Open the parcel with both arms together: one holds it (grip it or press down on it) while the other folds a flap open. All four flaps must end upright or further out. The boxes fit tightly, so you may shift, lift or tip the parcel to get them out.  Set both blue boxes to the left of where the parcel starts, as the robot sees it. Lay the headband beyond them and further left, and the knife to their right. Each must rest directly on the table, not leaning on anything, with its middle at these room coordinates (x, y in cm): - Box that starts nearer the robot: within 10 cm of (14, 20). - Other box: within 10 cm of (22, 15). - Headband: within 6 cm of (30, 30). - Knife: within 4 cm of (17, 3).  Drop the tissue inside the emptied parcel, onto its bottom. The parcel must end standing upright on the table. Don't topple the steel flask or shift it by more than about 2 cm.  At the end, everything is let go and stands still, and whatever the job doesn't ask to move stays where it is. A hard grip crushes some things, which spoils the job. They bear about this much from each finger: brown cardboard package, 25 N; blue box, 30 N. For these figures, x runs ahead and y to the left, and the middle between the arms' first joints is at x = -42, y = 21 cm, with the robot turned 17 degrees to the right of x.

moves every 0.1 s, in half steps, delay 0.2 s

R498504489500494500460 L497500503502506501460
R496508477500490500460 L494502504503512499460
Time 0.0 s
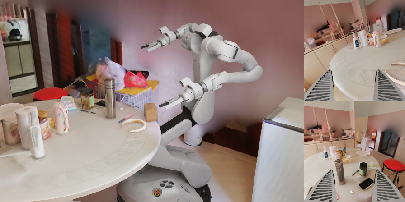C521 R485597779412533465463500593118e604624832 L513652634412534467476529593119e665619700

R495508474500488500460 L491500507503516499460e509512452
R493510472502486501471 L491500507504516501471e511510447
R495510474502488501480 L489500511504516501480
R494508476500488500500e493504502 L492502510503514499500
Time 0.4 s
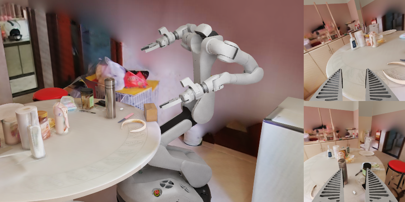C521 R484598774415533459457500590057e600625833 L512652635410534474484528595058e666621696

R494510476500488500500e496502500 L490502509503514499500
R495510473500488500500 L490504509503516497500
R493510472502488501500 L491502507503516497500e495516456
R493510472502488501500 L491500507504514500500e496514458
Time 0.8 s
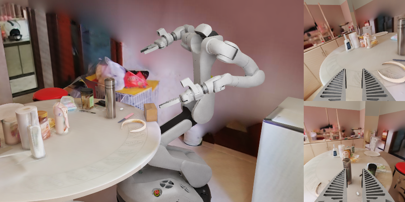C521 R483600769419534452449501586044e596627834 L511652636408535485494526596045e666623689

R497508484502492501500e501500498 L493504506503510499500
R497506486500494500500e508500496 L496504505503510499500
R493512478500492500500 L495504509503512497500
R493514474500488500500 L493504508503512497500
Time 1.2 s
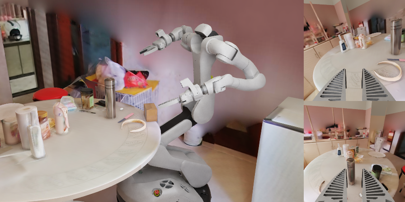C521 R482602765423534446443500582044e592628835 L510652637407536493503525597045e665626682

R495512473502488501500e491504501 L491502507503512497500
R494510476502490501500e503496503 L493502506503514497500
R496510477500490500500 L493502506503512499500
R495512479500490500500 L493502506501510498500
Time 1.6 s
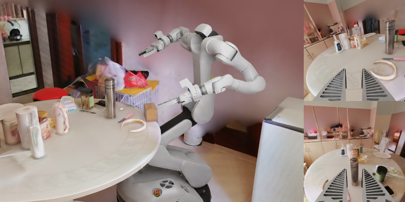C521 R481605760427534441437500578044e589630835 L509653639408538502512522597045e663629676

R491512478500492500500e497500501 L493502506501512496500
R492512476502492501500e505492504 L493504508503512497500
R495514474502490501500 L493502508503512497500
R495516474500490500500 L493502506501512496500e490502453
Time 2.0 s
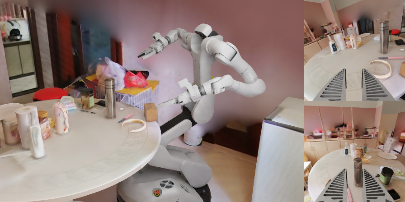C521 R479607755431534436432500574044e587630835 L507653640409540510520521596045e661631669

R492512476500490500500e492500504 L493502506501512496500
R491512478500492500500e497492507 L495504507502512494500
R494514476500492500500 L493504506502512494500
R494514476502492501500 L493504508501512496500
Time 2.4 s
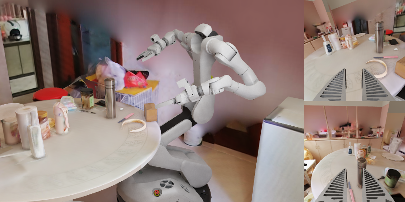C521 R478610750435534431427500569044e585631836 L506654641411542518528519594045e658632661

R491512478501492503500 L493502506501512496500
R489512477499492502500e490498505 L493502506500512496500
R489510477500492500500e490494509 L493502506500512496500
R495510485 L496502505501508496500
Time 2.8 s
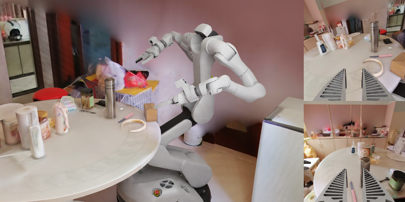C521 R477614745440534428423500564044e583631836 L505654643414545526536518591045e655632654

R492510486502496501500 L497502503501508496500e492486463
R490514481 L495502507502510494500e491480456
R489514479499496502500 L494504504500510494500
R489512479 L494504504498510495500
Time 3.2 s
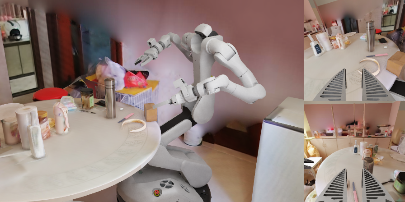C521 R476616741443535426421501561044e580631837 L504655645417547532543516589045e653631647

R489512479499496502500e486494508 L495504509500512496500
R486512480502494501500e485490512 L494504511500512494500e483476453
R492510486 L495502507501508496500e491472460
R492512486 L497504503500508496500
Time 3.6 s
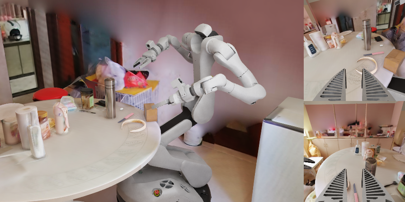C521 R474619736445534424419501559044e578632837 L503655646422550537550515585045e649628639

R489514483 L496506505498510495500
R488514481501498503500 L494504511498512493500
R486514480502496501500 L494502511500512494500
R486514480e481488512 L493502508500510494500e479466458
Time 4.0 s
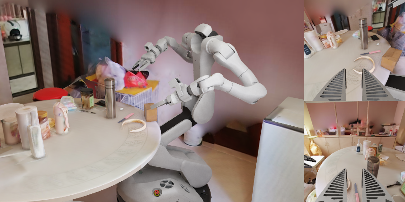C521 R473623733446535423418501557044e575631838 L502656647426552542556514582045e646624632

R486514480502496501500e482488513 L493504508498510495500e481460459
R492512486 L496506505497508497500
R492512488 L495504507500508496500
R487514484 L495504509498510495500
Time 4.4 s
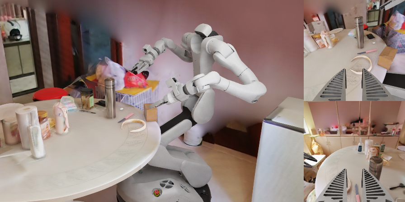C521 R471626729449536422417501555044e572630839 L501657648431555546562512578045e642619624

R485516482502498501500 L495504509498512495500e475464465
R485514482 L495504509498510493500e473460464
R485514482502498501500 L493506506496510492500
R485516482e479488509 L491504507496510494500
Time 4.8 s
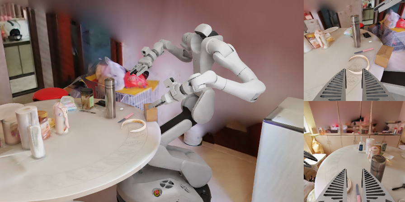C521 R469630725450537422416501554044e569630840 L500657650436558551568510573045e638614619

R489510489501498503500e486486510 L494500504497508497500
R493514489502498501500 L496500505498508495500e480466480
R492520486503498499500 L496504511498510495500e473458475
R487520484503498499500 L491506507496510494500
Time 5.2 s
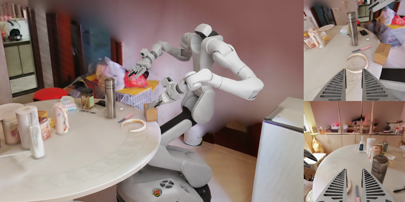C521 R467633722451537421415500553044e565629841 L499658652442562553572509569045e632609614

R485518484502498501500 L491504507496510494500
R487518484504498501500 L490500505495510496500
R487518484 L491500507495510496500
R489510489 L494498504497506497500
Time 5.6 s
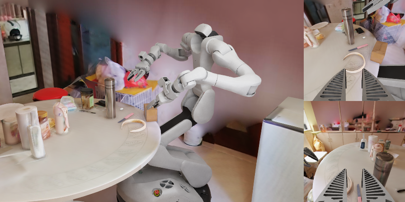C521 R465638719453540421414501552044e561628841 L497660654448565555577507563045e626602609

R489510494502498501500 L492496504497508497500
R490520492504498500500 L494502511496510494500
R491524490505498498500 L488498508493510495500
R489522489505498498500 L487498506493510495500
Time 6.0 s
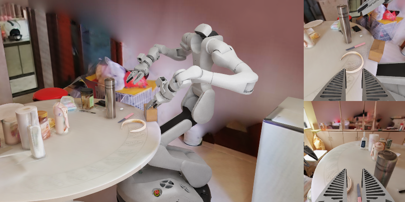C521 R464641717454541421414501551044e558628841 L497661656454568557581506558045e621597607

R492524488505498498500 L484496503493510497500
R493522491 L481492499494508500500e465502491
R494522493505498498500 L480492503492508499500e464514493
R492524499510498497500 L484498509493508497500
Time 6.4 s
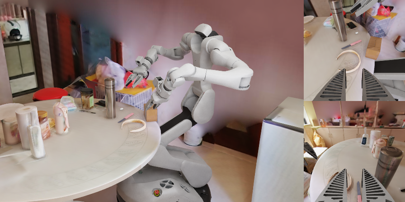C521 R463647715456545422413501550044e552627841 L496663658462573557586504552045e612592604

R496528500510498495500 L482492508491510497500
R497530501510498495500 L484496509491510497500
R497530501510498495500 L478490509492510499500
R497518501505500498500 L485492507494506500500
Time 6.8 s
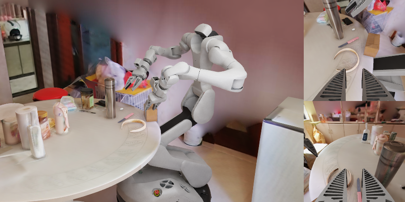C521 R462652714458550424413500548044e547625841 L494666660469577556589502546045e605594602

R495516502508500496500 L486498510492506499500
R497524503513498494500e456476498 L492514516489510494500
R494522504515498493500 L488508521489512494500e444488496
R492520504515500495500 L483502517489510496500e446480495
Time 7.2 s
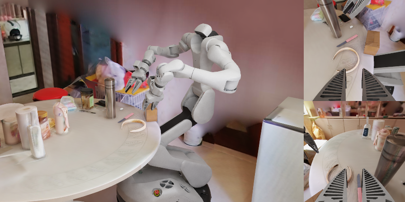C521 R462657714461556427412501548044e542622841 L493667663475581553592502540045e597595601

R490518505514500497500 L478498509487506500500
R492516505515498495500e454496481 L484506513485508499500
R489516507515498495500e452508474 L492514521487510495500
R482506502511500498500 L490512522489508496500e447480504
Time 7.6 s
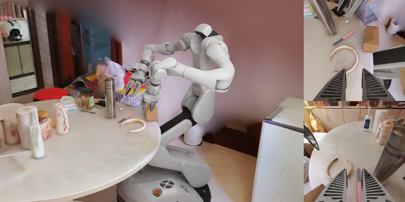C521 R462663715465565433412501547044e532617840 L491671666482586547594501534045e586594601

R485498501506500500500 L491502514494504500500e468470499
R488502504509500499500e472508479 L483494506491504501500
R496520505511500493500e464512472 L491512512488506498500
R489512500510500495500 L493516519488506498500
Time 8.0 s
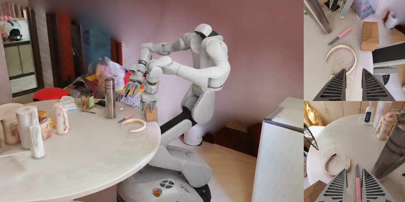C521 R461667716467572438412500547044e524617836 L491674670487590541596501529045e577592602

R487512501512500496500 L495516519488506498500e450476509
R489502500509498499500 L496508516493504497500e464466506
R485502499506498500500e473486488 L482496508491504501500
R492520504510500495500e471486487 L488508510489504500500
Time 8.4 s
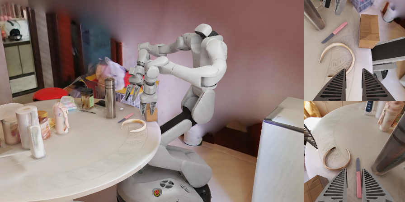C521 R461672717471578445411501547044e518619831 L491679673492593535597500524045e569591604

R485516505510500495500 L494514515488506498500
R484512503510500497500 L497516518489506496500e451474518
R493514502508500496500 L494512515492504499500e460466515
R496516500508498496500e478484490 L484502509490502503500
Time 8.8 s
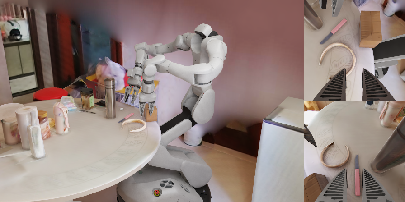C521 R460676718475583450411500546044e512618827 L491682676495596528598499521045e562588606

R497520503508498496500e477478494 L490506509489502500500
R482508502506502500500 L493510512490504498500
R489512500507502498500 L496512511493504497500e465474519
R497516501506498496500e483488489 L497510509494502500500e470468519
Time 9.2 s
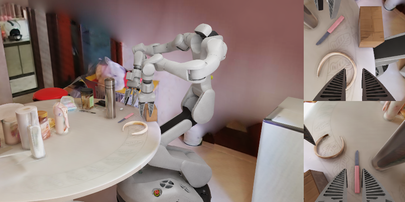C521 R460681718477587455411500545044e508617824 L489685678496598521598500518045e554584610

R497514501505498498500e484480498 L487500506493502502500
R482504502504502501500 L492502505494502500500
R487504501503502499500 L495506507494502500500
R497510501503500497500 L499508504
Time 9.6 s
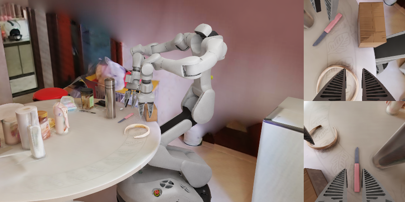C521 R459685719480589459411500545044e505616822 L489687680497598517599500516045e548580613

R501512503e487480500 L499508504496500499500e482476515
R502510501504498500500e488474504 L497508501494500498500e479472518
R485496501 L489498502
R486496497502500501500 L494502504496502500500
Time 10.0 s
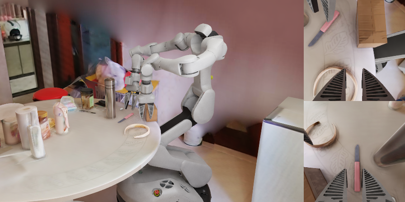C521 R460689720482591462411501545044e504615820 L490689681499599514599499515045e545578616

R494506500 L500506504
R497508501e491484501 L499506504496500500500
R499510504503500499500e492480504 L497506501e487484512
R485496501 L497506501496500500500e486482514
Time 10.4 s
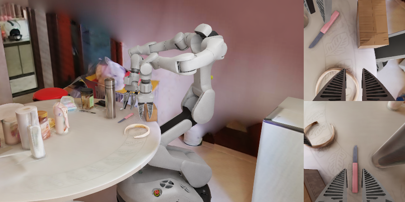C521 R459690720483591463410501544044e502613820 L489689683499599512599500514045e542576618

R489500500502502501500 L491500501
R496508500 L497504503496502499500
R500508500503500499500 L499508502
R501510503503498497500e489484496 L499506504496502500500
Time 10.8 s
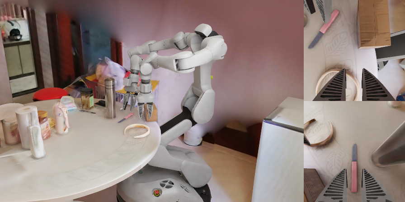C521 R458691720482592465411500545044e501611820 L488690683499600509599500514045e540574621

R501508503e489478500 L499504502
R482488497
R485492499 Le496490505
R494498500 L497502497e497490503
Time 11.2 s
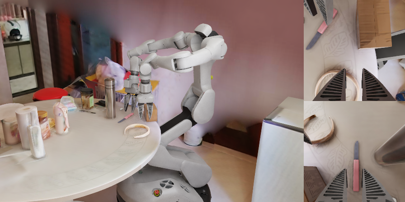C521 R459693720485593466410501544044e499610819 L489691684499600507599500512045e538574623

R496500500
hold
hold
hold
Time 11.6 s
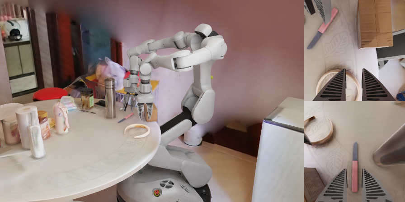C521 R458692720484593466410501544044e499609819 L488691684499600507599501513045e537573623

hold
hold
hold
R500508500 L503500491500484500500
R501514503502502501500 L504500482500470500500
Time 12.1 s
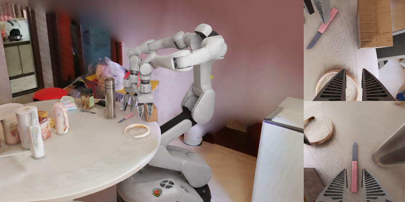C521 R458692720484593466410501544044e499609819 L488692684499600507599500513045e538574623

R504520501 L512506474499464497500
R509522499 L514508473499464497500
R506522500e502498505 L512508473501464498500
R504520500498502499500e502496505 L495498466499462502500
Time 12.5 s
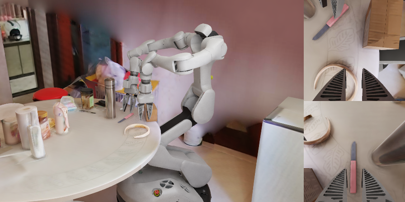C521 R457695721483593467411500545044e500610819 L489692681498600507595500531045e539576621

R494510498 L492500463497460503500e504466500
R499512497 L493504467497464503500e505482498
R506512500 L489502477499478502500
R504508500 L495508485500490500500
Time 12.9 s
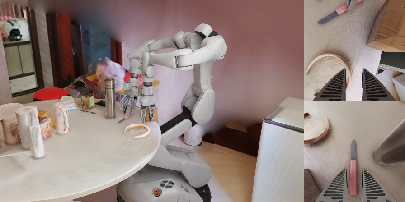C521 R457698721482592466411500546044e500610820 L491693677497600506584499554045e539571621

R504508500 L500514494500494500500
R504508500 L503516497e495482509
R504506500e494492498 L503516499500496500500e491474512
R504506500e494490500 L485502499
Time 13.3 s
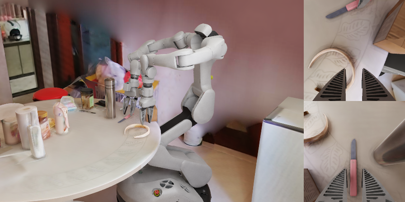C521 R458699721482592466411500546044e501610820 L491696674496600506580500561045e540570621

R493496495 L491504497499496502500
R497498497 L499510497
L502508501e493472514
L504508501e489464517
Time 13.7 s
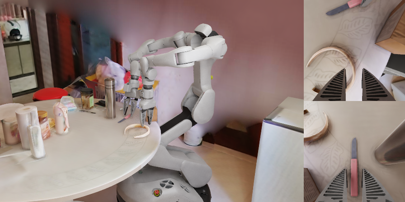C521 R458701721483593466411500546044e500609820 L490697673495600505578501563045e539567622

R503502499 L484494503
R503504499 L492502504
R500504500 L501508503
R503504499 L502510501e493480514
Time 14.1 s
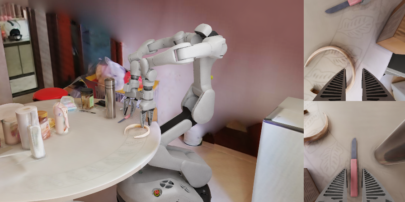C521 R458701721483592466411500546044e500609820 L490699673495600505578501563045e537564624

R503504499 L502512501e491478518
R503506499e494492498 L489498507
R502506501e496490499 L497504503
R494496498 L504508501
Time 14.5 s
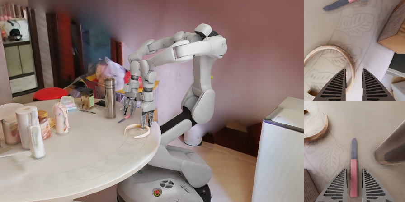C521 R458702721483593466411500546044e500609820 L490701673495600505578500563045e536562626

R500500500 L500500500
R500500500 L500500500
hold
hold
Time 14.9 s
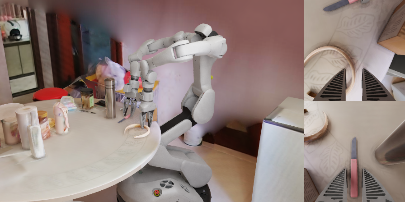C521 R458702721483593466411500546044e500609820 L490702674495600505578500563045e536562627

R500500500500500500495 L500500500500500500495
R500500500500500500495 L500500500500500500495
R502500501500500500495 L501500498500500500495
R502500501500500500495 L501500498500500500495
R502500501500500500495 L500500500500500500495
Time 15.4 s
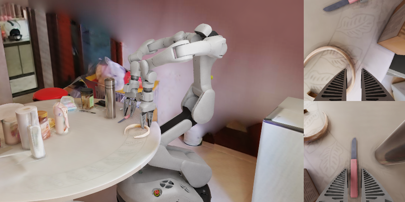C521 R458701721483592466411500546039e500609820 L490702674495600505578500563040e536562627

R502500501500500500495 L500500500500500500495
R500500500500500500495 L500500500500500500495
R500500500500500500495 L500500500500500500495
R500500500500500500495 L500500500500500500495
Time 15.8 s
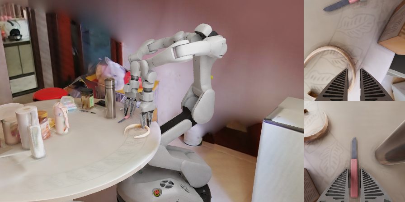C521 R458702721483592466411500546031e500609820 L490702673495600505578500563032e536562627

R500500500500500500495 L500500500500500500495
R500500500500500500495 L500500500500500500495
R500500500500500500495 L500500500500500500495
R500500500500500500495 L500500500500500500495
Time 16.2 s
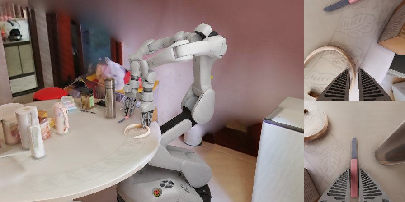C521 R458702721483592466411500546024e500609820 L490702673495600505578500563024e536562627

R500500500500500500495 L500500500500500500495
R500500500500500500495 L500500500500500500495
R500500500500500500495 L500500500500500500495
R500500500500500500495 L500500500500500500495
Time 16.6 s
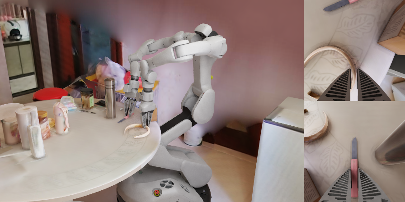C521 R458702721483592466411500546018e500609820 L490702674495600505578500563015e536562627

R500500500500500500507 L500500500500500500495
L500500500500500500495
L500500500500500500495
L500500500500500500495
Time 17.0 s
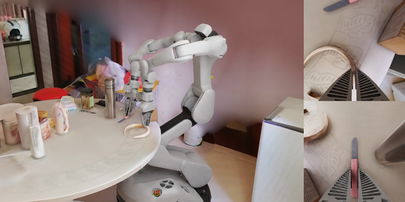C521 R458702721483592466411500546017e500609820 L490702674495600505578500563007e536562627

L500500500500500500495
L502500501500500500507
R501486498 L502488501
R501472496 L502474501
R500464494 L500466500
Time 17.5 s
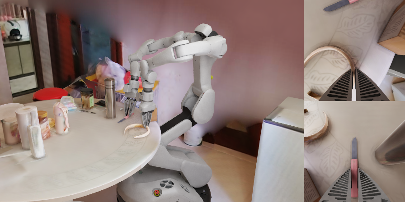C521 R458701721483592466411500546017e500609820 L490701674495600505578500563007e536562627

R498462493 L498466499
R500476496 L500478500e501472509
R499490497 L502490501e498478510
L498494506
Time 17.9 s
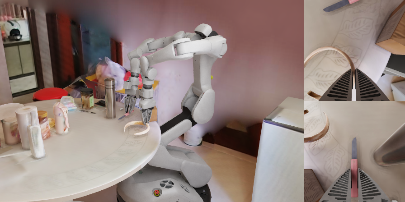C521 R458695720483593466411500546017e499607820 L490696673495600505578500563007e537559626

L502498507
L504500506
L502500505
hold
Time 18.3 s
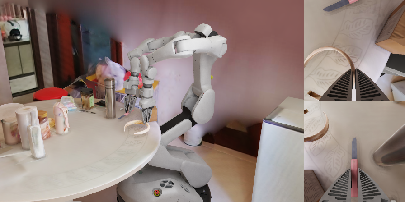C521 R458695720482592466411500546017e499607820 L490695673495600505578501563007e537556627

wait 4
R499500491 L494500487
R500498483500504500500 L489500477500496500500
R499498478 L485498471500494500500
R498498476500504500500 L484498468499494502500
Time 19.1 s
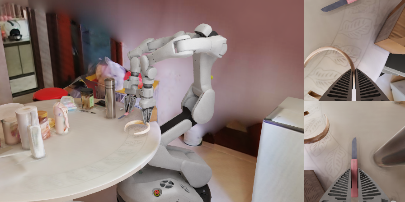C521 R458694719482593466411500547017e498607819 L490695673496600506578500563007e537556627

R497498473 L485500467
R497498473498504499500 L484500468500494500500e503486503
R499498474498506499500 L484498468500494500500e500484504
R497500484 L483494483
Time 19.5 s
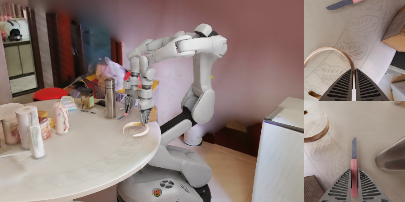C521 R458694714482593467413500549017e496608815 L488696667495600505575500566007e539556626

R496500482 L486496480499496502500
R494500481500504500500 L486498474
R496498477e487494482 L484500468500496500500
R495498474499504502500e487494482 L484500468500494500500
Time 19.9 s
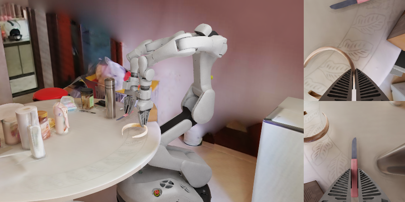C521 R458694711481593467414500551017e495609812 L486695663495600505574500568007e539554626

R489494472499506502500 L484498468500494500500
R493498474 L486498469500494500500
R495498474498504499500 L484498468
R497500484 L489500477
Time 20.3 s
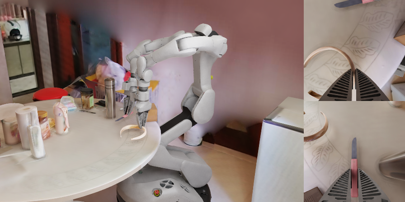C521 R457693707480593468415500553017e492608808 L483695657495600505571500570007e540554625

R495500485500504500500 L489500477499496502500
R492502482500506500500 L487500472
R490500475 L485498467500494500500
R491502478499504502500 L484498468
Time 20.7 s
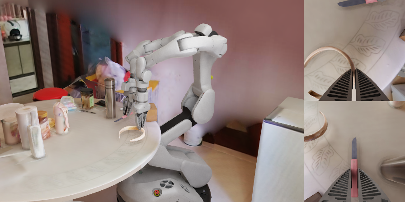C521 R456693703480593469417500555017e491609805 L482695653495600505570500572007e540554625

R491500478499506502500 L484498468499496502500
R493500478e487488482 L486498469499496502500
R491500478500504500500e487484482 L487500467500494500500
R488492481 L489500477
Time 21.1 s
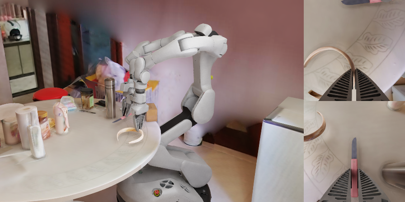C521 R455694699478593469418500558017e490609801 L479695648495600505568500574007e540554624

R487496482498504499500 L489500477
R489502483498506499500 L490500475500498500500
R489502479 L488500470500496500500
R489504479500504500500e489488479 L486500469500496500500
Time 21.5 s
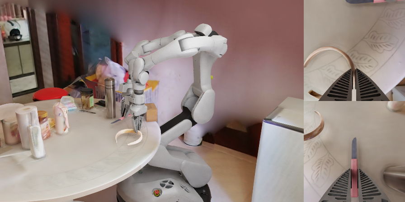C521 R453693696478593469420500559017e488608798 L477695643495600505566500575007e541555624

R489504479500506500500e487484478 L487500467499496502500
R484492473499506502500 L488500470500496500500
R484496475499506502500 L488500468500496500500
R490500486 L491502479
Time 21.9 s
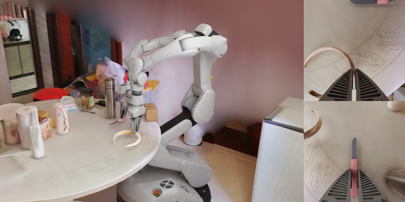C521 R452694692477593470422500562017e487606795 L475695638494600505564500577007e540555624

R492502488 L492502480498498499500
R488504485500504500500e491486484 L491502473498496499500
R488504481e491484479 L488502470
R481496476497504501500 L490502471500498500500
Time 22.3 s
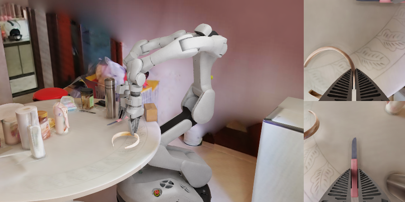C521 R450694689476593471423500564017e486606791 L473695633494600504562500578007e540556624

R482500479498504499500 L490502471500496500500
R486504480500504500500 L490502469
R488504481500504500500 L490502469
R492504486e494486487 L492502480
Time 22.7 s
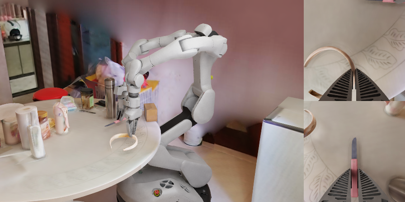C521 R447694685475592471425500566017e484604787 L470695628494600504560500580007e539556625

R491504490e493482489 L492502480500498500500
R483498483499504502500 L491504473
R481502482 L490504469
R487506484 L491502471
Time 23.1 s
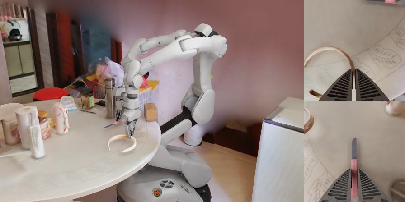C521 R445695683475593472425500567017e484603784 L468695623494600504560500580007e538557625

R488506487 L491502473501498498500
R486506491500502500500 L490502475
R486506493 L493504478e497516497
R488506491e496490488 L495504479e500514496
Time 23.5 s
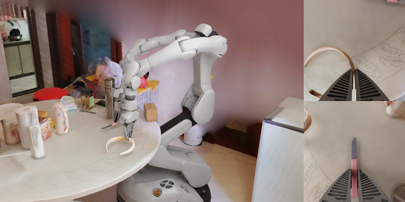C521 R443696680475593472427501568017e483602780 L466695618494600505559500581007e537559626

R492506493e497488490 L501506479
R488500491 L500508483
R492504493 L500510489
R493508497 L501512492
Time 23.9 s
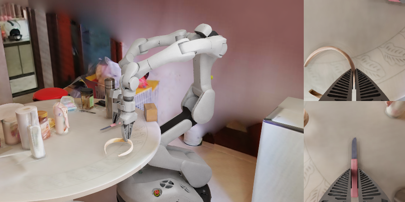C521 R441697678475593472427500568017e483601778 L465695615494600505559500581007e536561627

R493510497 L499512491
R492510499 L501512492
R494510498 L502512490
R494510498 L501510492
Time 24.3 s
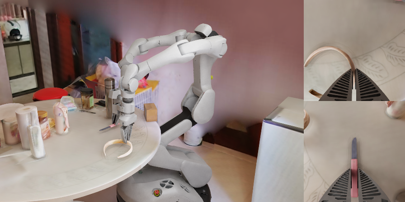C521 R441698677475593472427501568017e483601777 L464697614494600505559500581007e535563627

R494510500 L501510492
R494510500 L501510492
R494510500 L501510492
R494510498 L501510492
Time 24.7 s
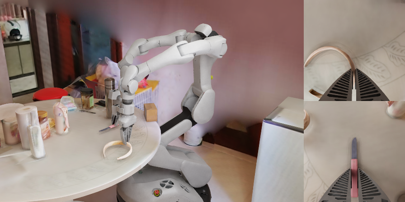C521 R440699677475593472427501568017e483602776 L464698613494600505559500581007e535565628

R494510500 L503510493
R494510500 L503510493
R494510500 L501510492
R494510500 L501510492
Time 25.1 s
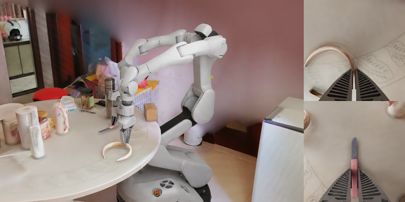C521 R440700676475593472427501568017e483602775 L463700612494600505559500581007e534566628

R496508500 L505506493
R497506501e497494501 L506504496
R497506501e497492501 L504504495
R495498496 L504504495
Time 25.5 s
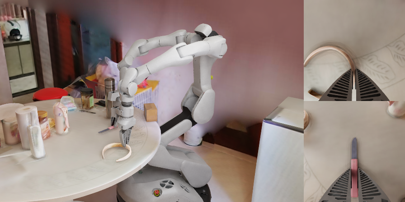C521 R439701677475593472427501568017e483602775 L463701611494600505559500581007e533567629

L506502496
L503502497
hold
hold
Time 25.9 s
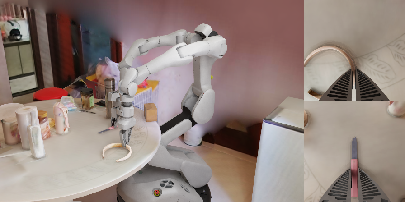C521 R439701677475593472427500568017e483602775 L463701611494600505559500581007e533567629

hold
hold
hold
R500498500500502500540 L500500500500498500540
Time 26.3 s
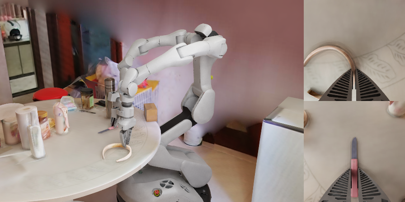C521 R439701676475593472427501568017e483602775 L463701610494600505559500581007e533568629

R502496501500502500540 L500498500500498500540
R502496501500500500540 L499498502500500500540
R502496501500500500540 L499498502499500502540
R503486503500500500540 L499498502499500502540
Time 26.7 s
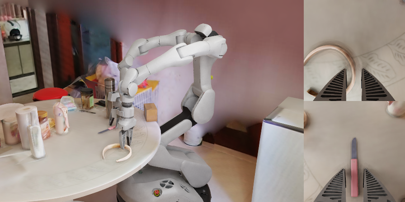C521 R439701676474593472427500569058e483602775 L464701610495600504558500581047e533568629

R505474504500500500533 L499496502500498500540
R503468503500500500518 L497496501500500500531
R505468504500500500507 L499498504500500500516
R505472504 L499498502500500500505
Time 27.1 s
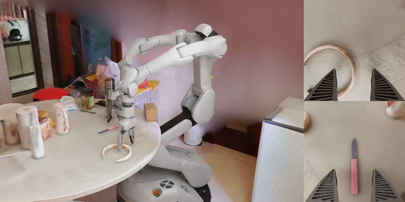C521 R439698677474593472427500569109e483600776 L464701610494600504558500581105e534567628

R508474507
R513476511500496500500
R516476514
R515474516503496499500
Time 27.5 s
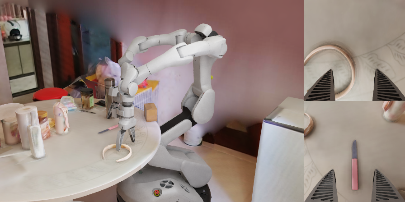C521 R441693678474592472427500569112e482598778 L464701610494600504558500581115e534567628

R514474514
R510480508
R513486511501496498500 L499496502
R518486515503492499500e494472515 L501494503
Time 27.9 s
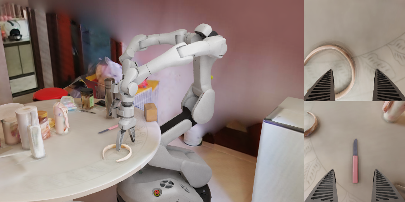C521 R443688680475593472426500567112e481595781 L464701610494600504558500581115e534567628

R521484518503492497500e494470515 L501492503
R518476515501494498500 L503492499
R520480516503492499500 L503492499
R522484517503492499500 L503492499
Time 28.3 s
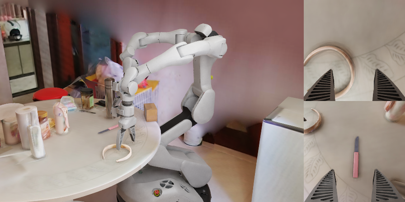C521 R447686683478594473423500564112e481591783 L464700611495600504559500581115e534566628

R522486517503492497500 L503492499
R523488519503492497500 L501494496
R523488519503492497500 L501494496
R525488520503490497500 L503494497
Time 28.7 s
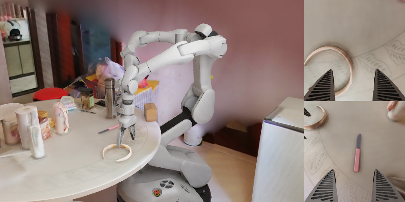C521 R451683686480594473420500560112e481589786 L464698612494600504559500581115e535565628

R525488520503490499500 L505492498
R522490521503490499500e501478515 L505492498
R515492516503494499500e500480511 L503496497
R510488514502494501500 L503496497
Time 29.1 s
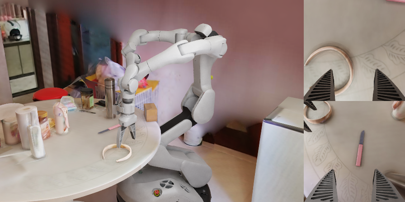C521 R456681690484595474416501554112e481587789 L464697612494600504559500581115e535563627

R519490518503490499500 L503496497
R524492522505488498500 L503494497
R519492522504490500500 L503494497
R520492520504490500500 L504492495
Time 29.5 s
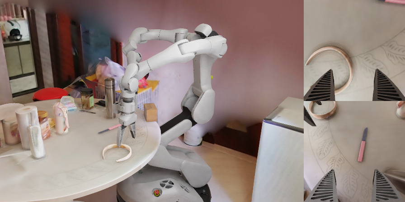C521 R460680693486596474413501550112e481584791 L464695612494600504559500581115e536562627

R520492520504490500500 L506494496
R515492516503492499500 L505496498
R515494516503490499500 L503496497
R516496519504488500500 L504494495
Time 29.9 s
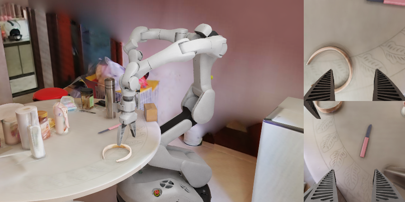C521 R464678696489596476410501544112e481582792 L465694613494600504559500581115e536561627

R520496520504488500500 L506492496
R520494520504488500500 L505492498
R520494520504488500500 L505494498
R520494520504488500500 L505494498
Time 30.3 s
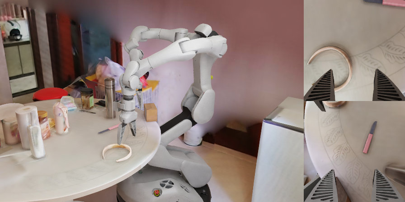C521 R468678700492597478407501537112e481582793 L465692613494600504559500581115e537560626

R520496520506488500500 L504496495
R521496518506488500500 L502500494
R523496517504486500500 L504502495
R523496519504486500500e501478503 L504502495
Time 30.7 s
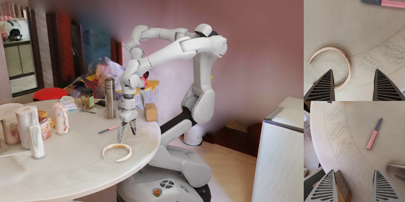C521 R473677703495598481405501530112e481580794 L465691613494600504559500581115e537559626

R522496521506486500500e499472502 L504502495
R509494510503490503500 L504502495
R511496511504490501500
R521500518506488500500
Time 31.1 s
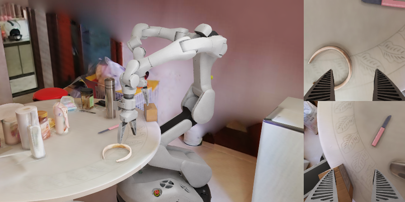C521 R478676707497599483402501522112e481577794 L466691613494600504558500581115e538559626

R523498519506486500500e500474496
R523498517506486500500e500468496
R512492507503488503500
R514496507504488501500
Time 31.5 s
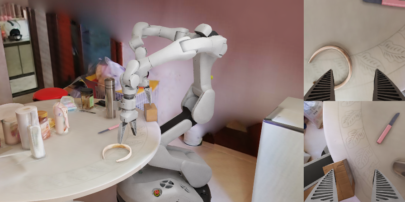C521 R482677710500599487401501514112e481575793 L466691612494600504558500581115e538559626

R520498514506486500500
R520498514506486502500e501470492
R517498513504488501500e503462493
R509492503501490503500
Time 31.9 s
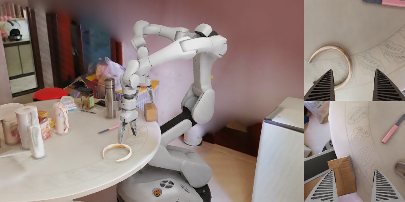C521 R487676713501600491400501506112e481572792 L466691612494600504558500581115e538559626

R507494503503490503500
R511498506504490501500
R512500509504490501500e502470488
R512500509504490501500e504462489
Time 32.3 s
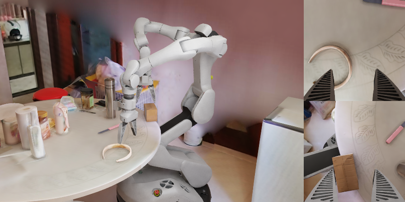C521 R490676714501600493400501499112e481567790 L466691612494600504558500581115e538559626

R504494500501492503500
R504496501501492503500
R507500505504494501500
R504500506e505470487
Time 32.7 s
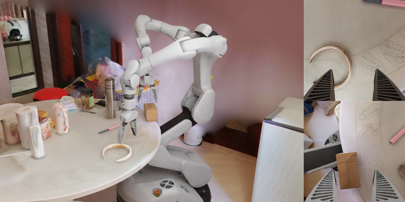C521 R492676715501600495400501493112e482562788 L466691612494600504558500581115e538559626

R504498506502496501500e506464489
R501494496501492503500
R504496500501492503500
R507500505502494501500
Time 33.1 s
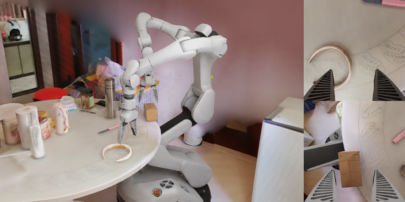C521 R494676716501600497400501490112e482558787 L466691612494600504558500581115e538559626

R504498506502494501500e506476489
R505498504503492503500e507472486
R503496499501492503500
R506498502502494501500
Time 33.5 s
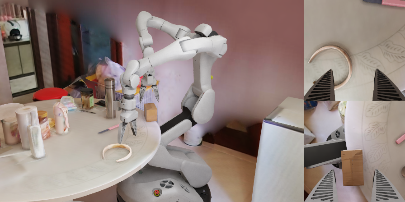C521 R495676717502600499401501486112e483555785 L466691612494600504558500581115e538559626

R507500505502494501500e505482487
R505500504e504482489
R497498497
hold
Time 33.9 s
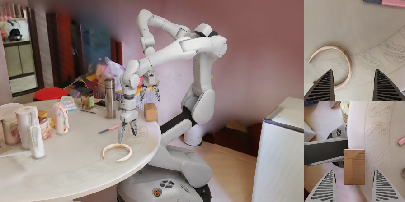C521 R497676718502600500402501483112e483553783 L466691612494600504558500581115e538559626

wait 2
R498510499
R498520499
R500524500
R502522501
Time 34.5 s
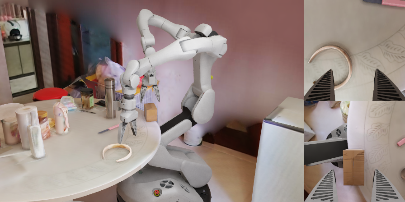C521 R496677717501600500402501482112e484552783 L466691612494600504558500581115e538559626

R500520500
R500518500e499504491
R500516500e499502491
R499514497
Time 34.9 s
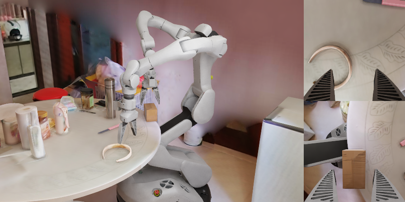C521 R497681718501600500402501482112e483554782 L466691612494600504558500581115e538559626

R498512499
R500514500
R500510500
R500510500
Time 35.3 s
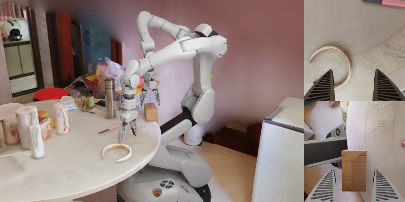C521 R497683717501600500402501482112e483555781 L466691612494600504558500581115e538559626

R498510499
R500512500
R499512502
R499512502
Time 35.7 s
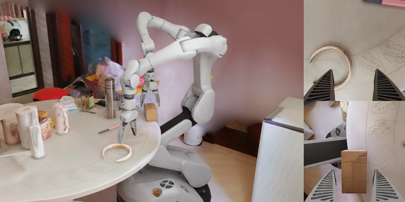C521 R497685717501600500402501482112e482556781 L466691612494600504558500581115e538559626

R500512500
R498512499
R498510499
R500510500
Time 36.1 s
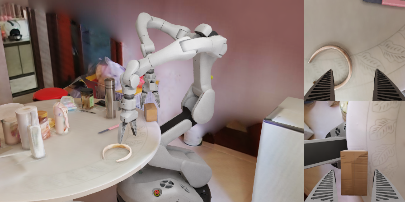C521 R497687717501600500402501482112e482557780 L466691612494600504558500581115e538559626

R500510500
R499506502
R499504502
hold
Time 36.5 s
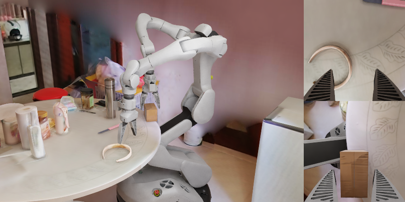C521 R497688717501600500402501482112e482558780 L466691612494600504558500581115e538559626

hold
R500502500502500501495
R500502500500500500495
R502500501500500500495
R502500501500500500495
R500500500500500500495
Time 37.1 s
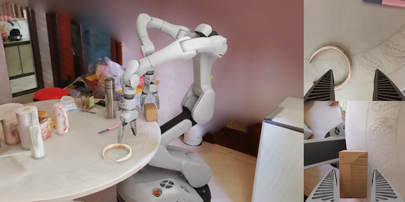C521 R496688717500600500402500482107e482558780 L466691612494600504558500581115e538559626

R502500501500500500495
R502500501500500500495
R500500500500500500495
R500500500500500500495
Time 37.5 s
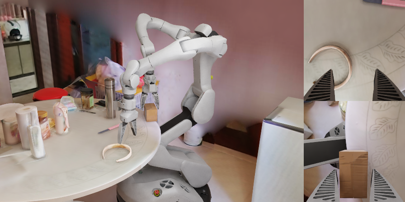C521 R496688717500600500402500482099e482558780 L466691612494600504558500581115e538559626

R500500500500500500495
R500500500500500500495
R500500500500500500495
R500500500500500500495
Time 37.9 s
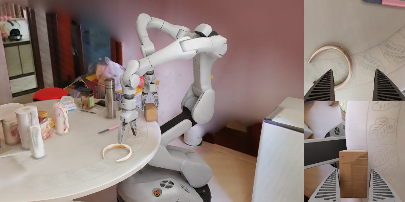C521 R496688717500600500402500482091e482558780 L466691612494600504558500581115e538559626

R500500500500500500495
R500500500500500500495
R500500500500500500495
R500500500500500500495
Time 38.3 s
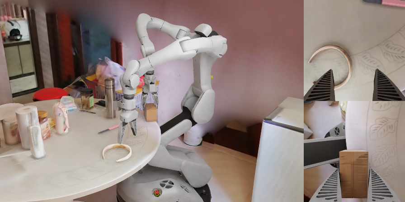C521 R496688717500600500402500482083e482558780 L466691612494600504558500581115e538559626

R500500500500500500495
R500500500500500500495
R500500500500500500495
R498486499500500500507
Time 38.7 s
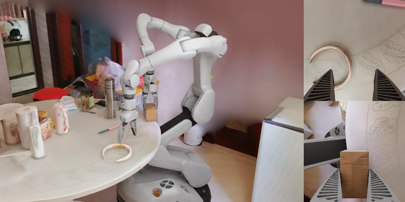C521 R497688717500600500402500482080e482558780 L466691612494600504558500581115e538559626

R497474497
R495466496
R494464498
R496476500
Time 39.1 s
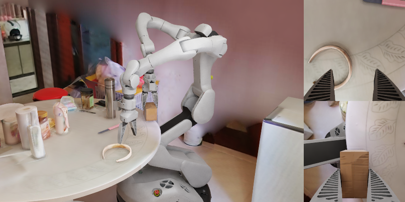C521 R496686717501600500402501482080e482557780 L466691612494600504558500581115e538559626

R497490501
hold
hold
hold
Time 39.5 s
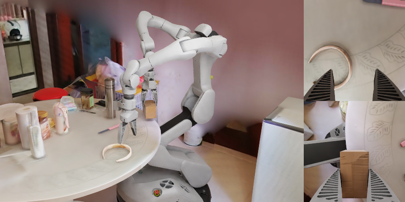C521 R496682717500600500402500482080e483555780 L466691612494600504558500581115e538559625

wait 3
R496500492500488500500 L500500513507498509500
R490500486500476500500 L501500526514496520500
R488502487500476500500 L501498526516496521500
R489504489502478501500 L504496525515498518500
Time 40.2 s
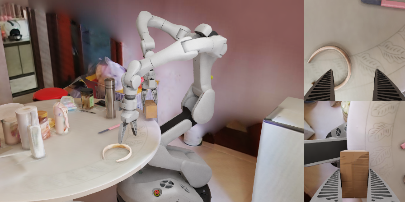C521 R495682716501600500403501476080e483555780 L466692614490599507558500582115e541559623

R488504487501476503500 L502496529514498520500
R487502484499476502500 L503496533514496520500
R494502487498484499500 L502496522510498514500
R495502485498486499500 L503494520510498514500e547514471
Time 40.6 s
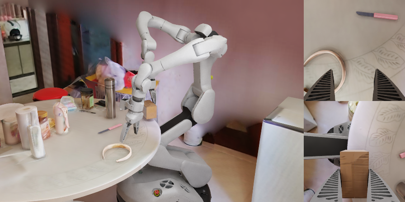C521 R493682714500600501408500460080e483555778 L467692619477596515556500583115e553558612

R488502485500480500500 L502494524511498517500
R485502482499478502500 L509502527513498518500
R485502482499482502500 L506502524510498514500
R485502482499482502500 L509502522510498514500
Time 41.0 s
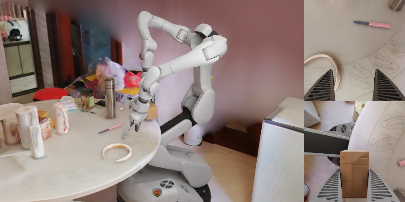C521 R492682711501600501414501449080e483554777 L468691624466592522555500584115e564561606

R484500479499482502500 L509500527509500516500
R484500479498480499500 L512502526509500516500
R484502479498480499500 L511500528511498517500
R483502477499480502500 L511502528512498515500
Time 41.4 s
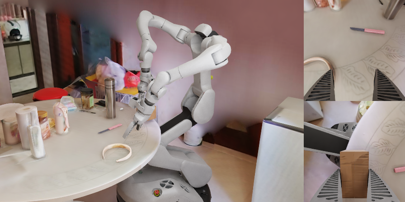C521 R490682708501600501421501438080e483553774 L469691629457586528554500584115e574564602

R482502474499480502500 L511502528510498514500
R481502476500482500500e497508490 L512502526509498516500
R481502476500482500500e496510492 L513500528509500516500
R488504481498486499500 L510500519507500511500
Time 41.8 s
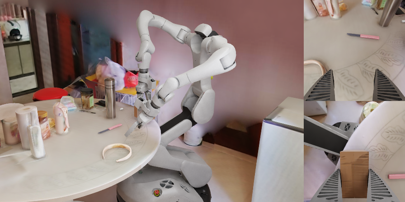C521 R487682704500600501431501428080e484552772 L471690635447578533553500585115e582568600

R489504479498488499500 L509500516505500508500
R484504479500490500500 L508502518507500509500
R481504476499488502500 L509502521507500511500
R481506476499488502500 L509502521507500511500
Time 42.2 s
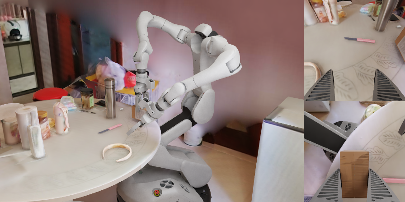C521 R484682700501600500437501422080e483554771 L473690639441572536553500585115e588572599

R484506475500488500500 L509500521507500511500e506506500
R483506477500488500500 L509502521505500510500e504504500
R485506482500490500500 L488482508502500511500
R485508482 L499490515505500510500
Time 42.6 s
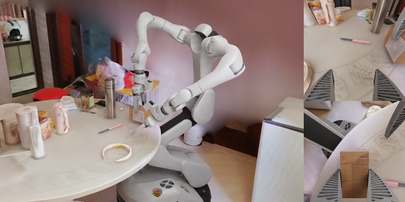C521 R480682695500600500443500418080e483555767 L477692644437567540552499585115e591575599

R484512479 L509500521505500510500
R482512479 L514502525507500511500
R483512477500496500500 L514502525507500509500
R484512475 L515502523507500509500
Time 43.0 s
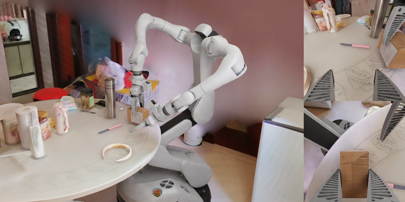C521 R477683691500600500445500416080e483557764 L476690647432560541552500585115e592576599

R484512475500496500500 L515502523507502511500e489508500
R489512483 L517504523507502511500e485508501
R497510490 L502488518503500514500
R500510496 L511496523504500512500
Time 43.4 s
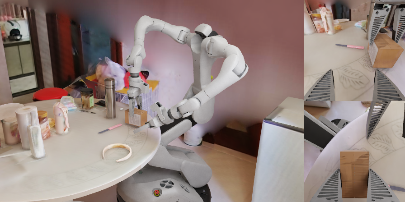C521 R474684687501600500446500416080e483560761 L481692652429554545552498585115e593579599

R498508495e497516501 L520506527507502511500
R498508495 L522506527507502509500
R496510500 L521508523506500507500e471512502
R493508502 L519506522505500508500e467514503
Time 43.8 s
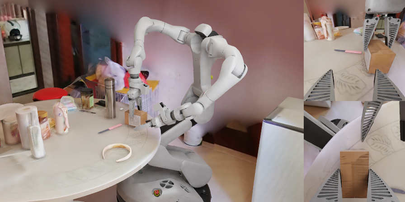C521 R474686686501600500447500415080e483562760 L482690656424545547552500585115e591582599

R494506500 L503492520504502512500
R496506500 L516502527505502510500
R496508500 L520506527505502508500
R496508500 L521506529507502509500
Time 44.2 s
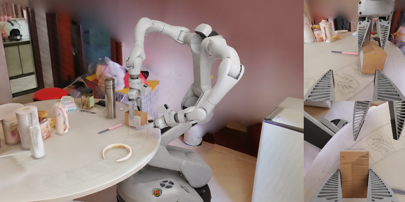C521 R474686686501600500447501415080e483563760 L485691660421539548552500585115e586586600

R494506500 L516506521505502508500
R494506500 L518508526504502506500
R494506500 L516506527505500508500
R496506500 L516506532507500511500e467542513
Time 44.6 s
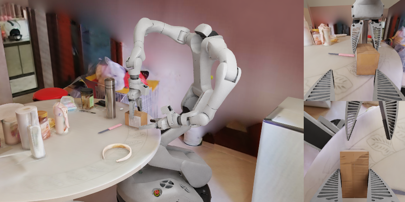C521 R474687685501600500447501415080e483564760 L488692664419533549552500585115e582592601

R495506502 L520510533507502509500e467544515
R497506501 L518508532506504507500
R498504499 L504506529506502507500
L495506530505500508500
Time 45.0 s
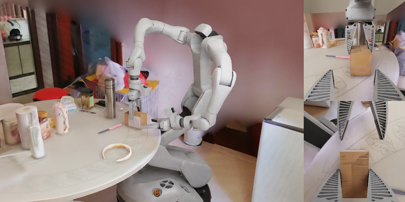C521 R474688686501600500447500415080e483564760 L491692669417525550552500585115e577599603

L494508534505502508500
L496510533506502507500
L499506525505502504500
L497504520
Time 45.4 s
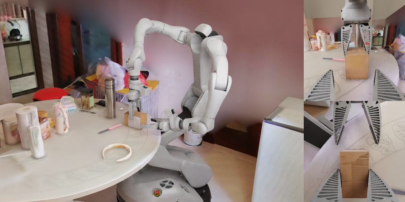C521 R474688685501600500447500415080e483564760 L489693673416519551552500586115e573606606

L487500517e500512504
L482500513501500503500e502512505
L493506514
L493508512
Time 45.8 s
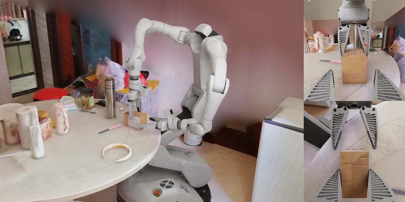C521 R474688685500600500447500415080e483564760 L486693677416516552552500585115e572609608

L488504510501500503500
L488502510
L495502507
L493500506
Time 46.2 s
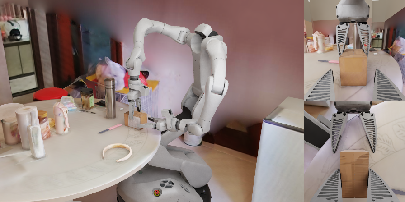C521 R474688685500600500447500415080e483564760 L485694679416515552552500585115e571611609

L492500505
L490500505e506504500
L490502503e506506500
L499506504
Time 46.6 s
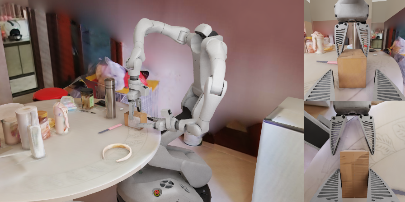C521 R474688685501600500447500415080e483564760 L483694680416514552552500585115e570612610

L495502507
L493500508
L492500510
L492500510
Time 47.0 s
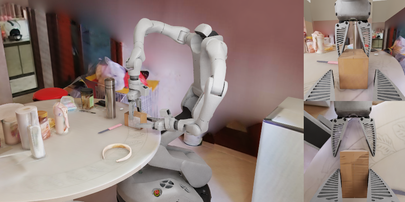C521 R474688685500600500447500415080e483564760 L482695680416515551552500585115e570612610

L491500507
L490500505501500503500
L490500505
L496500505
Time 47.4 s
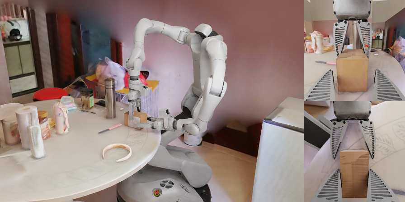C521 R474688685500600500447500415080e483564760 L480695682416515552552500585115e569613610

L497498501
hold
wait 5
R500500500500500500532 L499500502500500500495
R500498500500500500532 L499500502500500500495
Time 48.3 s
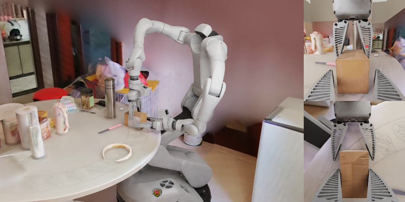C521 R474688685500600500447500415080e483564760 L479695682416514552552500585115e569614611

R500498500500500500519 L500500500500500500495
R500498500 L500500500500500500495
R500486500 L500500500500500500495
R500474500 L500500500500500500495
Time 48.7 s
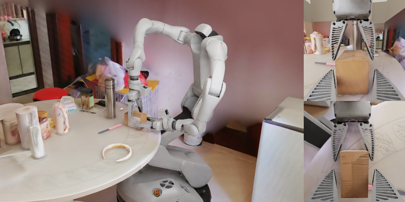C521 R474688685500600500447500415110e483564760 L479695683416514552552500585108e568614611

R500474500 L500500500500500500495
R503474499 L500500500500500500495
R505474498 L500500500500500500495
R505474498 L500500500500500500495
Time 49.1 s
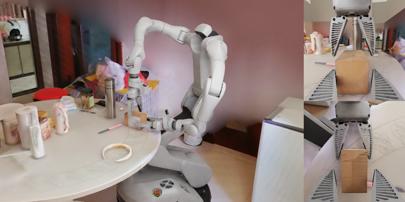C521 R473685686500600500448500415110e483562761 L479695682416514552552500585100e568614611

R505478498 L500500500500500500495
R505480498 L500500500500500500495
R508482496 L500500500500500500495
R508482496 L500500500500500500495
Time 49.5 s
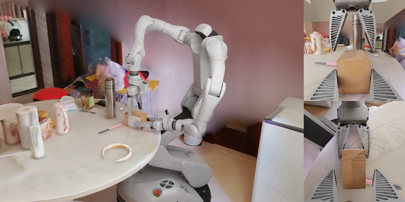C521 R473681686500600500448500415110e484559761 L479695682416514552552500585092e568614611

R508484496 L500500500500500500495
R507486498 L500500500500500500495
R507486498 L500500500500500500507
R505488498
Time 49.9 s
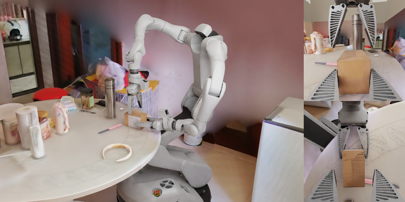C521 R474678685500600500448500415110e484558761 L479695682416514552552500585090e568614611

R505490498
R507490498
R508488496
R508488496 Le510500495
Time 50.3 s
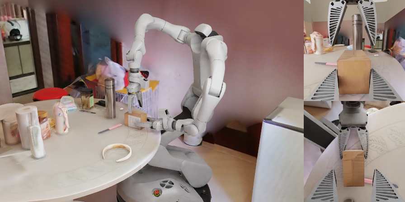C521 R474676685500600500448500415110e484557761 L479695682416514552552500585090e569614611

R508490496 Le510500495
R508490496 L507506503
R509490499 L503500503
R509488499
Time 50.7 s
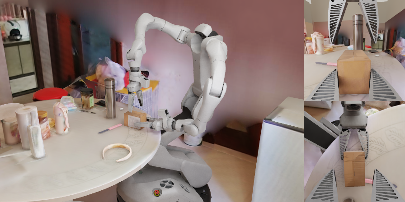C521 R475675685500600500448500415110e484556761 L479694682415513551552500586090e569614611

R508488496
R505492498
R504496500
R504496500
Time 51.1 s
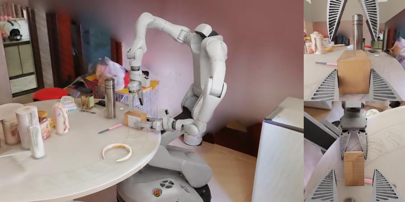C521 R476673684500600500448500415110e485555761 L479694682415514552552500585090e570614611

R504496500
R504498500
hold
hold
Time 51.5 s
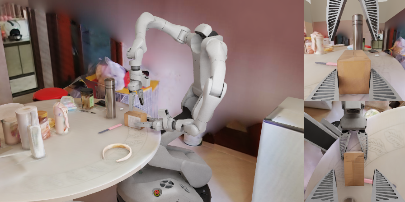C521 R476673684500600500448500415110e485555761 L479695682415514552552500585090e570614611

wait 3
R510500495500498500460
R522500491498498499460
R528500489499498497460
R526500488499500497460
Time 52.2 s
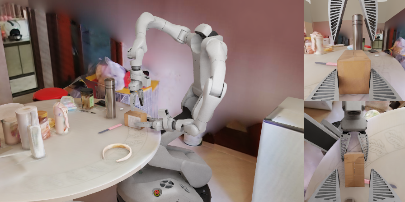C521 R478673684501600500448500415079e485555761 L479694682415514552552500585090e570614611

R528502489499500497460
R522504493499500497466
R524506494499498497482
R527506491
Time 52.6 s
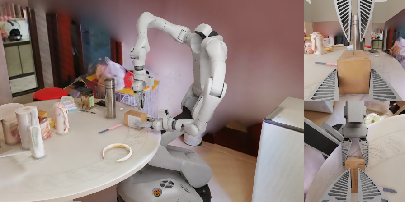C521 R483672681502600499448500414010e485554759 L479694682415514552552500585090e570614611

R529506490499498497500
R529506491497500497500
R529506491
R522506493499500497500
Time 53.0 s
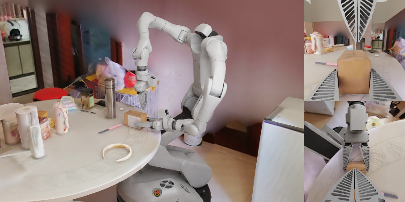C521 R488673680504600498449500414000e486555758 L479694682415514552552500585090e570614611

R514516497e494520498
R511524498
R506526500
R504522500
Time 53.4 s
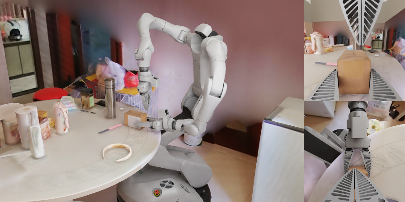C521 R492674678506600497449500414000e485556758 L479694682415514552552500585090e570614611

R502522501500498500500
R502520501
R500514500
R496514500
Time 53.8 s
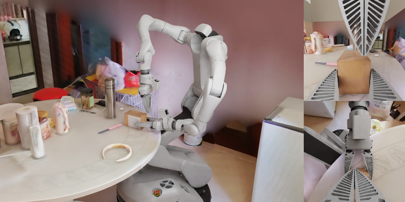C521 R494678678506600497449501414000e485559757 L479694682415514552552500585090e570614611

R493516502
R493516502
R494514500
R494514500
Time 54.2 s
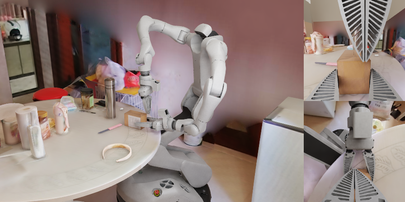C521 R494680679506600497449501414000e485561757 L479694682415514552552500585090e570614611

R494512500
R496512500
R496512500
R496514500
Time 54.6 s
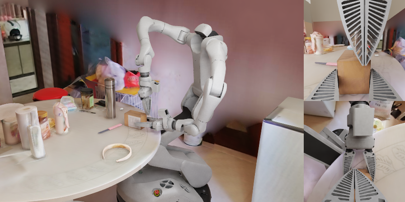C521 R493682679506600497449501414000e484562757 L479694682415514552552500585090e570614611

R493512502
R490510503
R489508502
R489508502
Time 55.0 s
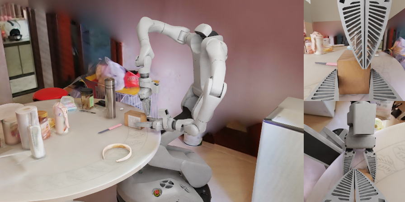C521 R493684679506600497449501414000e484563757 L479694682415514552552500585090e570614611

R489508502
R490508503
R493506502
R496504500
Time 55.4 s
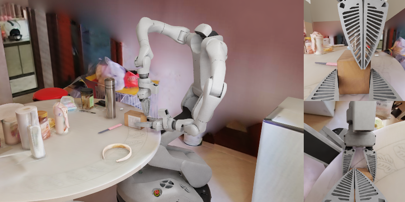C521 R492685680506600497449501414000e484563757 L479694682415514552552500585090e570614611

R496504500
R496504500
hold
hold
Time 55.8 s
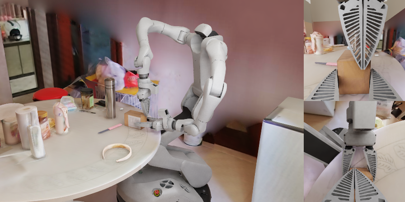C521 R491685680506600497449501414000e484563758 L479694682415514552552500585090e570614611

hold
hold
R497500501
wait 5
R497496501500500500506
R497494501
R497490501
R497484501
R497480501
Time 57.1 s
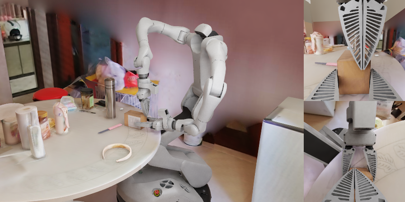C521 R491685680506600497449500414000e484563758 L479694682415513552552500585090e570614611

R500478500
R498478499 L503504499
R498478499 L503504499
R499478497 L503504499
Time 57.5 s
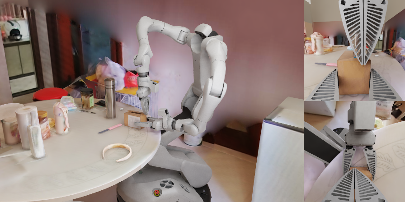C521 R491682680506600497450501413000e484561759 L479694682415513552552500585090e570614611

R499476497 L503506499
R504476495 L503506499
R508476495 L503506499
R507476492500518500500 L502506501
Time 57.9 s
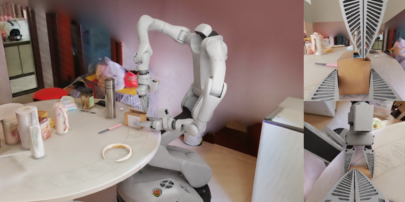C521 R490678680506600497450500413000e484559759 L479694682415513552552500585090e570614611

R507476488502534501500 L500504500
R500478487503538503500
R498480489503538503500
R499488491504540501500e501524479
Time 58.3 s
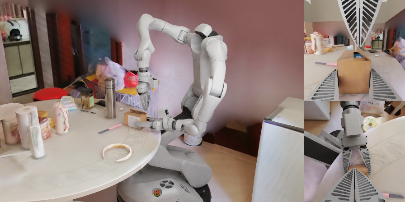C521 R491674678504600496437500422000e485558757 L479694682415513552552500585089e570614611

R498494493503540499500e500532477
R499502497503540499500
R495502496504540500500
R495504496504540500500
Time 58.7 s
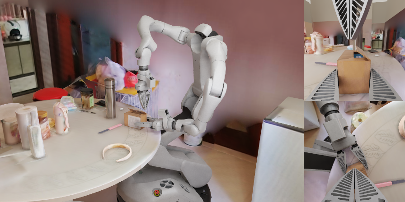C521 R489671676502600497420499440000e486561753 L479695682415513552552500585089e570614611

R493504495503538499500
R494504498503538497500e511508476
R494502500503540497500e512502474
R486494493502538501500
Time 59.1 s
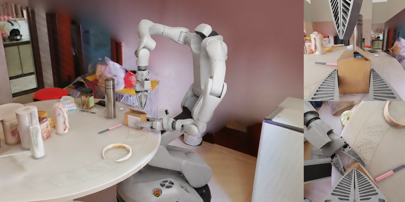C521 R486672675500600498405499468000e487567748 L479695682415513552552500585089e570614611

R491496497503538499500
R497502501501540496500
R497502501501540498500
R493502502501538498500e505470498
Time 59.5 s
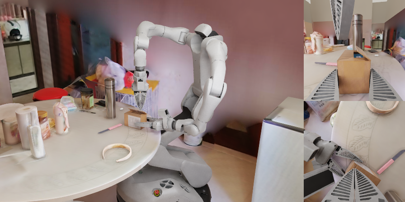C521 R482671674500600500400500497000e489569744 L479695682415513552552500585089e570614611

R493498495498538499500e506454502
R488498491497538503500
R489506496497538503500
R492512499497538501500
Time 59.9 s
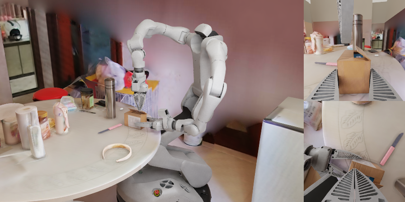C521 R481674676501600501403501525000e489565744 L479695682415513552552500585089e570614611

R493516502498538499500
R496508499498522499500
R503510497498506499500
R511520500
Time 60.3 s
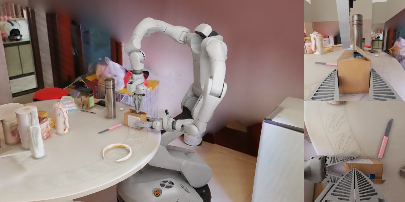C521 R478677678500600501413500549000e488562747 L479695682415513552552500585089e570614611

R510520502
R510516502
R509514499
R511508504
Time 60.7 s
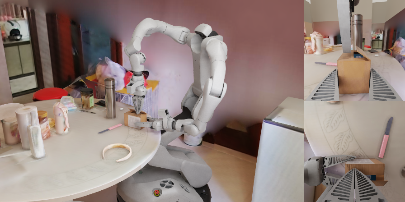C521 R479680678500600500414500550000e488562748 L479695682415513552552500585089e570614611

R512502509
R510490508
R507482505
R511480506e493494519
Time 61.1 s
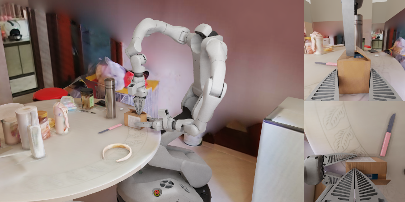C521 R480681680500600500413500550000e487562749 L479695682415513552552500585089e570614611

R514482509e492496522
R522492515
R525496518
R519494511
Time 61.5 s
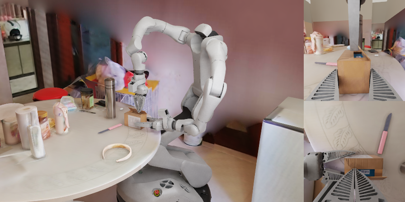C521 R481679683500600501413499550000e486560753 L479695682416513552552500585089e570614611

R515498512
R516500514
R518500515
R514500509
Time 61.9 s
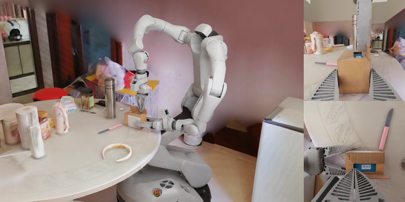C521 R484679686500600500413500550000e485558756 L479695682416513552552500585089e570614611

R512502509e494506517
R512504509e494508517
R516506508
R512504507
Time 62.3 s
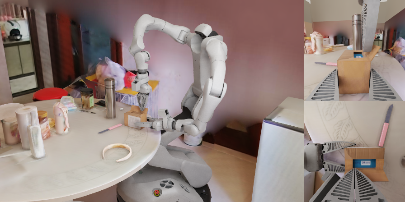C521 R485679690500600500414500550000e484558759 L479695682416513552552500585089e570614611

R509502505
R507502505
R505500504
R503496499
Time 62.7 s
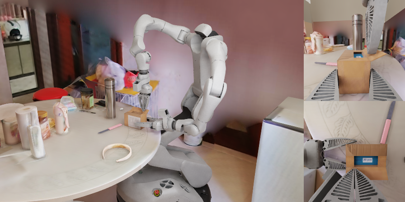C521 R487681691501600500414501550000e484558761 L479695682416513552552500585089e570614611

R500492496
R500490494
R501488492
R503488493e498506499
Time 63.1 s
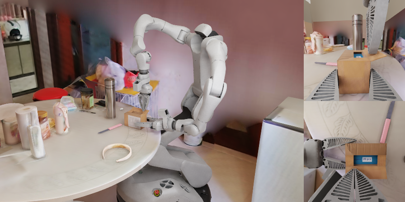C521 R487680692500600500414500550000e484558762 L479695682416513552552500585089e570614611

R505488491e497508501
R508492495
R509492493
R509490493
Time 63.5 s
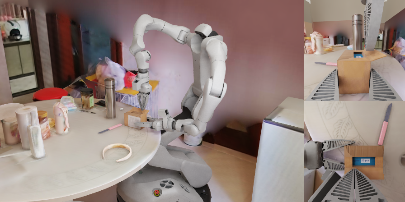C521 R485679691499600500414499550000e484558762 L479695682416513552552500585089e570614611

R509488493
R507490492
R507492492
R509494493
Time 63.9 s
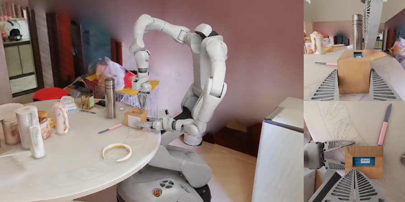C521 R485678691500600500414500550000e484558762 L479695682416513552552500585089e570614611

R510494495
R510496495
R510496495
R510496495
R507496498
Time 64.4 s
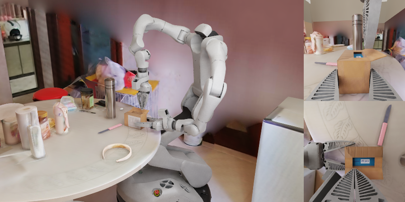C521 R485677690500600500414500551000e484558761 L479695682416513552552500585089e570614611

R504498500
hold
hold
hold
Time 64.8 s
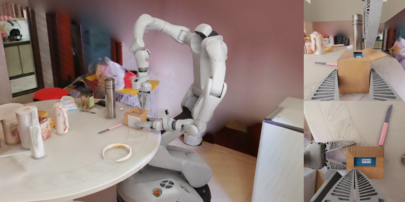C521 R486677690500600500414500550000e484558763 L479695682416514552552500585089e570614611

R493500502486500508500
R483500504472500517500
R475502497475502514500
R480508490485502507500
R479512488492500505500
R485514490492500504500
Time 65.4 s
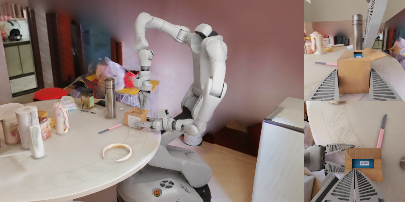C521 R484677690492599486413500550000e482557774 L479695682416514552552500585089e570614611

R488512493495502502500e494522515
R493514497e495524509
R494518498
R494518498
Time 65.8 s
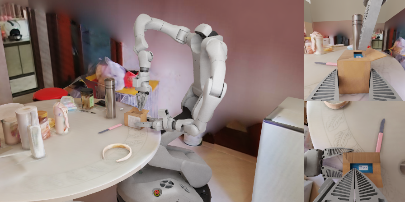C521 R481679688490598482414501550000e481559776 L479695682416514552552500585089e570614611

R493514495
R493514495
R493514495
R494512498
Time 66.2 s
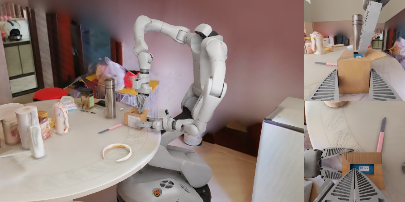C521 R481681687491598482414501550000e481562776 L479695682416514552552500585089e570614611

R494512498
R493512497
R493510497
R491510495
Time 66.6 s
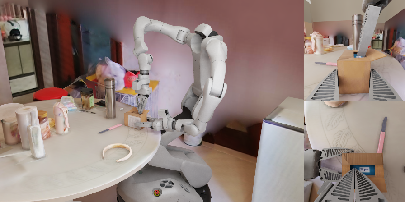C521 R481683687491598482414501550000e481563775 L479695682416514552552500585089e570614611

R492510493
R491508495
R492506493
R492504493
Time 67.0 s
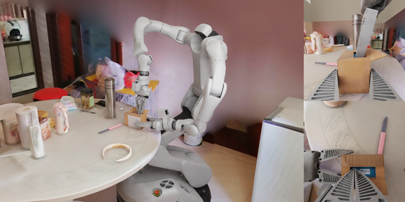C521 R480684686490598482414501551000e481564774 L479695682416514552552500585089e570614611

R492504493
R495504496
R497502497
R497502497
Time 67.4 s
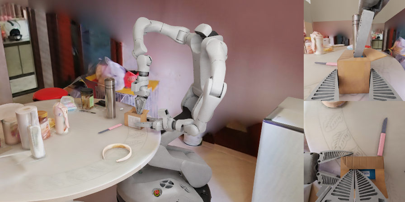C521 R479685685490598483414501551000e481564773 L479695682415514552552500585089e570614611

R497502497
R496502499
R494502498
R496500499
hold
R496500499
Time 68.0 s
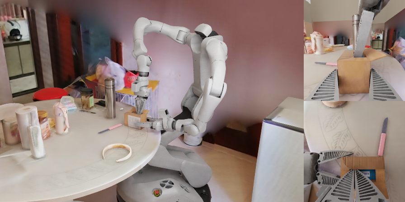C521 R479685685490598482414501550000e481565773 L479695682415514552552500585089e570614611

hold
R496496499
R496492499
R497488497
R497484497
R496482494
R495480492
R493482489
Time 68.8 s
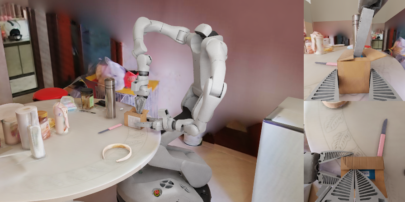C521 R479683685490598482413500550000e481564773 L479695682415514552552500585089e570614611

R492482488
R491484484
R494488481
R491494478
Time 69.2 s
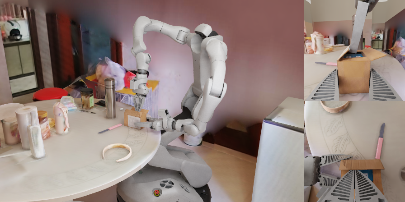C521 R477680682489598482414500551000e481563771 L479695682415514551552500585089e570614611

R493498478e500516483
R497502484e499518487
R497510490
R496510488
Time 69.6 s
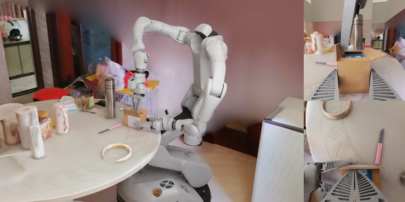C521 R474678677489598482414500551000e481564767 L479695682415514551552500585089e570614611

R497508486
R498508489
R500506496
R501504496
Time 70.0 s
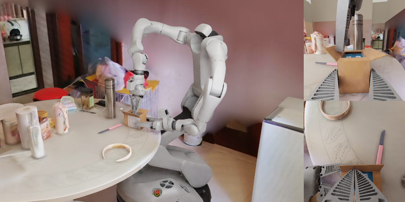C521 R473680674490598482414500551000e482566765 L479695682415514551552500585089e570614611

R500504494
R499506491
R498506493
R500506496
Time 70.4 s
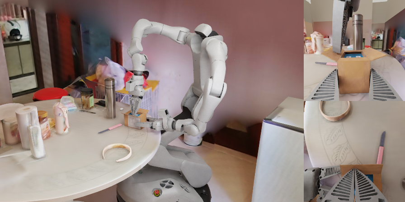C521 R472680673490598482414500551000e482567763 L479695682415514552552500585089e570614611

R507488505
R512470513
R508474512
R504488506e498502510
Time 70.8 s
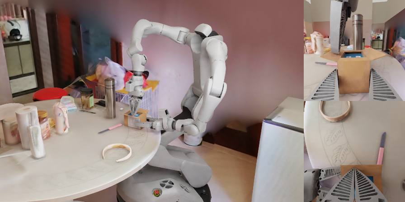C521 R472680672490598482414500551000e482567762 L479695682415514552552500585089e570614611

R505498504e498508506
R506504507
R507504505
R505502504
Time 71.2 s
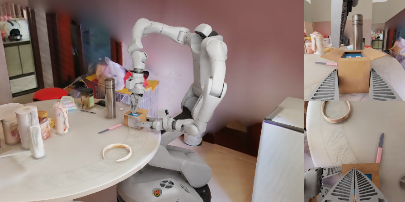C521 R472677673489598482414500551000e482566764 L479695682415514552552500585089e570614611

R503502503
R503502503
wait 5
R504498508500484500500
R506496513500468500500
R507496515502462501500
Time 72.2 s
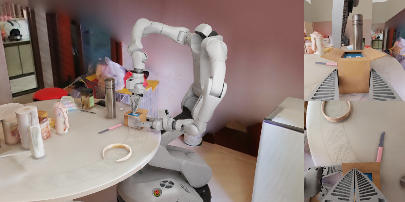C521 R473677674490598482413500549000e482566764 L479695682415514552552500585089e570614611

R506496517503462499500
R506496517503462499500
R504498518502464501500e497518509
R505500515502464501500e497514509
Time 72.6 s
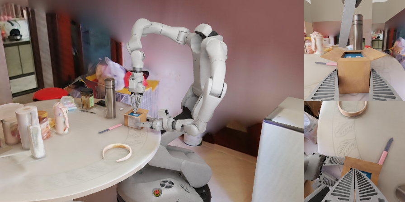C521 R474676677496598481403500524000e481567766 L479695682415514552552500585089e570614611

R506502517503464499500
R506498513503462499500
R505498510500462500500
R504496508499462502500
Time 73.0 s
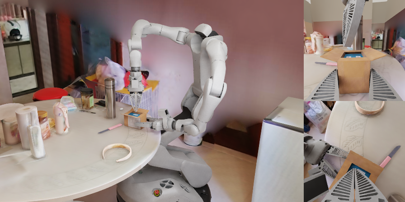C521 R475677680501598482400501497000e481568767 L479695682415514552552500585089e570614611

R501494503499462502500
R500494500499462502500
R501494498497462501500
R501494496497462501500
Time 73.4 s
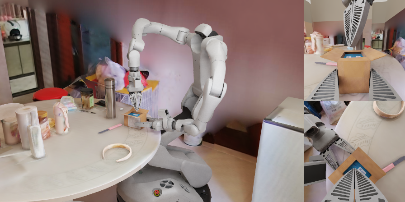C521 R476677683506599484404501471000e481566769 L479695682415514552552500585089e570614611

R500494496497462501500
R500496496499464502500
R497498497499464502500
R497500497497466501500e499508502
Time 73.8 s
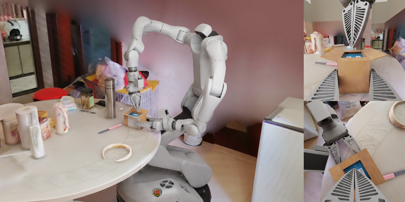C521 R477677684510598486415501447000e481563771 L479695682415514552552500585089e570614611

R498502495498466499500e497512501
R500506496498468499500
R501508498500468500500
R502510501500470500500
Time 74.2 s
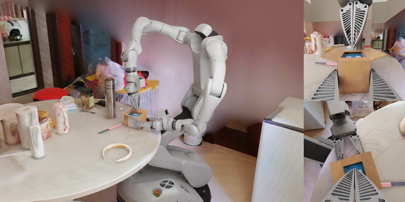C521 R476677683513598488430500428000e481564771 L479695682415514552552500585089e570614611

R500514500500472500500
R500516500500480500500
R503516499499490502500
R502514501499494502500
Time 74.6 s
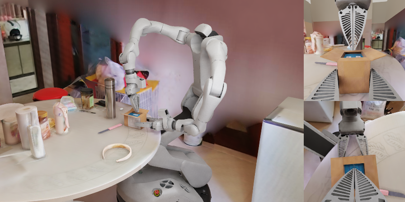C521 R477680684515598491445500416000e481566769 L479695682415514552552500585089e570614611

R500512500500494500500
R500512500500494500500
R499512502
R499508502499496502500
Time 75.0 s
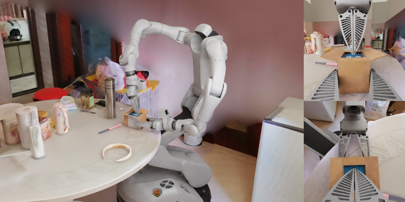C521 R477682684516598491449500414000e481567769 L479695682415514552552500585089e570614611

R501506498
R503506497
R503506497
R503508497
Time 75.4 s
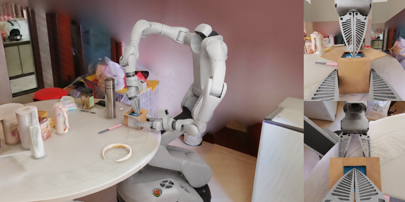C521 R478684684516598491450500414000e481568769 L479695682415514552552500585089e570614611

R503508497
R501506498
R503502497
R504500495
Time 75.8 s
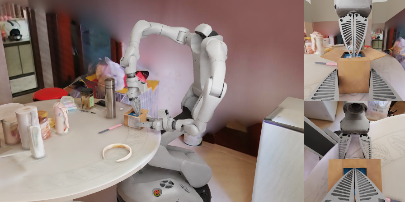C521 R479685683516598491450500413000e481569768 L479695682415514552552500585089e570614611

R506500496
R507498494
R504498495
R501498496
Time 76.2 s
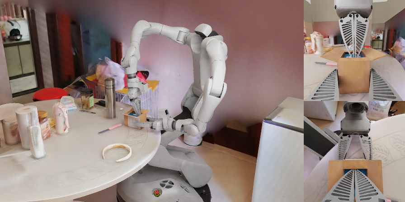C521 R479686683515598491450500413000e481569768 L479695682415514552552500585089e570614611

R501498496
R501498496
R501498496
R501498496
R501498496
R501498496
R501494496
R501490496
R503488497
R503486497
R508484496
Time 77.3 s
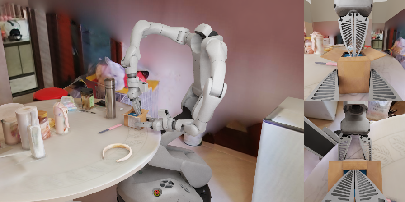C521 R480685683515599491450500413000e481568767 L479695682415514552552500585089e570614611

R508484495
R513488494
R510490495
R515494493
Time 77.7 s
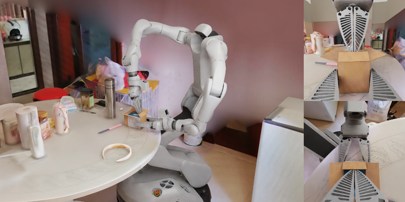C521 R481682681515598491451499413000e481567767 L479695682415514552552500585089e570614611

R519498490
R521502489
R524504488
R515504493
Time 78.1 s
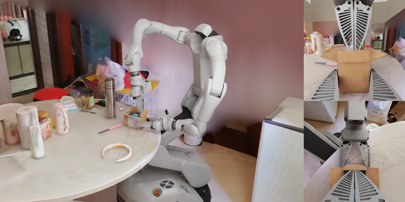C521 R485681679515598491451500413000e481566766 L479695682415514552552500585089e570614611

R515508495
R518510492
R506492500
R488472508
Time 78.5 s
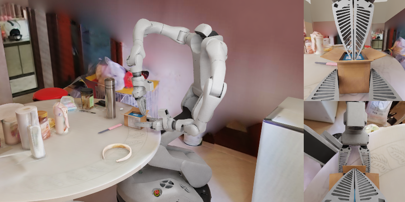C521 R488682677515598491451499413000e482566764 L479695682415514552552500585089e570614611

R476474512505500504500e499492508
R472486513505500508500e501494498
R468496518506500513500
R467496520508500514500
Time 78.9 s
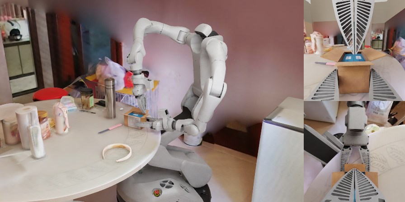C521 R487678678514599492451500413000e482565764 L479695682415514552552500585089e570614611

R468496516506500513500
R470498517507500511500
R468500518508500514500
R465500519508500514500
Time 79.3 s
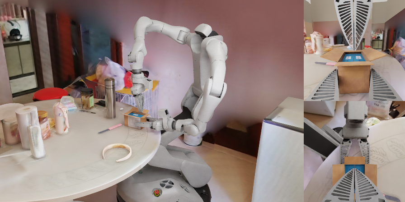C521 R482678681507600496451500413000e483562762 L479695682415514552552500585089e570614611

R465500519508500514500
R470500517507500511500
R474506514505500510500
R475510514505500508500
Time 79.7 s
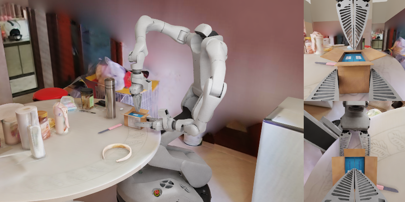C521 R477678684499600501450500413000e484560760 L479695682415514552552500585089e570614611

R476510512505500508500
R476510512505500508500
R478510513504500508500
R482508508502500505500
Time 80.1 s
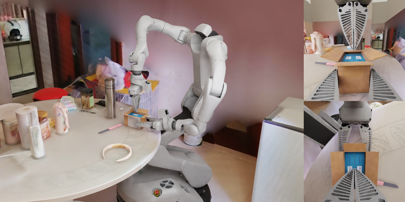C521 R474680686494600504450500413000e484560759 L479695682415514552552500585089e570614611

R486510508
R487512506
R487512506501500503500
R490512505
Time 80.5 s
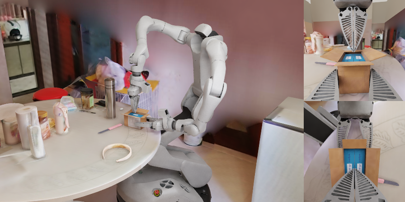C521 R471681687491599505450500413000e484560758 L479695682415514552552500585089e570614611

R489512507
R489510507
R490510505
R492506504
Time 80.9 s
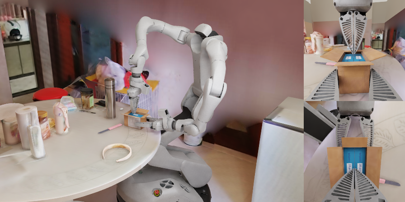C521 R470683688491599506450500413000e484562758 L479695682415514552552500585089e570614611

R490506505
R487506506
R487508506
R487506506
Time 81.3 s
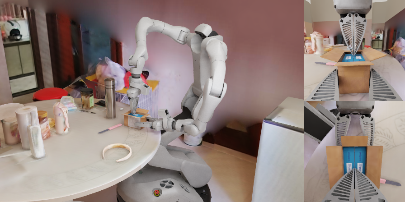C521 R470684688491599506450500413000e484562758 L479695682415514552552500585089e570614611

R489506507
R489504507
R487502506
R485502507
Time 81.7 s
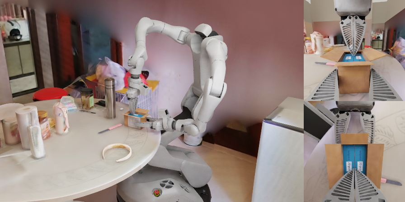C521 R469685689491599506450500413000e484563759 L479695682415514552552500585089e570614611

R489502507
R493502506
R494502504
R494500504
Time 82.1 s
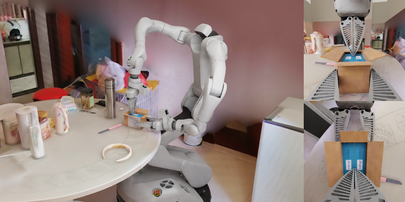C521 R467685689490599505450500413000e483563759 L479695682415514552552500585089e570614611

R494502504
R497500503e497510503
R497500503
R497500503
R497500503
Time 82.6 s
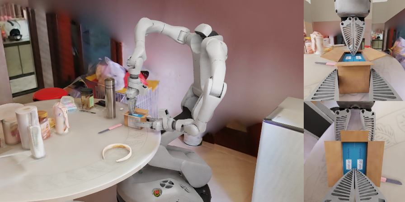C521 R467685689491599505451500413000e483563760 L479695682415514552552500585089e570614611

hold
R497494503
R497488503
R495486502
R495484502
R496484500 L501500498500500500506
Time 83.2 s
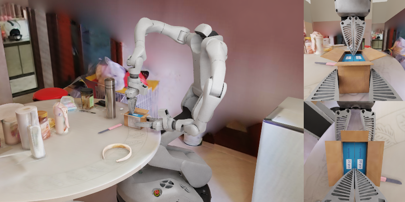C521 R467684690490599506451500413000e483563760 L479695682415514552552500585089e570614611

R496484499
R496488500 L500500500500500500506
R495490502
R487492506
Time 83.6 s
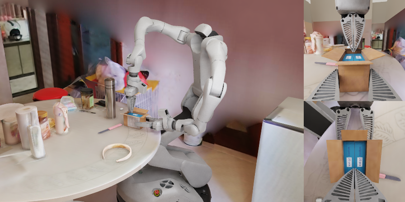C521 R465682691490599506450500413000e483562761 L479695682415513552552500585086e570614611

R479494511
R477494511
R477498511
R474502512
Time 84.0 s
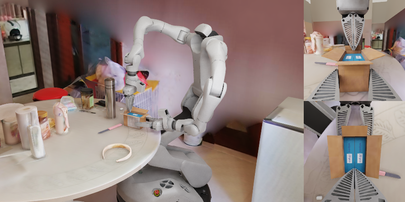C521 R463681692490599506450500413000e483561763 L479695682415513552552500585086e570614611

R479502509
R482506508
R481510512
R488506508
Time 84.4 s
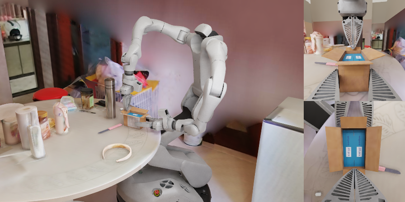C521 R458681694490599506450500413000e482562765 L479695682415513552552500585086e570614611

R492506505
R489510507
R494488504
R503462499
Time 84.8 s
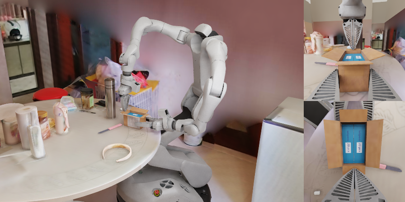C521 R455683696490599506450500413000e482562766 L479695682415513552552500585085e570614611

R507444494
R510440491
R507462492
R504486495
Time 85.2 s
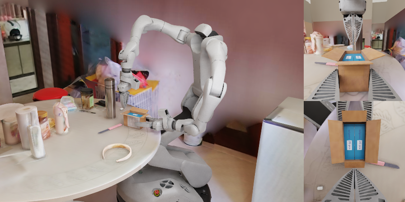C521 R454676697490599506450500413000e482559767 L479695682415513552552500585085e570614611

R508496496
R508498496
R508498496
R508498496
R505498498
hold
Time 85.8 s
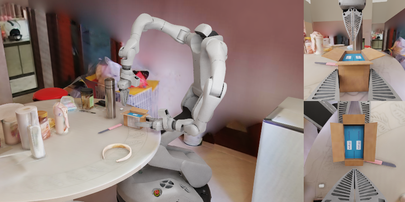C521 R455673696490599506450500413000e483557768 L479695682415513552552500585085e570614611

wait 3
R507500511499508497540 L500496500496500494500
R514500520497514497540 L497490501493500489500
R504498517498512499533 L494488500495500492500
R504498518497514497513 L493484497493500491500
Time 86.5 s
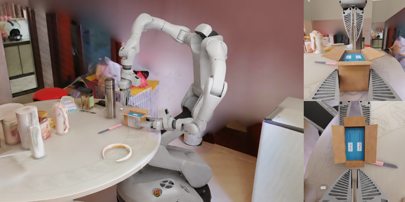C521 R457673698492600506448501415025e483557769 L480695683416517552552500585085e570611609

R507498522496518494506 L494486500492500486500
R504498518497514497500 L490484498495500492500
R502498518496514499500 L488484498495500492500
R506498524496518499500 L494486500492498488500
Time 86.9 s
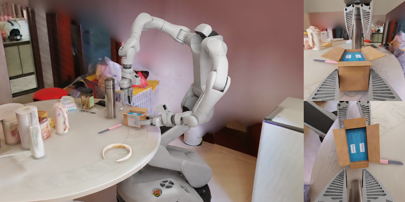C521 R459673702496600504440501420046e482557774 L479693683418526551553500585085e573602605

R501498520498514499500 L492484499495498492500
R501498520497514497500 L491484497495498492500
R504500525495520496500 L494486500492500488500
R499498519496516499500 L493484502495500492500
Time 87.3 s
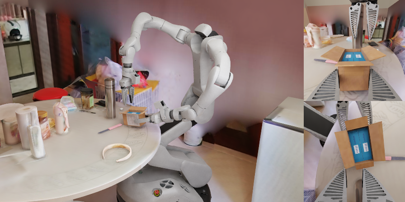C521 R461673705498600502432501427046e482556778 L479691683420534549552500585085e575595603

R499498521498514499500 L491484501495500492500
R502498524496518499500 L495488502492500486500
R499500519496514499500 L493486502495500492500
R496500522496514499500 L493486502495500492500
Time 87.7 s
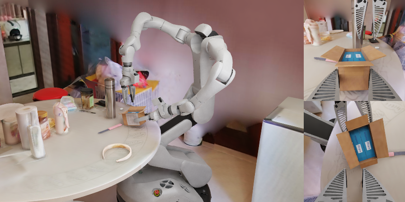C521 R462673709501600500424501435046e482557783 L478690684423543547552500585085e577588601

R498500527496520499500 L495488502492500486500e489458500
R496500522498514499500 L496488505495502492500e485464501
R496500522498514499500 L488482504491502495500
R498502527498520499500 L490484503492500488500
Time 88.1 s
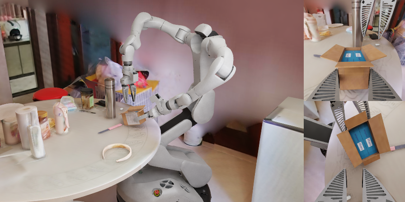C521 R463673713503600497418500443046e483557789 L478689684427551545552499585085e577582601

R496502522498514499500 L492486504495500492500
R496504522498512499500 L490486503494500493500
R497506526498518499500 L492488504492500488500
R497506526500516500500 L492486505492502493500
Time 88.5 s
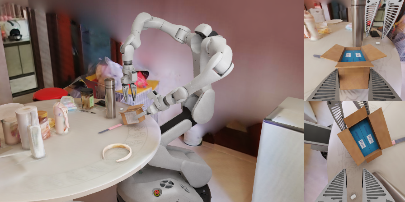C521 R463673717503600494413500451046e483558794 L477687684431558543552499585085e574576601

R495508526498514499500 L492488504492502493500
R495510530498518499500 L494490504493500489500
R496508528498516499500 L494488504495500492500
R496510528498514499500 L494490504492500493500
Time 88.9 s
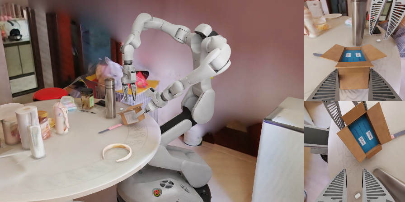C521 R463674721504600492408500461046e484560799 L476686685436565540552499585085e571571602

R495512530498516499500 L495490502491500490500
R496512528500516500500 L496490505493502491500
R496514528500516500500 L495492502493502491500
R494516532498518499500 L493492502493500491500
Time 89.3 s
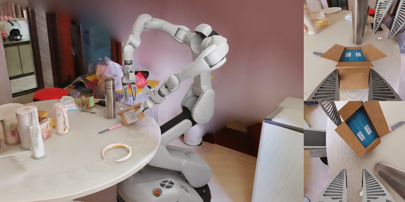C521 R462675725503599490404500471047e486562804 L475684685440571537552499585085e567565604

R495514530498516499500e509526529 L492492499493500491500
R495514530501516498500 L494494500491500490500
R493516530498516499500 L494494500491500490500
R492516527498514499500 L494494498493502491500
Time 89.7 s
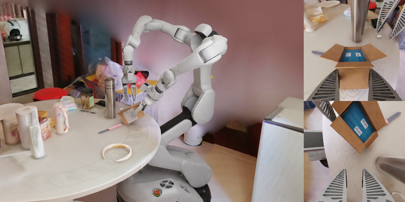C521 R462677730502599488402500481047e488565810 L475683686446577534552499585085e562560607

R490514528498516499500 L494494498493502491500
R489516530500516500500 L494494500491500490500
R488518532500516500500 L493494502491500490500
R489518530500516500500 L494492500491500490500
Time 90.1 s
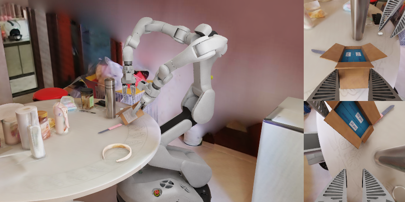C521 R460679734501599485400500492047e490568814 L474682686452582530552499585085e557555611

R486518531498516499500 L494492500491500490500
R484518530498516499500 L494492500493502491500
R483518528498516499500 L494492500493502491500
R484518526500514500500 L493492502493500491500
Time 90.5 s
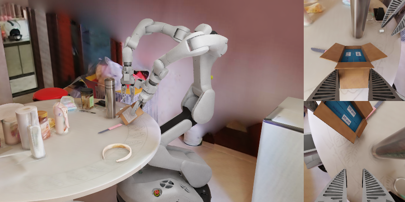C521 R457682739499599484400500502047e492571818 L473681687458587526552499585085e551550616

R483518528500514500500 L492490504493500491500
R490514522501510498500 L496492500494502493500
R490514522501508498500 L494492500494502493500
R486516525500510500500 L494490504495500492500
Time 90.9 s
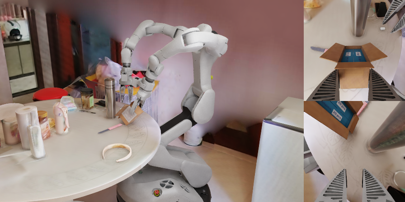C521 R454684742498598482401500511047e494574821 L472680687464591522552500585085e547546622

R484518526500512500500 L493490506495500492500
R489514517500508500500 L497494503496500494500
R490514515500506500500 L497492503496502494500
R489514517498508499500 L494490504495502492500
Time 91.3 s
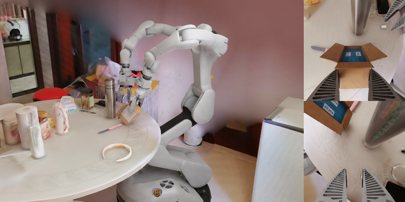C521 R451687746497598482402500517047e495575823 L471678687469593519552500585085e543544627

R487514519500508500500 L493490506494500493500
R487514519500508500500 L494490504496500494500
R493510512 L496492500
R493510512500504500500 L497492503497500497500
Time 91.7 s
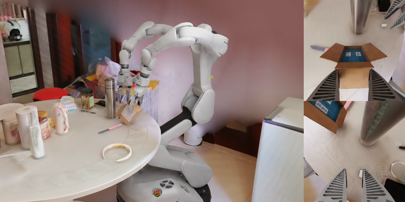C521 R449688748496598481402500522047e496577824 L471677688474595516552500585085e540542632

R493512512500506500500 L498492506496500494500
R493512514 L494490504496500494500
R493510512500504500500 L496492505498502495500
R491508512 L496492505498502495500
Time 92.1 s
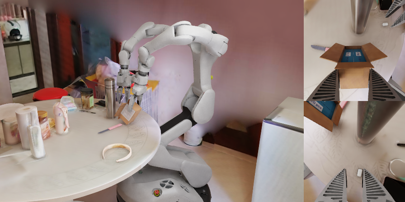C521 R447690750495598480403500525047e497578824 L470676688477596514552500585085e538541636

R493510514502504501500 L497494503
R493510512 L499494504497500497500
R494508511500504500500 L500494504
R494508511 L496492505497500497500e491502512
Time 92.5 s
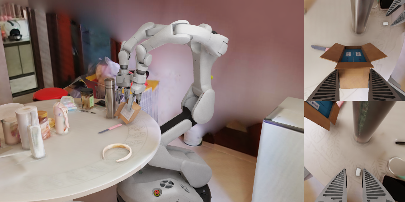C521 R446691751495598480404500527047e497578825 L469675688480597512552500585085e537540639

R494508511500504500500 L496492505
R494508511 L499496502498500495500
R494508511502504501500 L499496502498500495500
R494508511 L498496506498500495500
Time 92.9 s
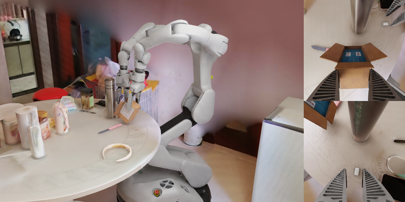C521 R445691752494598480404500529047e498579825 L469674688482598511552500585085e535540641

R496508511500504500500 L500496506
R494508511 L500494506498500495500
R495508509 L502496505
R497506507 L500498504
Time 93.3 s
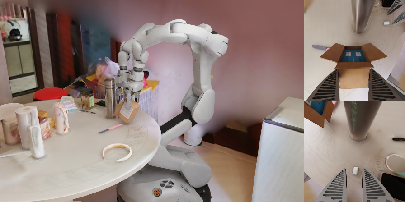C521 R444692753494598480405500531047e498579826 L468673688485598509552500585085e534540645

R497504507 L502498505
R497504507 L502498505
R497504507 L502500505
R497504507
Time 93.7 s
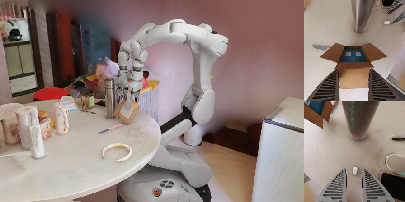C521 R444693753494598479405501532047e498579826 L468672689486599508552500585085e533540646

R498504506
hold
hold
hold
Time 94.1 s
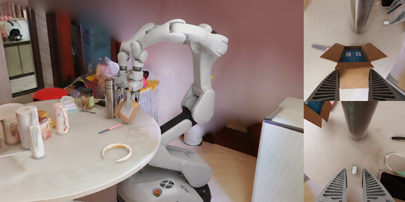C521 R443693754493598480405500532047e498580826 L468672689486599508552500585085e533539647

hold
R500506500500502500500 L500488500496514499500
R500512500500504500500 L501476498494528498500
R503510497 L500478496494524498500
R504512495499504497500 L501484496496526500500
R502516494498506499500 L499482497494534500500
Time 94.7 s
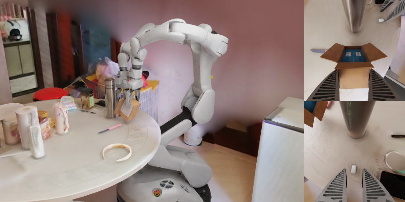C521 R443695755493598481406500533047e498580826 L468670690489599508562501579085e533539648

R502518494500506500500 L504488495494538500500e507484511
R504516495 L503494493496540500500e508482507
R502514494499504497500 L502494490497540503500
R502512494 L503496486497540503500
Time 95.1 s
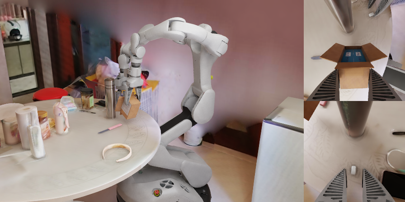C521 R443698755492598481407500536047e498582825 L469667689491599507579503561085e534537649

R502510494500504500500 L503496480497540501500
R502506494 L501494479497540501500
R504504495 L502494477497538503500
R504504495 L503496475497540503500
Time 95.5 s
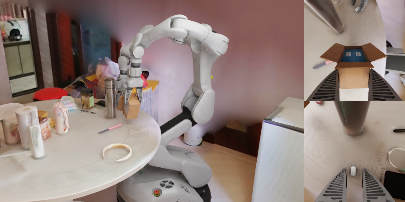C521 R443701755492598481408500539047e497583825 L469667685492599507593505536085e536534647

R502502494 L503496474497540501500
R502500494498502499500 L503494475499540502500e516500470
R502500494 L500496477499540504500e514502467
R502500494 L503500475499540502500
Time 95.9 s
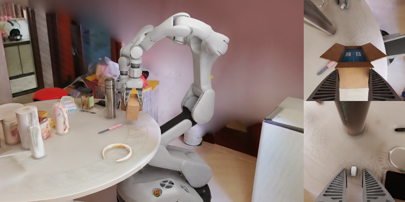C521 R443702755492598482408500539047e497583825 L470666680492599506599507509085e539532645

R502498494 L503500480497540501500
R502498494 L496496482497540503500
L494496481499540504500
L494496481499538504500
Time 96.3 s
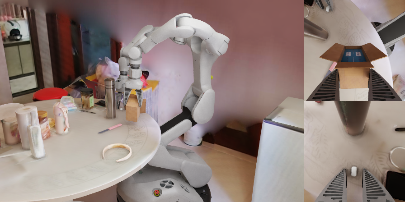C521 R443702755492598481408500539047e497583825 L470666675492599507598509480085e541533640

L492498480498538506500
L492498480498540506500e506516472
L493498478499540504500e507520470
L496502482500538504500
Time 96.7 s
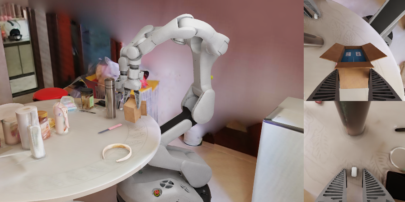C521 R443702755492598481408500539047e497583825 L468666672491599507588512453085e542534637

L496502483500538506500
L494502483498540506500
L492502482498540506500
L491502484500540506500
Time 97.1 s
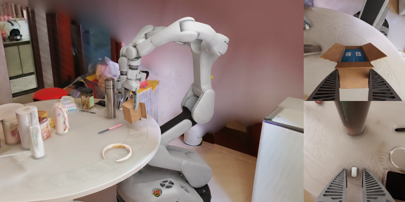C521 R443702755492598481408500539047e497583825 L466665668489599509571514431085e543537633

L491502484500538506500
L492502486500538506500
L492502488499540508500e500522483
L494502487497540507500e501522481
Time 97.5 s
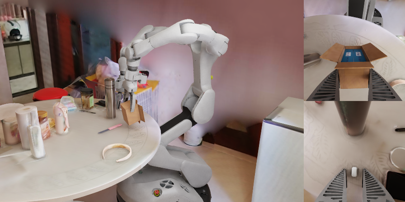C521 R443702755492598481408500539047e497583825 L464665665487598511548516414085e542539632

L497508486499536508500
Re497490497 L497506486499536508500
Re497490497 L497504486499538508500
R494496500 L496504488498538510500
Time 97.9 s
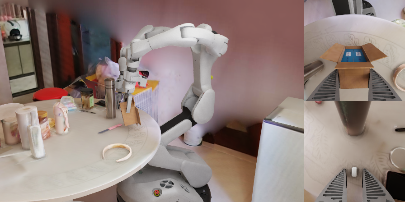C521 R444702755492598481408501539047e497583825 L461665663483598514521517404085e542543629

L499506487498536510500
L498506489500536511500
L498506489500536513500
L499508487500536513500
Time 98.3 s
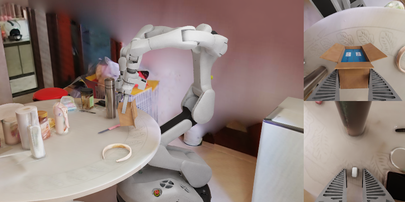C521 R443702754492598481408500539047e497582824 L458665660479596518493516402085e543545626

L496508488499536515500
L492508486501534515500
L485508494502528518500
L479506499502524518500
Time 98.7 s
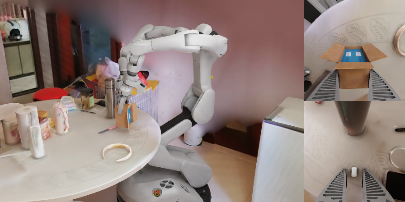C521 R443702755492598481408500539047e497582824 L455666657473594523466513407085e547548621

L482506504503520514500
L483508500502514511500
L485508501502512511500
L488508504503510510500
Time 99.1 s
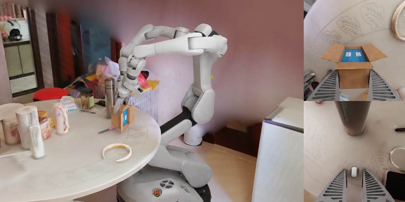C521 R443702755492598481408500539047e497582824 L451666657467590529450509414085e550551617

L490508503501510509500
L490508503501510509500
L490506503502508507500
L496506500
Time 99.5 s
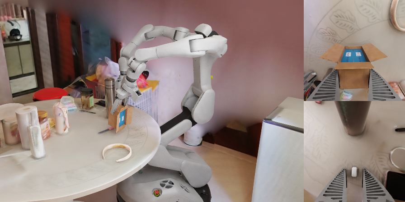C521 R443702755492598481408500539047e497582824 L447667658462586533443506418085e551553615

L496506499499504502500
L495506496499504504500
L494506500500504506500e505514491
L496506500500504504500e506516489
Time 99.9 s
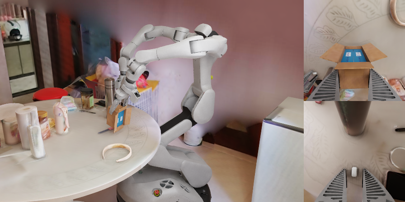C521 R443702755492598481408500539047e497582824 L445667658461585535440505420085e552554614

L496506500500504504500
L496506500500506504500
L494504500500506504500
L494504500500504504500
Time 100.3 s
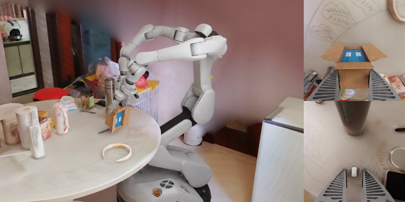C521 R443702755492598481408500539047e497582824 L444668659458583536438503422085e552557613

L494506498500504504500
L494508498500504504500
L494506498500504504500
L494506498500504504500
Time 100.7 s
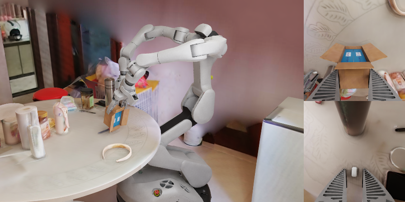C521 R443702755492598481408500539047e497582824 L442668660457581539435501424085e552558613

L497506497
L501506496
L504504495
L504504495
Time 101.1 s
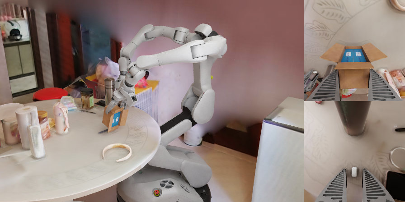C521 R443702755492598481408500539047e497582824 L440668660455580540434500425085e552559613

L503504497
L503504497
hold
hold
hold
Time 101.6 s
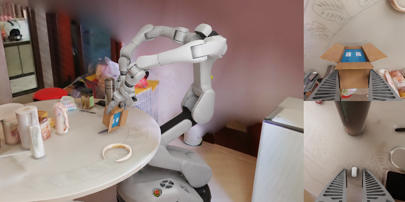C521 R443702755492598481408500539047e497582824 L441669659455580540434500425085e553559612

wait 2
R500500500500500500495 L507504494504500506500
R500500500500500500495 L513508488510500512500
R500500500500500500493 L520510482514498514500
R500500500500500500493 L520510480514498514500
R500500500500500500493 L520508480512500513500
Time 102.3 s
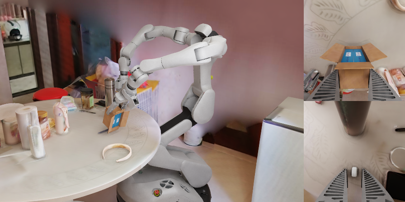C521 R443702755492598481408500539041e497582824 L442669658451576543433500426085e557562609

R500500500500500500493 L520506482512500513500
R500500500500500500493 L517502483514498514500
R500500500500500500493 L520504482514498514500
R500500500500500500493 L521504482512498513500
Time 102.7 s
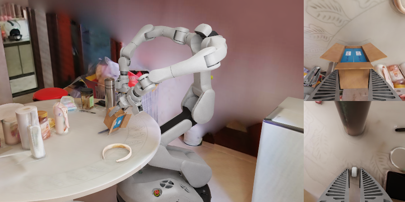C521 R443702755492598481408500539029e497582824 L446670655444566550433499426085e566568604

R500500500500500500493 L521504482512500513506
R500500500500500500493 L519504484514500514500
R500500500500500500493 L517506478514498514500
R500490500500500500493 L519508477512498513500
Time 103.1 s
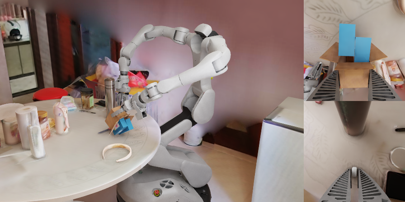C521 R443702755492598481408500539018e497582824 L450670652438555556433500426084e573573601

R500482500500500500494 L521508478512498513500
R504478501 L520510480512498513500
R506478500 L518510479513498511500
R506478500 L518510481513498511500
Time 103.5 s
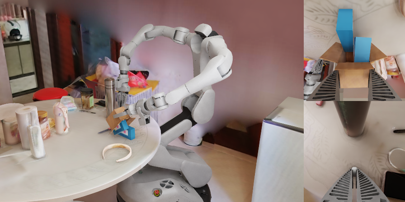C521 R443700754492598481408500539009e497581825 L453670649433543560433499426084e576579601

R504478501 L515510482512498513500
R502484501 L511508489508500507500
R503484499 L508508490508500507500
R503484499 L506502489509498510500
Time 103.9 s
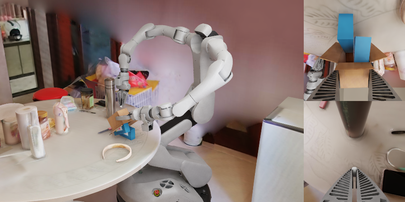C521 R444696755492598481408500539009e498580825 L457671646429532563433500426084e576586601

R503484499 L508506490508498507500
R502490501 L508506490508500507500
R502496501 L506504489508500507500
L505508491506498507500
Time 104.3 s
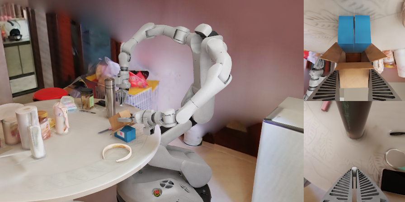C521 R444694755492598481408500539009e498579826 L459672644428525565433500426084e575591602

L505506493504498506500
L503504493
L501502492505500504500
L501500492507498505500
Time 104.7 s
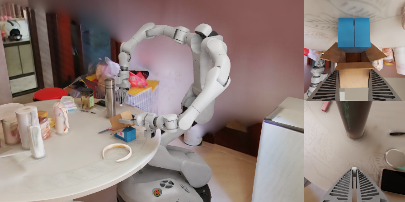C521 R444694754492598481408500540009e498579826 L460673643427519565433499426084e573596603

L505506493507498505500
L505504493506500507500
L503506493504500506500
Re499488497 L500502496503498503500
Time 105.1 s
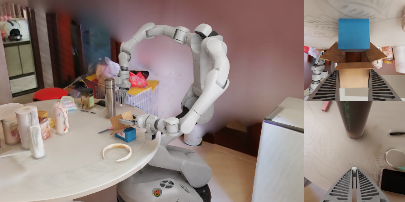C521 R444693755492598481408500540008e498579826 L461673642426514566433500426084e572599604

Re499488497 L496496499503498503500
R491494495 L494488498505498504500
R496498499 L494490498
L495492496
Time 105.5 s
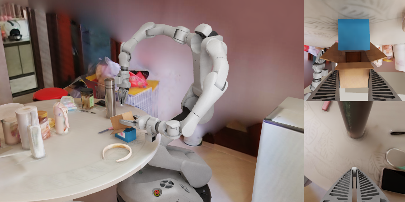C521 R445693755492598481408500539008e498578826 L462672641426510567433500426084e571603606

L495494496
L495496496
L495496496
L495496496
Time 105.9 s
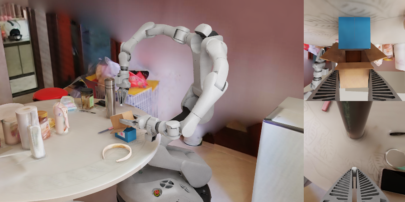C521 R444693755492598481408500539008e498578826 L462672642426509567433500426084e571603606

L497496497
L497498497
L497500497
hold
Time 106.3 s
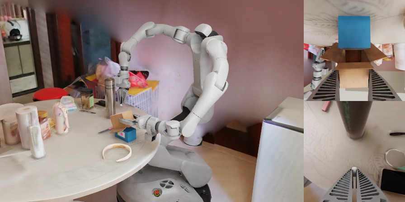C521 R444693755492598481408500539008e498577826 L462671642426509567433500426084e571603606

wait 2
L497480503
L493462506499500497500
L494452511498500493500
L491450512498500489500
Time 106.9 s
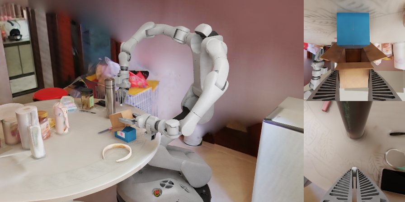C521 R444693755492598481408500539008e498577826 L461669642425509566434501425084e572600605

L493452514504500484500
L494454515508498479500
L497464518512496474500
L497466520514494473500
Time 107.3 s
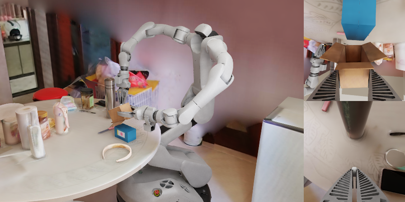C521 R444693755492598481408500539008e498577826 L459660645426515566435509425084e578589601

L498478523517492472500
L499488525517492470500
L498496529518492468500
L496498533517492466500
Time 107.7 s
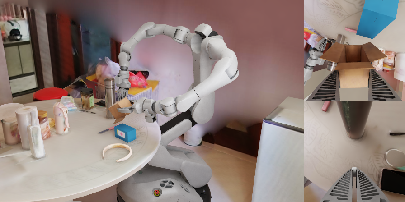C521 R444693755492598481408500539008e498577826 L458655649427523564442529424084e585581599

L498500535517492466500
L498496535516490468500
L499498538516488470500
L501496539516488470500
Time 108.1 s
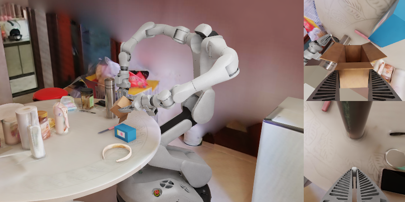C521 R444693755492598481408500539008e498577826 L457656655429533563458552426084e586576599

L501498537516488468500
L501498537517488470500
L504498536517488470500
L505500534517486470500
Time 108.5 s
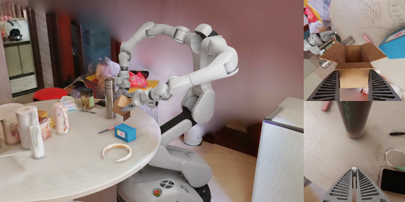C521 R444693755492598481408500539008e498577826 L457656661431541560480568430084e586573599

L506498530517486472500
L509500529517484472500
L512502526519484473500
L516504525519484473500
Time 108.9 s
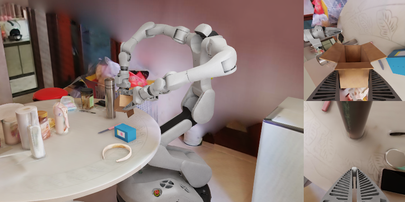C521 R444693755492598481408500539008e498577826 L457656667434548558504579439084e584571599

L518508521519484473500
L516508521519482473500
L515512518519482473500
L516514519519482473500
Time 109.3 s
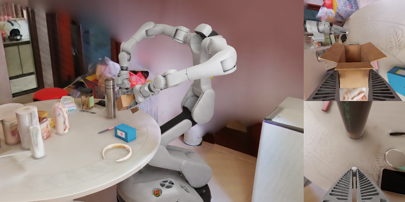C521 R444693755492598481408500539008e498577826 L461657672437553557528584453084e584570600

L517518517519482471500
L518520520519482471500
L518522520519482473500
L520524520519480473500
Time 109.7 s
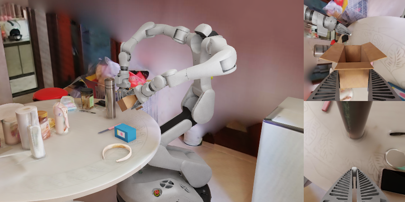C521 R444693755492598481408500539008e498577826 L464660675441557557550581470084e584570600

L521526518519480473500
L523528517519480473500
L522530517518478475500
L522532517520478475500
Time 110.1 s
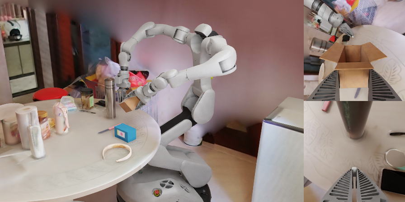C521 R444693755492598481408500539008e498577826 L467663679445560558568573490084e583571600

L525532514520476475500
L524530511521476478500
L527530508523476479500
L530532505523474479500
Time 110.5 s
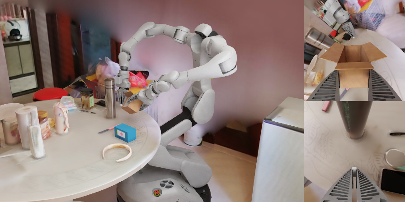C521 R444693755492598481408500539008e498577826 L471668683446561558580560511084e584573599

L531534503523474479500
L533536502523476479500
L532538499525478479500
L533540497526478482500
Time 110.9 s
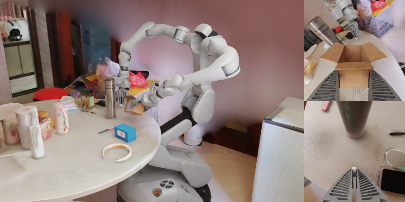C521 R444693755492598481408500539008e498577826 L477674684445559559583543535084e587575599

L532544495528476483500
L531548492528476483500
L525552490529480485500
L519550490528484489500
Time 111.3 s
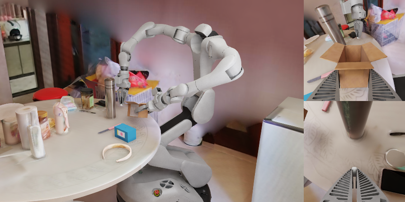C521 R444693755492598481408500539008e498577826 L483681684443555561581524554084e589580599

L513540494519490494500
L510534497516494497500
L509530499515494499500
L510530502515496501500
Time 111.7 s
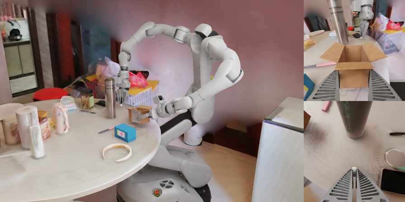C521 R444693755492598481408500539008e498577826 L485688682440548564576509565084e587586599

L508524501512498502500e470524506
L508522501508498501500e470518506
L498510499506498502500
L496508499507498503500
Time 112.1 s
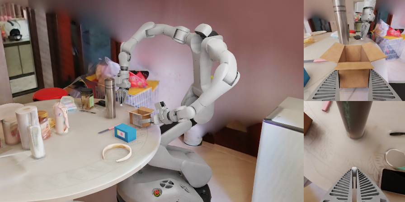C521 R444693755492598481408500539008e498577826 L487694682438541567574503567084e583591601

L503514499508498501500
L506516502508498501500
L506512502
L506508502
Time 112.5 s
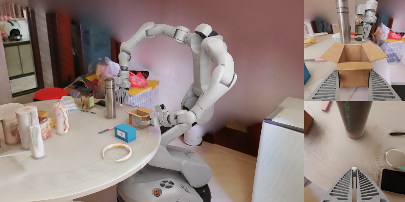C521 R444693755492598481408500539008e498577826 L486695681436536567573501569084e579594602

L504504501
L504504501
L504504501
L504504501
L502504501
L502504501
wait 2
R507494492 L503502499500502500520
R516486487 L503502499498502499520
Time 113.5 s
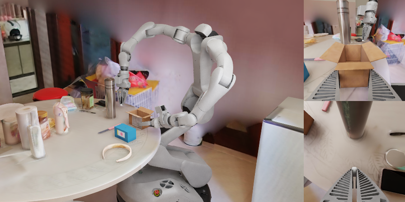C521 R444693755492598481408500539008e498577826 L486696681435535568572500569084e578596602

R521482484 L501500498500500500513
R519482484
R516486487
R516486487
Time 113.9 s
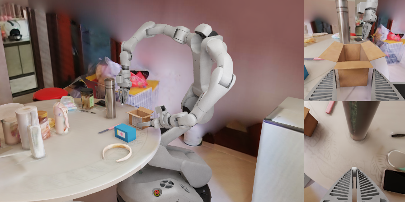C521 R447691752492598481408500540008e498577826 L487696682436535568573500568103e578596602

R516484485
R517482483 L501500498498500499500
R517482483 Le489490500
R516486487 L503500499e487490500
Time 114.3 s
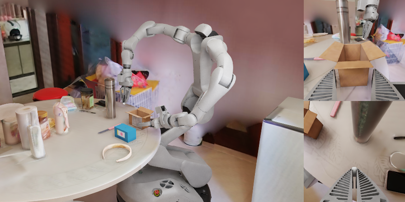C521 R450688749492598481408500540008e497576825 L487696681436535568573500568103e578596602

R514486486 L498490489496504499500
R515486482 L514500480494508493500
R516486480 L521502473490510492500
R516486480502500501500 L521502473490508492500
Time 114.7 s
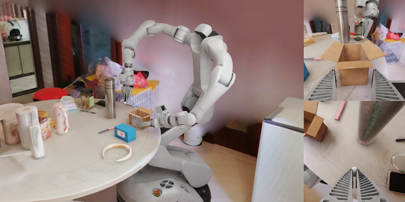C521 R453685746492598481408500540008e497574824 L488696680438537569574500567103e578594602

R515486482 L520502475492508493500
R513486481 L516502480490510492500
R514486480503500499500 L511502483488510491500
R515486478 L510498485488510491500
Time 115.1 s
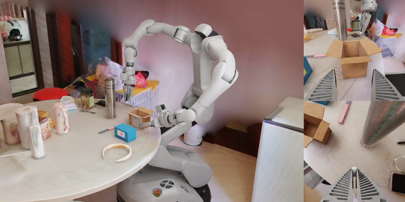C521 R456683742492598481409500540008e495573822 L491696675444544570578500562103e581588600

R512486479 L510498485488510491500
R510488485 L509498488490508492500e487468500
R511488481501502498500 L504496489490508492500e482466502
R513488477 L490484486489510496500
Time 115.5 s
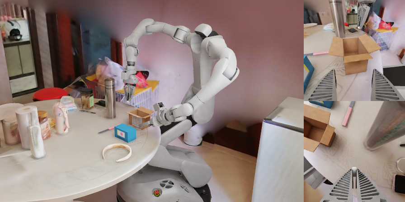C521 R459680738492598482409500541008e493571819 L492696672452552570582500557103e582583600

R509486476 L493488485488510493500
R510486474502500501500e488476476 L500494483486510491500
R508488478e489478477 L500494487489508494500
R505490476 L499492485489508494500
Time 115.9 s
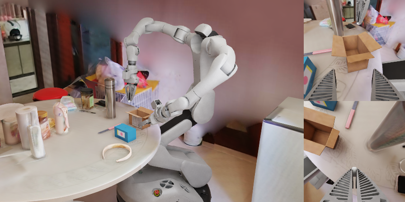C521 R461678733493598483409501542008e491569816 L491694669458560569586500552103e579577600

R509494476502502501500 L501490481488508493500e481462506
R512494473 L496486477486508493500e478456507
R510494472503500499500 L488480476484508492500
R508494478 L493488478488504493500
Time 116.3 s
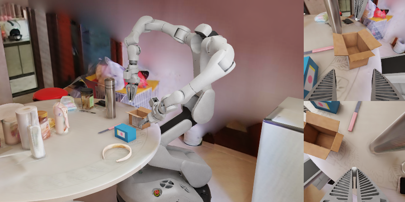C521 R464677729493599484410500543008e489565812 L491692666465566566588500547103e577572601

R506496479 L501490479489502496500
R508496479500502500500 L507492475489500494500
R508496478 L511492470488500493500
R510498478 L511492470488500493500
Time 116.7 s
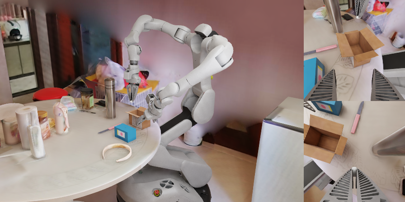C521 R465676725494599486410500543008e487563807 L489689662469573561589500545103e576566601

R510498478502500501500 L509490469488500493500
R510498478 L510492467488500493500
R506498483e493508485 L510496478491500497500
R506498485501500498500e494510487 L512496479493500497500e498476506
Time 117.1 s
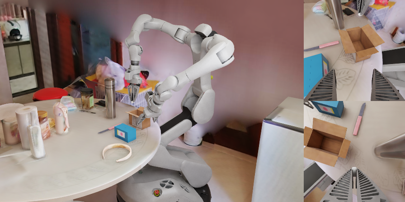C521 R467675721493599486410500544008e486562804 L489686656472578555589500545103e577562602

R511504489 L514496473493498495500e498472506
R512504485 L501484468491498497500
R511502483 L504488465491498497500
R510500478501502498500 L512492468491498495500
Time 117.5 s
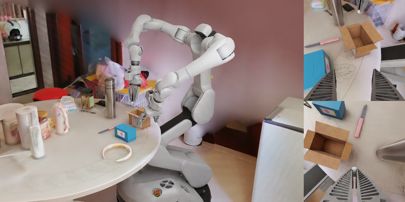C521 R468675718494599487410500545008e484562800 L491685652474581552589500546103e578558602

R510500478 L516494468491498495500
R507500481 L516494470491498495500
R509500482 L507496469491496495500
R510500478503500499500 L502498467491496495500
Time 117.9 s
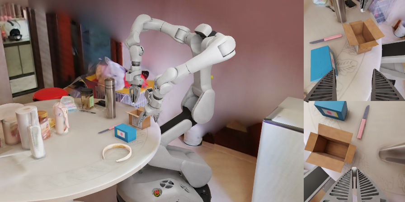C521 R470675714494599488411500545008e483562797 L491682647475585547588500547103e579555603

R511502476 L500498466493494495500
R511502476 L498496465493494495500
R510502478 L498496465493494495500
R510500478501502498500 L496496464491494495500
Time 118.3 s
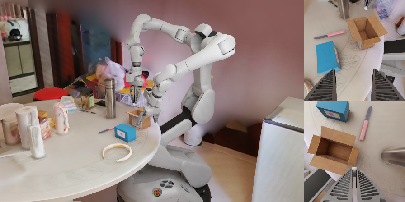C521 R471675710495599489411500546008e482561792 L491681642476587543587500549103e579553604

R508500484 L501500475495496496500
R506500483e495512485 L494506481496494499500
R508500479e494514481 L489510479496490499500
R513504481503500499500 L486516475497490497500
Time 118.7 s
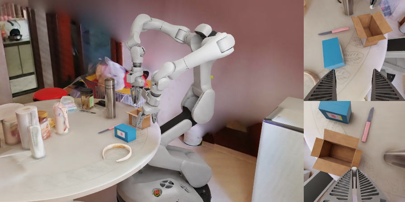C521 R472675707495599489411500546008e482561788 L489680637476589539585500552103e577551604

R514504480 L486518474497490497500
R511502476 L486520474497488497500
R510502478501500498500 L488518476497490497500
R511500476 L489520477497490497500
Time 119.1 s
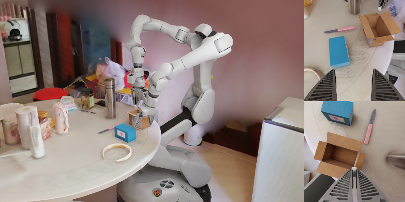C521 R474675703495599490412500547008e481561784 L484681634474589537582500558103e574552605

R511500476503500499500 L489520477497490497500
R511502476 L491520478497490497500
R510502478e498512478 L493518478496490499500
R510502480e498512482 L494518481496492499500
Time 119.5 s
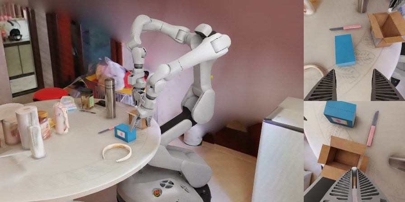C521 R476675699495600491412500547008e481561779 L480684631472590535578500563103e570552606

R511504487501500496500 L494516481497492497500
R509502486 L496516482497494497500
R508500490 L502512484e499506497
R510500491 L501510485498496499500e501508496
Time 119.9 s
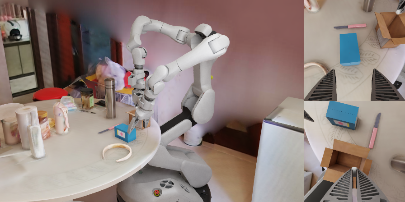C521 R476675695496600492412500548008e481562776 L477686630471590533575500566103e568554606

R510502491 L506516483497494497500
R511502489503500499500 L504516482497494497500
R509500488 L501512485
R508502490 L501512485498496499500
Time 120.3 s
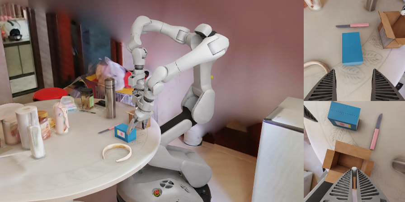C521 R477675693496600492412500548008e481563773 L476687629470590532573500568103e567555606

R507502494 L499510487
R507502492 L499508487498496499500
R506500489 L498508489
R508500490 L500510487498496499500
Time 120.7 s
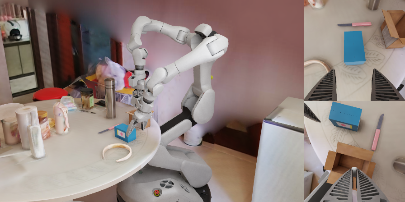C521 R478675691496600493412500548008e481562771 L475688628470590531572500570103e566556606

R508500490 L500510487
R506500489 L499508487496496499500
R506500489 L499508487496494499500
R508502490501502498500 L501510485
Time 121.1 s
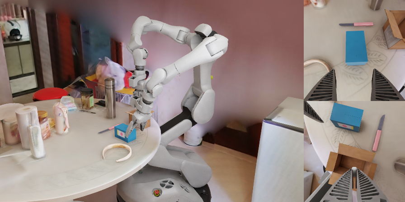C521 R479675690496600493412500548008e481563769 L474689627469590531570500571103e565556607

R506502489 L503512486
R505502493 L502508488
R505500498 L503504491
L505504491
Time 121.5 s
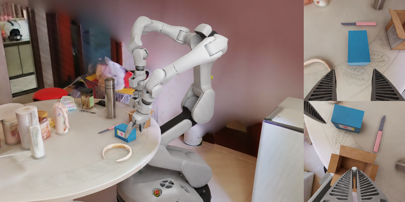C521 R479675688496600494412500548008e482563767 L473690626469590530569500573103e564557607

L505504491
L505504491
L503500493
L501500496
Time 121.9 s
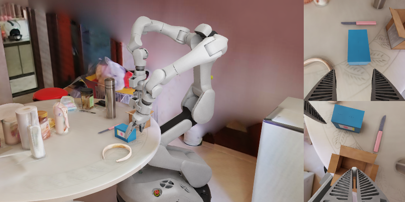C521 R479675688497600494413500548008e482563767 L473691626469590529569500573103e564557607

hold
hold
hold
hold
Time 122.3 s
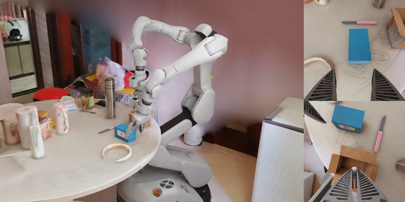C521 R479675688497600494413500548008e482563767 L473691625469591529569500573103e564557607

R500514500 L500500500500498500495
R500526500 L499500502500498500495
R497522501 L502502501500500500493
R496518500 L496510505500500500493
R495522502 L489518511501500498493
R495524502 L484520515500500500493
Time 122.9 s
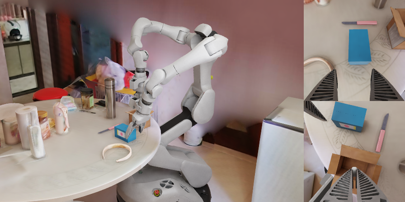C521 R480678687497600493412501548008e481565767 L473691626469591529568500573094e563557607

R495528502 L482518519500500500493
R495532502502498501500 L480514520500500500493
R495524502 L484508513500500500493
R497522503 L488504510500500500493
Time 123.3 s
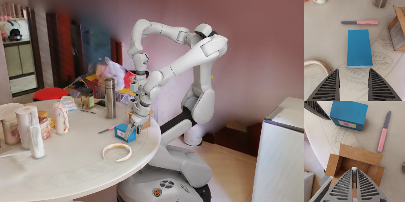C521 R480683687497600493412501548008e481568766 L470694629469591529568500573082e560558609

R494524504 L486502510500498500493
R494522504 L486500508500498500493
R495522502 L491502507500500500493
R493522502 L489502507500500500495
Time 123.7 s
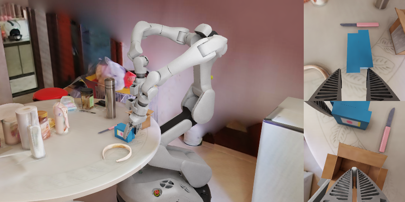C521 R480687688498600494412501548008e481571765 L467695631469591529568500573071e557559610

R493520502 L488500508
R495516502 L491500507
R495516502e498518506 L492502505e501506498
R493516502e498518506 L492502504
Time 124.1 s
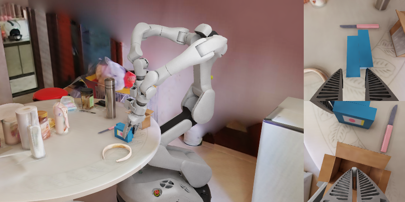C521 R480691688498600494412501548008e481573765 L466695633469591529569500573064e555559611

R495514502 L498506499
R494512504 L498504499
R493510502 L495502502
R493510502 L495502502
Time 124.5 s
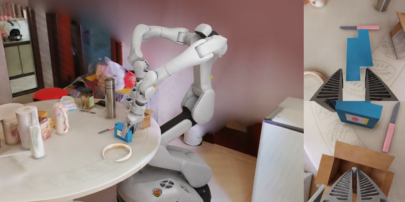C521 R481693688498600494412501548008e481576765 L464695634469591529568500573064e554560611

R494508500 L496500500
R493508502 L496500500
R493510502 L496500500
R493512502
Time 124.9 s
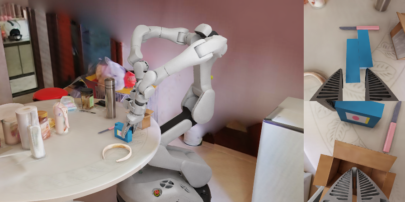C521 R481695688498600494412501548008e481577765 L464695635469591529569500573064e554560611

R493512502 L496500499
R493512502 L496500500
R493512502
R493512502
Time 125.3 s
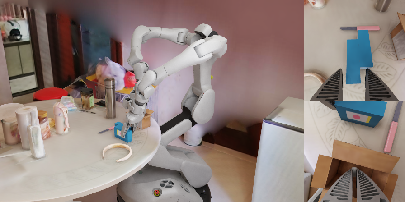C521 R481696688498600494412501548008e481578765 L463695635469591529569500573064e554560611

R493510502 L497500501
R493506502
R492504504
R492502504
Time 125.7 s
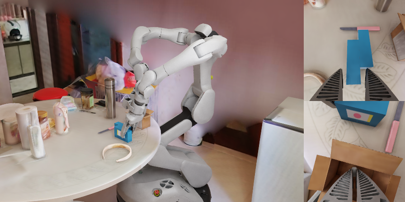C521 R481698687498600494412501548008e481579764 L463695635469591529568500573064e553560612

R495502502
R496502500
hold
hold
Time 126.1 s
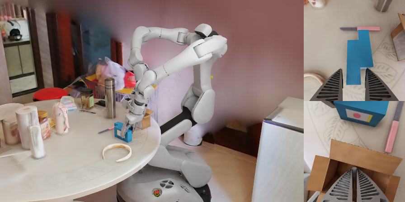C521 R480698688497600494412500548008e481579764 L463695635469591529568500573064e553560612

hold
hold
R499500502500498500520 L500500500500500500495
R500500500500498500520 L500500500500500500495
R501500503500500500512 L500500500500500500495
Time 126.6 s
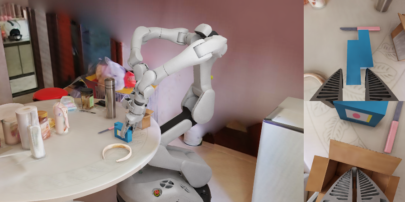C521 R480698688497600494412500547012e481579764 L463695635469591529568500573063e553560612

L500500500500500500495
L500500500500500500495
L500500500500500500495
L500500500500500500495
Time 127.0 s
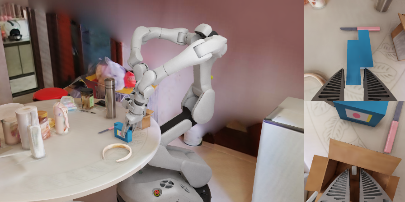C521 R480698688497600494412500547026e481579765 L463695635469591529568500573054e553560612

L500500500500500500495
L500500500500500500495
L500500500500500500495
L500500500500500500495
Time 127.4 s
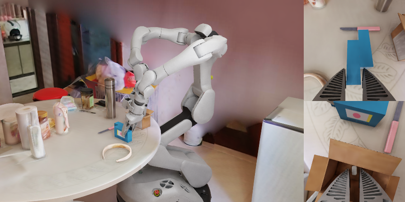C521 R480698688497600494412500547026e481579765 L463695635469591529568500573046e553560612

L500500500500500500495
L500500500500500500495
L500500500500500500495
L500500500500500500495
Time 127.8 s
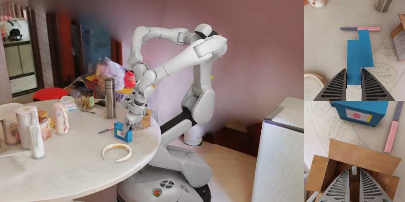C521 R480698688497600494412500547026e481579765 L463695635469591529568500573041e553560612

R500488500 L500500500500500500507
R500476500 L499500497
R501468498
R501466498 L499498497
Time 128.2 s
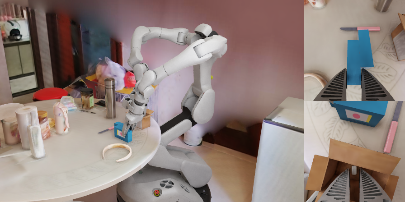C521 R480697688497600494412500547026e481578765 L463695635469591529568500573040e553560612

R501466498 L498498499
R503466499 L496498499
R503466499
R501466498 L498500499
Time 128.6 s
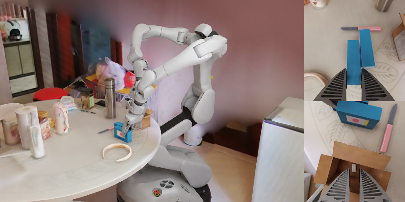C521 R480692688497600494412500548026e481574766 L462695634469591529568500573040e553560612

R501466498 L498498499
R501466498 L496498499
R503466499 L496498499
R503466499
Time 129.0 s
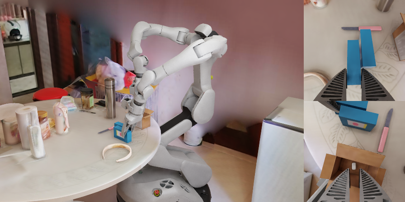C521 R480686688497600494412500548026e481571766 L462695634469591528568500573040e553560612

R500466500 L497498501
R500466500 L496498499
R500466500 L496498499
R500466500 L497500497
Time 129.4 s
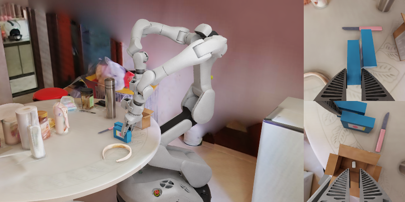C521 R479680688497600494412500548026e481567767 L462695633469591529568500573040e552560612

R500466500 L496500499
R500466500 L496500499
R497468503 L496500499
R495470507497498501500 L497500497
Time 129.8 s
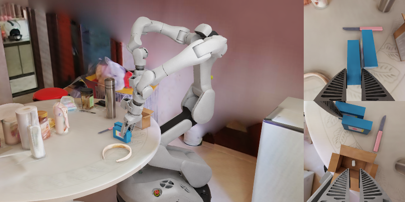C521 R479674688497600494412500548026e481563768 L461695633469591529568500573040e552561612

R495472509 L497500497
R493474508e504474512
R493474506e505474508 L496500499
R493476508 L497498497
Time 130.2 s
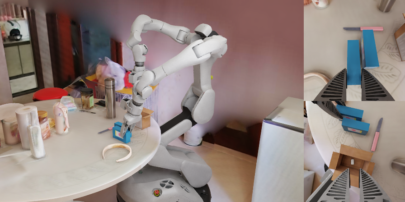C521 R478669690497600493412500547026e482560770 L461695632469591529568500573040e552561613

R497480507
R501488503
R501490503498500499500 L498500499
R500488504
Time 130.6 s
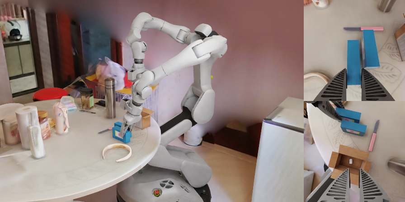C521 R477665691496600493412500547026e482557771 L460695632469591529568500573040e551561613

R498488506 L498500499
R497488503
R499488504 L499500497
R499488504
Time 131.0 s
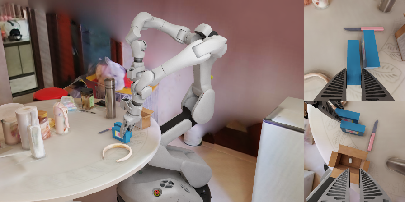C521 R476663692496600492412500547026e483556773 L460695632469591529568500573040e551561613

R499488504
R499490502497500501500e505484508 L498502499
R499490502e505482508
R493488502
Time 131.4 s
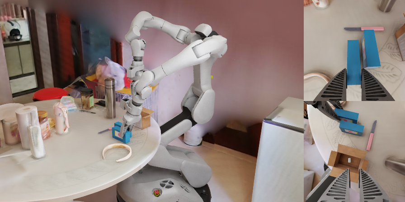C521 R476662693496600492412500547026e483555774 L460695632469591529568500573040e551561613

R493490502
R494492504 L498500499
R495490507
R495490507 L499500497
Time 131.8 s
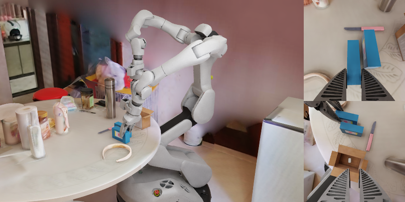C521 R475660693495599491412500548026e483552775 L460695632469591529568500573040e551561613

R496492505
R497494503
R499496502
hold
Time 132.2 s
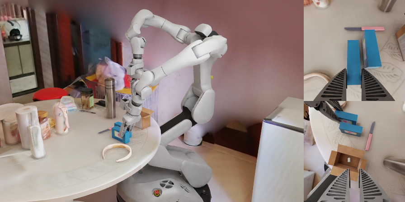C521 R475659694495599491412500548026e483552776 L460695631469591529568500573040e551561613

hold
hold
L500500500500500500520
L500498500500500500520
L500498500500500500512
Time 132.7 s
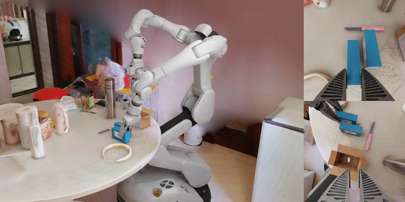C521 R475658695495600491412500547026e484552776 L460695631469591529568500573044e551561613

L501498498
L507478494
L511458489
L515448482
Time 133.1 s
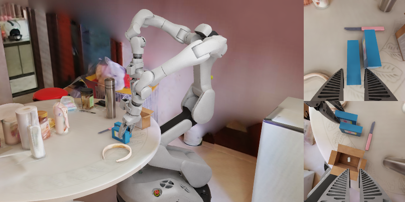C521 R475658695495600491412500547026e484552776 L460694631469591529568500573059e551561613

L517444483
L517442483
L517442483
L517444483497498497500
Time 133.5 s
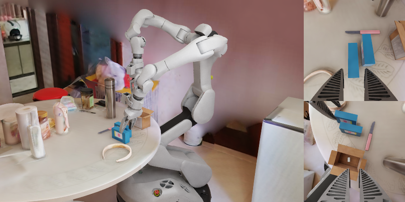C521 R475658695495600491412500547026e484552776 L462684629469591529569500573059e556555611

L519444484495498496500
L518444485495500496500e533478493
L520444486495500496500e530482494
L516470491
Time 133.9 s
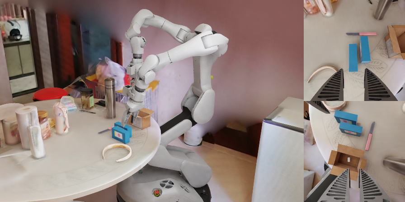C521 R474658695495600491412500547026e484552776 L465673627471592527569500573059e562549610

L506490496
L503500497
L505502498
L505502498
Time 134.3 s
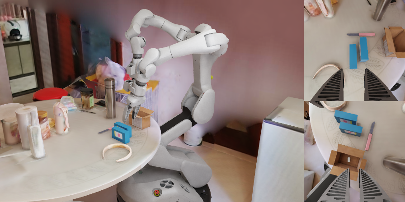C521 R474658695495600491412500547026e484552776 L467667625472592526568500573059e565547610

L503502497
hold
hold
hold
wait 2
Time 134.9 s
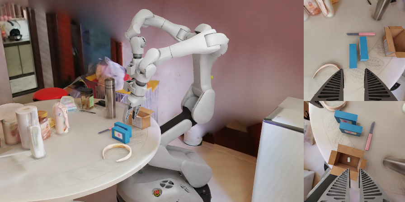C521 R474658695495600491412500547026e484552776 L468668625472593526568500573059e565547610

hold
hold
hold
hold
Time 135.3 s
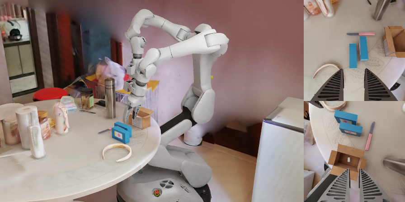C521 R474658695495600491412500547026e484552776 L468668625472593526568500573059e565547610

hold
hold
hold
hold
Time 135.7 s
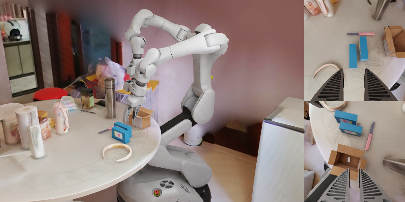C521 R474658695495600491412500547026e484552776 L468668625472593526568500573059e565547610

done
